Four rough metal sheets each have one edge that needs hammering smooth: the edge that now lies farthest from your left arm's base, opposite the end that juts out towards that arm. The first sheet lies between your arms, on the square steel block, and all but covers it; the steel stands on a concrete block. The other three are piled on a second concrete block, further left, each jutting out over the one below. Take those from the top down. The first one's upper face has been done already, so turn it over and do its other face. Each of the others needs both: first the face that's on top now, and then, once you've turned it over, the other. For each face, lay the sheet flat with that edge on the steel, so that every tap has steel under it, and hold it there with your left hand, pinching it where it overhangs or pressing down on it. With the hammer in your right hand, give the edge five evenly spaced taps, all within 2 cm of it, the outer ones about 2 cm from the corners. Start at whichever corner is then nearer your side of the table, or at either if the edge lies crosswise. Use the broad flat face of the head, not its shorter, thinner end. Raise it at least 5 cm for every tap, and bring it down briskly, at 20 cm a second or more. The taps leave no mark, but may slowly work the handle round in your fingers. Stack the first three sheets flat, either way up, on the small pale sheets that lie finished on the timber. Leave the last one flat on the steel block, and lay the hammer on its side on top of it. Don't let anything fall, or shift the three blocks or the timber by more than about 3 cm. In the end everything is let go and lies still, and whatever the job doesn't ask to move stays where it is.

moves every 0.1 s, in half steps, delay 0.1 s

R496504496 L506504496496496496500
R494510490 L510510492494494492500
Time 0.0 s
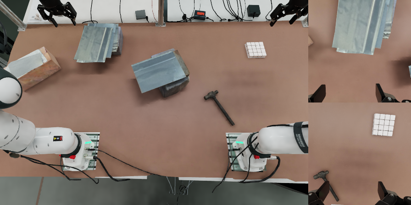C572 R653657395504600492600496507090e643591282 L389656399502599490600499507089e380593288

R484524478500496500500 L526522478484484482500
R474534466500494500500 L542534467474474472500
R459550443500490500494 L557548453462460462500
R449560425500486500494 L567558447455450455500
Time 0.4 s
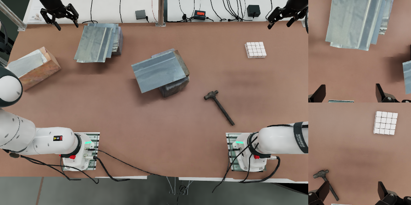C572 R652661393504599490600497509090e642590281 L393659396511598482599492514089e379594290

R441570409500484500490 L571564445447444453495
R439578399502482500495 L573566443443440453495
R439582393502482500492 L575562441439438457493
R441584391502482500500 L575560441435438459500
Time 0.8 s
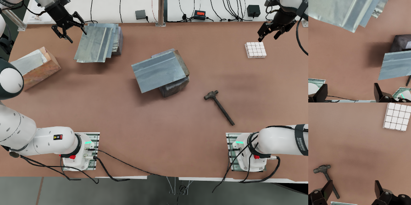C572 R643672383505599488599497515080e641589273 L404669388540585465587478544084e377596295

R441584393502482502493 L575556439432438465500
R441582395502482502500 L575554441432438467500
R439582397502482502492 L573552443430438469500
R437582397502482504500 L571550443428438471500
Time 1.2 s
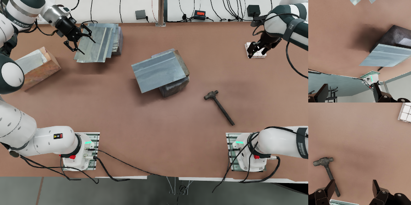C572 R635686369506599487597497524073e640588263 L415678380566562456565484575082e374598299

R435582399502482504492 L569552447426440475494
R433582399502484504500 L569554451426440477494
R435582401502484504492 L569554453424440479493
R435580401502484506500 L567556455422440481500
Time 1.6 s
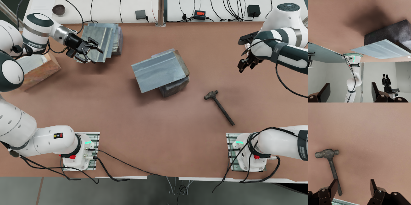C572 R626699356508599486594497533065e640588255 L425687372585535460540509591076e373599300

R435580401502484506492 L565556457420442483500
R435580403502486504500 L563556459420444483500
R439582405502486504492 L560556461418446485500
R441584409502488504500 L562558463418448485500
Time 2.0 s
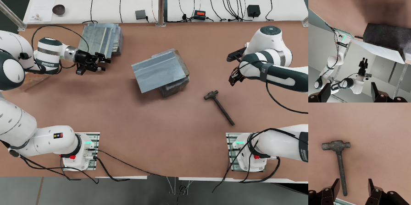C572 R617713342508599485591499541057e640588251 L435696366596513476517543589075e373600302

R451588419502492504492 L564562463416450485494
R461594430502494504495 L566564463416452485495
R473596446502496502492 L566566465414452487493
R481598458500498502495 L566568467414454487500
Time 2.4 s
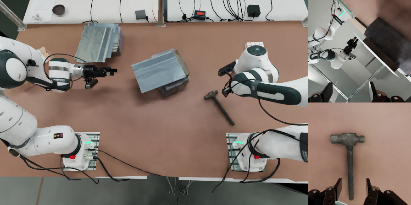C572 R611724332509599486588499547049e639588250 L443703362600500495503571570069e373601304

R484590470498502502494 L564570471414456487500
R486580480 L560572475414458487500
R488560488 L552568483422464487500
R490544492 L544562489432468489500
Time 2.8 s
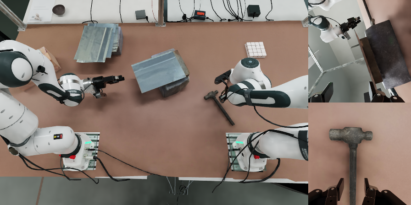C572 R610738326508599487587499549042e637588258 L453715358597496522497596529067e376604308

R492526496 L530546494450476491500
R494512498 L520534498462482496500
R494504500 L510518498476490498500
R494502502 L506508498486494500500
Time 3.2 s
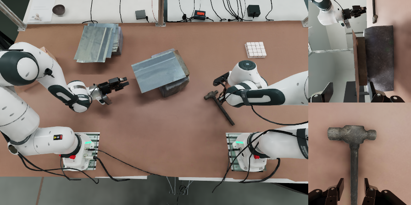C572 R609742325508599485587500549042e635588263 L457722357594498534500600505067e378606311

R494502502 L504502498492496500500
R494502502 L504500496494496500500
R496502500 L504500496494496500500
L504500496
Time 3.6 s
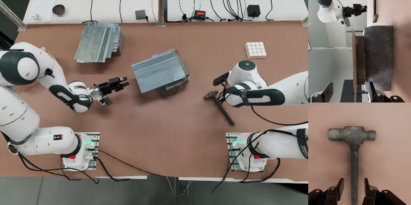C572 R609742326508599486588500548042e635588263 L457723357593499536500600502067e378606312

L506500494
L504498494
L504498496
hold
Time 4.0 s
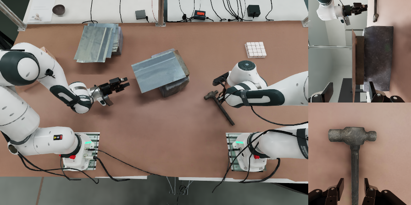C572 R609742326508599486588500548042e635588263 L458723357593499537501600500067e379606312

L500496500
L498494502
L498494502
L498494502
L498496500
hold
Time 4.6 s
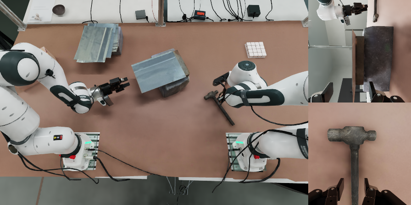C572 R609742326508599486588500547042e635588264 L458723357593500537501600499067e379606311

hold
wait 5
R500510496 L508500504
R502520492 L516498506
R504542488 L540498514
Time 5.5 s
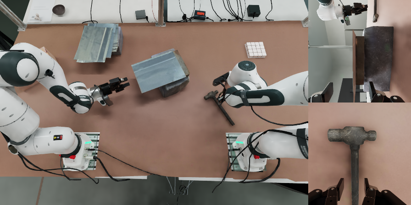C572 R609743325508599486588500547042e635588264 L458723357593500537500600499067e379606311

R506560484 L564498521
R506568484 L580498529
R508570486 L588500535
R508562492 L578502535
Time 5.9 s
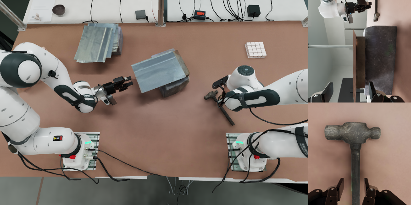C572 R609749323506599487588501547042e634589270 L465722358593500537500600499067e382606311

R506552496 L568506535
R506540498 L550510531
R504530502 L536514526
R504520506 L522516520
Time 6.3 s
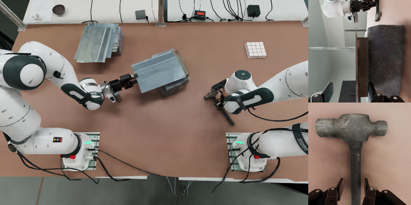C572 R610757321506599485588501547042e632591280 L474720361593501536499600500067e386605310

R504514508 L514518518
R504508510 L512520516
R506504510 L510520516
R506502510 L510520516
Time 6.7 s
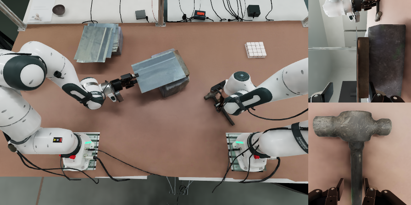C572 R609759321506599485588501547042e631592283 L475720362593501536499600500067e386605310

R506502510 L510520516
R506502508 L510518514
R504502506 L508514510
L504510504
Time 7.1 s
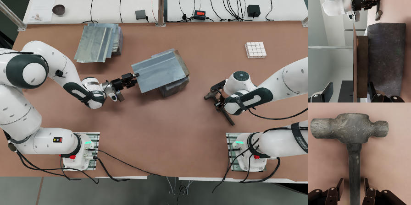C572 R610759322507599486588500547042e631592284 L476722363593500537500600499067e386607312

hold
hold
L496494496
L496492496
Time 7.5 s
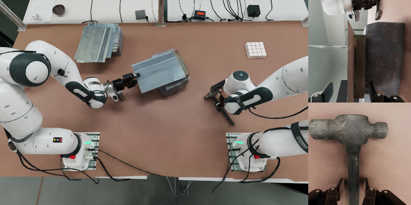C572 R610759322507599486588500547042e631592285 L477723364593500537501600498067e386609314

L496494498
L496494498
L496494498
L496494498
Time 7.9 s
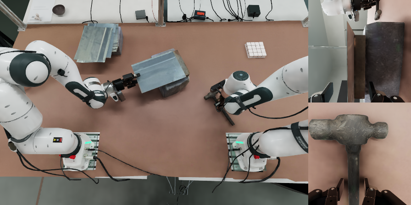C572 R610759322507599486588500547042e631592285 L477723364593500537500600499067e386609314

L496494498
L496494498
L496494498
L496494496
L496496496
L498496496
hold
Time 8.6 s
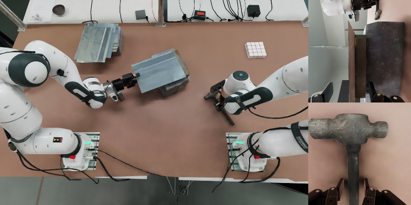C572 R610759322508599486588500547042e631592285 L477723364593500537500600500067e386609314

hold
hold
hold
hold
R500498498502500500493 L500502502500502500482
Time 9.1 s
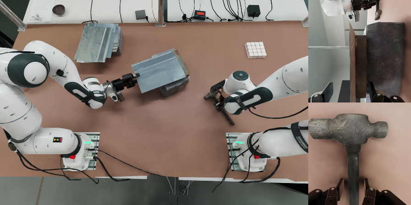C572 R610759322508599486588500547042e631592285 L477722363593500537500600500067e386608313

R500498498502500500493 L500502502500502500482
R500498498500500500493 L500502502500502500483
hold
hold
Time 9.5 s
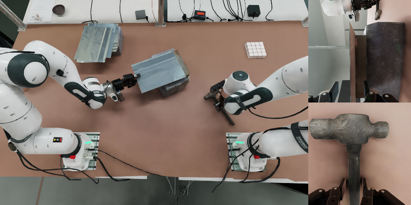C572 R610759322508599486588500547035e631592285 L477722363593500537500600500050e386608313

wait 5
R502500498500500500466 L502502498500502500460
R502500498500500500466 L500502498500502500460
R502500498500500500466 L500504498500502500460
R500500498500500500479 L500504500500500500469
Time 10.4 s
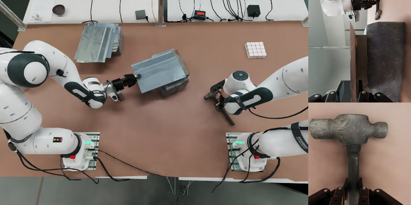C572 R610759322508599486588500547022e631592284 L477722364593500536500600500022e386608313

R502500498500500502479 L500504500498500500486
R502500498500500500479 L502502500498500500493
R500500498
R502500498
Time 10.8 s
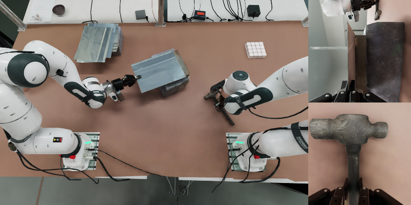C572 R610759322508599486588500547022e631592284 L476722364593500536500600500004e386608313

R502500498
R500500498
R500500498
R500500498
R500500498
R500498498498500506490 L502490500502500502496
R500496500496500510490 L502478500502502504496
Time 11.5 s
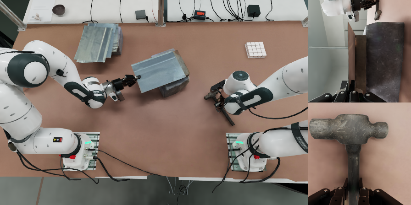C572 R610759322508599486588500547022e631592284 L476722364593500536500600500004e386608313

R498492500488500524490 L502446498504506512496
R498490502484498534490 L502414498508510518496
R498488506477498546490 L502366496514518532496
R498486510471498554490 L500326488519524542496
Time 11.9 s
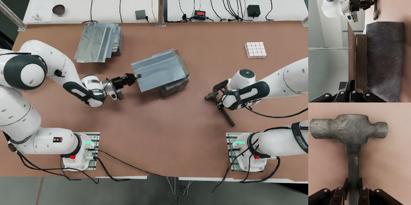C572 R611759320496598480587513547022e632592284 L477720365594505534495600499004e386604307

R496484516469500560490 L496294480527534554496
R494482522467502564490 L492276474533538560496
R494484528467502566490 L488284474537542560496
R496488532465502566490 L488300478539542554496
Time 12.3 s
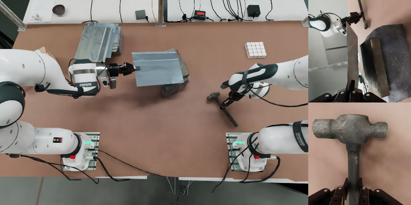C572 R612755319474591467581539544022e636592285 L477700365595524519473596509004e387591281

R492488536461508564490 L490324480539546552496
R490488538459512563490 L492344486539548550496
R483484542453518555490 L490352492541558551496
R479478544447522547490 L488350494541568553496
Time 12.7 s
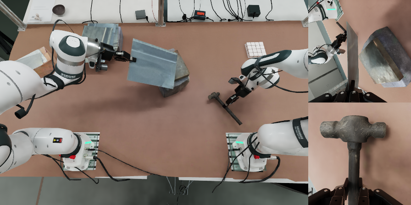C572 R613750320447570452565570530022e645596296 L475671361583555502449576540004e387589254

R477470550442526537490 L484356494545580555496
R475464554436526529490 L482364496547586555496
R475456560430528521490 L486384498549594553496
R477452566428528515490 L492404500549600551496
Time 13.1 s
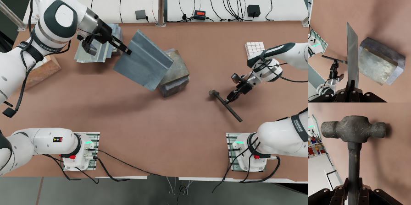C572 R611744322432548445554584506022e652604307 L471654358563577491449550571004e387589252

R479444572424528511490 L496432504547608549496
R481438578422526509490 L496452506543612547496
R483436580420528501490 L498470510539616542496
R483436582420530493490 L500482510536620538496
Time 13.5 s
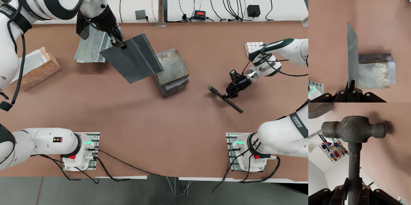C572 R607735330423524441551579465022e656612316 L467643357527596492487512598004e389589259

R481436584420532483490 L510484520530624520496
R477430584420532479490 L518482528522628504496
R469422588418532477490 L527486540518620472496
R461416590416530477490 L533490550515612448496
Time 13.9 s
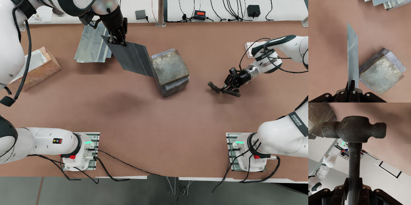C572 R604727340415511448550552430022e657615319 L467641360512599498544496590004e390589265

R453408593414530475490 L541518553517594424496
R447404595414528475490 L541544549521578408496
R443398597412528475490 L536584536527560406496
R441396599412526477490 L528610520533544408496
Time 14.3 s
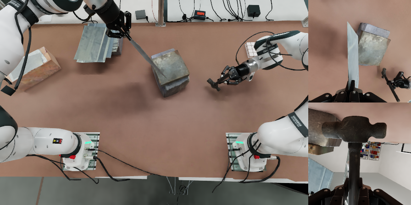C572 R596717353409505459541510410022e655614318 L473644369544589493574468560004e388589267

R437398603412526479490 L518624504539530416496
R437400605410526479490 L514628494541520423496
R435406607410526479490 L510626490541510429496
R433414609408526479490 L510624494541504433496
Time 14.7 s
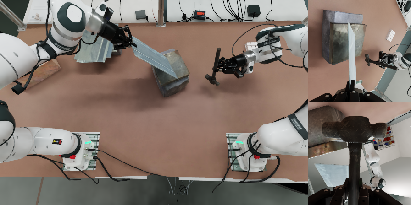C572 R585704366405503470528465410022e650609314 L476665373577564495560431540004e386589269

R431422613408526479490 L510626500541500437496
R431426613408524481490 L512632510543496439496
R431432613406524483490 L514640516543492441496
R431438615406524483490 L514642518545490439496
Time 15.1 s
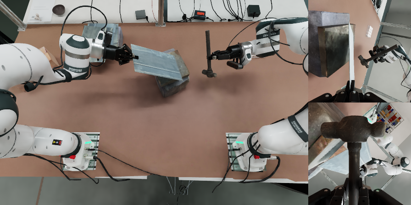C572 R575694380402504480511427432021e645605310 L477686371592538504536410524004e386591277

R435448613408522485490 L514628520541488443496
R439456609410522487490 L510614524539486446496
R451464597422520491490 L506578530531484456496
R461472588430518493490 L504544534526486466496
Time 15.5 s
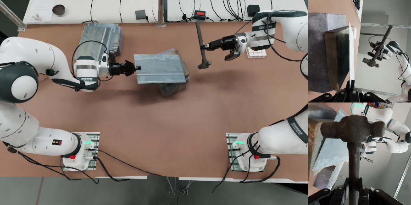C572 R564688392401508488496405469021e642604309 L478709369599513511512401509004e388599300

R475480572448514497490 L502510536518488478496
R483486562460512501490 L502486534514490486496
R491488552474510504490 L502472530512490490496
R495490548480508506490 L500466524510490492496
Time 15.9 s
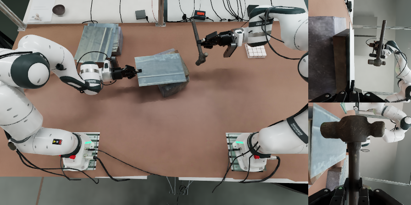C572 R560686397401511490490401490021e640604309 L478717370599504513504400505004e388607312

R497492544486506508490 L500468518510490492496
R497490544488506508490 L500472510508494492496
R497490542490506508490 L500478502506496494496
R497488542490506508490 L498486498
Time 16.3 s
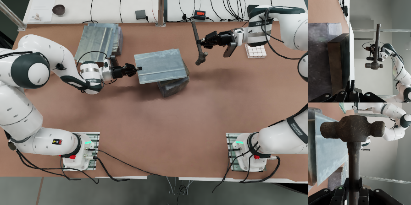C572 R560686397401511491489401494021e640605310 L479714374599501517501400501004e388607312

R498490538492504506490 L496492496
R498492528494502506490 L496496494
R500492516 L496498494
R500492504 L498498494
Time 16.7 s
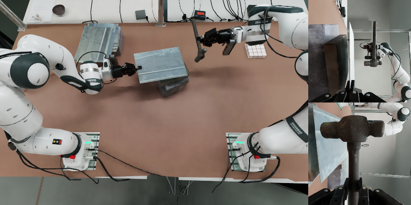C572 R560686402401509493491400498021e640606312 L479713374598500517500400500004e388607311

R502492496 L500500496
R502492492
R502494492
R502496494
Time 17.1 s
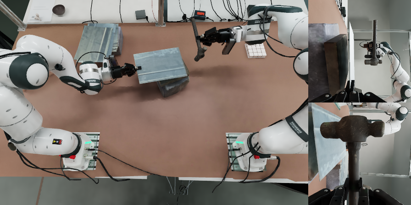C572 R560685403401507493493400498021e640608313 L478713373598500518500400500004e388606311

R502498494
R502498494
R500500494
R500500494
R500500494
R502500494
R502500494
R502500496
hold
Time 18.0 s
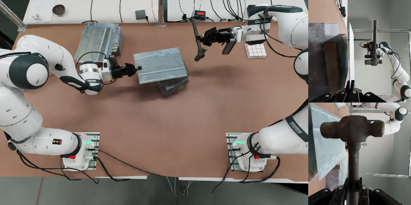C572 R560685403401507493493400499021e640607313 L478713373598500517500400500004e388606311

hold
hold
hold
hold
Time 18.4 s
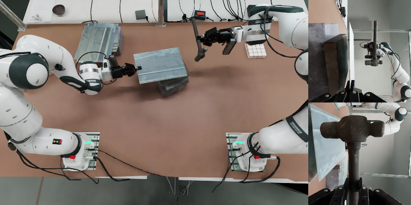C572 R560685402401507493493400499022e640607312 L478712373598500518500400500004e388606311

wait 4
R494504498 L500506500
R486506496502500496490 L500510500500496500496
R468512490502498494490 L500522500500494500496
R448516481502496492490 L500532498500490500496
R422520469500492490490 L498544494500492502496
R406524461500492490490 L498550490500494502496
R406522461500492490490 L498550492
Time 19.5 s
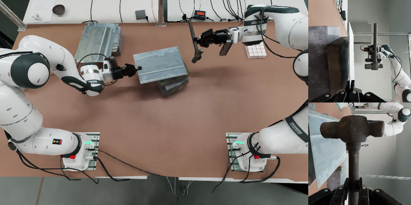C572 R553687400401510491490400498021e638607312 L478715374598499521499400500004e388607312

R416520465500492490490 L500546494
R440512477500496492490 L500536496
R460506488 L502526500
R482502496 L502518502
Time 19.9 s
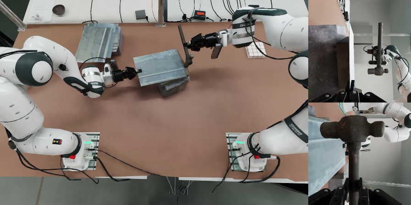C572 R541690395402515487486401497022e634607312 L478720373597500523500400500004e388610315

R494498502 L500516502
R498496502 L500514502
R498496502 L500514500
R498496502 L500514500
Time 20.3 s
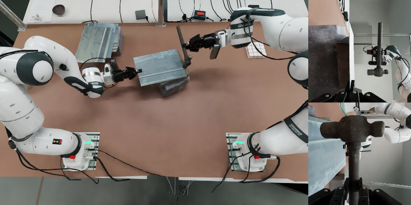C572 R540691394402515487485401497022e633607312 L478720373597500523500400500004e388610316

R498496502 L500514500
R498494502 L498512500
R498494502 L498508500
R498496502 L498506500
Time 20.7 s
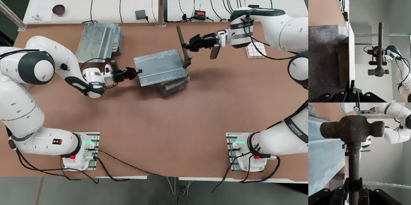C572 R540691394402516487485401497022e633607312 L478722373597499523499400500004e388611317

R498498502
R498500500
hold
hold
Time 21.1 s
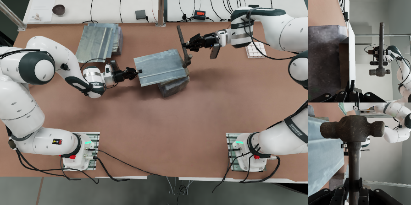C572 R540690395402515487485401498022e633606311 L478722373597499523499400500004e388612317

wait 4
L502498496
L502498496
R502532502 L502498496
R504562502500498500490 L502498496
R514646504 L502498496
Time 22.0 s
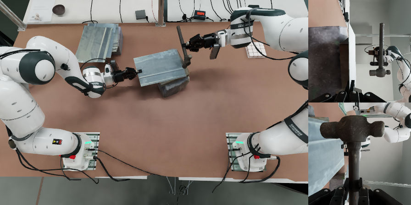C572 R540691394402515488485401498022e633606311 L478722373597500523500400500004e388612317

R522722506 L502498496
R528586510 L502498496
R530420512502496504490 L502498496
R491354556504502504490 L502498496
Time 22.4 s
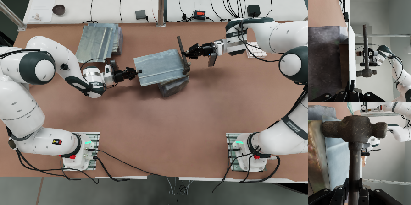C572 R543709394402515489485401501022e633613318 L478722373597500523500400500004e388612317

R457360591508510498490 L502498496
R455438569504508496490
R463530542
R490656518
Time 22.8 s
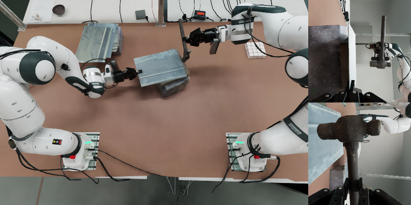C572 R540689405401516494484401498022e633610315 L478723373597500522500400500004e389612317

R516744512 L498496500
R530602516 L498496500
R534426522504498508490 L498496500
R499356562506504506490 L498496500
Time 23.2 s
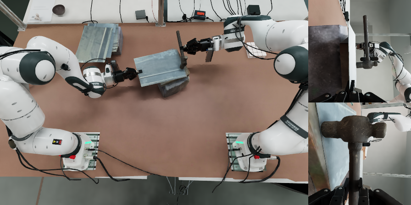C572 R540709405401516494484401502022e632616321 L478723373597500522500400500004e389612317

R467358594508512498490
R461436570504510496490
R467526542502506498490
R492652516
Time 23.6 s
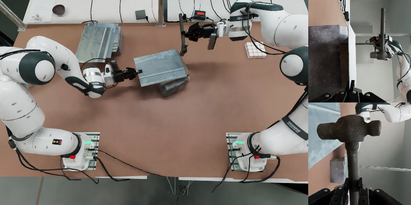C572 R539689416401516500484401500022e632614319 L478722373597500522500400500004e389611317

R516742510
R530604514
R536430520504498506490
R499358564508504504490
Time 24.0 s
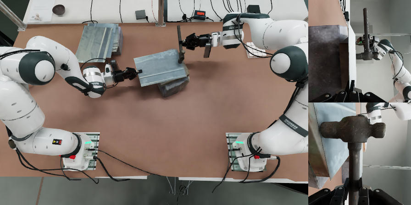C572 R540709415401516501484401503021e631620324 L478722373597500522500400500004e389611317

R467360598508512498490
R461436574504510496490
R467526544
R492652518
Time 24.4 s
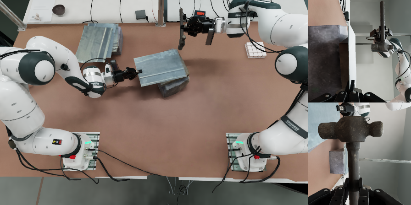C572 R538688426401516507484401501022e632618322 L478722373597500522500400500004e389611317

R516742512
R530606516
R536434520506498506490
R501358566508506506490
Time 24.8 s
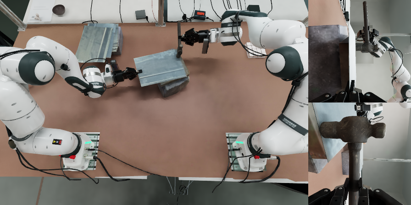C572 R539709426402516507484401504021e631624327 L478722373597500522500400500004e389611316

R469360602508514498490
R461436578504510496490
R465522548502504498490
R490650520
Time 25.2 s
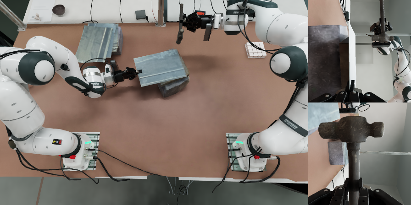C572 R537688437402515514485401502022e631622325 L478722373597500522500400500004e388611316

R516742512
R534610516
R538440520506500504490
R534358524508500504490
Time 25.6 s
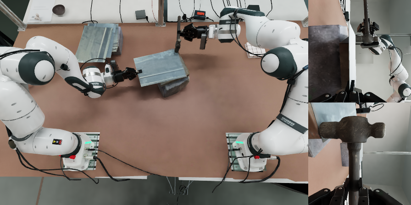C572 R538709436402517513484401506022e630629330 L478722373597500523500400501004e388611317

R534356514510498498490
R564380501506496496490
R600420491502494494490
R644462486500492494490
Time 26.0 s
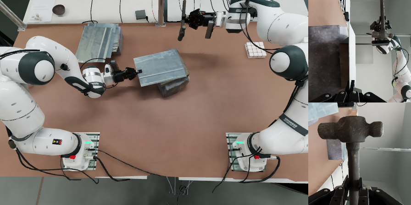C572 R543685441402513517487401502022e633622326 L478722373597500523500400501004e388611317

R676480482500492496490
R656498480500494496490
R622508476498494496490
R564514475498492496490
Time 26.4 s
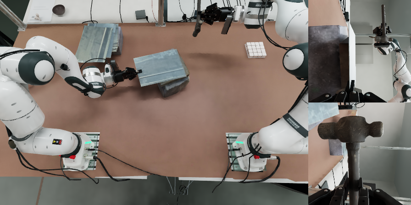C572 R566679442402513517487401502022e641617322 L478722373597500523500400501004e388611317

R520516474500490496490
R496516478500490494490
R492514480502490494490
R496514482502492494490
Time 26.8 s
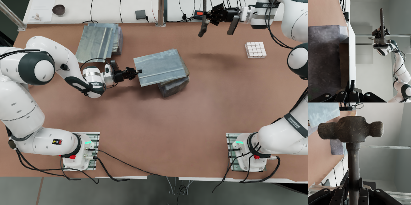C572 R572679441402513517487401503022e644616322 L478722373597500523500400501004e388611317

R502514484502492494490
R504510488502494496490
R504506492
R504500496
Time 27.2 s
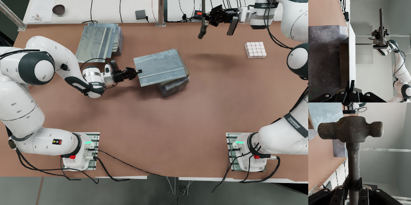C572 R571681439402516514485401502022e643616322 L478722373597500523500400501004e388611317

R504498500
hold
hold
hold
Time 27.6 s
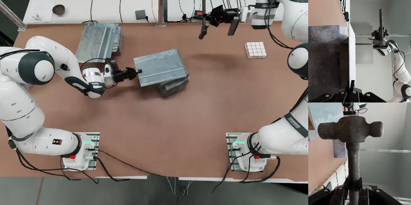C572 R572681439402515514485401502022e644616322 L478722373597500523500400500004e388611317

hold
hold
hold
hold
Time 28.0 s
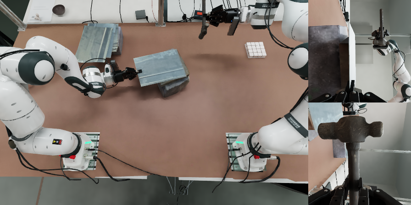C572 R571680438402515514485401501022e644616321 L478722373597500523500400500004e388611316

hold
L502496500
L502490500
L502470500
L500452500
L484416510500496500496
L464390516498492500496
L411398541496478500496
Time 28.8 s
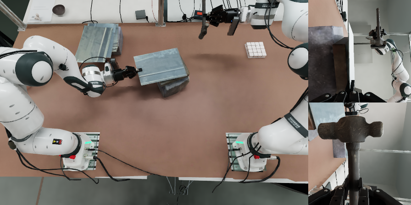C572 R571680438402515514485401501022e644616321 L478717374597499522499400498004e387609314

L365416562494466502496
L325444580492454500496
L303464594492446498496
L297474597492442496496
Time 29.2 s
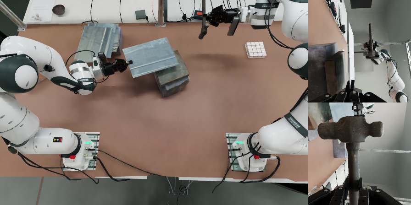C572 R571681438402515514485401501022e644616322 L461707383594501534502400497004e382601304

L299476595494442494496
L299472587494442492496
L297470579496442490496
L293468565498442490496
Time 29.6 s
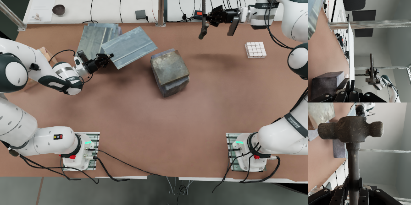C572 R571681438402515514485401501022e644616322 L434707394584503555504400499004e376599301

L289466553498442490496
L285466539500442490496
L282466529500442490496
L280468513502442490496
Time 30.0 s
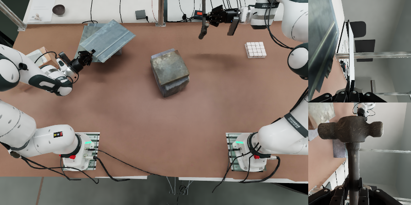C572 R571680439402515514485401501022e644616322 L400707404564503576504400501004e370598298

L280470503502442490496
L280472489504442492496
L280472479504440492496
L282472465504440492496
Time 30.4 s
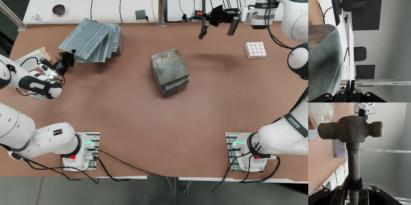C572 R571681439402515514485401501022e644616322 L368707404543503590503400502004e364598295

L285474453506440494496
L287474439506442494496
L289474427508442496496
L291476421508442498496
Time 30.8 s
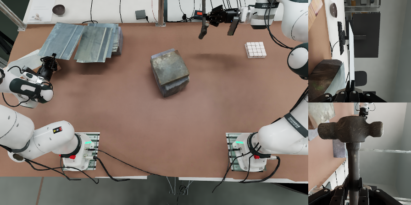C572 R571681439402515514485401501022e644616322 L341708399521503598501400503004e360597292

L293476419508442498496
L311478422508444498496
L325480424506448500496
L355482428506456500496
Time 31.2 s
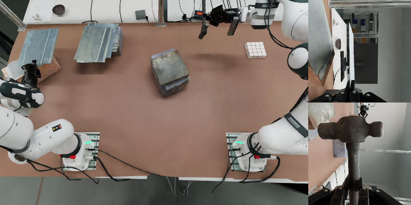C572 R571681439402515514485401501022e644616322 L308708386493503600500400503004e355597289

L375484430506460500496
L399502439506466500496
L415516445506470500496
L438538461506478500496
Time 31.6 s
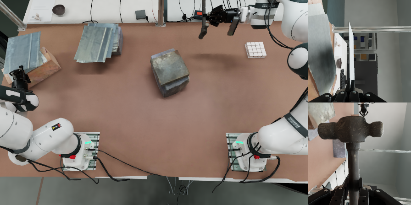C572 R571681439402515514485401501022e644616322 L292708376477502597500400502004e352597287

L454558475504482502496
L466570488504486502496
L470574496504490502496
L470562502504492502496
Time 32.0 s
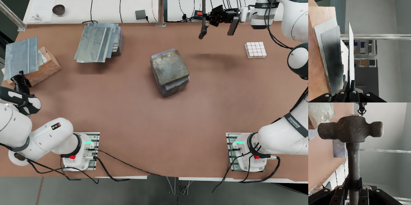C572 R571681439402515514485401501022e644616322 L289716372472502596499400502004e347601292

L468550506504492504496
L468534506504490504496
L468520506504490504496
L470510504504490504496
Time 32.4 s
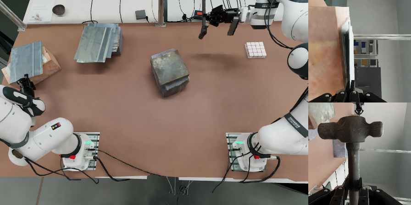C572 R571681439402515514485401501022e644616322 L288724372472502596499400501004e342608299

L472508500502492502496
L474506498502492502496
L474506498500492502496
L474504498500492502496
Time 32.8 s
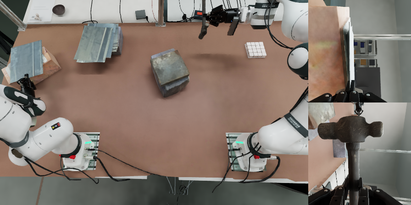C572 R571681439402515514485401501022e644616322 L288725372472501596499400500004e341609300

L474504498500490502496
L474504498500492502496
L478504498500492502496
L484504500
L492504500
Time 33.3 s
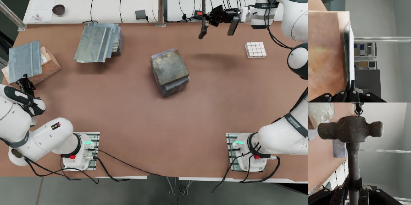C572 R571681439402515514485401501022e644616322 L286725372470500595500400500004e341610301

L498504500
hold
L504502500
L504502500
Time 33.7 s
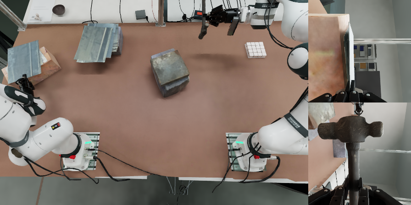C572 R571681439402515514485401501022e644616322 L284725372468500595500400500004e341610301

L504502500
L504502500
L504502500
L504502500
L504502500
L504502500
L504502500500500500528
L504502498500500500528
L504502498500500500528
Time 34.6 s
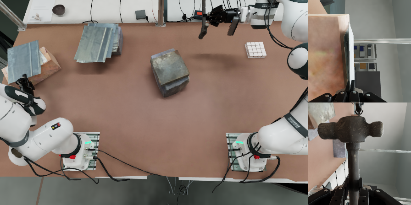C572 R571681439402515514485401501022e644616322 L284725372468500595500400500010e341610301

L502502498500500498514
hold
hold
hold
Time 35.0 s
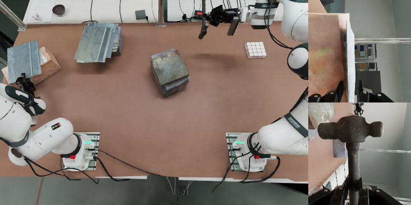C572 R571681439402515514485401501022e644616322 L285726372468500595500400500032e341610301

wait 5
L500498492
L504498484
L510498464500500498505
L519498448500502500505
L541492429504506494516
L565488417506510488511
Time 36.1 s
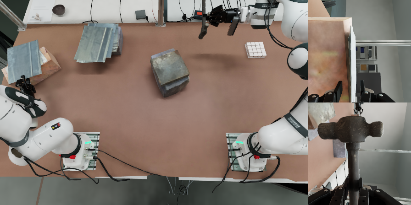C572 R571681439402515514485401501022e644616322 L285727367466501594499400500037e341610301

L604476465515522458524
L636464518523532428514
L641456556525538404516
L635452572525540392500
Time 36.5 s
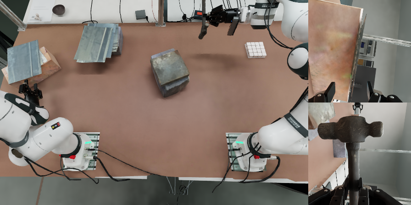C572 R571681439402515514485401501022e644616322 L298727362475500597477403494061e340609299

L621460564519538384500
L607468551513536382500
L601476541510536380500
L600480535508536380500
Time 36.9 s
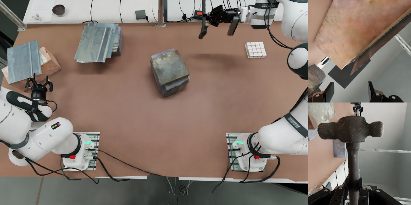C572 R571681439402515514485401501022e644616322 L315723372491498600425434492064e343607298

L600484533502534380500
L598486531500532380500
L598490529494530380500
L600494527490530380500
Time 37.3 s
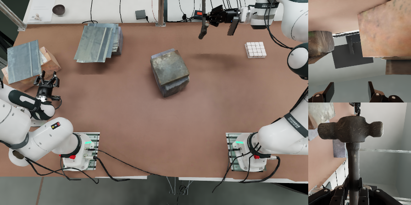C572 R571681439402515514485401501022e644616322 L327722377502497600401484502064e344607299

L600500521484530380500
L602502517480532380500
L600504515475532382500
L600504513473532382500
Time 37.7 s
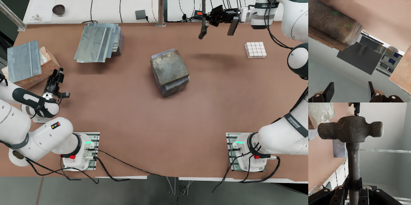C572 R571681439402515514485401501022e644616322 L343723382515497599416553514064e346607300

L612510513473528382500
L624514514471524382500
L642526518471514396500
L650538524471504408500
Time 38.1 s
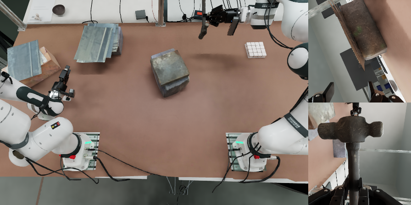C572 R571681439402515514485401501022e644616322 L359724385525498597464592512064e347607302

L625534546477500436500
L601524563485500456500
L565514577492502476500
L539504588496502488500
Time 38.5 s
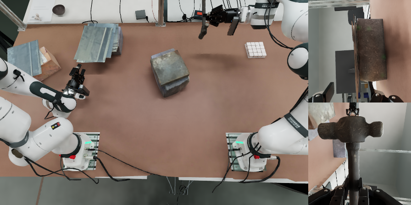C572 R571681439402515514485401501022e644616322 L376728388525500597494600502064e349610307

L523502586498502494500
L519500580e494514514
L517500562e490514510
L515500548
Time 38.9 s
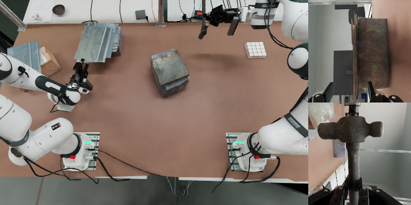C572 R571681439402515514485401501022e644616322 L380729399524500597498600500064e351611310

L508500534
L502500524
L502500518
L502498516
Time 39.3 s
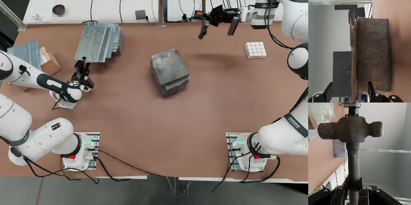C572 R571681439402515514485401501022e644616322 L382729403525500597499600500064e351613312

L502496516
L500496514
L498498510
L498500504
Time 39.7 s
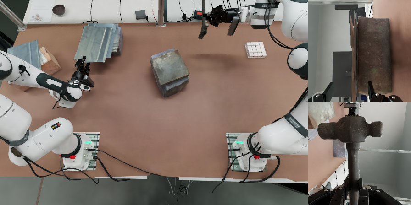C572 R571681439402515514485401501022e644616322 L382729404525500597499600500064e350613311

hold
hold
hold
hold
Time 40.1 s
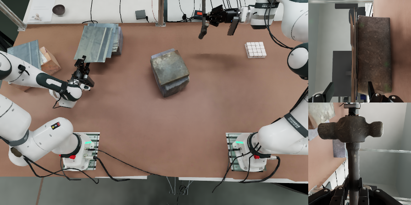C572 R571681439402515514485401501022e644616322 L382729405525500597500600500064e350613311

hold
hold
L502498500500502500460
L502498500500502500460
L502498500500502500460
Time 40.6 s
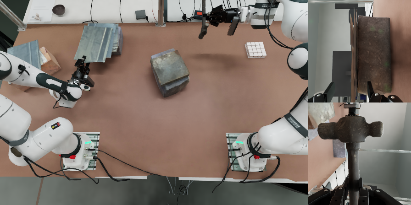C572 R571681439402515514485401501022e644616322 L382729405525500597500600500054e350613312

L502498500500502500460
L502498500500502500471
L502498500500502500478
L502498500500502500494
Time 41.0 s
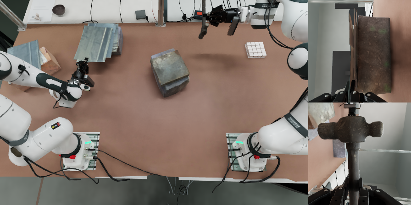C572 R571681439402515514485401501022e644616322 L382729405525500597500600500005e350613312

L502496500500502500495
L502496500500502500495
hold
L502496500
L502496500
L502496500
L502490498
L502484498
L502464498
L502444498
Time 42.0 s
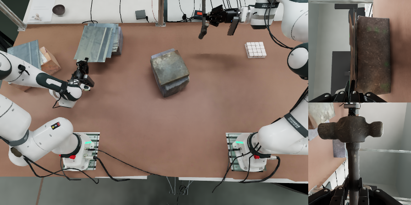C572 R571681439402515514485401501022e644616322 L382730405525501597500600499005e350613311

L518406496502506500495
L534374492504512500495
L570380485504524502495
L600396477504534502495
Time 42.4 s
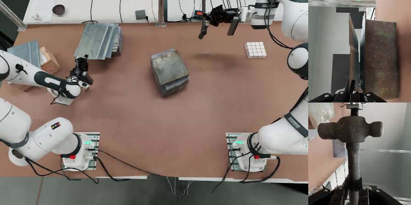C572 R571681439402515514485401501022e644616322 L385722407530502595501600498005e354607306

L622424472506542502495
L632448472506546500495
L636464474506546498495
L636472478506546498495
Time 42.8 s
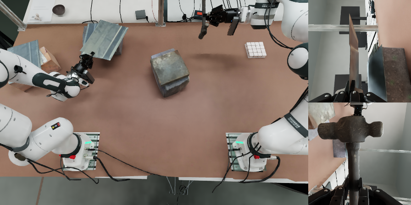C572 R571681439402515514485401501022e644616322 L402713403550503586499600497005e362600299

R498502492 L634474482506546496495
R496502484498498500490 L634474484506548496495
R490504464498494502490 L636478482504548494495
R487506444498490502490 L636484480504548492495
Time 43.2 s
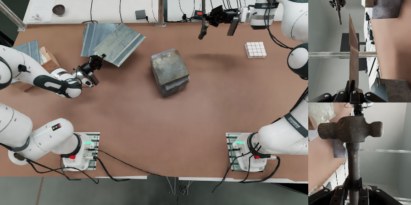C572 R571681438402515514485401502022e644616321 L422711397571504571497600498005e365600300

R481506418500486504490 L636490476504546492495
R477508398502482504490 L636494472504546490495
R473510382502480504490 L636498466504546490495
R472512374502478504490 L636500462502548490495
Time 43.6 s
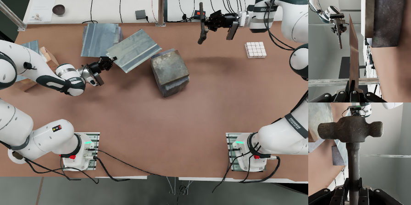C572 R568682429401513507487401503022e643614319 L441712390586505550496600498005e367602304

R468512372502478504490 L633498460502546490495
R466514372502478504490 L629496458502546488495
R454516379504480502490 L619492457502542488495
R445518387504482502490 L611490457500538488495
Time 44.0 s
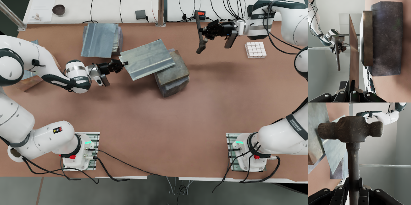C572 R564684415400510500490401504022e643610316 L457713383595505530495600499005e369605309

R429518403504484500490 L584508471500528488495
R419516417504488500490 L560526485500518488495
R411516437504492500490 L536534498500508488495
R407518455 L522534506498502486495
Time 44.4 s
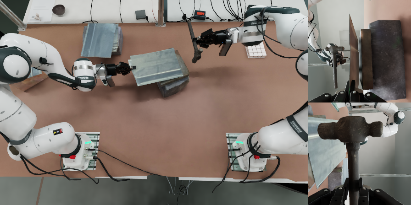C572 R553687400401508492492400503022e640607313 L470716376599505512495600500005e371610315

R414516465 L514532508500500488495
R424514473 L512528506502500490495
R446510481 L512520504504500492495
R464508488 L512514502504500492495
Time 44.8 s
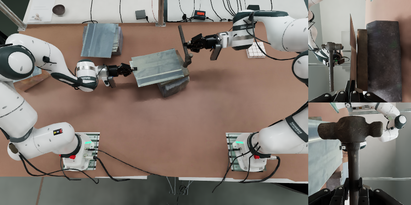C572 R540689394401509491491400504022e636607312 L471721376599503511497600498005e369614320

R482504494 L512508502504500492495
R492504498 L512506500506500494495
R496502500 L512504500506500494495
R496502500 L512502500506500494495
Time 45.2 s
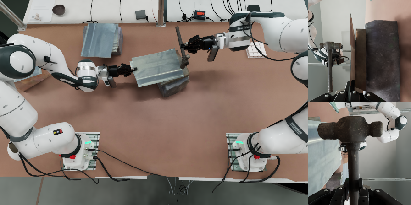C572 R537690393401509491491400504022e635607312 L471722377599503511497600497005e369615321

R496502500 L512502500506500494495
R496502500 L512502500506500494495
R496502498 L512502500504500492495
L510500500502498494495
L506498502
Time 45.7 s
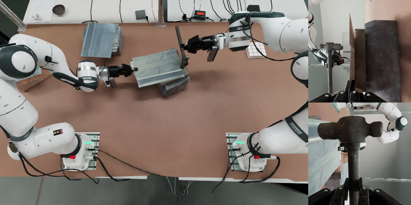C572 R537690393401509491491400502022e635607312 L471722377599502510498600499005e369616321

L502496502
L498494504
L498494504
L498494504
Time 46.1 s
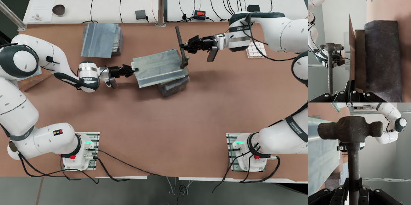C572 R537690393401509491491400501022e635607312 L472723376599500510500600500005e369618323

L498494504
L498494504
L498496502
L498496500
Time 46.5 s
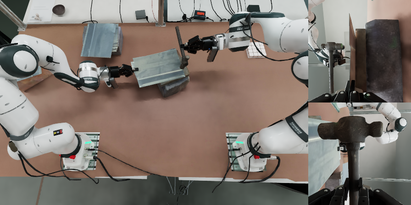C572 R537690393401509491491400501022e635607312 L472722377599500511500600500005e369618323

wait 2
L498498498
L498498496
R502498510 L498498496
R504496516 L498498496
R508530516
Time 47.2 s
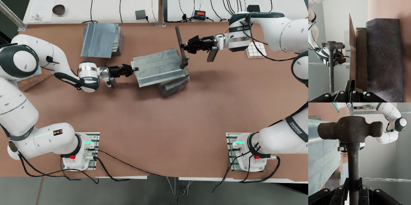C572 R537690393401509491491400501022e635607313 L472722377599500512500600499005e369618323

R512566514
R522652510
R530724508
R538580508
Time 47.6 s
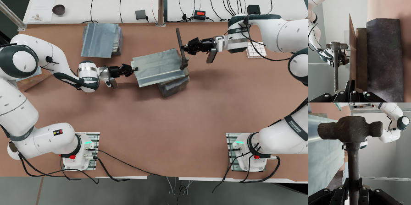C572 R539699395401508492492400501022e636610316 L472722377599500512500600500005e370617322

R540410509
R497354542502498496490
R455362573504502488490
R449442549500500488490
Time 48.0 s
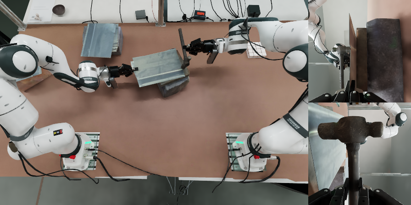C572 R542698402400503495496400501022e638616321 L472722377599500512500600500005e370617322

R460534523498498490490
R492658502496498492490
R520746498494498496490
R538600504
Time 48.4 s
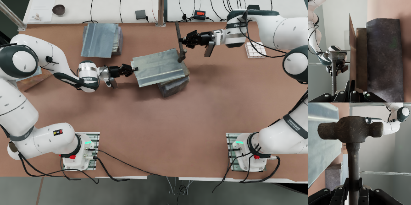C572 R536697406400508496492400501022e635615320 L472722377599500512500600500005e370617322

R544422509
R501354544502498496490
R459362573504502486490
R451440549502500486490
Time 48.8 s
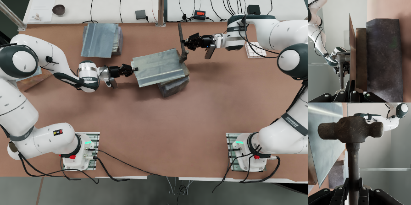C572 R541698412400503499497400502022e637621325 L472722377599500512500600500005e370617322

R460532521498498488490
R490660500496494492490
R520748496496494494490
R538604502498496496490
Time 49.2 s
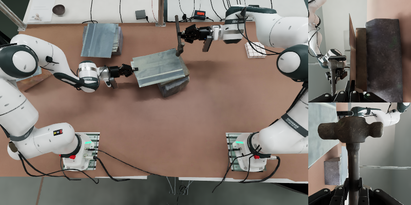C572 R535696417400507500493400502022e635620324 L472722377599500512500600500005e370617322

R544428505500494496490
R499356540502496494490
R459362573504500486490
R449440551500500486490
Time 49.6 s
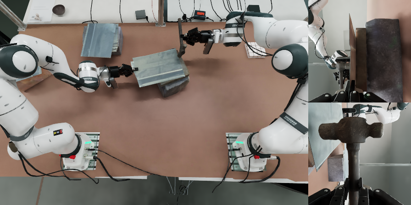C572 R540697422400503502497400502022e636626329 L472722377599501512500600500005e370617322

R458532523498498488490
R488662500498494490490
R518750494496494492490
R538608500500494494490
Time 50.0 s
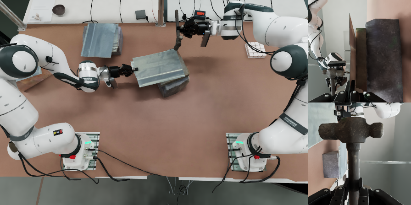C572 R534692427400506504494400502022e633624327 L472722377599501512500600500005e370617322

R544432505500494496490
R499356544504496494490
R457362575504502488490
R447440555500500486490
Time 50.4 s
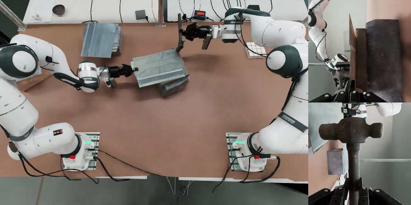C572 R539701431400503505497400503022e636632332 L472722376599501511499600500005e369617322

R454530527498498488490
R484660504498496490490
R516750498496494492490
R536610502500496492490
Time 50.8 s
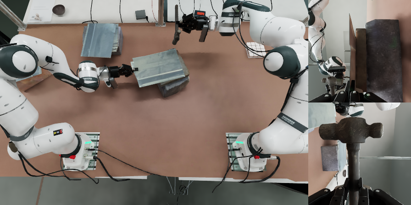C572 R533691437400505507495400502022e632631331 L472722376599501511499600499005e369617322

R542434505502494494490
R534356502504492496490
R526364496504494488490
R569388409500486488490
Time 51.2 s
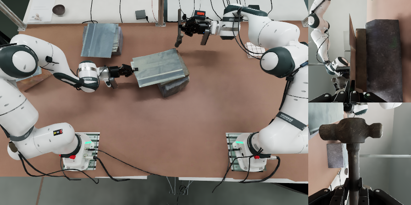C572 R539697441400504508497400502022e635637334 L472722376599501511499600499005e369617322

R561450393496484488490
R618466321494478490490
R619492297496476490490
R611504275498476490490
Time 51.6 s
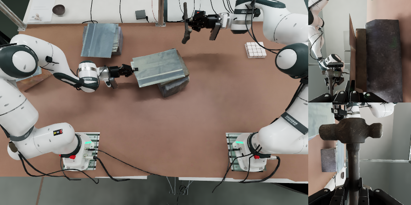C572 R548684430400504502496400501022e640623326 L472722376599501511499600499005e369617322

R580512305498480490490
R550516339498484490490
R523514390498488490490
R511510430498492490490
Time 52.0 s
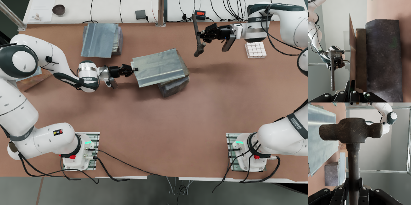C572 R561684407400505494495400501022e646610316 L472722376599501511499600499005e369617322

R507506456500492492490
R508504470500494492490
R508504474500494492490
R508504474500494492490
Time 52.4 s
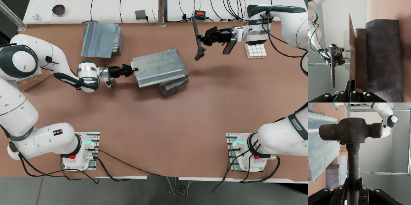C572 R561685404400505493495400501022e645608314 L472722376599501511499600499005e369617322

R508502476500494494490
R506500482498496496490
R504498488
R502498494
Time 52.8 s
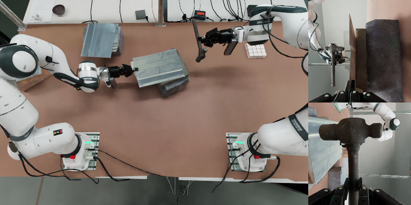C572 R561686401401508491492400500022e645607312 L472722376599501511499600499005e369617322

hold
hold
R498502504
R498502504
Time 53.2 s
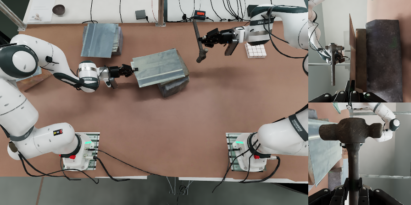C572 R562685400401508491492400501022e645606312 L472722376599500511500600499005e369617322

R498500504
R498500504
R500500504
R500500504
R500500506
R500500504 L500486502502502502495
R500500504 L500472502504502504495
R500500504 L500434502510504512495
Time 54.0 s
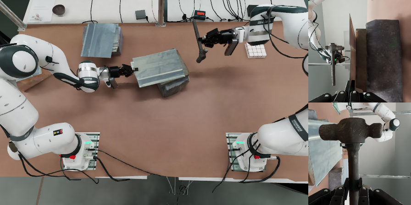C572 R562685400401508491491400502022e645606312 L472722376599500511500600499005e370616321

R500500504 L498398500514506520495
R500500504 L496350494524514536495
L490314484531520550495
L484284468541528565495
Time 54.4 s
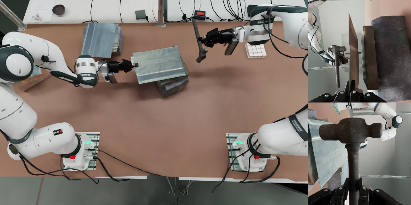C572 R562685400401508491491400502022e645606312 L473710379600505507494600506005e373609313

L477272460549534573495
L469270452559544579495
L463274456565552579495
L460284462569562573495
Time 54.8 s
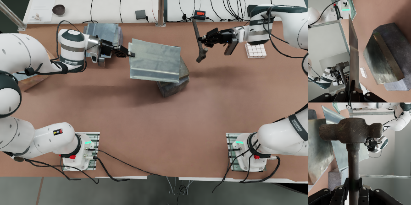C572 R562685400401508491492400502022e645607312 L471679374591540489466588534005e384592283

L462296470569570565495
L462324476569578559495
L464346478567584553495
L466374476567590549495
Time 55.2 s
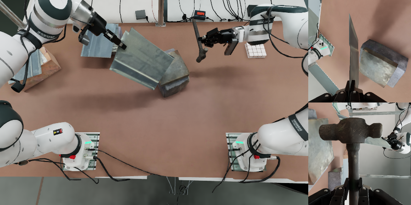C572 R562685401401508491492400502022e645607312 L465655366566573479458558570005e390589265

L466392472567594547495
L466416466567596551495
L465430458565596555495
L496444486566596527495
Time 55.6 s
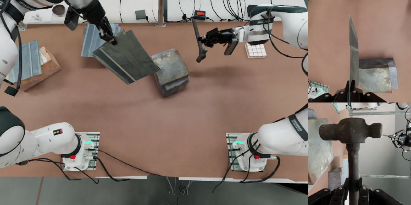C572 R562685401401508491492400502022e645607312 L457642362531593482485523596005e392589264

L524450514560598497495
L545478549558596461495e483500442
L549506571557592437495e469498454
L551542569555584421495
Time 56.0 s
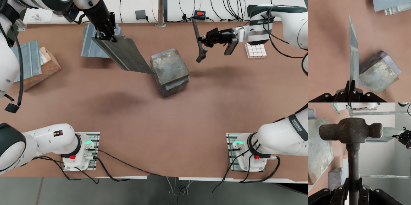C572 R562685401401508491492400502022e645607312 L458637362521598500537492592005e393590256

L547564557555576419495
L539580542557562423495
L536586530557550427495
L530590522555538431495
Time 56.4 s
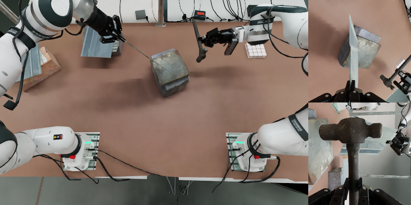C572 R562685401401508491492400502022e645607312 L464648371554584504559459570005e389589255

L526594522553532435495
L524600526551524439495
L522608532549518441495
L520618536547512441495
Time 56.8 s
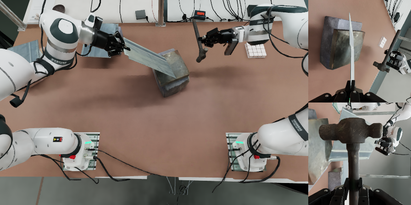C572 R562685401401508491492400502022e645607312 L468669372582557506550424541005e386589261

L518626536547508441495
L516638534547504441495
L514646536547500439495
L510634538543494445495
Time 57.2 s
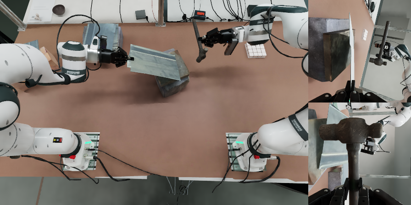C572 R562685401401508491492400502022e645607312 L470692372595531508529406521005e385592281

L505620540539490448495
L501580544530486462495
L501546546524486470495
L501510544518488482495
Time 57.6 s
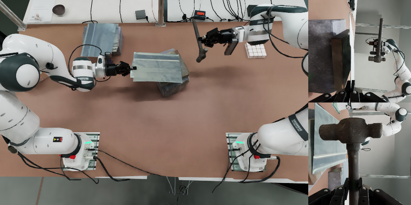C572 R562685401401508491492400502022e645607312 L471713372599507510506400507005e383603307

L502484536514490490495
L502472530512492494495
L500468524512492496495
L500470518510492496495
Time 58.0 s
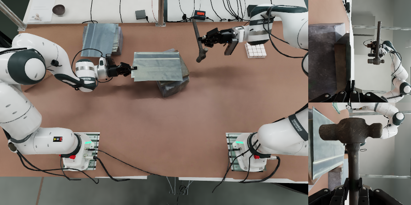C572 R562685401401508491492400502022e645607312 L471716375599502512501400505005e382609314

L498474516510492498495
L498478512508492498495
L498482506506494500495
L498488498
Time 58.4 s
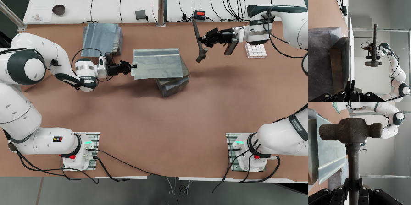C572 R562685401401508491492400502022e645607312 L471714378599500515500400501005e382608314

L500496492
L500500490
L502502492
L500504496
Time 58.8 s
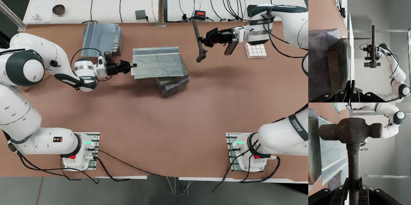C572 R562685401401508491492400502022e645607312 L471712378599500516500400500005e383607312

hold
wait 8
R492502498 L502506502
R482504496 L502510502
R458510487 L502522502500498500495
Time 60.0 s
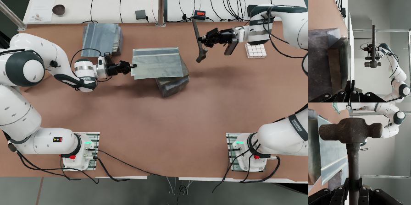C572 R561685400401508490492400502022e645607312 L471712377599500516500400500005e383607312

R438514483 L500532502
R408520477502504502490 L500544500498496500495
R386522475502506502490 L502552500
R384520479502508504490 L502552502
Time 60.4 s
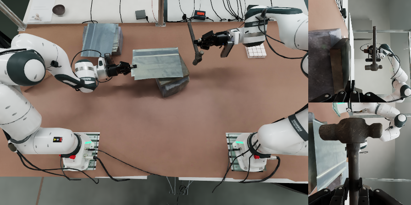C572 R554687396401508488491400502022e643607312 L471715377599500517500400500005e383608313

R392520483500508504490 L502548504
R422514493500508504490 L502538506
R448510505500510504490 L504528510
R474506516502510506490 L504520510
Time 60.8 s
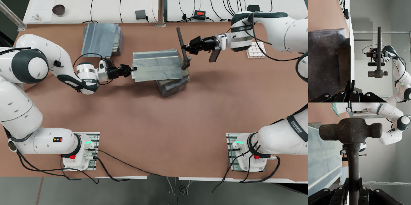C572 R538690390401508487491400502022e638607312 L470720376598500518500400500005e383611316

R490504522502510506490 L504518508
R494502524500510506490 L502518506
R496502524500510504490 L502518506
R494502524500508504490 L502518506
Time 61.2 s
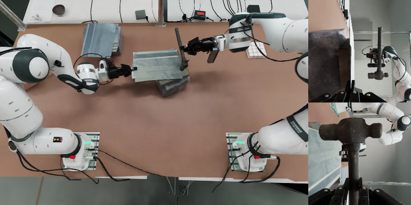C572 R537690389401508488492400501022e637607312 L470720377598500518500400500005e383611317

R494502522500508504490 L502516504
R494504518500506504490 L500512502
R496506514 L500508498
R496506508 L500504498
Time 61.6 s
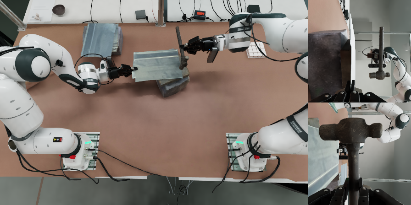C572 R537689392401507491493400502022e637607312 L471722378598500518499400501005e383613319

R496506504 L500500496
R496502504 L500498496
R496498504 L500498496
R496496504 L500498496
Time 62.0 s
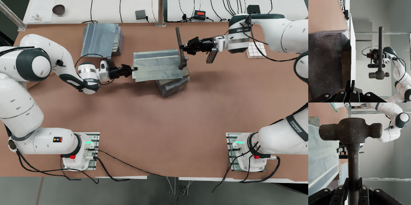C572 R536691392401506492494400502022e637607313 L471722378598500518499400501005e383613319

R498496504 L500498496
L500498496
L500498496
L500498496
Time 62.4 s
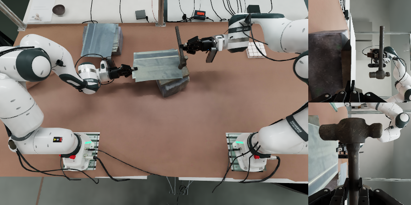C572 R536690392401506491494400501022e637608313 L471722378598500518499400501005e383613319

L500498496
L500498496
L500498496
L500498496
L500500496
L498500496
L498500496
L498500494
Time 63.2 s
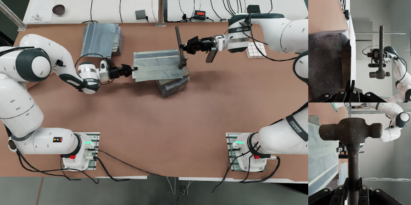C572 R536690393401506492494400501022e637608313 L471722378598500518500400500005e383613319

L498500494
R504534496 L498500494
R508568494 L498500496
R516652496 L498500496
R524726496
R528580498
R528408498504496502490
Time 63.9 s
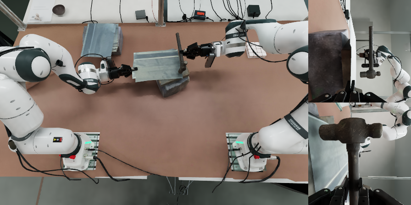C572 R538706393400506493494400504022e637613318 L471722377598500518500400501005e383613319

R498352538508498498490
R471358572510502492490
R467438552506502492490
R476536526504500494490
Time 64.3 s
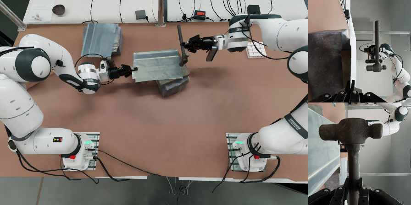C572 R538692401400503495496400503022e638613319 L471722377598500518500400501005e383613319

R498662502
R518748494
R532598498
R534416502
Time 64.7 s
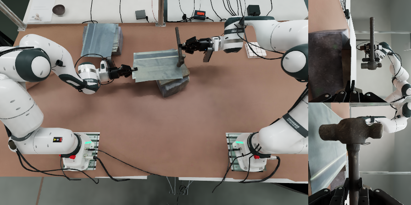C572 R536702403400506496494400503022e637617322 L471722377598501518500400501005e383613319

R500500500500500500490
R500500500500500500490
R496528486
R496534482
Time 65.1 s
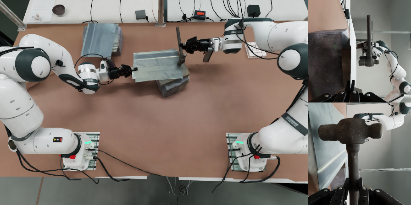C572 R538706406400502498498400506022e638622326 L471722377598501517501400500005e383613319

R500524486
R500510490
R500506490
R500506490
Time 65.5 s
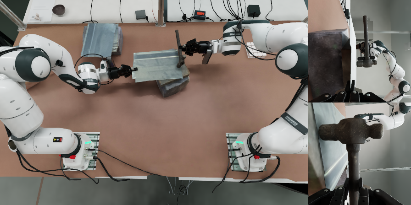C572 R538709405400501498499400508022e638623327 L471722377598501517501400500005e383613319

R500462496
R498416500
R494392518506500496490
R492374536508500494490
R492396538508500492490
R494430534506500492490
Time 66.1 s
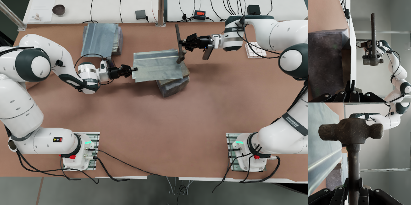C572 R537697409400501497499400505022e637620324 L471722377598501517501400500005e383613319

R494470518502500492490
R496496506500500492490
R498506500500498492490
R500504498498498494490
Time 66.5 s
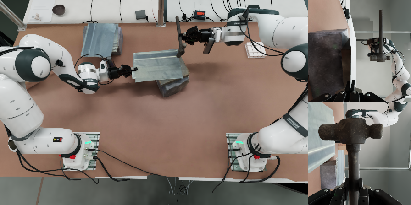C572 R536690412400502498498400503022e637617322 L471722377598501517501400500005e383613319

R500502498498498494490
R500502498498498494490
hold
hold
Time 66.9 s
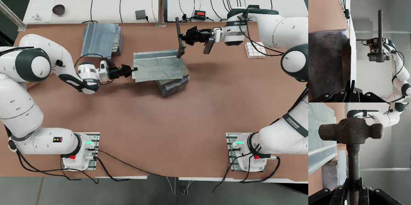C572 R536691412400504498496400503022e637617322 L471722377598501517500400500005e383613319

R498494502
R498494502
R500494500
hold
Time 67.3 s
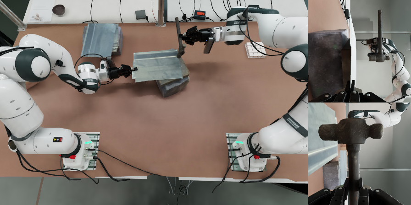C572 R536691412400505498495400503022e637617322 L471722377598500518500400500005e383613319

hold
hold
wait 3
R504532502502500500490
R508560508504502498490
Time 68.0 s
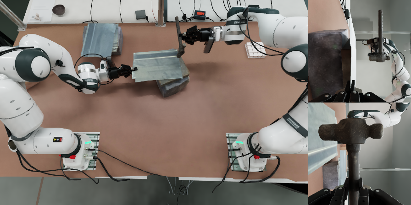C572 R536691412400505498495400503022e637617323 L471722377598500518500400501005e383613319

R516644508
R524718508
R528582506
R528418510504500506490
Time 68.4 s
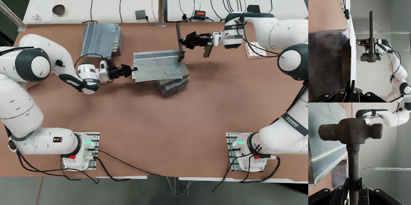C572 R538706412400508499492400504021e637621325 L471722377598500518500400501005e383613319

R495356556506502504490
R465360596506506498490
R461438578
R469530550
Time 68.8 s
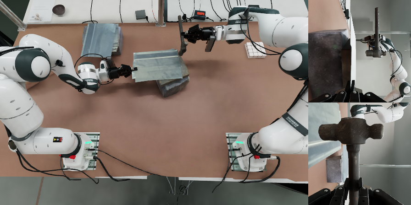C572 R539692420400506501494400502021e638621325 L471722377598500518500400501005e383613319

R492660522
R514750512
R528606516502500506490
R532428518504500508490
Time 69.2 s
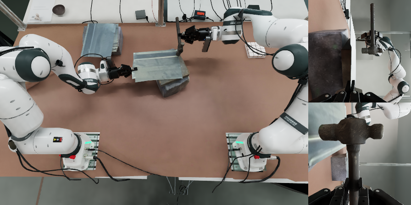C572 R537701422400509502491400503021e636625328 L471722377598500518500400501005e383613319

R499356558506502506490
R471360594506508498490
R465438574504506498490
R469530548
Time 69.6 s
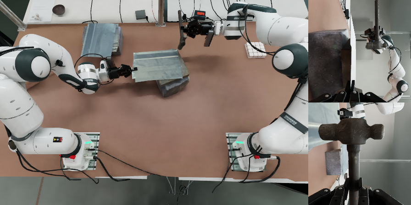C572 R540694430400505504495400503021e637627329 L471722377598500518500400501005e383613319

R492658520
R514750512
R528608514
R532432516504500506490
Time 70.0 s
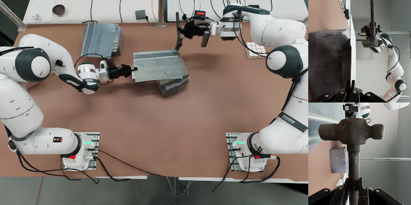C572 R537705433401508506492400505021e635632332 L471722377598500518500400501005e383613319

R500500500500500500490
R500500500500500500490
R492536488
R492550486
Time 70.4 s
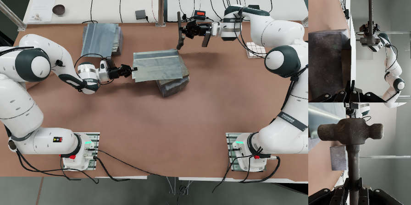C572 R539703436400507507494400505022e636635333 L471722377598500518500400501005e383613319

R496540492
R496524498
R498472502
R498428504
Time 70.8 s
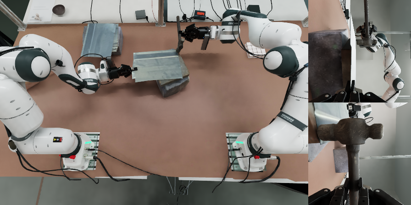C572 R539708434400507506494401508022e636636334 L471722377598500518500400501005e383613319

R498404502
R500392500
R516408498
R530432494
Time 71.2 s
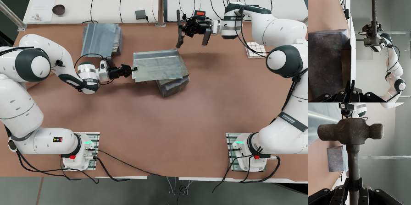C572 R538696436400506506494400506022e636632332 L471722377598500518500400501005e383613319

R574442491
R612442489
R650448480500498504490
R672454472502496504490
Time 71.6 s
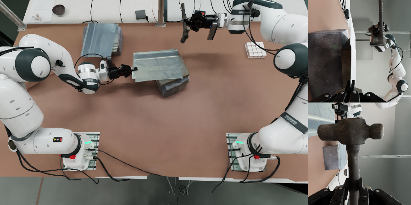C572 R547686437400506507494400505022e640626328 L471722377598500518500400501005e383613319

R648470470
R612484469502496502490
R556494475
R514500478
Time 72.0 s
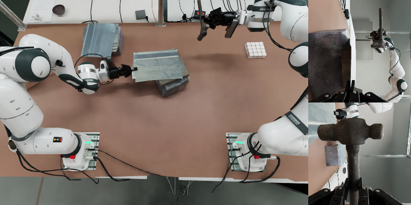C572 R570681435400505506495400504022e648621325 L471722377598500518500400501005e383613319

R492502482
R490500484
R496498490
R504496496
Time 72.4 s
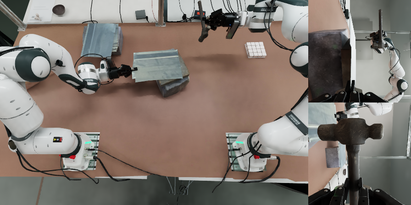C572 R569681433400505505495400504022e649620324 L471722377598500518500400501005e383613319

R510496500
R510496502
R508498502
R504498502
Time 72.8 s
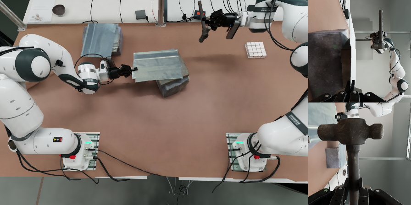C572 R570681432400505504495400503022e649620324 L471722377598500518500400500005e383613319

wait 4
R498498504
R498498504
R498498504
R498498504
R498498504
R498498504 L500494500
R498498504 L500488500
L500466500
L500446500
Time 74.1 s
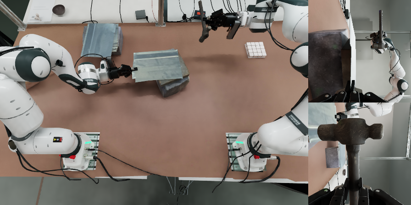C572 R570681432400505505495400503022e649620324 L471722377598500518500400500005e383613318

L478410510500494500495
L456376517500488500495
L398384535498474500495
L349398546498462498495
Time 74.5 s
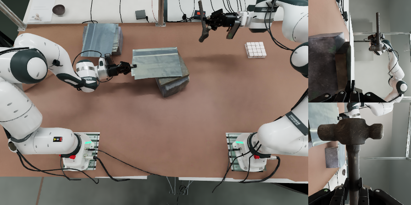C572 R570681432400505505495400503022e649620324 L470717380598501519501400499005e383610316

L311426552496454496495
L293446557496448494495
L291454555496448492495
L297454551498448490495
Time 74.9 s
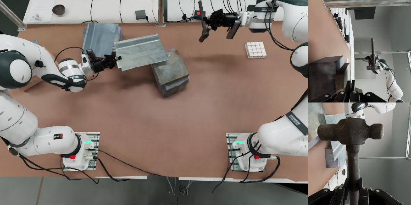C572 R570681432400505505495400503022e649620324 L447709390592503538504400499005e376602306

L301450540500450490495
L304448530502450490495
L304446518504450490495
L302444508506448490495
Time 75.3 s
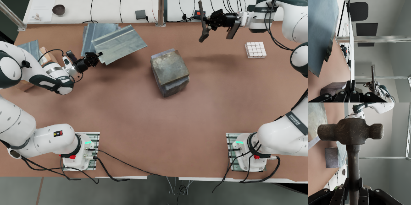C572 R570681432400505505496400504022e649620324 L411710400577505564504400502005e369600302

L302446494506448492495
L300446483508448492495
L304448472508448494495
L306448462510448494495
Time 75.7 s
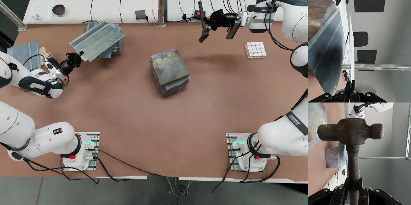C572 R570681432400505505496400504022e649620324 L380710402557505582502400505005e363599298

L311450450512448496495
L313450442512448496495
L317452430512448498495
L319452422512448498495
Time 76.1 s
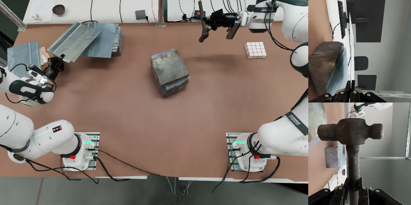C572 R570681432400504505496400504022e649620324 L354710398537505593501400505005e359598293

L323452414512448498495
L327450408514448498495
L333450406514450500495
L337450406514450502495
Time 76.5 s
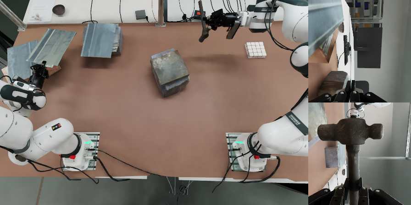C572 R570681432400505505496400503022e649620324 L321712386508506599500400506005e354597289

L359450410514456502495
L379450412514460502495
L409458421514466502495
L427468429514472502495
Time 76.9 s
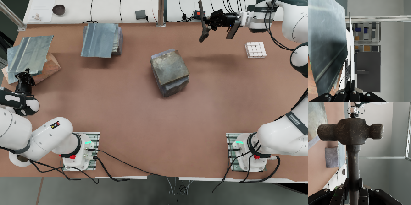C572 R570681433400505505496400503022e649620324 L298712373486506599499400506005e351597285

L453490447512480504495
L470512464512486504495
L484534480512490504495
L494548490512494502495
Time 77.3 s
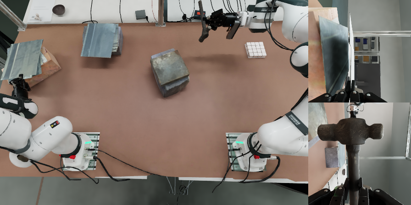C572 R570681433400505505496400503022e649620324 L291715365476505597499400505005e348599285

L496544496510498502495
L492532502510500504495
L488514504510500504495
L490510504506498504495
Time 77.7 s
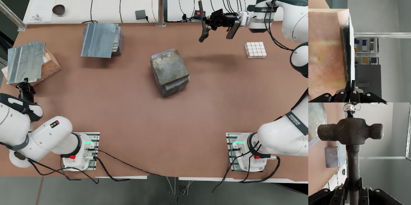C572 R570681433400505505496400503022e649620324 L291723364474503597498400503005e341605292

L492504502e494514520
L494502500
L496496500
L496496500
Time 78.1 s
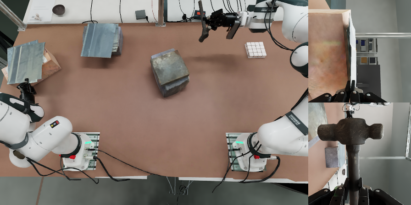C572 R570681433400505505496400503022e649620324 L290725364474501597499400501005e338608295

L496494500
L496494500
L496494500
L496494500
L498494500
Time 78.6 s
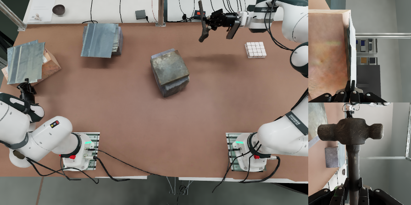C572 R570681433400505505496400503022e649620324 L290725364474501597499400501005e338608295

L498494500
L498494498
L500494498
L500494498
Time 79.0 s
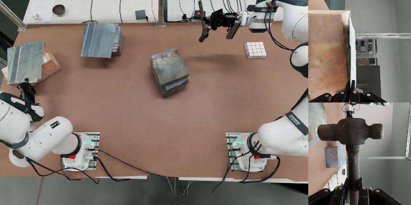C572 R570681433400505505496400503022e649620324 L290725365474501596500400501005e339608296

L500496498
L500496498
L500496498
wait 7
L502498500502500498527
L502498500502500498527
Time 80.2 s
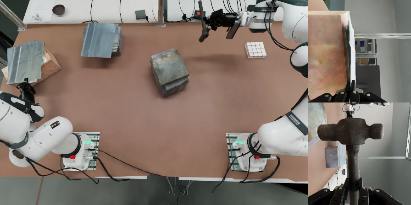C572 R570681433400505505496400503022e649620324 L290725364473500596501400501005e339608296

L502498500500500498526
L502506498498500498514
L502508496
L502508496
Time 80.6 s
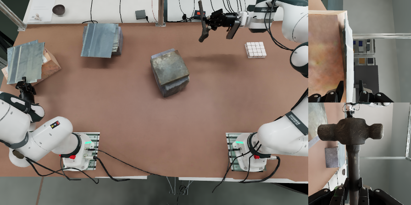C572 R570681433400505505496400503022e649620324 L290724365474499596501400499031e339608296

L502508498
L502506498
L502504500
hold
hold
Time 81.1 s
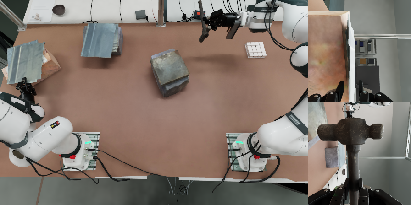C572 R570681433400505505496400503022e649620324 L290725364473500596500400500031e339608296

L504498496
L506498488
L512498466
L517496446
L531492420504508494500
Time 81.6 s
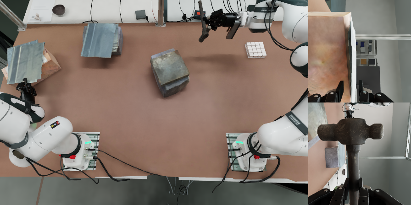C572 R570681433400505505496400503022e649620324 L290726362473501596499400501031e338608295

L543488401506514486500
L583480419511530458507
L615472443515542430507
L632464490513548408509
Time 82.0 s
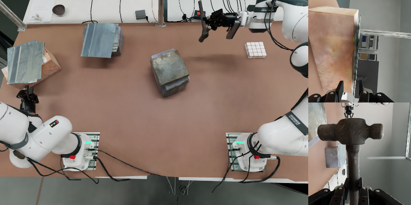C572 R570681433400505505496400504022e649620324 L298726350482502598486401500035e336608291

L634460522509552398500
L625460548499550392505
L621462560493548388500
L615470571485544386505
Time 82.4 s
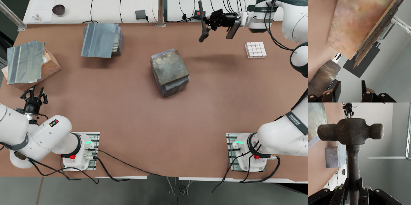C572 R570681433400505505496400504022e649620324 L314723350504501600443418503041e336606288

L611478575477542386500
L607488575471536386505
L603492573467532386500
L601500571465526386505
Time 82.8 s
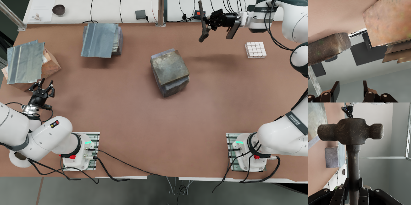C572 R570681433400505505496400504022e649620324 L332719361525500597407474525047e342604291

L597506573461518386500
L593516577459510385505
L595524581455506383500
L603532581455502383506
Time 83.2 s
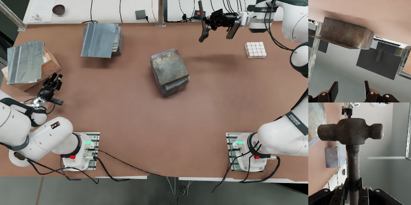C572 R570681433400505505496400504022e649620324 L346720371535500594413536533052e346604295

L607540579455500383500
L617548583455498383507
L621554588455496381500
L625552600459496389506
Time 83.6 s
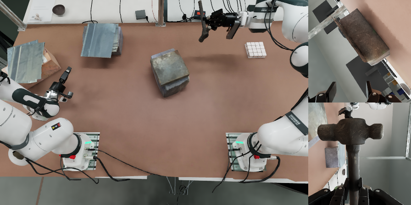C572 R570681433400505505496400504022e649620324 L360722381535500594445581521057e349605300

L623546610463496400500
L601536615477498432500
L581526617489498460500
L555520611496498482500
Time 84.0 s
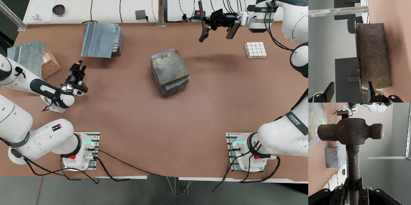C572 R570681433400505505496400504022e649620324 L380727396534501594494600501063e354609308

L539518602498498490500
L529518590498498494500
L525516580
L521516562
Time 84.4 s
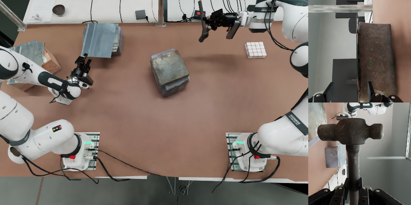C572 R570681433400505505496400504022e649620324 L385728409534501594498600500063e356611313

L519516548e492528526
L516516534e490526522
L510516524
L504514520
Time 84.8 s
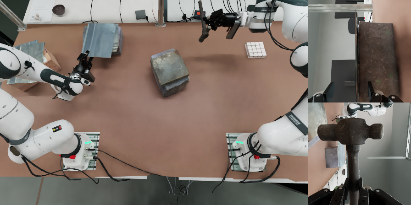C572 R570681433400505505496400504022e649620324 L388728414535501594499600499063e356613314

L500512518
L500510516
L502510516
L502510516
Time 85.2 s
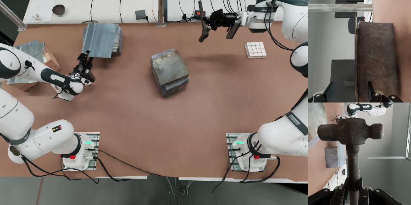C572 R570681433400505505496400504022e649620324 L388728414534501594499600499063e356614315

L502510512
L500506506
hold
hold
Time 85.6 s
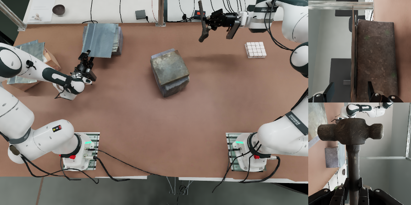C572 R570681433400505505496400504022e649620324 L388730416533501594501600499063e355615316

L498496496
L500494496
L502494496
L502494496
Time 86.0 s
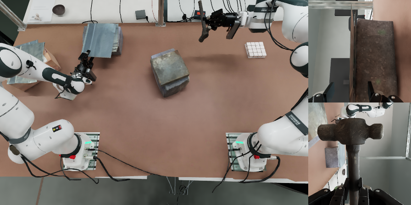C572 R570681433400505505496400504022e649620324 L388730417533501594501600499063e355616317

L502494496
L500496496
L500496496
L500496496
L500496496502500500460
L500496496502500500460
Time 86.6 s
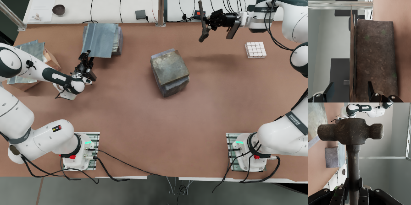C572 R570681433400505505496400504022e649620324 L388730417533501594500600499062e355616317

L500496496500500500460
L498498496500500500460
L498498498500500500472
L498498498500500500479
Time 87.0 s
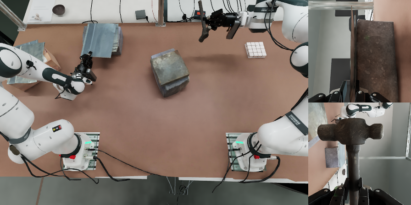C572 R570681433400505505496400504022e649620324 L388730416533500594500600500012e355616317

L498496500500500500495
hold
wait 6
L500492502
L500488502
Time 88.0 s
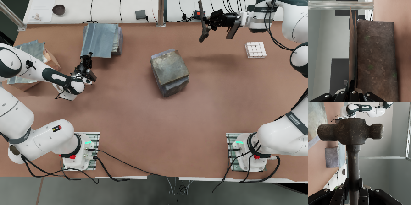C572 R570681433400505505496400504022e649620324 L388730416533500594500600500004e355615316

L500470502
L500452502
L512418498500504500496
L528388494500506498496
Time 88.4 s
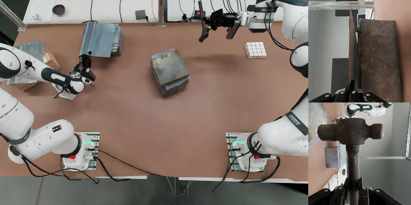C572 R570681433400505505496400504022e649620324 L387727416533500594499600500004e356613314

L584390477500520496496
L634400462500530496496
L677430442500542496496
L701456433498548496496
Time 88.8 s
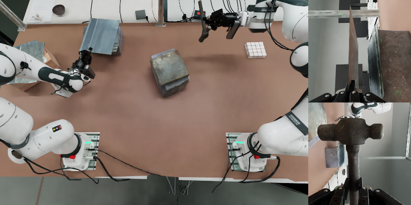C572 R570681433400505505496400504022e649620324 L397714413540501592498600500004e363604305

L709474423498554494496
L709480417500556494496
L701484411500556494496
L693482404500556494496
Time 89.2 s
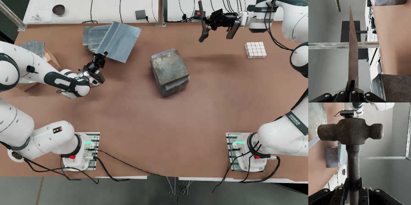C572 R570681433400505505496400504022e649620324 L426712401560502580497600499004e370600302

R498500492 L687484394500556494496
R496502484 L681488386500556494496
R488506462500494500490 L669492382500556494496
R483510440502490498490 L662494380500554494496
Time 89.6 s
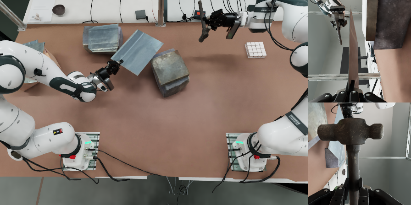C572 R570681432400505505496400504022e649620324 L451712384578502563497600500004e375600302

R473514410502486498490 L639494390500548492496
R465512386504482498490 L623494400498544492496
R458510373504482498490 L605496413498538492496
R450510371504484498490 L593498421498534492496
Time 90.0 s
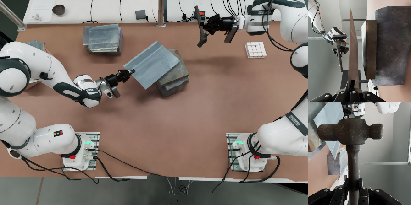C572 R566684426400506500494400504022e648618323 L468713369589503546497600500004e379600302

R442510377504488498490 L573516447498526492496
R435510385504490500490 L556534465498520492496
R429512397504494500490 L540540485500514492496
R425514409 L532540500500510490496e477562586
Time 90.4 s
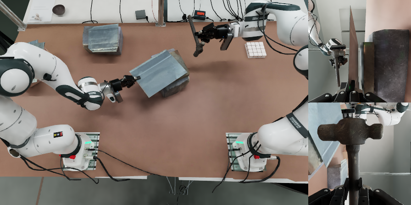C572 R556687409401507490493400503022e645613319 L477716357594504535496600499004e381601304

R431512425 L528534510502508490496e479560578
R437506437504506504490 L526528514502508490496
R455500453502508504490 L524522512502506492496
R472494468502508504490 L520516510502506492496
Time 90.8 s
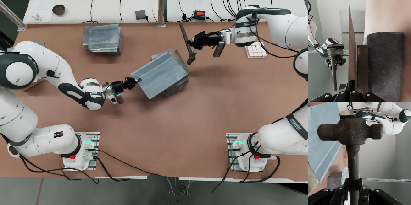C572 R545690398401509488491400502022e641610316 L478720357594504534497600499004e380605310

R488490480502508504490 L520510508502506492496
R498486488504508504490 L520506508502506492496
R502486492504508506490 L520504508502506492496
R502486492504508506490 L518504508502506492496
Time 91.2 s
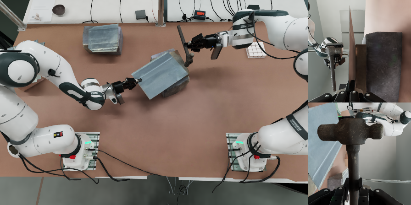C572 R543691396401509488491400503022e640610315 L478721357594503534497600499004e379607312

R502488492502508506490 L518504508502506492496
R502488492502508506490 L518504506502506494496
R502490490502506504490 L514504502500504494496
R502492492 L510504498
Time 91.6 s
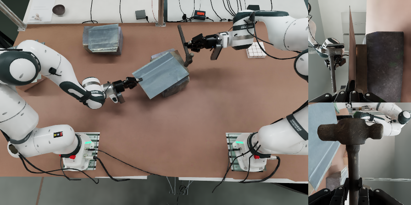C572 R543690396401507490493400502022e640609315 L479722359595501532499600500004e378609315

R502492496 L504502496
R502494500 L500500496
L498498496
R498500504 L498496496
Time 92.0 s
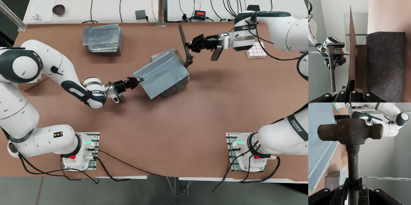C572 R543689395401507492493400501022e640607313 L481722359595499532501600500004e378611317

R498504504 L498496496
R498504502 L498496496
R498504502 L498496496
R498504502 L498496496
R498504502 L498496496
R498504502 L498496496
R498504502 L498496496
R504542506 L498496496
R510582508 L498498496
R518662510
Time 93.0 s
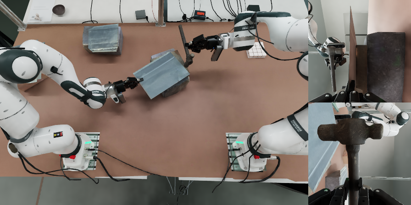C572 R543691395401507492493400502022e641609314 L480722359595499532501600500004e378611317

R526730512
R534578514
R536404512
R484354538506496494490
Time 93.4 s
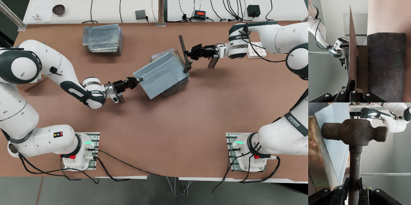C572 R546709397400503495497400504022e642617323 L480722358595500531500600500004e378610316

R433360563506500486490
R429438541504500486490
R442528519500498490490
R482652504
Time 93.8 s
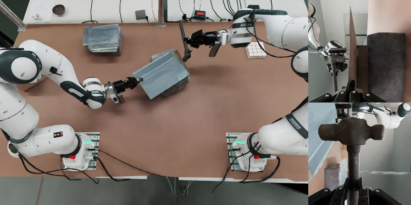C572 R541691405400506496494400500021e641614319 L480722358595500531500600500004e378610316

R516738506
R540592514
R544416519
R487354544504498498490
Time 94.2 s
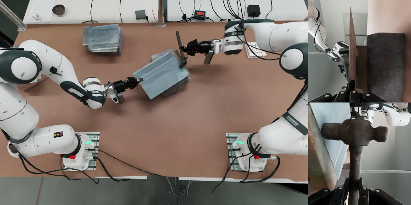C572 R540710405400506497494400504022e639622326 L480722358595500531500600500004e378610316

R433358567506502490490
R425436545502500488490
R438526521500500492490
R478650506
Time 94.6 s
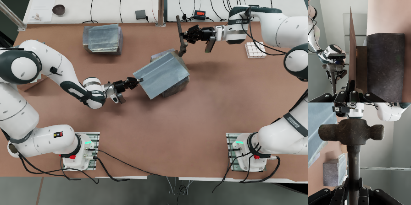C572 R538690414400505499495400501021e639617322 L480722358595500531500600499004e378610316

R514736506
R538592514
R544418521
R487352548506500498490
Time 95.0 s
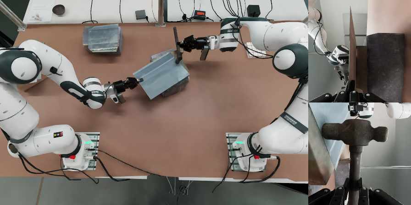C572 R535710413400506500494400504022e637627329 L480722358595500531500600499004e378610316

R433358573506504490490
R423434551502502488490
R436522525500498492490
R474648506500498494490
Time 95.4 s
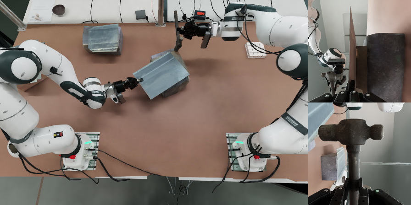C572 R531690423400505503495400502021e636623327 L480722358595500531500600499004e378610316

R512736506
R538598512
R544424517
R487354546506498498490
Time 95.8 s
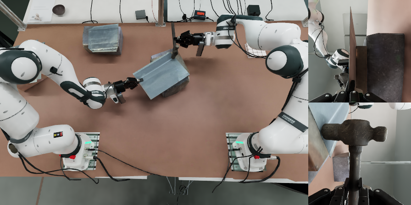C572 R531709423400505504495400505021e634631331 L480722358595500531500600499004e378610316

R433360573506502490490
R423436551502500490490
R436524525500498490490 L500498504
R474652504500496492490 L500498504
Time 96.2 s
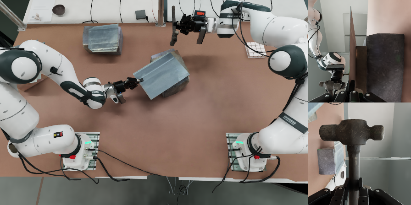C572 R527689432400504507496400502021e633629330 L480722358595500531500600499004e378610316

R510740504500496494490 L500498504
R536602510 L500498504
R542430513504496498490 L500498504
R532356510506492498490 L500498504
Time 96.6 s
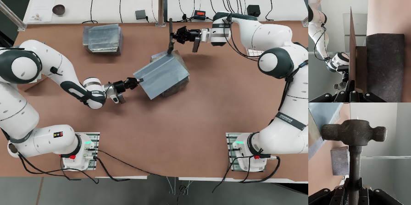C572 R526709433400505508496400506021e631637334 L480722358595500531500600499004e378610316

R524362502506494490490 L500498504
R548382487504490490490
R578414475500486490490
R619460429500480490490
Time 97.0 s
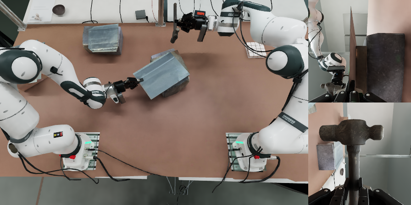C572 R530689438400503509497400502021e634631331 L480722358595500531500600499004e378610316

R647486392498476492490
R654510358498476492490
R644520338498476490490
R608518353500480490490
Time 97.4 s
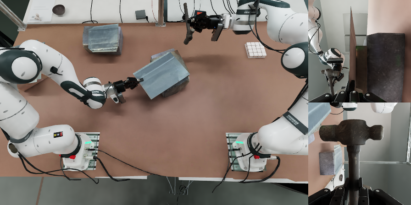C572 R551683428400503500497400502021e643622326 L480722358595500531500600499004e378610316

R574512377500482490490
R537506414502486490490
R515502442502488490490
R504502462502490492490
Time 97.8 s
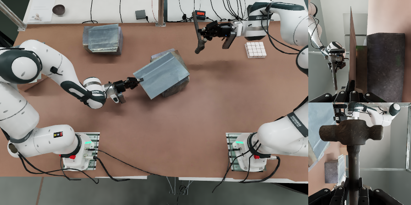C572 R562685415400503495497400502021e648615320 L480722358595500531500600499004e378610316

R504502470502492492490
R506504474502492492490
R506504474502492492490
R506502478502494494490
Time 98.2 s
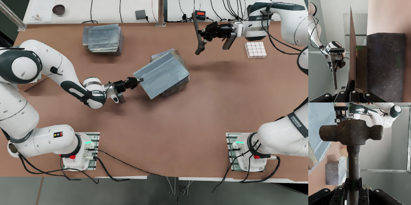C572 R562685412400505494495400502021e648613319 L480722358595500531500600499004e378610316

R506498484
R504498490
R502500496
hold
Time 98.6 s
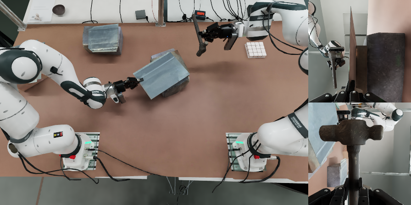C572 R563685410401507492493400501021e648612317 L480722358595500531500600499004e378610316

hold
R498504502
R500502504
R500502504
R500502504
R500502504
R500500504
R500500504
R500500504 L500488500502500502496
R500500504 L500478498502502504496
R500500504 L498448498506506512496
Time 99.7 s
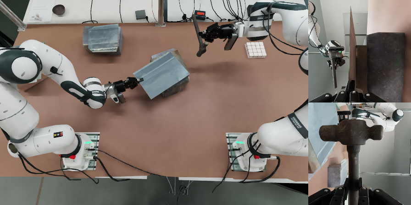C572 R563685409401508492492400501021e647611317 L480722359595500532500600500004e378609315

R500500504 L498418496508510518496
R500500504 L496382492510516528496
R500500504 L492356484512522536496
R500500504 L484330476517532548496
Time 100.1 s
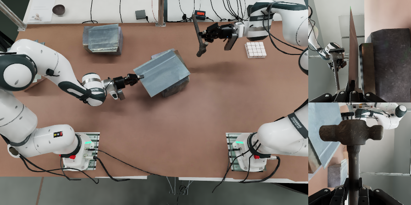C572 R563685409401507492492400501021e647612317 L482714361596505529493600505004e381602304

R500500504 L478316468523540556496
R500498504 L470316464529548562496
R500498504 L464320468533550566496
L462328476537556566496
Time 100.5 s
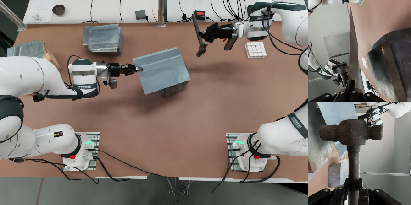C572 R563685409401507492493400501021e647612317 L482692359596523513475595518004e390590273

L460330486539558562496
L454330491543570561496
L448334497547578561496
L440344503551586559496
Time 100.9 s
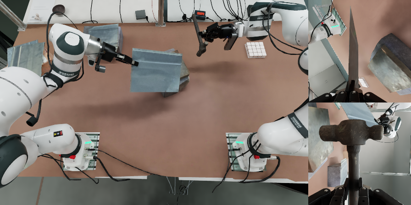C572 R563685410401507492493400501021e647612318 L478666351581557489457572555004e395591247

L438354507555588557496
L434374511557594553496
L430394513559598549496
L426418517559600549496
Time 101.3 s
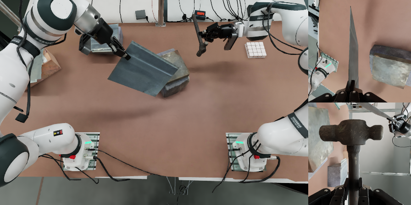C572 R563685410401507492493400501021e647612318 L470646346551583478475538589004e396591248

L426434521559600549496
L425448543559600545496
L427452561557602541496
L465472600554592497496e470490526
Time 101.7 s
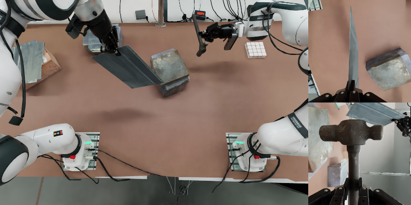C572 R563685410401507492493400501021e647612318 L461638345519597488522508597004e395591249

L498490632545586457496
L520526642543576429496
L526564632539568414496
L525602608541556415496
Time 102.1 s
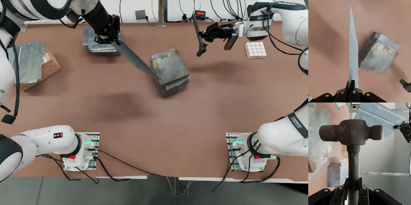C572 R563685410401507492493400501021e647612318 L463637359536593500562476575004e392590250

L521624584543544419496
L515638562545532429496
L511640550545522435496
L505642542543514441496
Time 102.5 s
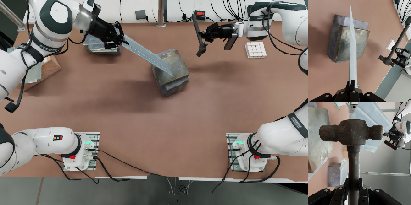C572 R563685410401507492493400501021e647612318 L469655370573568503558435549004e388589255

L503644540543508445496
L501646540541502449496
L501652540541500451496
L502660536541496451496
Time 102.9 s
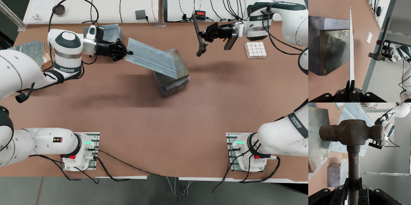C572 R563685410401507492493400501021e647612318 L470677372590541510537412528004e386589266

L502664534541494449496
L500652532537490450496
L498642532533488456496
L496604532522490466496
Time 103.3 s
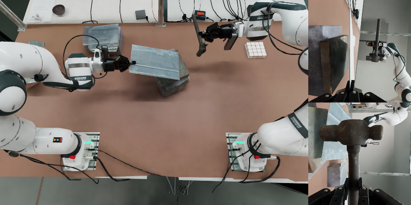C572 R563685410401507492493400501021e647612318 L471701373597515519514401509004e385595290

L496570530516492474496
L498530530510496484496
L498504524506498490496
L498488518504500494496
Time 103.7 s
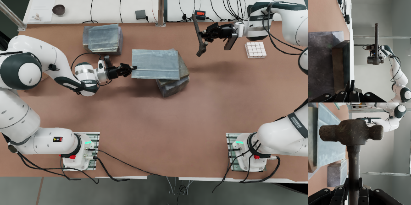C572 R563685410401507492493400501021e648612318 L471714375597503524503400502004e384604309

L498484512502500494496
L496486506
L496488504
L494492504
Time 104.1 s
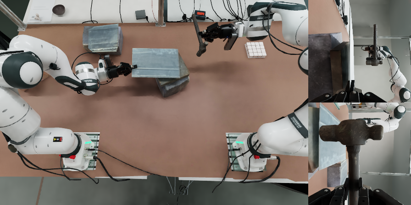C572 R563685410401507492493400501021e648612318 L471713376597501524501400501004e383605310

L494496502
hold
hold
hold
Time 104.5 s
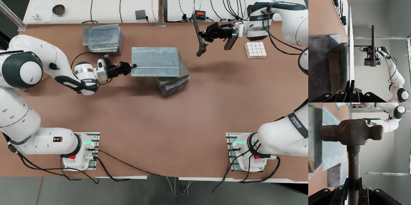C572 R563685410401507492493400501021e647612318 L470712377597500525500400500004e383605310

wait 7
R490500494 L500506498
R482502490 L500512498
R458504475 L500522498500498500496
R438508465500498500490 L500532500500496500496
R411512451 L500540500
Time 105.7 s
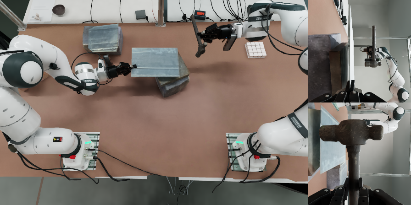C572 R560685408401506490494400502021e647612318 L470713377597500525500400501004e383606311

R391516441 L498544504
R377518430506500496490 L498542508504494500496
R375518424508500496490 L500538512504496500496
R391514429508500494490 L500528514504496500496
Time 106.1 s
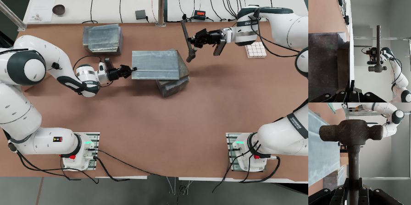C572 R544687400401504488495400504021e643611317 L470719375597500525500400502004e383608314

R409510439508502494490 L502522514504496500496
R439506457508504494490 L500518512504496502496
R462502472508504496490 L500516512504496502496
R486500486508504496490 L498514510504496504496
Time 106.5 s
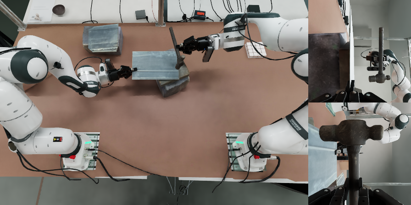C572 R529689391401505486495400503021e637610316 L470720376597499525499400502004e383610316

R498498496508504496490 L498514510504496504496
R504498500508506496490 L498514510504496504496
R504498500508506496490 L498514510504496504496
R504498500508504496490 L498514510
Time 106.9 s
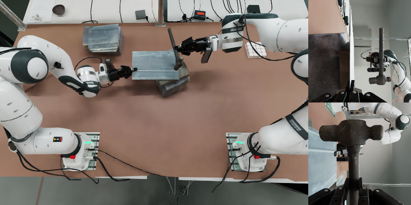C572 R528689390401505486495400503021e637610315 L470720376597499525499400501004e383611316

R504498498508504496490 L500512510
R504498498506504496490 L500510508
R502498498 L500508506
L500506502
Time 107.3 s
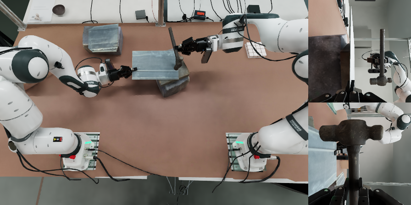C572 R528689390401506488494400501021e637609314 L470721377596499526499400500004e383611317

L502504500
L502504498
R498504502 L502502498
R498502502 L502502496
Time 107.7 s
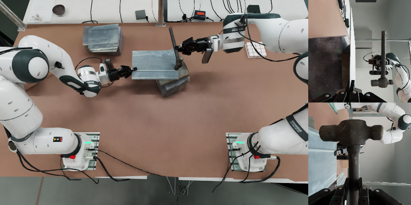C572 R528689389401507489493400500021e636607313 L470722377596500527500400500004e383611317

L504500496
L504500496
L504500496
L504500496
L502500496
L502498496
R498506496 L502498496
R498510488 L502498496
R500544488 L502498496
R502578490
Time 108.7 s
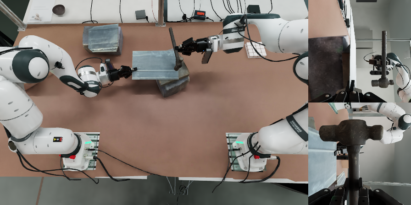C572 R528690389401507489493400500021e636608313 L470722377596501527500400500004e383611317

R512658496
R520726502
R526576506
R528402510498496506490
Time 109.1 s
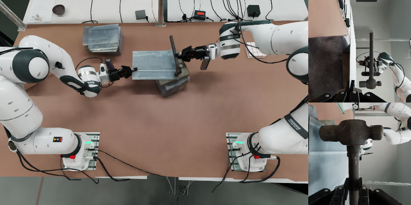C572 R531706387401507490493400501022e636613318 L470722377596501527501400500004e383611317

R505354546504500498490
R481362582504508492490
R477442560502506492490
R480532534498504494490
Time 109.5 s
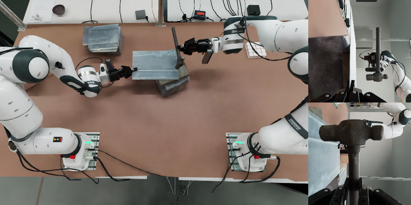C572 R532693397400505493495400499021e637613318 L470722377596501527501400500004e383611317

R498654510
R514740504
R528592508
R532412512
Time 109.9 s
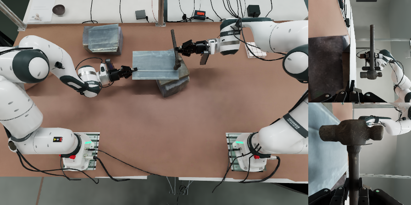C572 R531706398400507496493400501022e636616321 L470722377596501527501400500004e383611317

R509354550504502498490
R489360584506510490490
R481438564502508490490
R482528534498506494490
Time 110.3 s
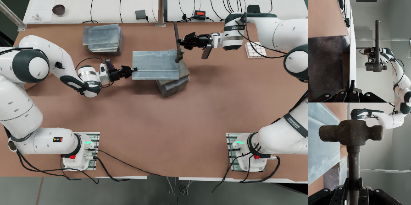C572 R533693408400505500495400499021e637616322 L470722377596501527501400500004e383611317

R498652510
R514738504
R528592506
R534414512
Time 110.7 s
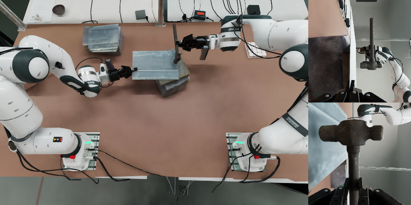C572 R533706409400507502493400502022e636619324 L470722377596501527501400500004e383611317

R511354552504504498490
R489360590504512492490
R481436570500510492490
R482524540498506496490
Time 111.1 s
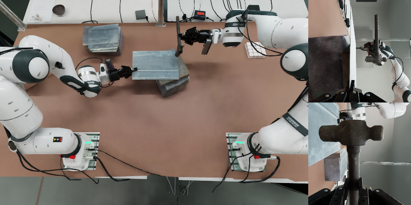C572 R535693418400505506495400500021e637619324 L470722377596501527500400500004e383611317

R496648514
R514736506
R528594510
R534418514
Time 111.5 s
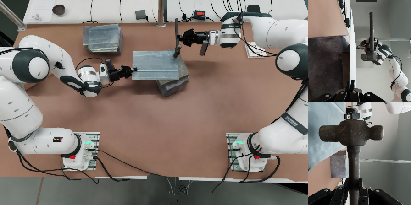C572 R535706420401507509493400502022e636623327 L470722377596500527500400500004e383611317

R500500500500500500490
R500500500500500500490
R494534488
R494540484494498502490
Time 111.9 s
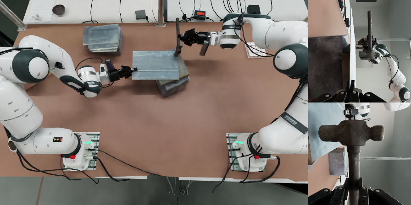C572 R536704423401504510497400501021e637626329 L470722377596500527500400500004e383611317

R498528490
R498510496
R498504496
R498462502
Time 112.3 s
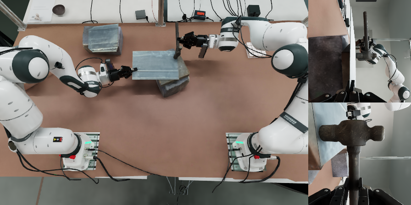C572 R536708421401503510497400505021e637627330 L470722377596500527500400500004e383611317

R498418508
R498394532502502498490
R497382554500506494490
R499406556498506492490
R497440548496506492490
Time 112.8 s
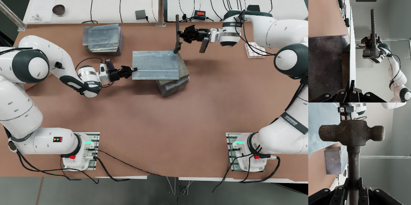C572 R535696426401503512497400502021e637624328 L470722377596500527500400500004e383611317

R496474528496502494490
R496500512496500494490
R498508504496498494490
R500508504496498496490
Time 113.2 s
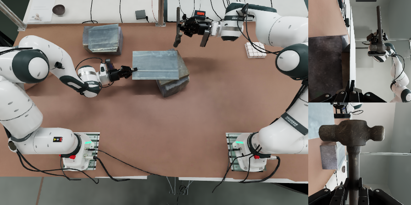C572 R535690431401504514496400502021e636622326 L470722377596500527500400500004e383611317

R500508504
R500506504
R500506504
R500502504
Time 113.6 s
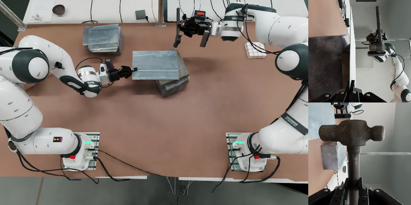C572 R535691431401505514495400503021e636623326 L470722377596500527500400500004e383611317

R500500504
hold
hold
hold
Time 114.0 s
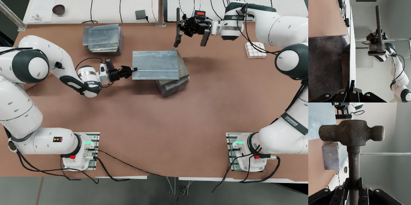C572 R535691431401506513494400504021e636623327 L470722377596500527500400500004e383611317

hold
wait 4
R504522502502502498490
R508544506504502496490
R516628504506502496490
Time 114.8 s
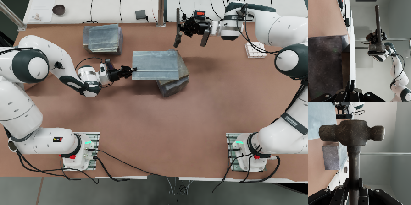C572 R535692431401507513494400504021e636624327 L470722377596500527500400500004e383611317

R524704502506502498490
R532574500
R534416500
R536346500
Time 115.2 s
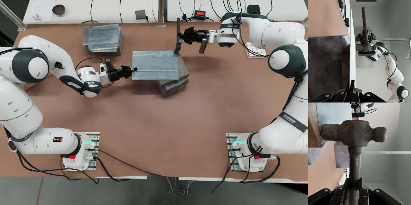C572 R538709432401507515494400504021e637630331 L470722377596500527500400500004e383611317

R542346493504500496490
R574368475
R606406461
R645444454
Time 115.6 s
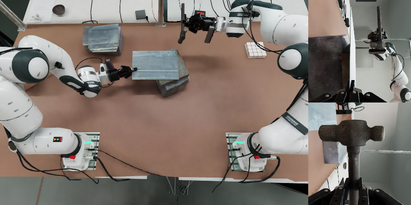C572 R542688436401506515494400501021e638623327 L470722377596500527500400500004e383611317

R669464450
R649480454
R615486455
R562490461
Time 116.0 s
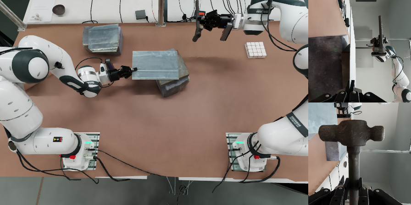C572 R565681433401507515493400501021e646615320 L470722377596500527500400500004e383611317

R522490466
R500490470
R496490472
R500490474
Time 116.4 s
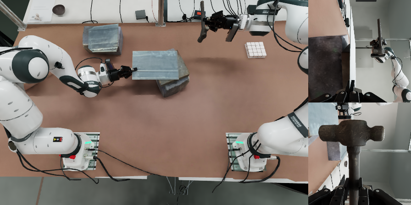C572 R570681431401507515493400502021e649613319 L470722377596500527500400500004e383611317

R504490476
R508488480
R508490486
R508492492
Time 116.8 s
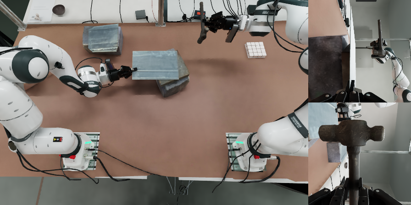C572 R569681429401508514493400502021e648612318 L470722377596500527500400500004e383611317

R506496500
R504500504
R500502506
R500502506
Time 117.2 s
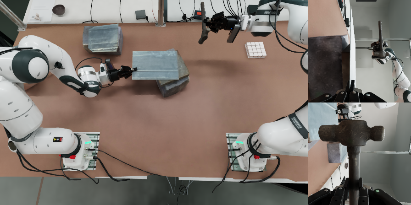C572 R570680428401508514492400502021e648611316 L470722377596500527500400500004e383611317

R498500506
R498500508
R498500508
R498500508
R498500508
R498500508
R498500506
R498498506
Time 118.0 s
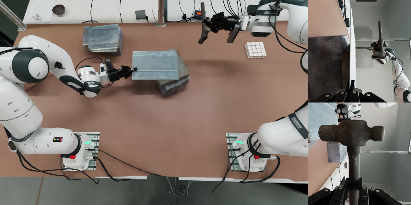C572 R570680428401508515493400502021e648611316 L470722377596500527500400500004e383611317

R498498504
R498496504
R498498502
hold
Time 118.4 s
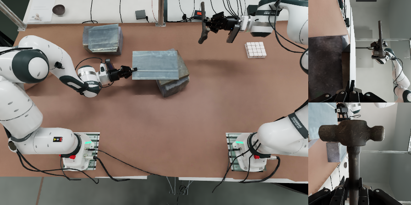C572 R571680428401507515493400502021e648611317 L470722377596500527500400500004e383611317

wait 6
L500494502
L500488502
L500468500
L500448500
L498406500
L498368498
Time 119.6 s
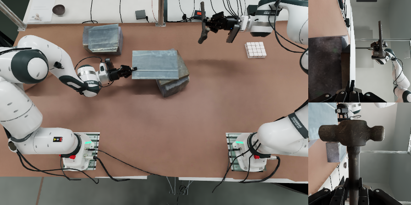C572 R570680428401507515493400502021e648611317 L470720378596501527501400501004e383609315

L456354509502490498496
L414352521504480498496
L357386540504466498496
L319422554502456496496
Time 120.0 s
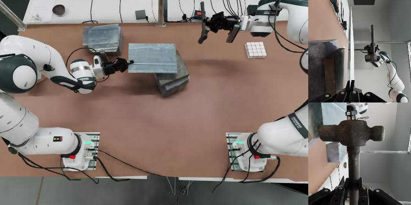C572 R570680428401507515493400502021e648611317 L464705381595502530502400501004e382600303

L299450563502450494496
L295464567502448492496
L299466563504448492496
L301462560506450490496
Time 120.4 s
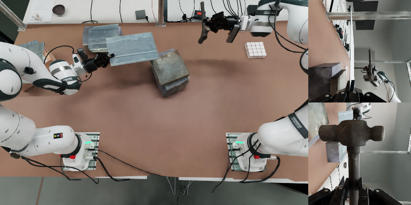C572 R570680428401507515493400502021e648611317 L434701390586505551504400503004e376595293

L301456548508450490496
L300454537510448490496
L296454521510448492496
L296454509510448492496
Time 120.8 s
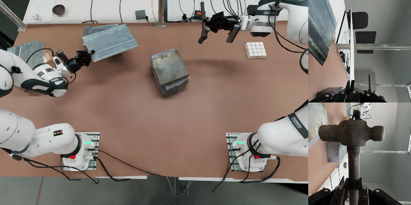C572 R570680428401507515493400502021e648611317 L406701397573506568504400504004e371595291

L294456493512448494496
L294456485512446494496
L294458471512446494496
L296460461512446496496
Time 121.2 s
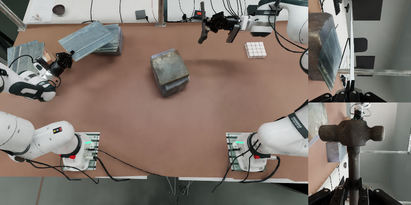C572 R570680428401507515493400502021e648611317 L371701397552506585502400506004e366594286

L301460446514446498496
L303462436514446498496
L307462422514444500496
L309464412514444502496
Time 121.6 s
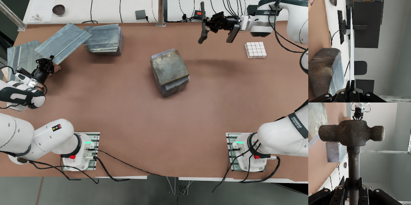C572 R570680428401507515493400502021e648611317 L340702388529506596499400507004e362593281

L313466406514444504496
L317466402514446506496
L331466404514448508496
L343466408514452508496
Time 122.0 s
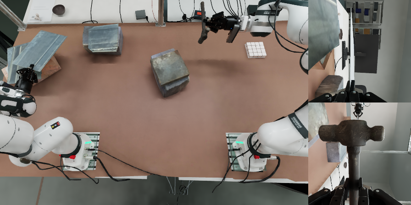C572 R570680428401507515493400502021e648611317 L312702374504506600497400507004e358593276

L371466416514458510496
L393468423512464510496
L417484433512470510496
L433498441512472510496
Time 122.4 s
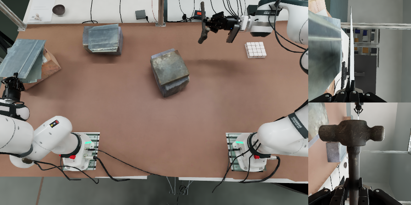C572 R570680428401507515493400502021e648611317 L294702362486506599496400505004e356592273

L452520461510480510496
L466544478510484510496
L476560494508490510496
L480568500508492510496
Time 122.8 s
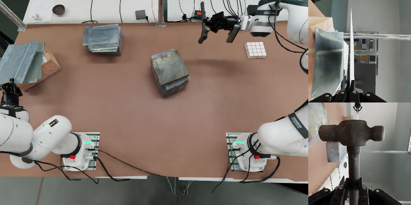C572 R570680428401507515493400502021e648611317 L288706354477504597495400503004e352594274

L478572504506494510496
L474568506506494512496e425564583
L472556508506494512496e437560571
L474544510506494512496
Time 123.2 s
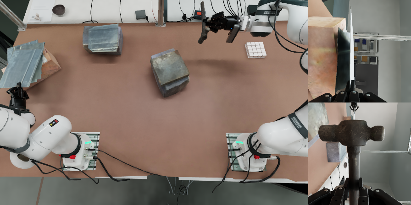C572 R570680428401507515493400502021e648611317 L288716353476504597495400503004e343600282

L476530512506496512496
L480522510504496512496
L482516510502496510496
L484512508502494510496
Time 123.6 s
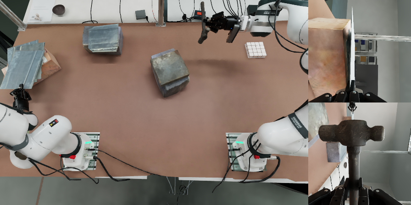C572 R570680428401507515493400502021e648611317 L287723353476502597495400501004e337606289

L486508508500494510496
L486506508500494510496
L486506508500494510496
L486506508500494510496
L486506508500494510496
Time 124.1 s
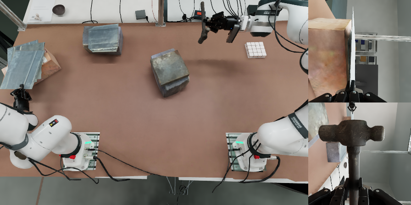C572 R570680428401507515493400502021e648611317 L287723353476501597496400500004e336607289

L488504506502496508496
L492502504502498506496
L494502502
L496500500
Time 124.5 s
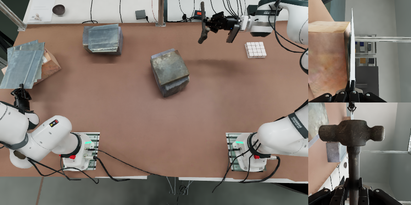C572 R570680428401507515493400502021e648611317 L285724354474500597499400500004e335608291

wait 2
L502496498
L502496498
L502496498
L502496498
L502496498
L502496498
L502496498500500500528
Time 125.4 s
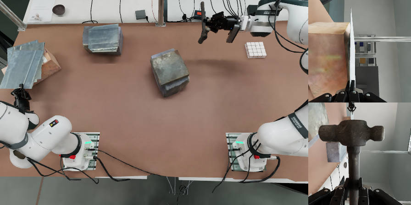C572 R570680428401507515493400502021e648611317 L285724354474500597500400500004e335609292

L502496498500500500528
L502496498500500500528
L504500498498500498515
L504500500
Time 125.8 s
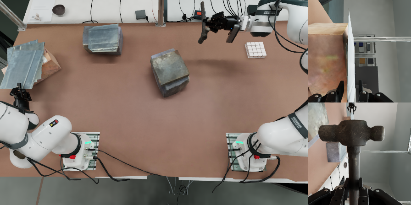C572 R570680428401507515493400502021e648611317 L284724354474499597501400499031e335609292

L506502500
L506502498
L506504498
L504502498
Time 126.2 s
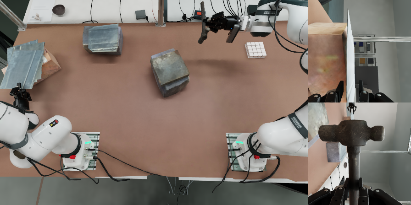C572 R570680428401507515493400502021e648611317 L285724354474500597501400500032e335608291

hold
hold
hold
L502500492
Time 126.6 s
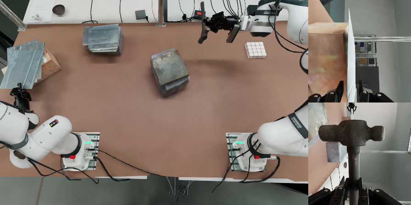C572 R570680428401507515493400502021e648611317 L285724354474500597500400501032e335608291

L504502486
L508500464
L517500444
L533496418504508492500
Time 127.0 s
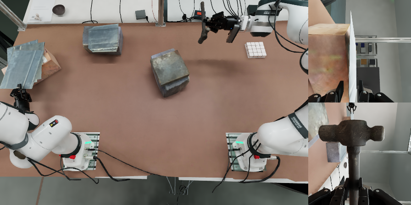C572 R570680428401507515493400502021e648611317 L285725351473502596499400502032e335608290

L547492399508512486500
L593484417513526458507
L631480444517538432507
L652474496513548408509
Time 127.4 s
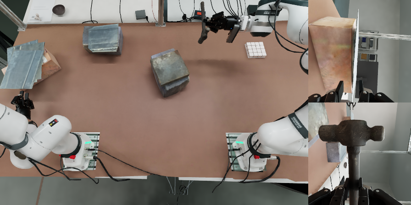C572 R570680428401507515493400502021e648611317 L295725340482503598488401501035e334607287

L656468536509552394500
L641466570501552386506
L633468590493552384500
L627476602483548382505
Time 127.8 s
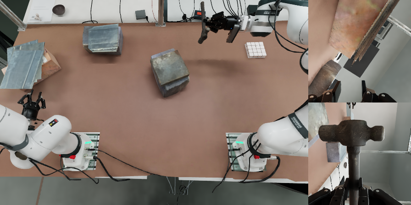C572 R570680428401507515493400502021e648611317 L316721343507501600439421505043e336605285

L623484602477544382500
L617492599472538380505
L607498597466530380500
L599508601459522381505
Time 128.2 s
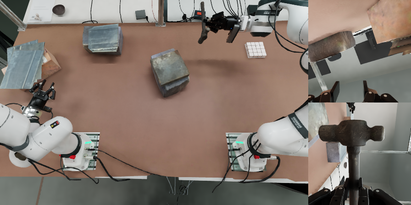C572 R570680428401507515493400502021e648611317 L334718356527500596410465525046e342603289

L597514603457516381500
L599522607455510381505
L603528609454506379500
L607538613452504379506
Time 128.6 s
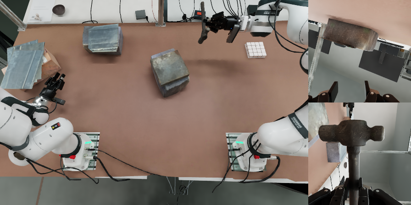C572 R570680428401507515493400502021e648611317 L349719370537501593411529535051e347603294

L613546617452502377500
L618554627454498379506
L626560636455496381500
L624556642459496393506
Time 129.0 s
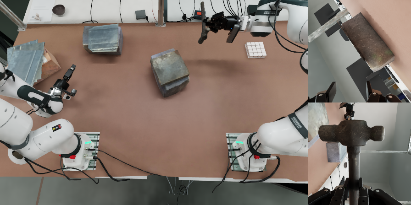C572 R570680428401507515493400502021e648611317 L366722385538502592446582521058e353604301

L620550644465498404500
L596538639479498434500
L574528635489496458500
L550522625496496476500
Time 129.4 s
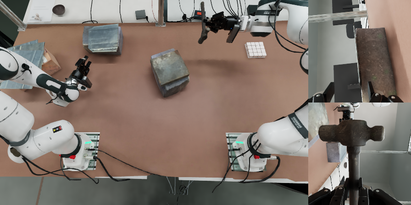C572 R570680428401507515493400502021e648611317 L387728405538502592492600501063e358610312

L537518614500496484500
L527516600500496488500
L521516588502496490500
L515516572502496490500e480544534
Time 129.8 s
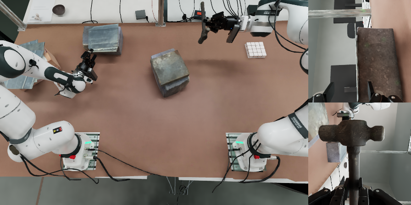C572 R570680428401507515493400502021e648611317 L393728417539502592496600499063e360613316

L511514558502496492500
L505514544500494492500
L500512534502494492500
L496510526502494492500
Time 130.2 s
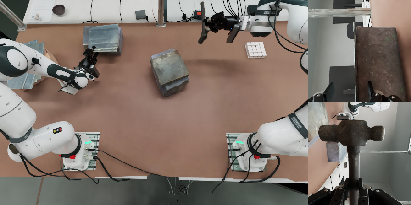C572 R570680428401507515493400502021e648611317 L396729423539502592496600499063e360616319

L494508524502494492500
L494508524502494492500
L494508524502494492500
L496508522502494492500
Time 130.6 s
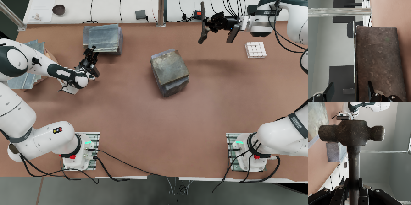C572 R570680428401507515493400502021e648611317 L396729424539502592497600499063e360616319

L496508516502496494500
L496506508
L496500502
L500494498
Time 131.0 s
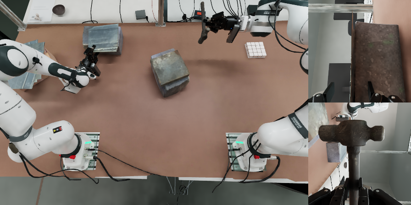C572 R570680428401507515493400502021e648611317 L395731427537501593500600499063e357619321

L502492496
L504492496
L502494494
L502494494
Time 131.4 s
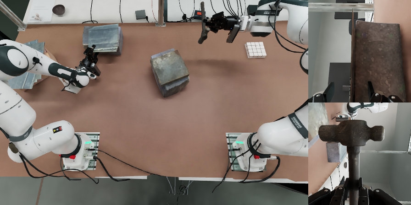C572 R570680428401507515493400502021e648611317 L395731427536500593501600499063e357620321

L502496494
L502496494
L502496494
L502496494
L502496494500502502460
L502496494500500500460
L502496496500500500460
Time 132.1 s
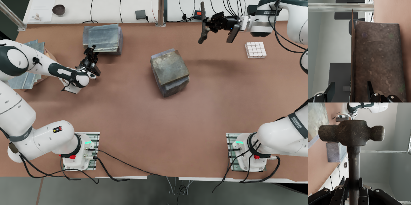C572 R570680428401507515493400502021e648611317 L395731427537500593500600500053e357620321

L500496496500500500460
L500498500500500500472
L500500500500500500479
L500500502500500500495
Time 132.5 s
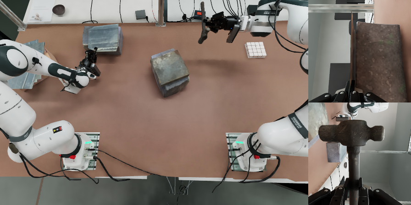C572 R570680428401507515493400502021e648611317 L396730426537500593500600500005e357619321

L500500502500500500495
L500500502500500500495
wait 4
L500494502
L500490502
L500470502
L500450502
L512410498500504500495
L526376494500508498495
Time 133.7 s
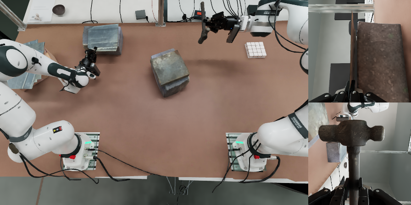C572 R570680428401507515493400502021e648611317 L395728427537500593499600500005e358617319

L570378481498522496495
L610394467498534496495
L643428454498544496495e531456456
L659456446498552496495e522480480
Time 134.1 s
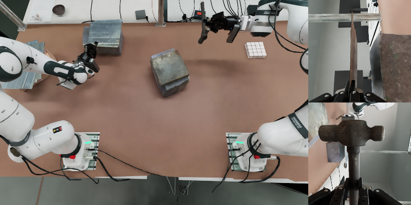C572 R570680428401507515493400502021e648611317 L402715426543501590498600500005e363608312

L657476444498552496495
L651484446498552494495
L647486446498552494495
L647488444498554494495
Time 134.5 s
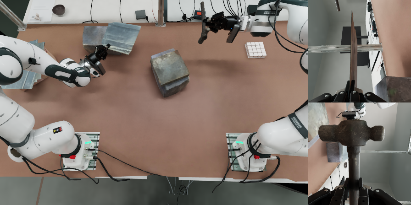C572 R570680428401507515493400502021e648611317 L426711417564501577497600500005e367605309

L645490444498554494495
L645492446498552494495
R496500494 L641496444498552494495
R494502488502496500490 L641502440498552494495
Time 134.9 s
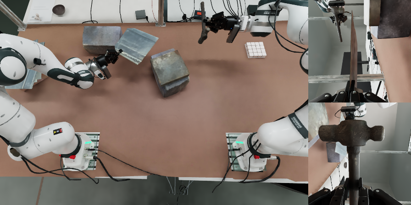C572 R570680428401507515493400502021e648611317 L449710403584502555497600501005e371606310

R482508466502488500490 L637508436496552494495
R475512446502480500490 L633510434496552494495
R461518422502472502490 L625508434496550494495
R453522407502466502490 L617506435496548494495
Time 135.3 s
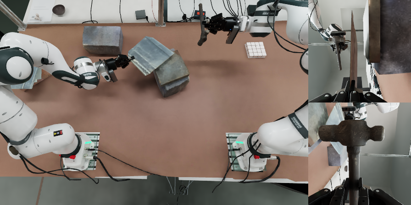C572 R568681424401508509492400502021e648611317 L469711390595502531497600501005e374608314

R443524403502468504490 L603504441496542494495
R435526405504470504490 L591502447496538494495
R427528413504478504490 L564522469496528494495
R421528417504482504490 L544540487496520496495
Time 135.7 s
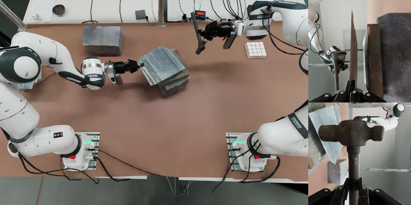C572 R560684411400508494492400501021e647611317 L483713377599502511498600502005e378611317

R419526425504488504490 L524548506496510496495
R417524431504494502490 L514548516496506494495
R425520443 L508538520498504494495
R433514455 L506532520500504494495
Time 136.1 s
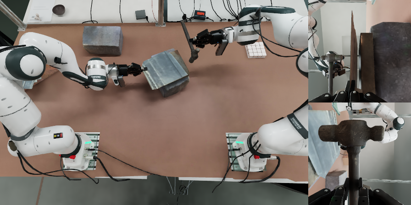C572 R550688401401507487493400501021e644611317 L487718374600503506497600500005e379615321

R450504469504506504490 L506522518502504494495
R466498482502506504490 L506518516502504496495
R482494494502508506490 L506514514
R492494504502508506490 L506512514
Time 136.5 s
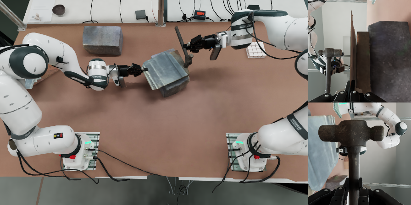C572 R541691393402509485491400500021e641610315 L487721375600502506499600499005e378618324

R496492508504508506490 L504512514
R496494508504508506490 L504510512
R496492508504508506490 L504510512
R496492508502508506490 L504508508
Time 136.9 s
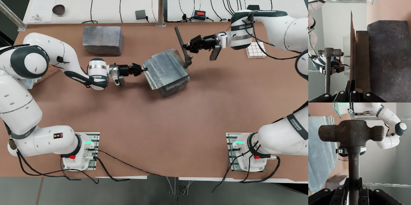C572 R540691393401508485491400500021e641609315 L487722376600501505499600500005e378619325

R496494504502506504490 L502504504
R498498502 L502500502
hold
hold
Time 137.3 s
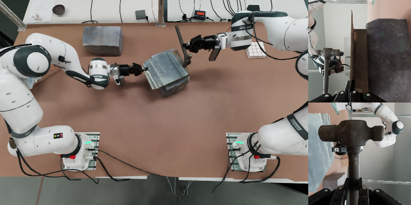C572 R540690394401506488494400499021e640609315 L488723377600500504500600500005e378622326

hold
hold
hold
hold
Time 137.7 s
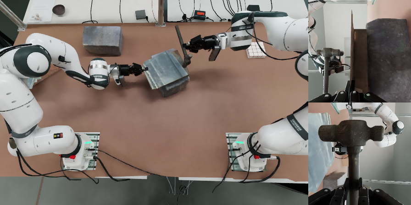C572 R540690394401507489494400499021e640609314 L488723377600500504500600500005e378622326

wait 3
R504536500
R510572500
R520656502
R526728504
R530582506
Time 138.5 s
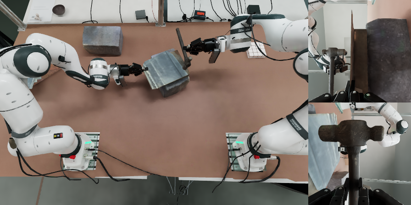C572 R542699394401508490492400498021e640611317 L488723377600500504500600500005e378622326

R530410510498494504490
R500500500500500500490
R500500500500500500490
R496534488
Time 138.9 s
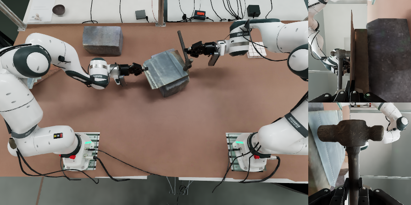C572 R545704396400504493496400500021e641616321 L488722377600500504500600500005e378621326

R494540482494498504490
R496530490496498504490
R496516498
R496506500
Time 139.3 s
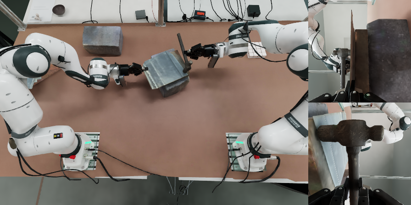C572 R544707395400505493495400501021e641616322 L488722377600500504500600500005e378621326

R496504500
R496504500
R492462506
R488420510
R470396526
R456384537498496500490
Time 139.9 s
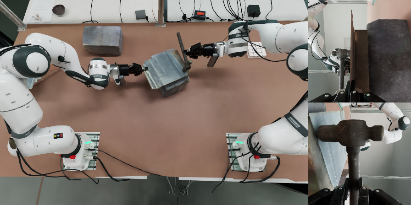C572 R543704396400504493496400500021e641616321 L488722377600500504500600499005e378621326

R456406535
R460436529
R474472518496498496490
R488494508496500496490
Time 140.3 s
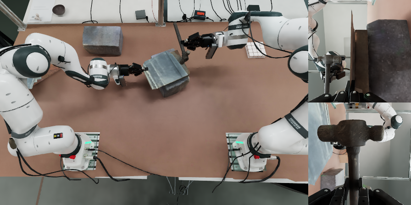C572 R537691401400503491497400500021e639614319 L488722377600500504500600499005e378621326

R498502504496500496490
R502504506496500496490
R502504506496500496490
R502502506
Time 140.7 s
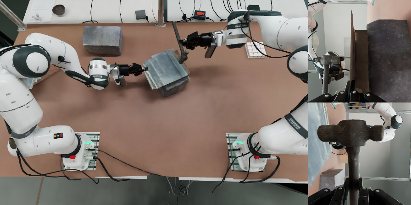C572 R536690401401503490497400500021e638614319 L488722377600500504500600499005e378621326

R502502506
hold
hold
hold
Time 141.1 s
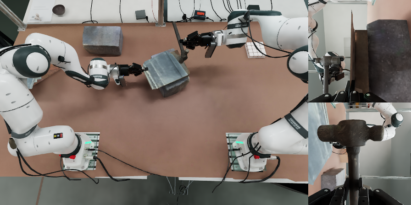C572 R536690402400504491496400502021e638614319 L488722377600500504500600499005e378621326

hold
R500504496
R500504496
hold
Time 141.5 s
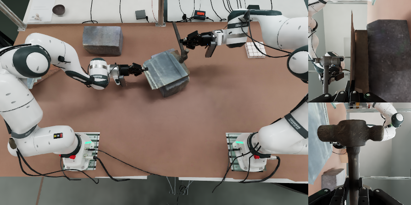C572 R536690402401504491496400501021e638614319 L488722377600500504500600499005e378621326

hold
hold
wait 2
R502530504502502498490
R508562508504504496490
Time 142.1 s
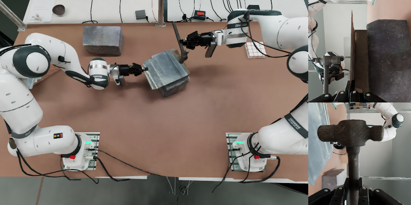C572 R536691402401505490495400501021e638614320 L488722377600500504500600499005e378621326

R518644508
R526714506
R532572506
R536404510
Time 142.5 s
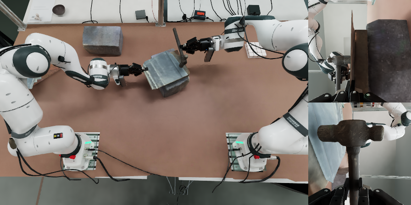C572 R538706402401507492493400502022e639619324 L488722377600500504500600499005e378621326

R500500500500500500490
R500500500500500500490
R492534486
R492540480
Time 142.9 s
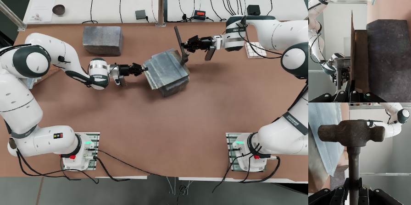C572 R540704406400504493496400503021e641622326 L488722377600500504500600499005e378621326

R494528486
R496510490
R498498494
R498496494
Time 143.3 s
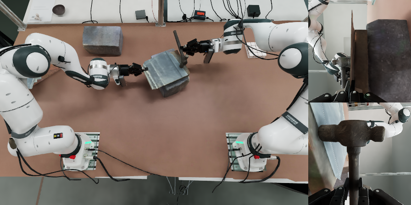C572 R539709405400503493496400506021e640624328 L488722377600500504500600499005e378621326

R498496492
R494454494
R490410498
R474388514504502498490
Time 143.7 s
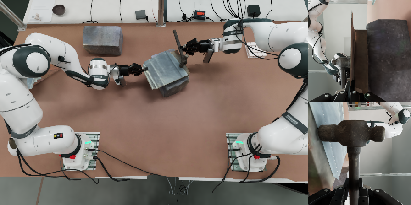C572 R539707405400503492497400504021e640624327 L488722377600500504500600499005e378621326

R460378527504504496490
R458406529502506494490
R462442530500506494490
R476476524498508496490
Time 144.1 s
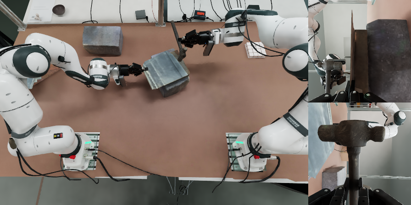C572 R533692407401505491495400499021e638618323 L488722377600500504500600499005e378621326

R490498520496508500490
R500506518494508500490
R504504518494508502490
R504502518494508502490
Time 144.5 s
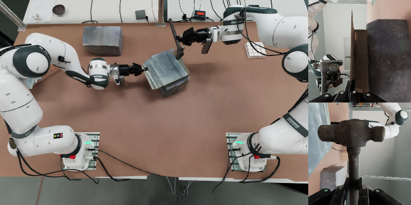C572 R531690407401507491494400498021e637617322 L488722377600500504500600499005e378621326

R504502518494508502490
R504500516494508502490
R504498512496506502490
R502498508
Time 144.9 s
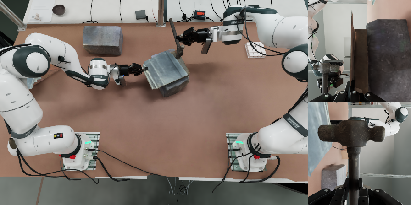C572 R531690409400507493493400500021e637617322 L488722377600500504500600499005e378621326

R502498504
hold
hold
hold
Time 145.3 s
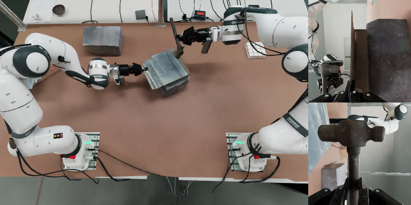C572 R531690410400506494494400501021e637618323 L488722377600500504500600499005e378621326

R504532504
R510564512504500498490
R520646512
R526718512
R528578510506496500490
R528412506506494502490
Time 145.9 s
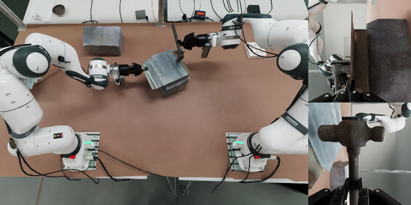C572 R535706411400506497494400503021e637622326 L488722377600500504500600500005e378621326

R476352534508496498490
R429360561508502490490
R427438541506500490490
R442526517504498492490
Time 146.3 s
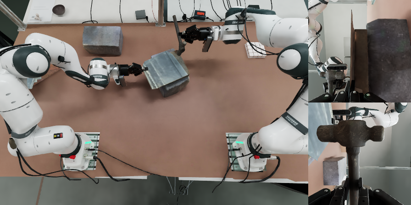C572 R534692420400504499496400501021e637624327 L488722377600500504500600500005e378621326

R480650500
R516738500
R536598508
R540422510506496502490
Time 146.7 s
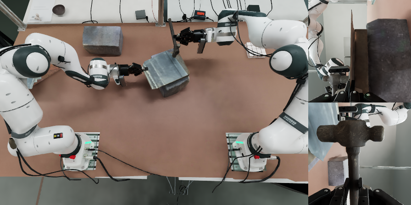C572 R530705420400507500493400503022e634627329 L488722377600500504500600500005e378621326

R486352538508496500490
R433360561508502492490
R428436539506500490490
R440526515504498490490
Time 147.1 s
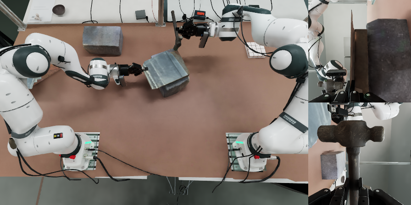C572 R530691429400503503497400502021e635629330 L488722377600500504500600500005e378621326

R478652498504496492490
R514740498502496496490
R536600506504496498490
R540428509506494500490
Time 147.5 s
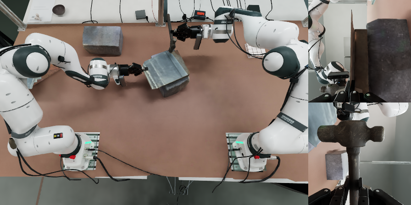C572 R525700429400506504494400503021e631633332 L488722377600500504500600500005e378621326

R536348508510492498490
R534350504510492490490
R554376481506488490490
R578418463504486490490
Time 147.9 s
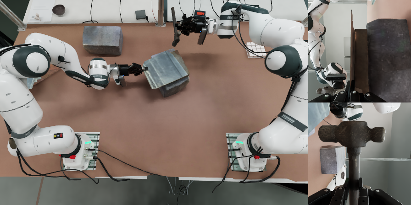C572 R531694435400502505498400502021e634633332 L488722377600500504500600500005e378621326

R609468419502480492490
R629502384502476494490
R632520358500474494490
R622526344502476492490
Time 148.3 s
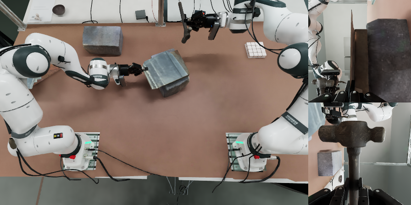C572 R545682429400503499497400501021e641623327 L488722377600500504500600500005e378621326

R590522363504480492490
R559514387504482492490
R529506418504486492490
R511502442506488492490
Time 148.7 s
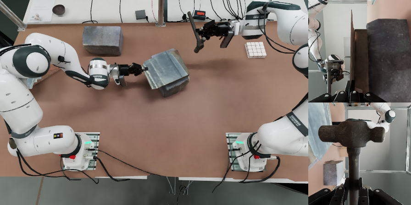C572 R560685415400503492497400502021e647617322 L488722377600500504500600500005e378621326

R503502458506490492490
R504504464506490494490
R504504466506492494490
R504506468504492494490
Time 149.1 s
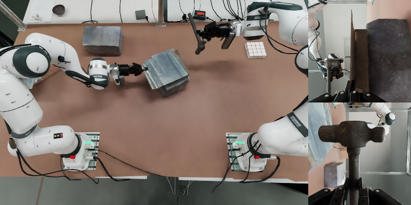C572 R560685412400504491496400501021e647615320 L488722377600500504500600500005e378621326

R504504472504492494490
R504500480502494496490
R504496490
R504498498
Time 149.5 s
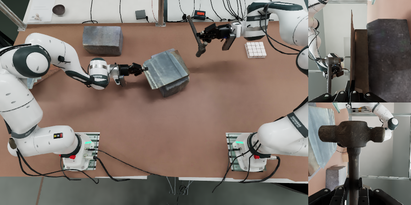C572 R560685408401506488494400499021e647614319 L488722377600500504500600500005e378621326

hold
hold
hold
hold
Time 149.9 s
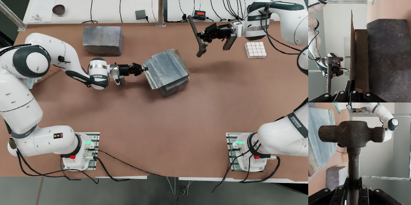C572 R561685408401507487493400499021e647613318 L488722377600500504500600499005e378621326

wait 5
L500488500502502502495
L500474500506502504495
L500432498514508514495
L498392498522514522495
R500500504 L492338492537530542495
R500498504 L486298486549540557495
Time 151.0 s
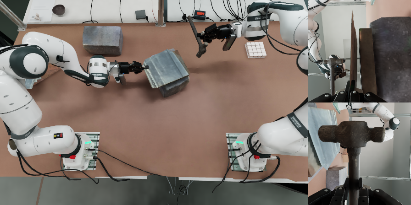C572 R561685408401507487493400499021e647613319 L489718378600501502499600503005e378618324

R500496504 L478278480563552569495
R500496504 L474272478575558571495
R498498502 L472288474581564569495
R498498502 L474304474583568563495
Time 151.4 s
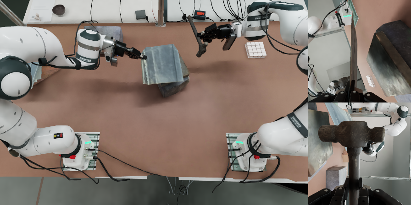C572 R561685408401507487493400499021e647613319 L488690375593530480478591534005e383599301

L476330476581574553495
L476350482579578547495
L478372486577582541495
L478386486580586537495
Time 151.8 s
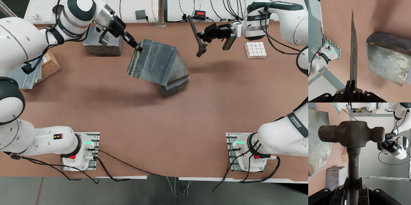C572 R560685408401507487493400499021e647613319 L482662368563571468479555581005e387592283

L478404484580590533495
L478416480580594533495
L482432476580596521495
L488440476578598511495
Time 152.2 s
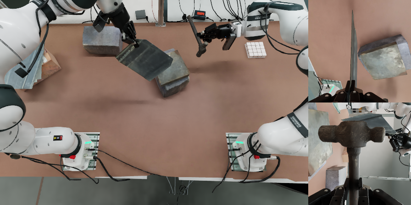C572 R560685408401507487493400499021e647613319 L479651364535591476516519597005e390592280

L502468490572584481495
L512496508569572453495
L516536520565552433495
L508566524563536423495
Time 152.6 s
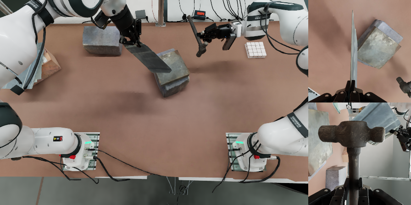C572 R560685408401507487493400499021e647613319 L483647362534593489554490583005e391590271

L496584524563520429495
L492588518561510435495
L490582510559504447495
L492572508555500453495
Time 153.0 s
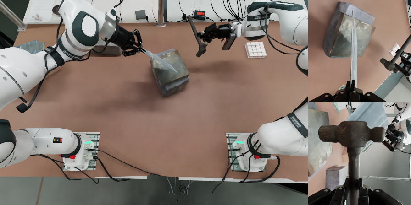C572 R560685408401507487493400499021e647613319 L487664365570571503554444563005e389589259

L492562510551496459495
L494556512546494463495
L496558518544494467495
L500564522542492467495
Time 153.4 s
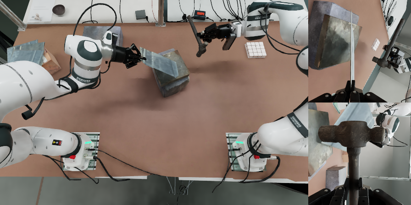C572 R560685408401507487493400499021e647613319 L487678364584551517539421547005e389589260

L502576526544490467495
L504584524546490467495
L504596524548488465495
L500606526552486465495
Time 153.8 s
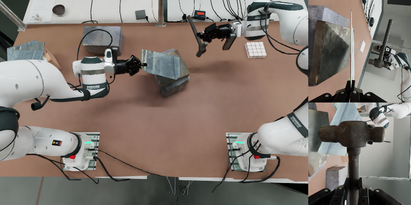C572 R560685408401507487493400499021e647613319 L488692364590532529523407530005e390590271

L496602532550482467495
L492598536546480471495
L490572536534482476495
L492548534526486484495e519554598
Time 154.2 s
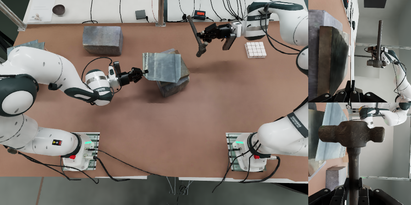C572 R560685408401507487493400499021e647613319 L488709364592509538506401509005e392597293

L496518532518490492495e515530548
L500492528514492496495
L506476520510496498495
L508470512510498500495
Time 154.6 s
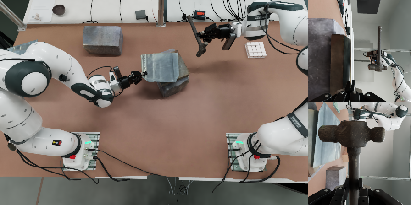C572 R560685408401507487493400499021e647613319 L487716366591502542500400504005e392604306

L506474510508498500495
L504476508508498500495
L502478506508498500495
L500480502506498502495
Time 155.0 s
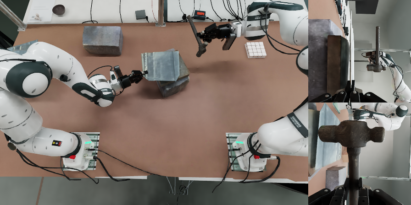C572 R560685408401507487493400499021e647613319 L488715368590500543499400502005e393604306

L498486500
L496494498
L492502496
L492508494
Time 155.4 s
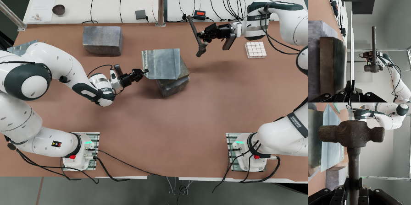C572 R560685408401507487493400499021e647613319 L489712369590499543499400499005e394602304

L494510496
L496506498
hold
hold
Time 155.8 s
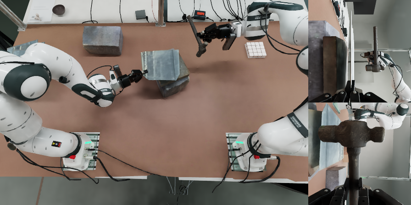C572 R560685408401507487493400499021e647613319 L488713368590501543501400500005e394602303

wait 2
R494502496 L500504502500498498495
R486502492 L500508502500496498495
R464506478500504500490 L498520502500492498495
R446510465 L500530500500490498495
R419518447502508500490 L504540496500492498495
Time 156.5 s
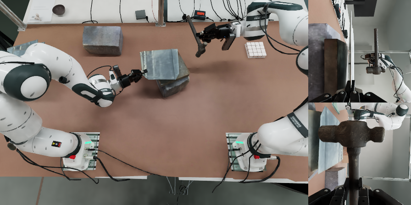C572 R559685408401506487494400499021e647613319 L487713369589501545501400500005e394602303

R399520433504510498490 L510546494
R389522423504510496490 L512548494
R387522415504510494490 L514546496
R403518423506510494490 L512540502
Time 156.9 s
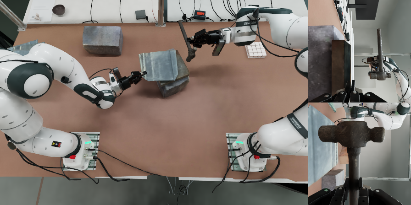C572 R543687400401504489496400501021e642611317 L486718368588502548502400500005e395604306

R421516431506510494490 L512532506
R451514449506508494490 L512524510
R472510466506508494490 L512520508
R492508482506506496490 L510520508
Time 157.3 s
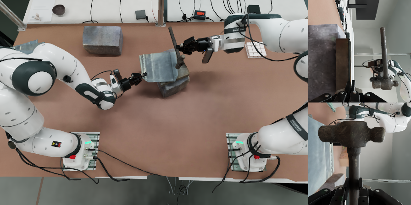C572 R529689390401505491495400501021e637608314 L486720367587501549501400500005e395606308

R502504492506506496490 L510520506
R506504496506506498490 L510520506
R506504496506506498490 L510518506
R506504496506506498490 L508516504
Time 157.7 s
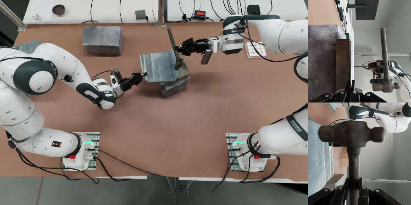C572 R528689389401505491494400502021e637608313 L486720368587501549501400500005e395607309

R506504494506504496490 L504512500
R506504494506504496490 L502508498
R504500494 L500502496
R504498496 L500500494
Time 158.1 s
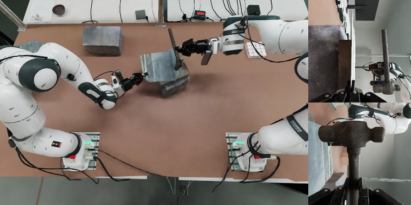C572 R529690389400506493494400500021e637607313 L487722369587499549499400500005e396609312

L500498494
L500498494
L500498494
R496502502 L500498494
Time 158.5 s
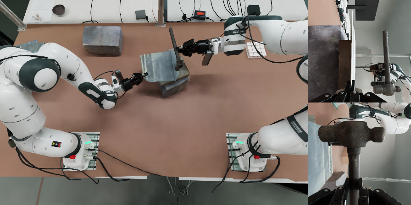C572 R529690388400507494493400498021e636606311 L487723369587499549499400500005e396609312

R496502502 L500498494
R496502502 L500498494
R498502504 L500498494
R498502504 L500498494
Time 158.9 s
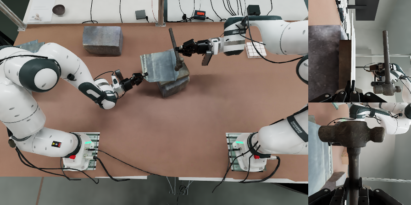C572 R529690388400507494493400498021e636606311 L487723369587499549499400500005e396609312

R498502504 L500496496
R498502504 L500496496
R498502504 L500496496
R498502504 L498498496
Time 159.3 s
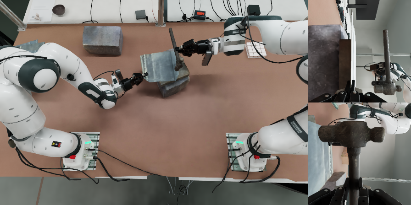C572 R529690388400507494493400498021e636606311 L487723369587500549500400500005e396609312

R498502504 L498498496
R498500504 L498498498
R498500504 L498498498
R498500504 L498498498
L498498498
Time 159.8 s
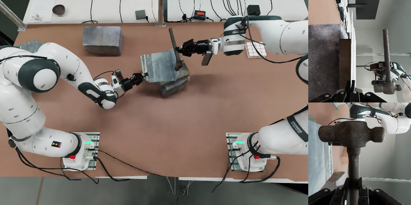C572 R529690388400507494493400499021e636606311 L487723368588500548501400500005e396609312

hold
hold
hold
L498496502
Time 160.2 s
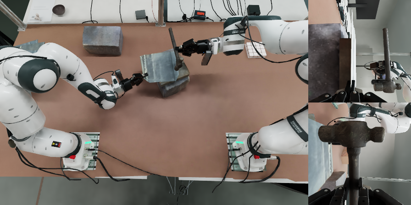C572 R529690389400507494493400499021e636606311 L487723368588501548501400500005e396609312

L498496502
L498496502
R506534498 L498496502
R510570498 L500498504
R520652500 L500498504
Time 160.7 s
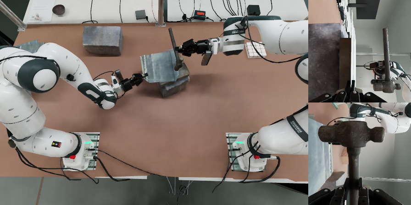C572 R529690389400507494493400499021e636606312 L487723368588500548500400501005e396609312

R530726502 L500498504
R536580504 L500498504
R536408504 L500498504
R500500500500500500490 L500498504
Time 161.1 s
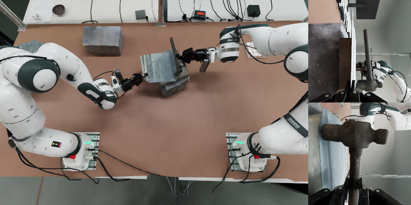C572 R532708390400503497496400502022e637616321 L487723368588500548500400500005e396609312

R500500500500500500490 L500498504
R496532486
R496536482494498502490
R498524486
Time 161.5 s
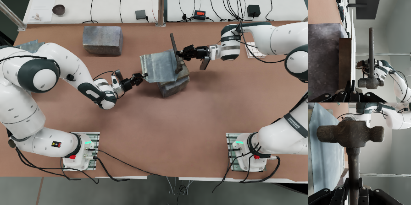C572 R532706392400503497497400501021e637615321 L487722368588500548500400500005e396609312

R500508492
R500502492
R500502490
R500460496
R498418500
R494394516502498496490
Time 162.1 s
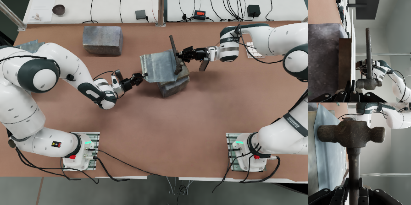C572 R531707392400502497498400502021e637616322 L487722368588500548500400500005e396609312

R494380532502500494490
R496402532500500492490
R498436528498500490490
R500472512498500492490
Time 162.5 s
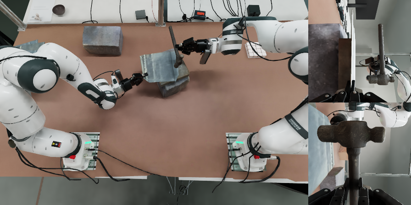C572 R530692397400502497498400500021e637612317 L487722368588500548500400500005e396609312

R500496502496498492490
R502506496496498494490
R502506496496498494490
R502506496496498494490
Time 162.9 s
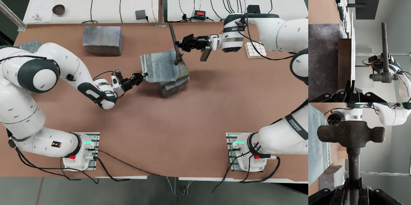C572 R529690398400503498497400499021e636610316 L487722368588500548500400500005e396609312

R502506496496498494490
R502504496498498494490
R502502496
hold
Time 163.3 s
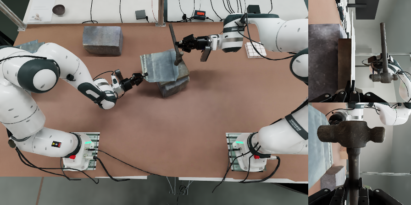C572 R530691398400505498495400501021e636610316 L487722368588500548500400500005e396609312

R500494498
R500494500
R500492500
R500494500
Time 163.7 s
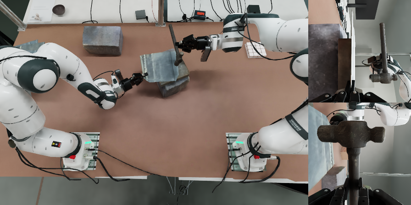C572 R530691398400506497494400501021e636610316 L487722368588500548500400500005e396609312

hold
hold
hold
R502504498
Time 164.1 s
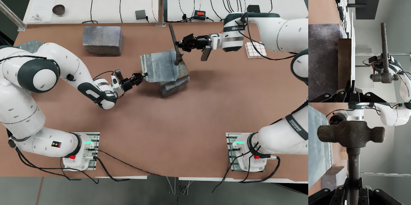C572 R530690398400506497494400500021e636610315 L487722368588500548500400500005e396609312

R502504498
R506538504
R508572508
R518654510
R528726512
R534584516
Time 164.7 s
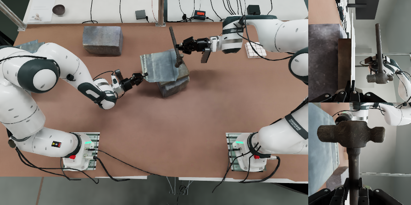C572 R531699397400508497492400502021e637612318 L487722368588500548500400500005e396609312

R534414520504500506490
R499356554508502502490
R467364584508506496490
R463442562504506496490
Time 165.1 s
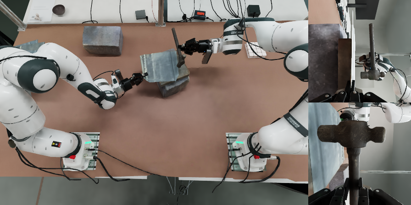C572 R535699403400505499495400502021e638617322 L487722368588500548500400500005e396609312

R470534536
R496660514
R520746510
R536600516
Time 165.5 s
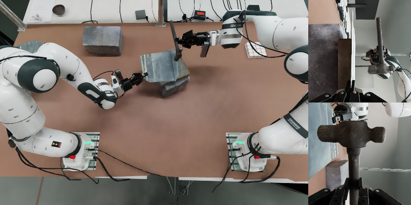C572 R531698407400509501491400501021e636615321 L487722368588500548500400500005e396609312

R540420522504500506490
R500500500500500500490
R500500500500500500490
R492534486
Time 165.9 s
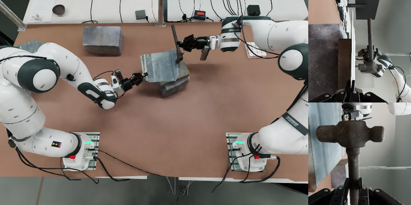C572 R534704410400506501494400503021e637621326 L487722368588500548500400500005e396609312

R492544484496498504490
R496534492
R500518498
R500508502
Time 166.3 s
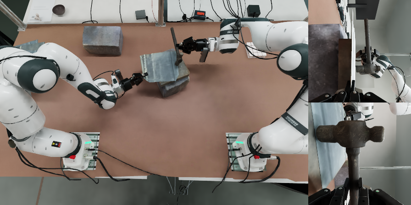C572 R533708408400507501493400506021e637622326 L487722368588500548500400500005e396609312

R500504502
R498460510
R498414516
R492392538504504504490
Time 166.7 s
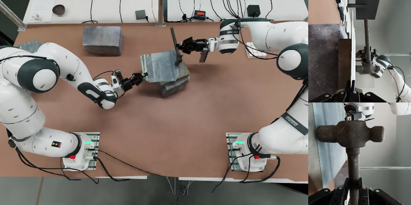C572 R533707409400507501493400505021e637622326 L487722368588500548500400500005e396609312

R487380556504506502490
R489404554504506502490
R489438548502506500490
R492476530
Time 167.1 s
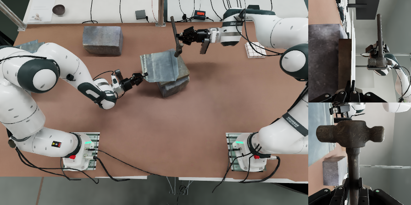C572 R532692416400505502495400500021e637619324 L487722368588500548500400500005e396609312

R494498518
R494506510
R494506508
R494506508
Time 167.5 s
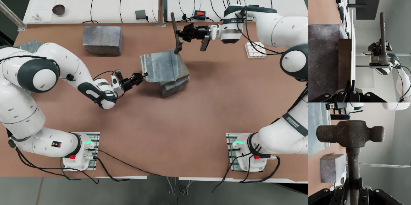C572 R531690418400505503495400499021e636619323 L487722368588500548500400500005e396609312

R494504508
R494504508
R496500508
R498498506
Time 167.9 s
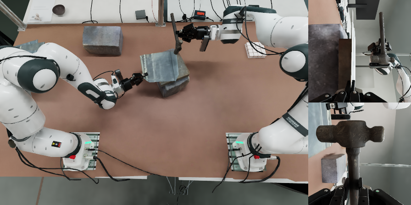C572 R531690418400506504494400501021e636619324 L487722368588500548500400500005e396609312

R500498506
hold
hold
hold
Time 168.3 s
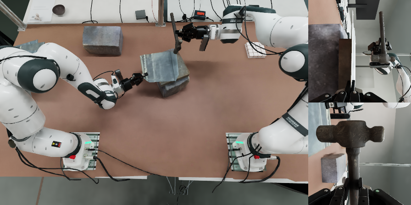C572 R530690419400506504494400501021e636619324 L487722368588500548500400500005e396609312

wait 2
R506528502
R510556506504502498490
R520640506
R528712506
R532574504
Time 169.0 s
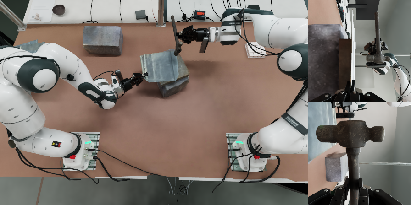C572 R533699419400507505493400502021e636622326 L487722368587500548500400501005e396609312

R534410502
R502356538506500498490
R469362570506504492490
R465438550504502492490
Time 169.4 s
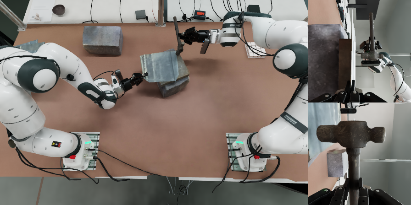C572 R536698425400503508497400501021e637627329 L487722368587500548500400500005e396609312

R472528524502500494490
R496654500
R522742494
R538598498
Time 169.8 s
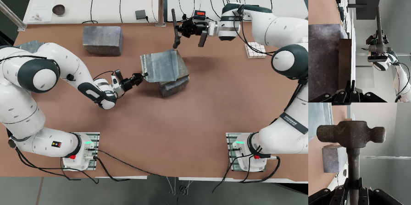C572 R532697430401506510494400502021e635627329 L487722368587500548500400500005e396609312

R542420501504496500490
R500500500500500500490
R500500500500500500490
R492536488
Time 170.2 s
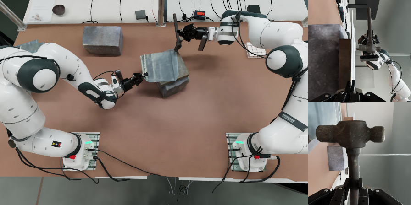C572 R535704433401503511498400503021e636634333 L487722368587500548500400500005e396609312

R492542482
R496526486
R496506492
R498460492
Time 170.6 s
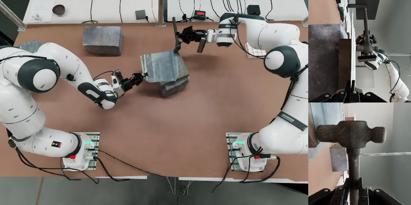C572 R535709432401503511497400507021e635635334 L487722368587500548500400500005e396609312

R498420492
R498398492
R502384490
R506412488
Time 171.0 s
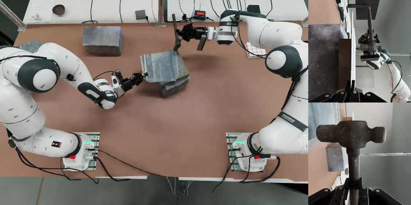C572 R534701433401502511498400505021e635633332 L487722368587500548500400500005e396609312

R508448482
R508482478
R508502478
R508506480
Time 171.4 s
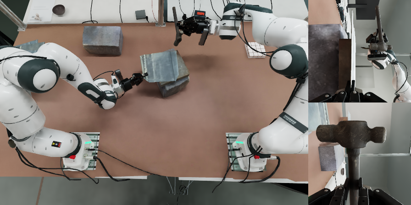C572 R533692434401502511499400504021e635628330 L487722368587500548500400500005e396609312

R508502484
R506496486
R506492490
R502490492
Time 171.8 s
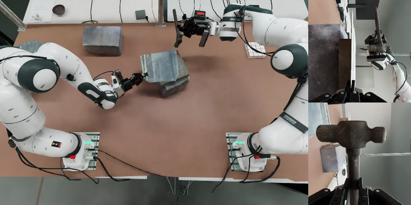C572 R534693432401502511499400506021e636628330 L487722368587500548500400500005e396609312

R500494496
hold
R498504500
R500506500
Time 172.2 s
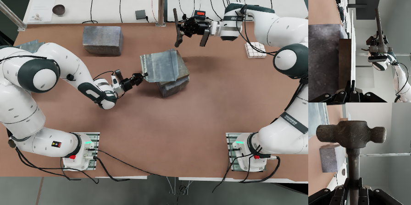C572 R534692431401503511498400506021e637626329 L487722368587500548500400500005e396609312

R500508502
R500506502
R500504504
R500502504
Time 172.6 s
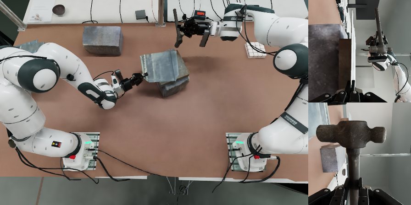C572 R534692431401503511498400505021e637626329 L487722368587500548500400500005e396609312

R500502504
R500502504
R500502504
R498498500506498500490
R496492496514496500490
R488480486534490500490
R480468474552484501490
R471456460570476503490
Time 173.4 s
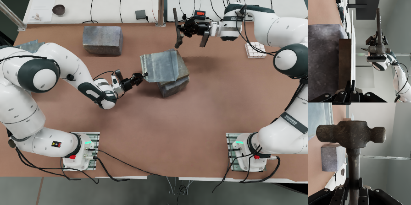C572 R534692431401503510496400499021e637626329 L487722368587500548500400500005e396609312

R463450450582472503490
R455450443588470507490
R451452441590468509490
R449458439592468513490
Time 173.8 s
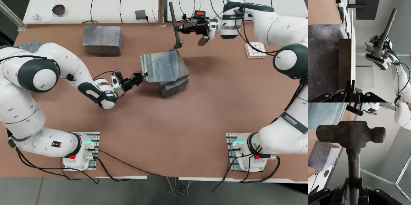C572 R530687423400502496500411455021e636626328 L487722368587500548500400500005e396609312

R449466439592466515490
R449474441590466519490
R449482443590464523490
R449490445588462527490
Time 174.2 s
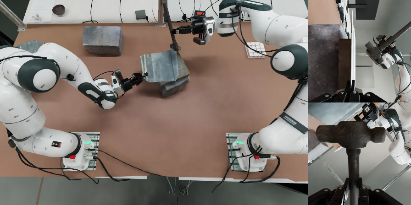C572 R524682414402502482513437424021e634626329 L487722368587500548500400500005e396609312

R451496447588460531490
R453502447586460535490
R455508449586460539490
R459514449583458541490
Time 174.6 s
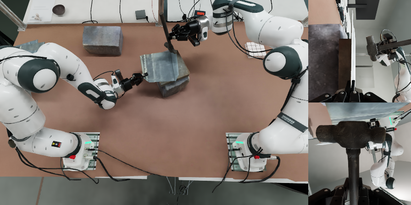C572 R517683404408504462537484409021e630633332 L487722368587500548500400500005e396609312

R463520450581458545490
R469526450579456547490
R473532450579456551490
R481540452575456553490
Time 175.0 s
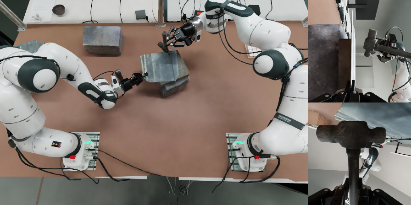C572 R514687396416507447553524419021e626641334 L487722368587500548500400500005e396609312

R485544454571458555490
R493548454569460551490
R499552454569462547490
R505552452570466537490
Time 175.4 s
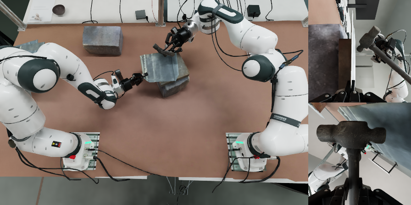C572 R514696388428513432558566452021e620652337 L487722368587500548500400500005e396609312

R509558452574470529490
R507566454576474521490
R509570454576476513490
R511570456574476505490
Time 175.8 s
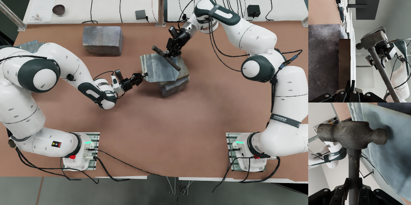C572 R516701383435523428551584481021e619651336 L487722368587500549500400500005e396609312

R517570458572476499490
R518566464568474491490
R518562468566474485490
R516558472562478475490
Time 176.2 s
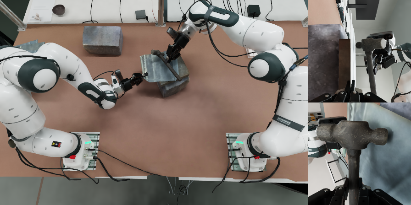C572 R517709378444549433550584520021e618637330 L487722368587500549500400500005e396609312

R512552476558482467490
R508546478555486459490
R506540480551490453490
R504534482547496451490
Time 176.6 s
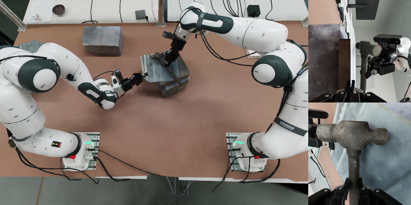C572 R517716376460574446559566546021e613626323 L487722368587500549500400500005e396609312

R504530484545498451490
R506522486539498456490
R508518488532498462490
R510512490524498472490
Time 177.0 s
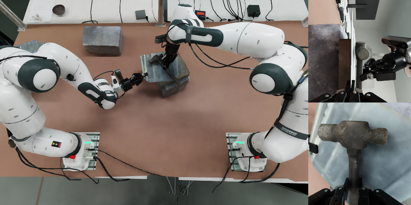C572 R516719375478589461571542556021e607621316 L487722368587500549500400500005e396609312

R512510494518498480490
R512510496512498488490
R514510496508496492490
R514510496506496494490
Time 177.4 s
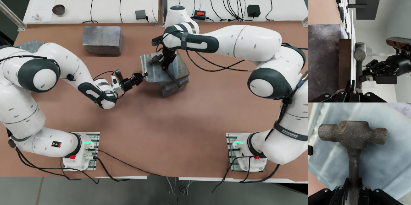C572 R515719374488594469575529559021e603620312 L487723368587500549500400500005e396609312

R514510498506496494490
R514510498506496494490
R514510496506496494490
R514510496504498496490
R514510496
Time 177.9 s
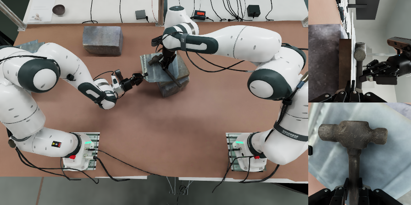C572 R515719374489595471575527560021e603619311 L487723368587500549500400500005e396609312

R514510496
R512510498
R510510498
R508510498
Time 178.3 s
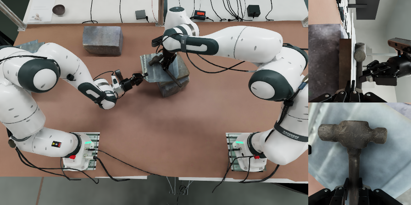C572 R516719374490596473575525561021e603618310 L487723368587500548500400500005e396609312

R508510498
R508510498
R508510498
R508510498
R508510498
R508510498
R508510498
R508510498
R508510498
R508510498498498498520 L500498500500500500531
R508510498498498498520 L500498500500500500531
R508510498498498498520 L500498500500500500531
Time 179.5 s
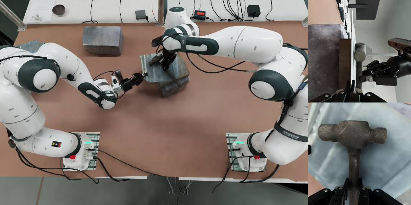C572 R516719374490596473575525561021e603618310 L487723368587500548500400500005e396609312

R502504498498500500512 L498508498498500502517
R494498502 L496518492
R492498502 L494522492
R492498502 L494522492496500506500
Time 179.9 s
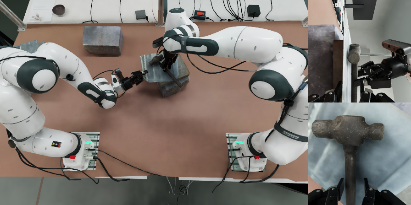C572 R518721374492596472575524561041e603618310 L488720369587498549498400499035e396608311

R492498502 L496518492
R492498502 L498512494
R492498502 L500506498
R492498502
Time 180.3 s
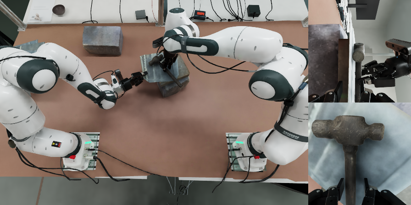C572 R518721374492596472575524561041e603618310 L487722368588501548500400501035e396608311

R492498502
R492490504 L494502498
R494482506 L488502494
R498456512 L468500484502500500512
R500430520 L450498473502500498512
R516396518500500504512 L426494465502500498522
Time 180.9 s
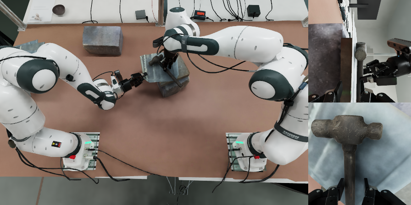C572 R519719374492596472576524561041e603617310 L486723367588502548501400502042e395608311

R534370512500500504512 L411488457504500498511
R558358499500500504525 L409484457506500498519
R572354485500500504514 L413478457506500500508
R562380479500500504517 L432476465508500500511
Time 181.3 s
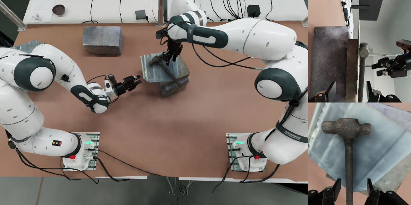C572 R525704377492596472575524561059e607614308 L475725361588502548500400504063e392607311

R550412473500500504506 L452476473508500500500
R526450472 L472476482508500500500
R506478476 L484478490510500500500
R496492480 L490478494510502500500
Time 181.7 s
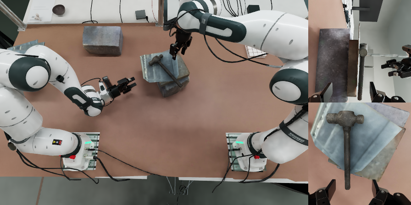C572 R533691377493596473575523562071e612607304 L469725358587502549500400504070e389606310

R492496484 L492480496510502500500
R490492488498502506500 L490480498508502500500
R488488490498502506500 L490480498508500500500
R490488492 L490482498508500500500
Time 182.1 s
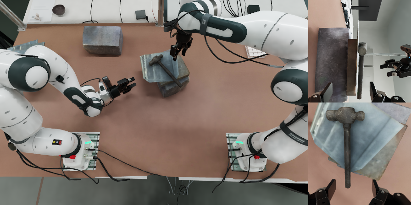C572 R533692375493596472575524562071e613606303 L469724358588501548500400503070e389605309

R494490494 L492488496
R498492496 L496494498
R498498498
hold
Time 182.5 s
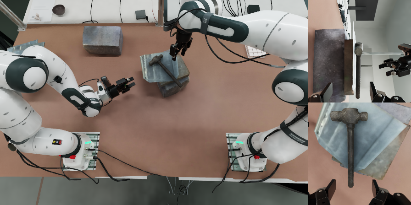C572 R532690374491595471575525561071e613605302 L467722357588500548500400500070e389604308

hold
R500504502
hold
hold
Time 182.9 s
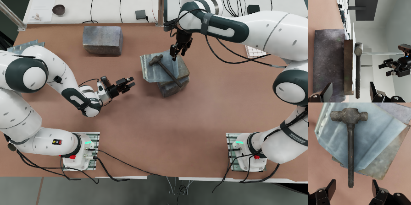C572 R532690374491595472575525561071e613605302 L467722357588500548500400500070e389604308

hold
hold
hold
hold
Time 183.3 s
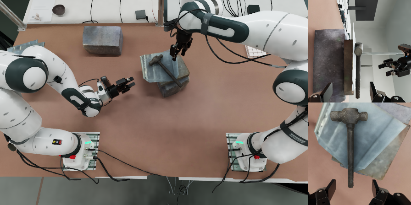C572 R532690374491595472575525561071e613605302 L467722357588500548500400500070e389604308

hold
hold
hold
hold
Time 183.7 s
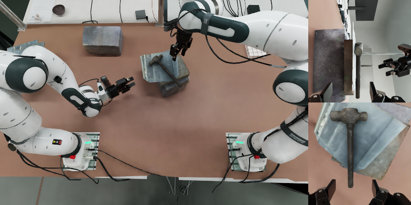C572 R532690374491595472575525561071e613605302 L467722357588500548500400500070e389604308

hold
hold
hold
hold
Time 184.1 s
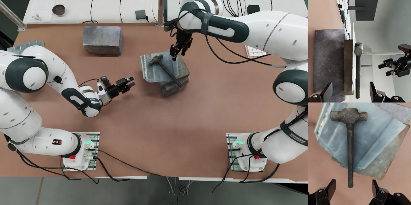C572 R532690374491595472575525561071e613605302 L467722357588500548500400500070e389604308

done
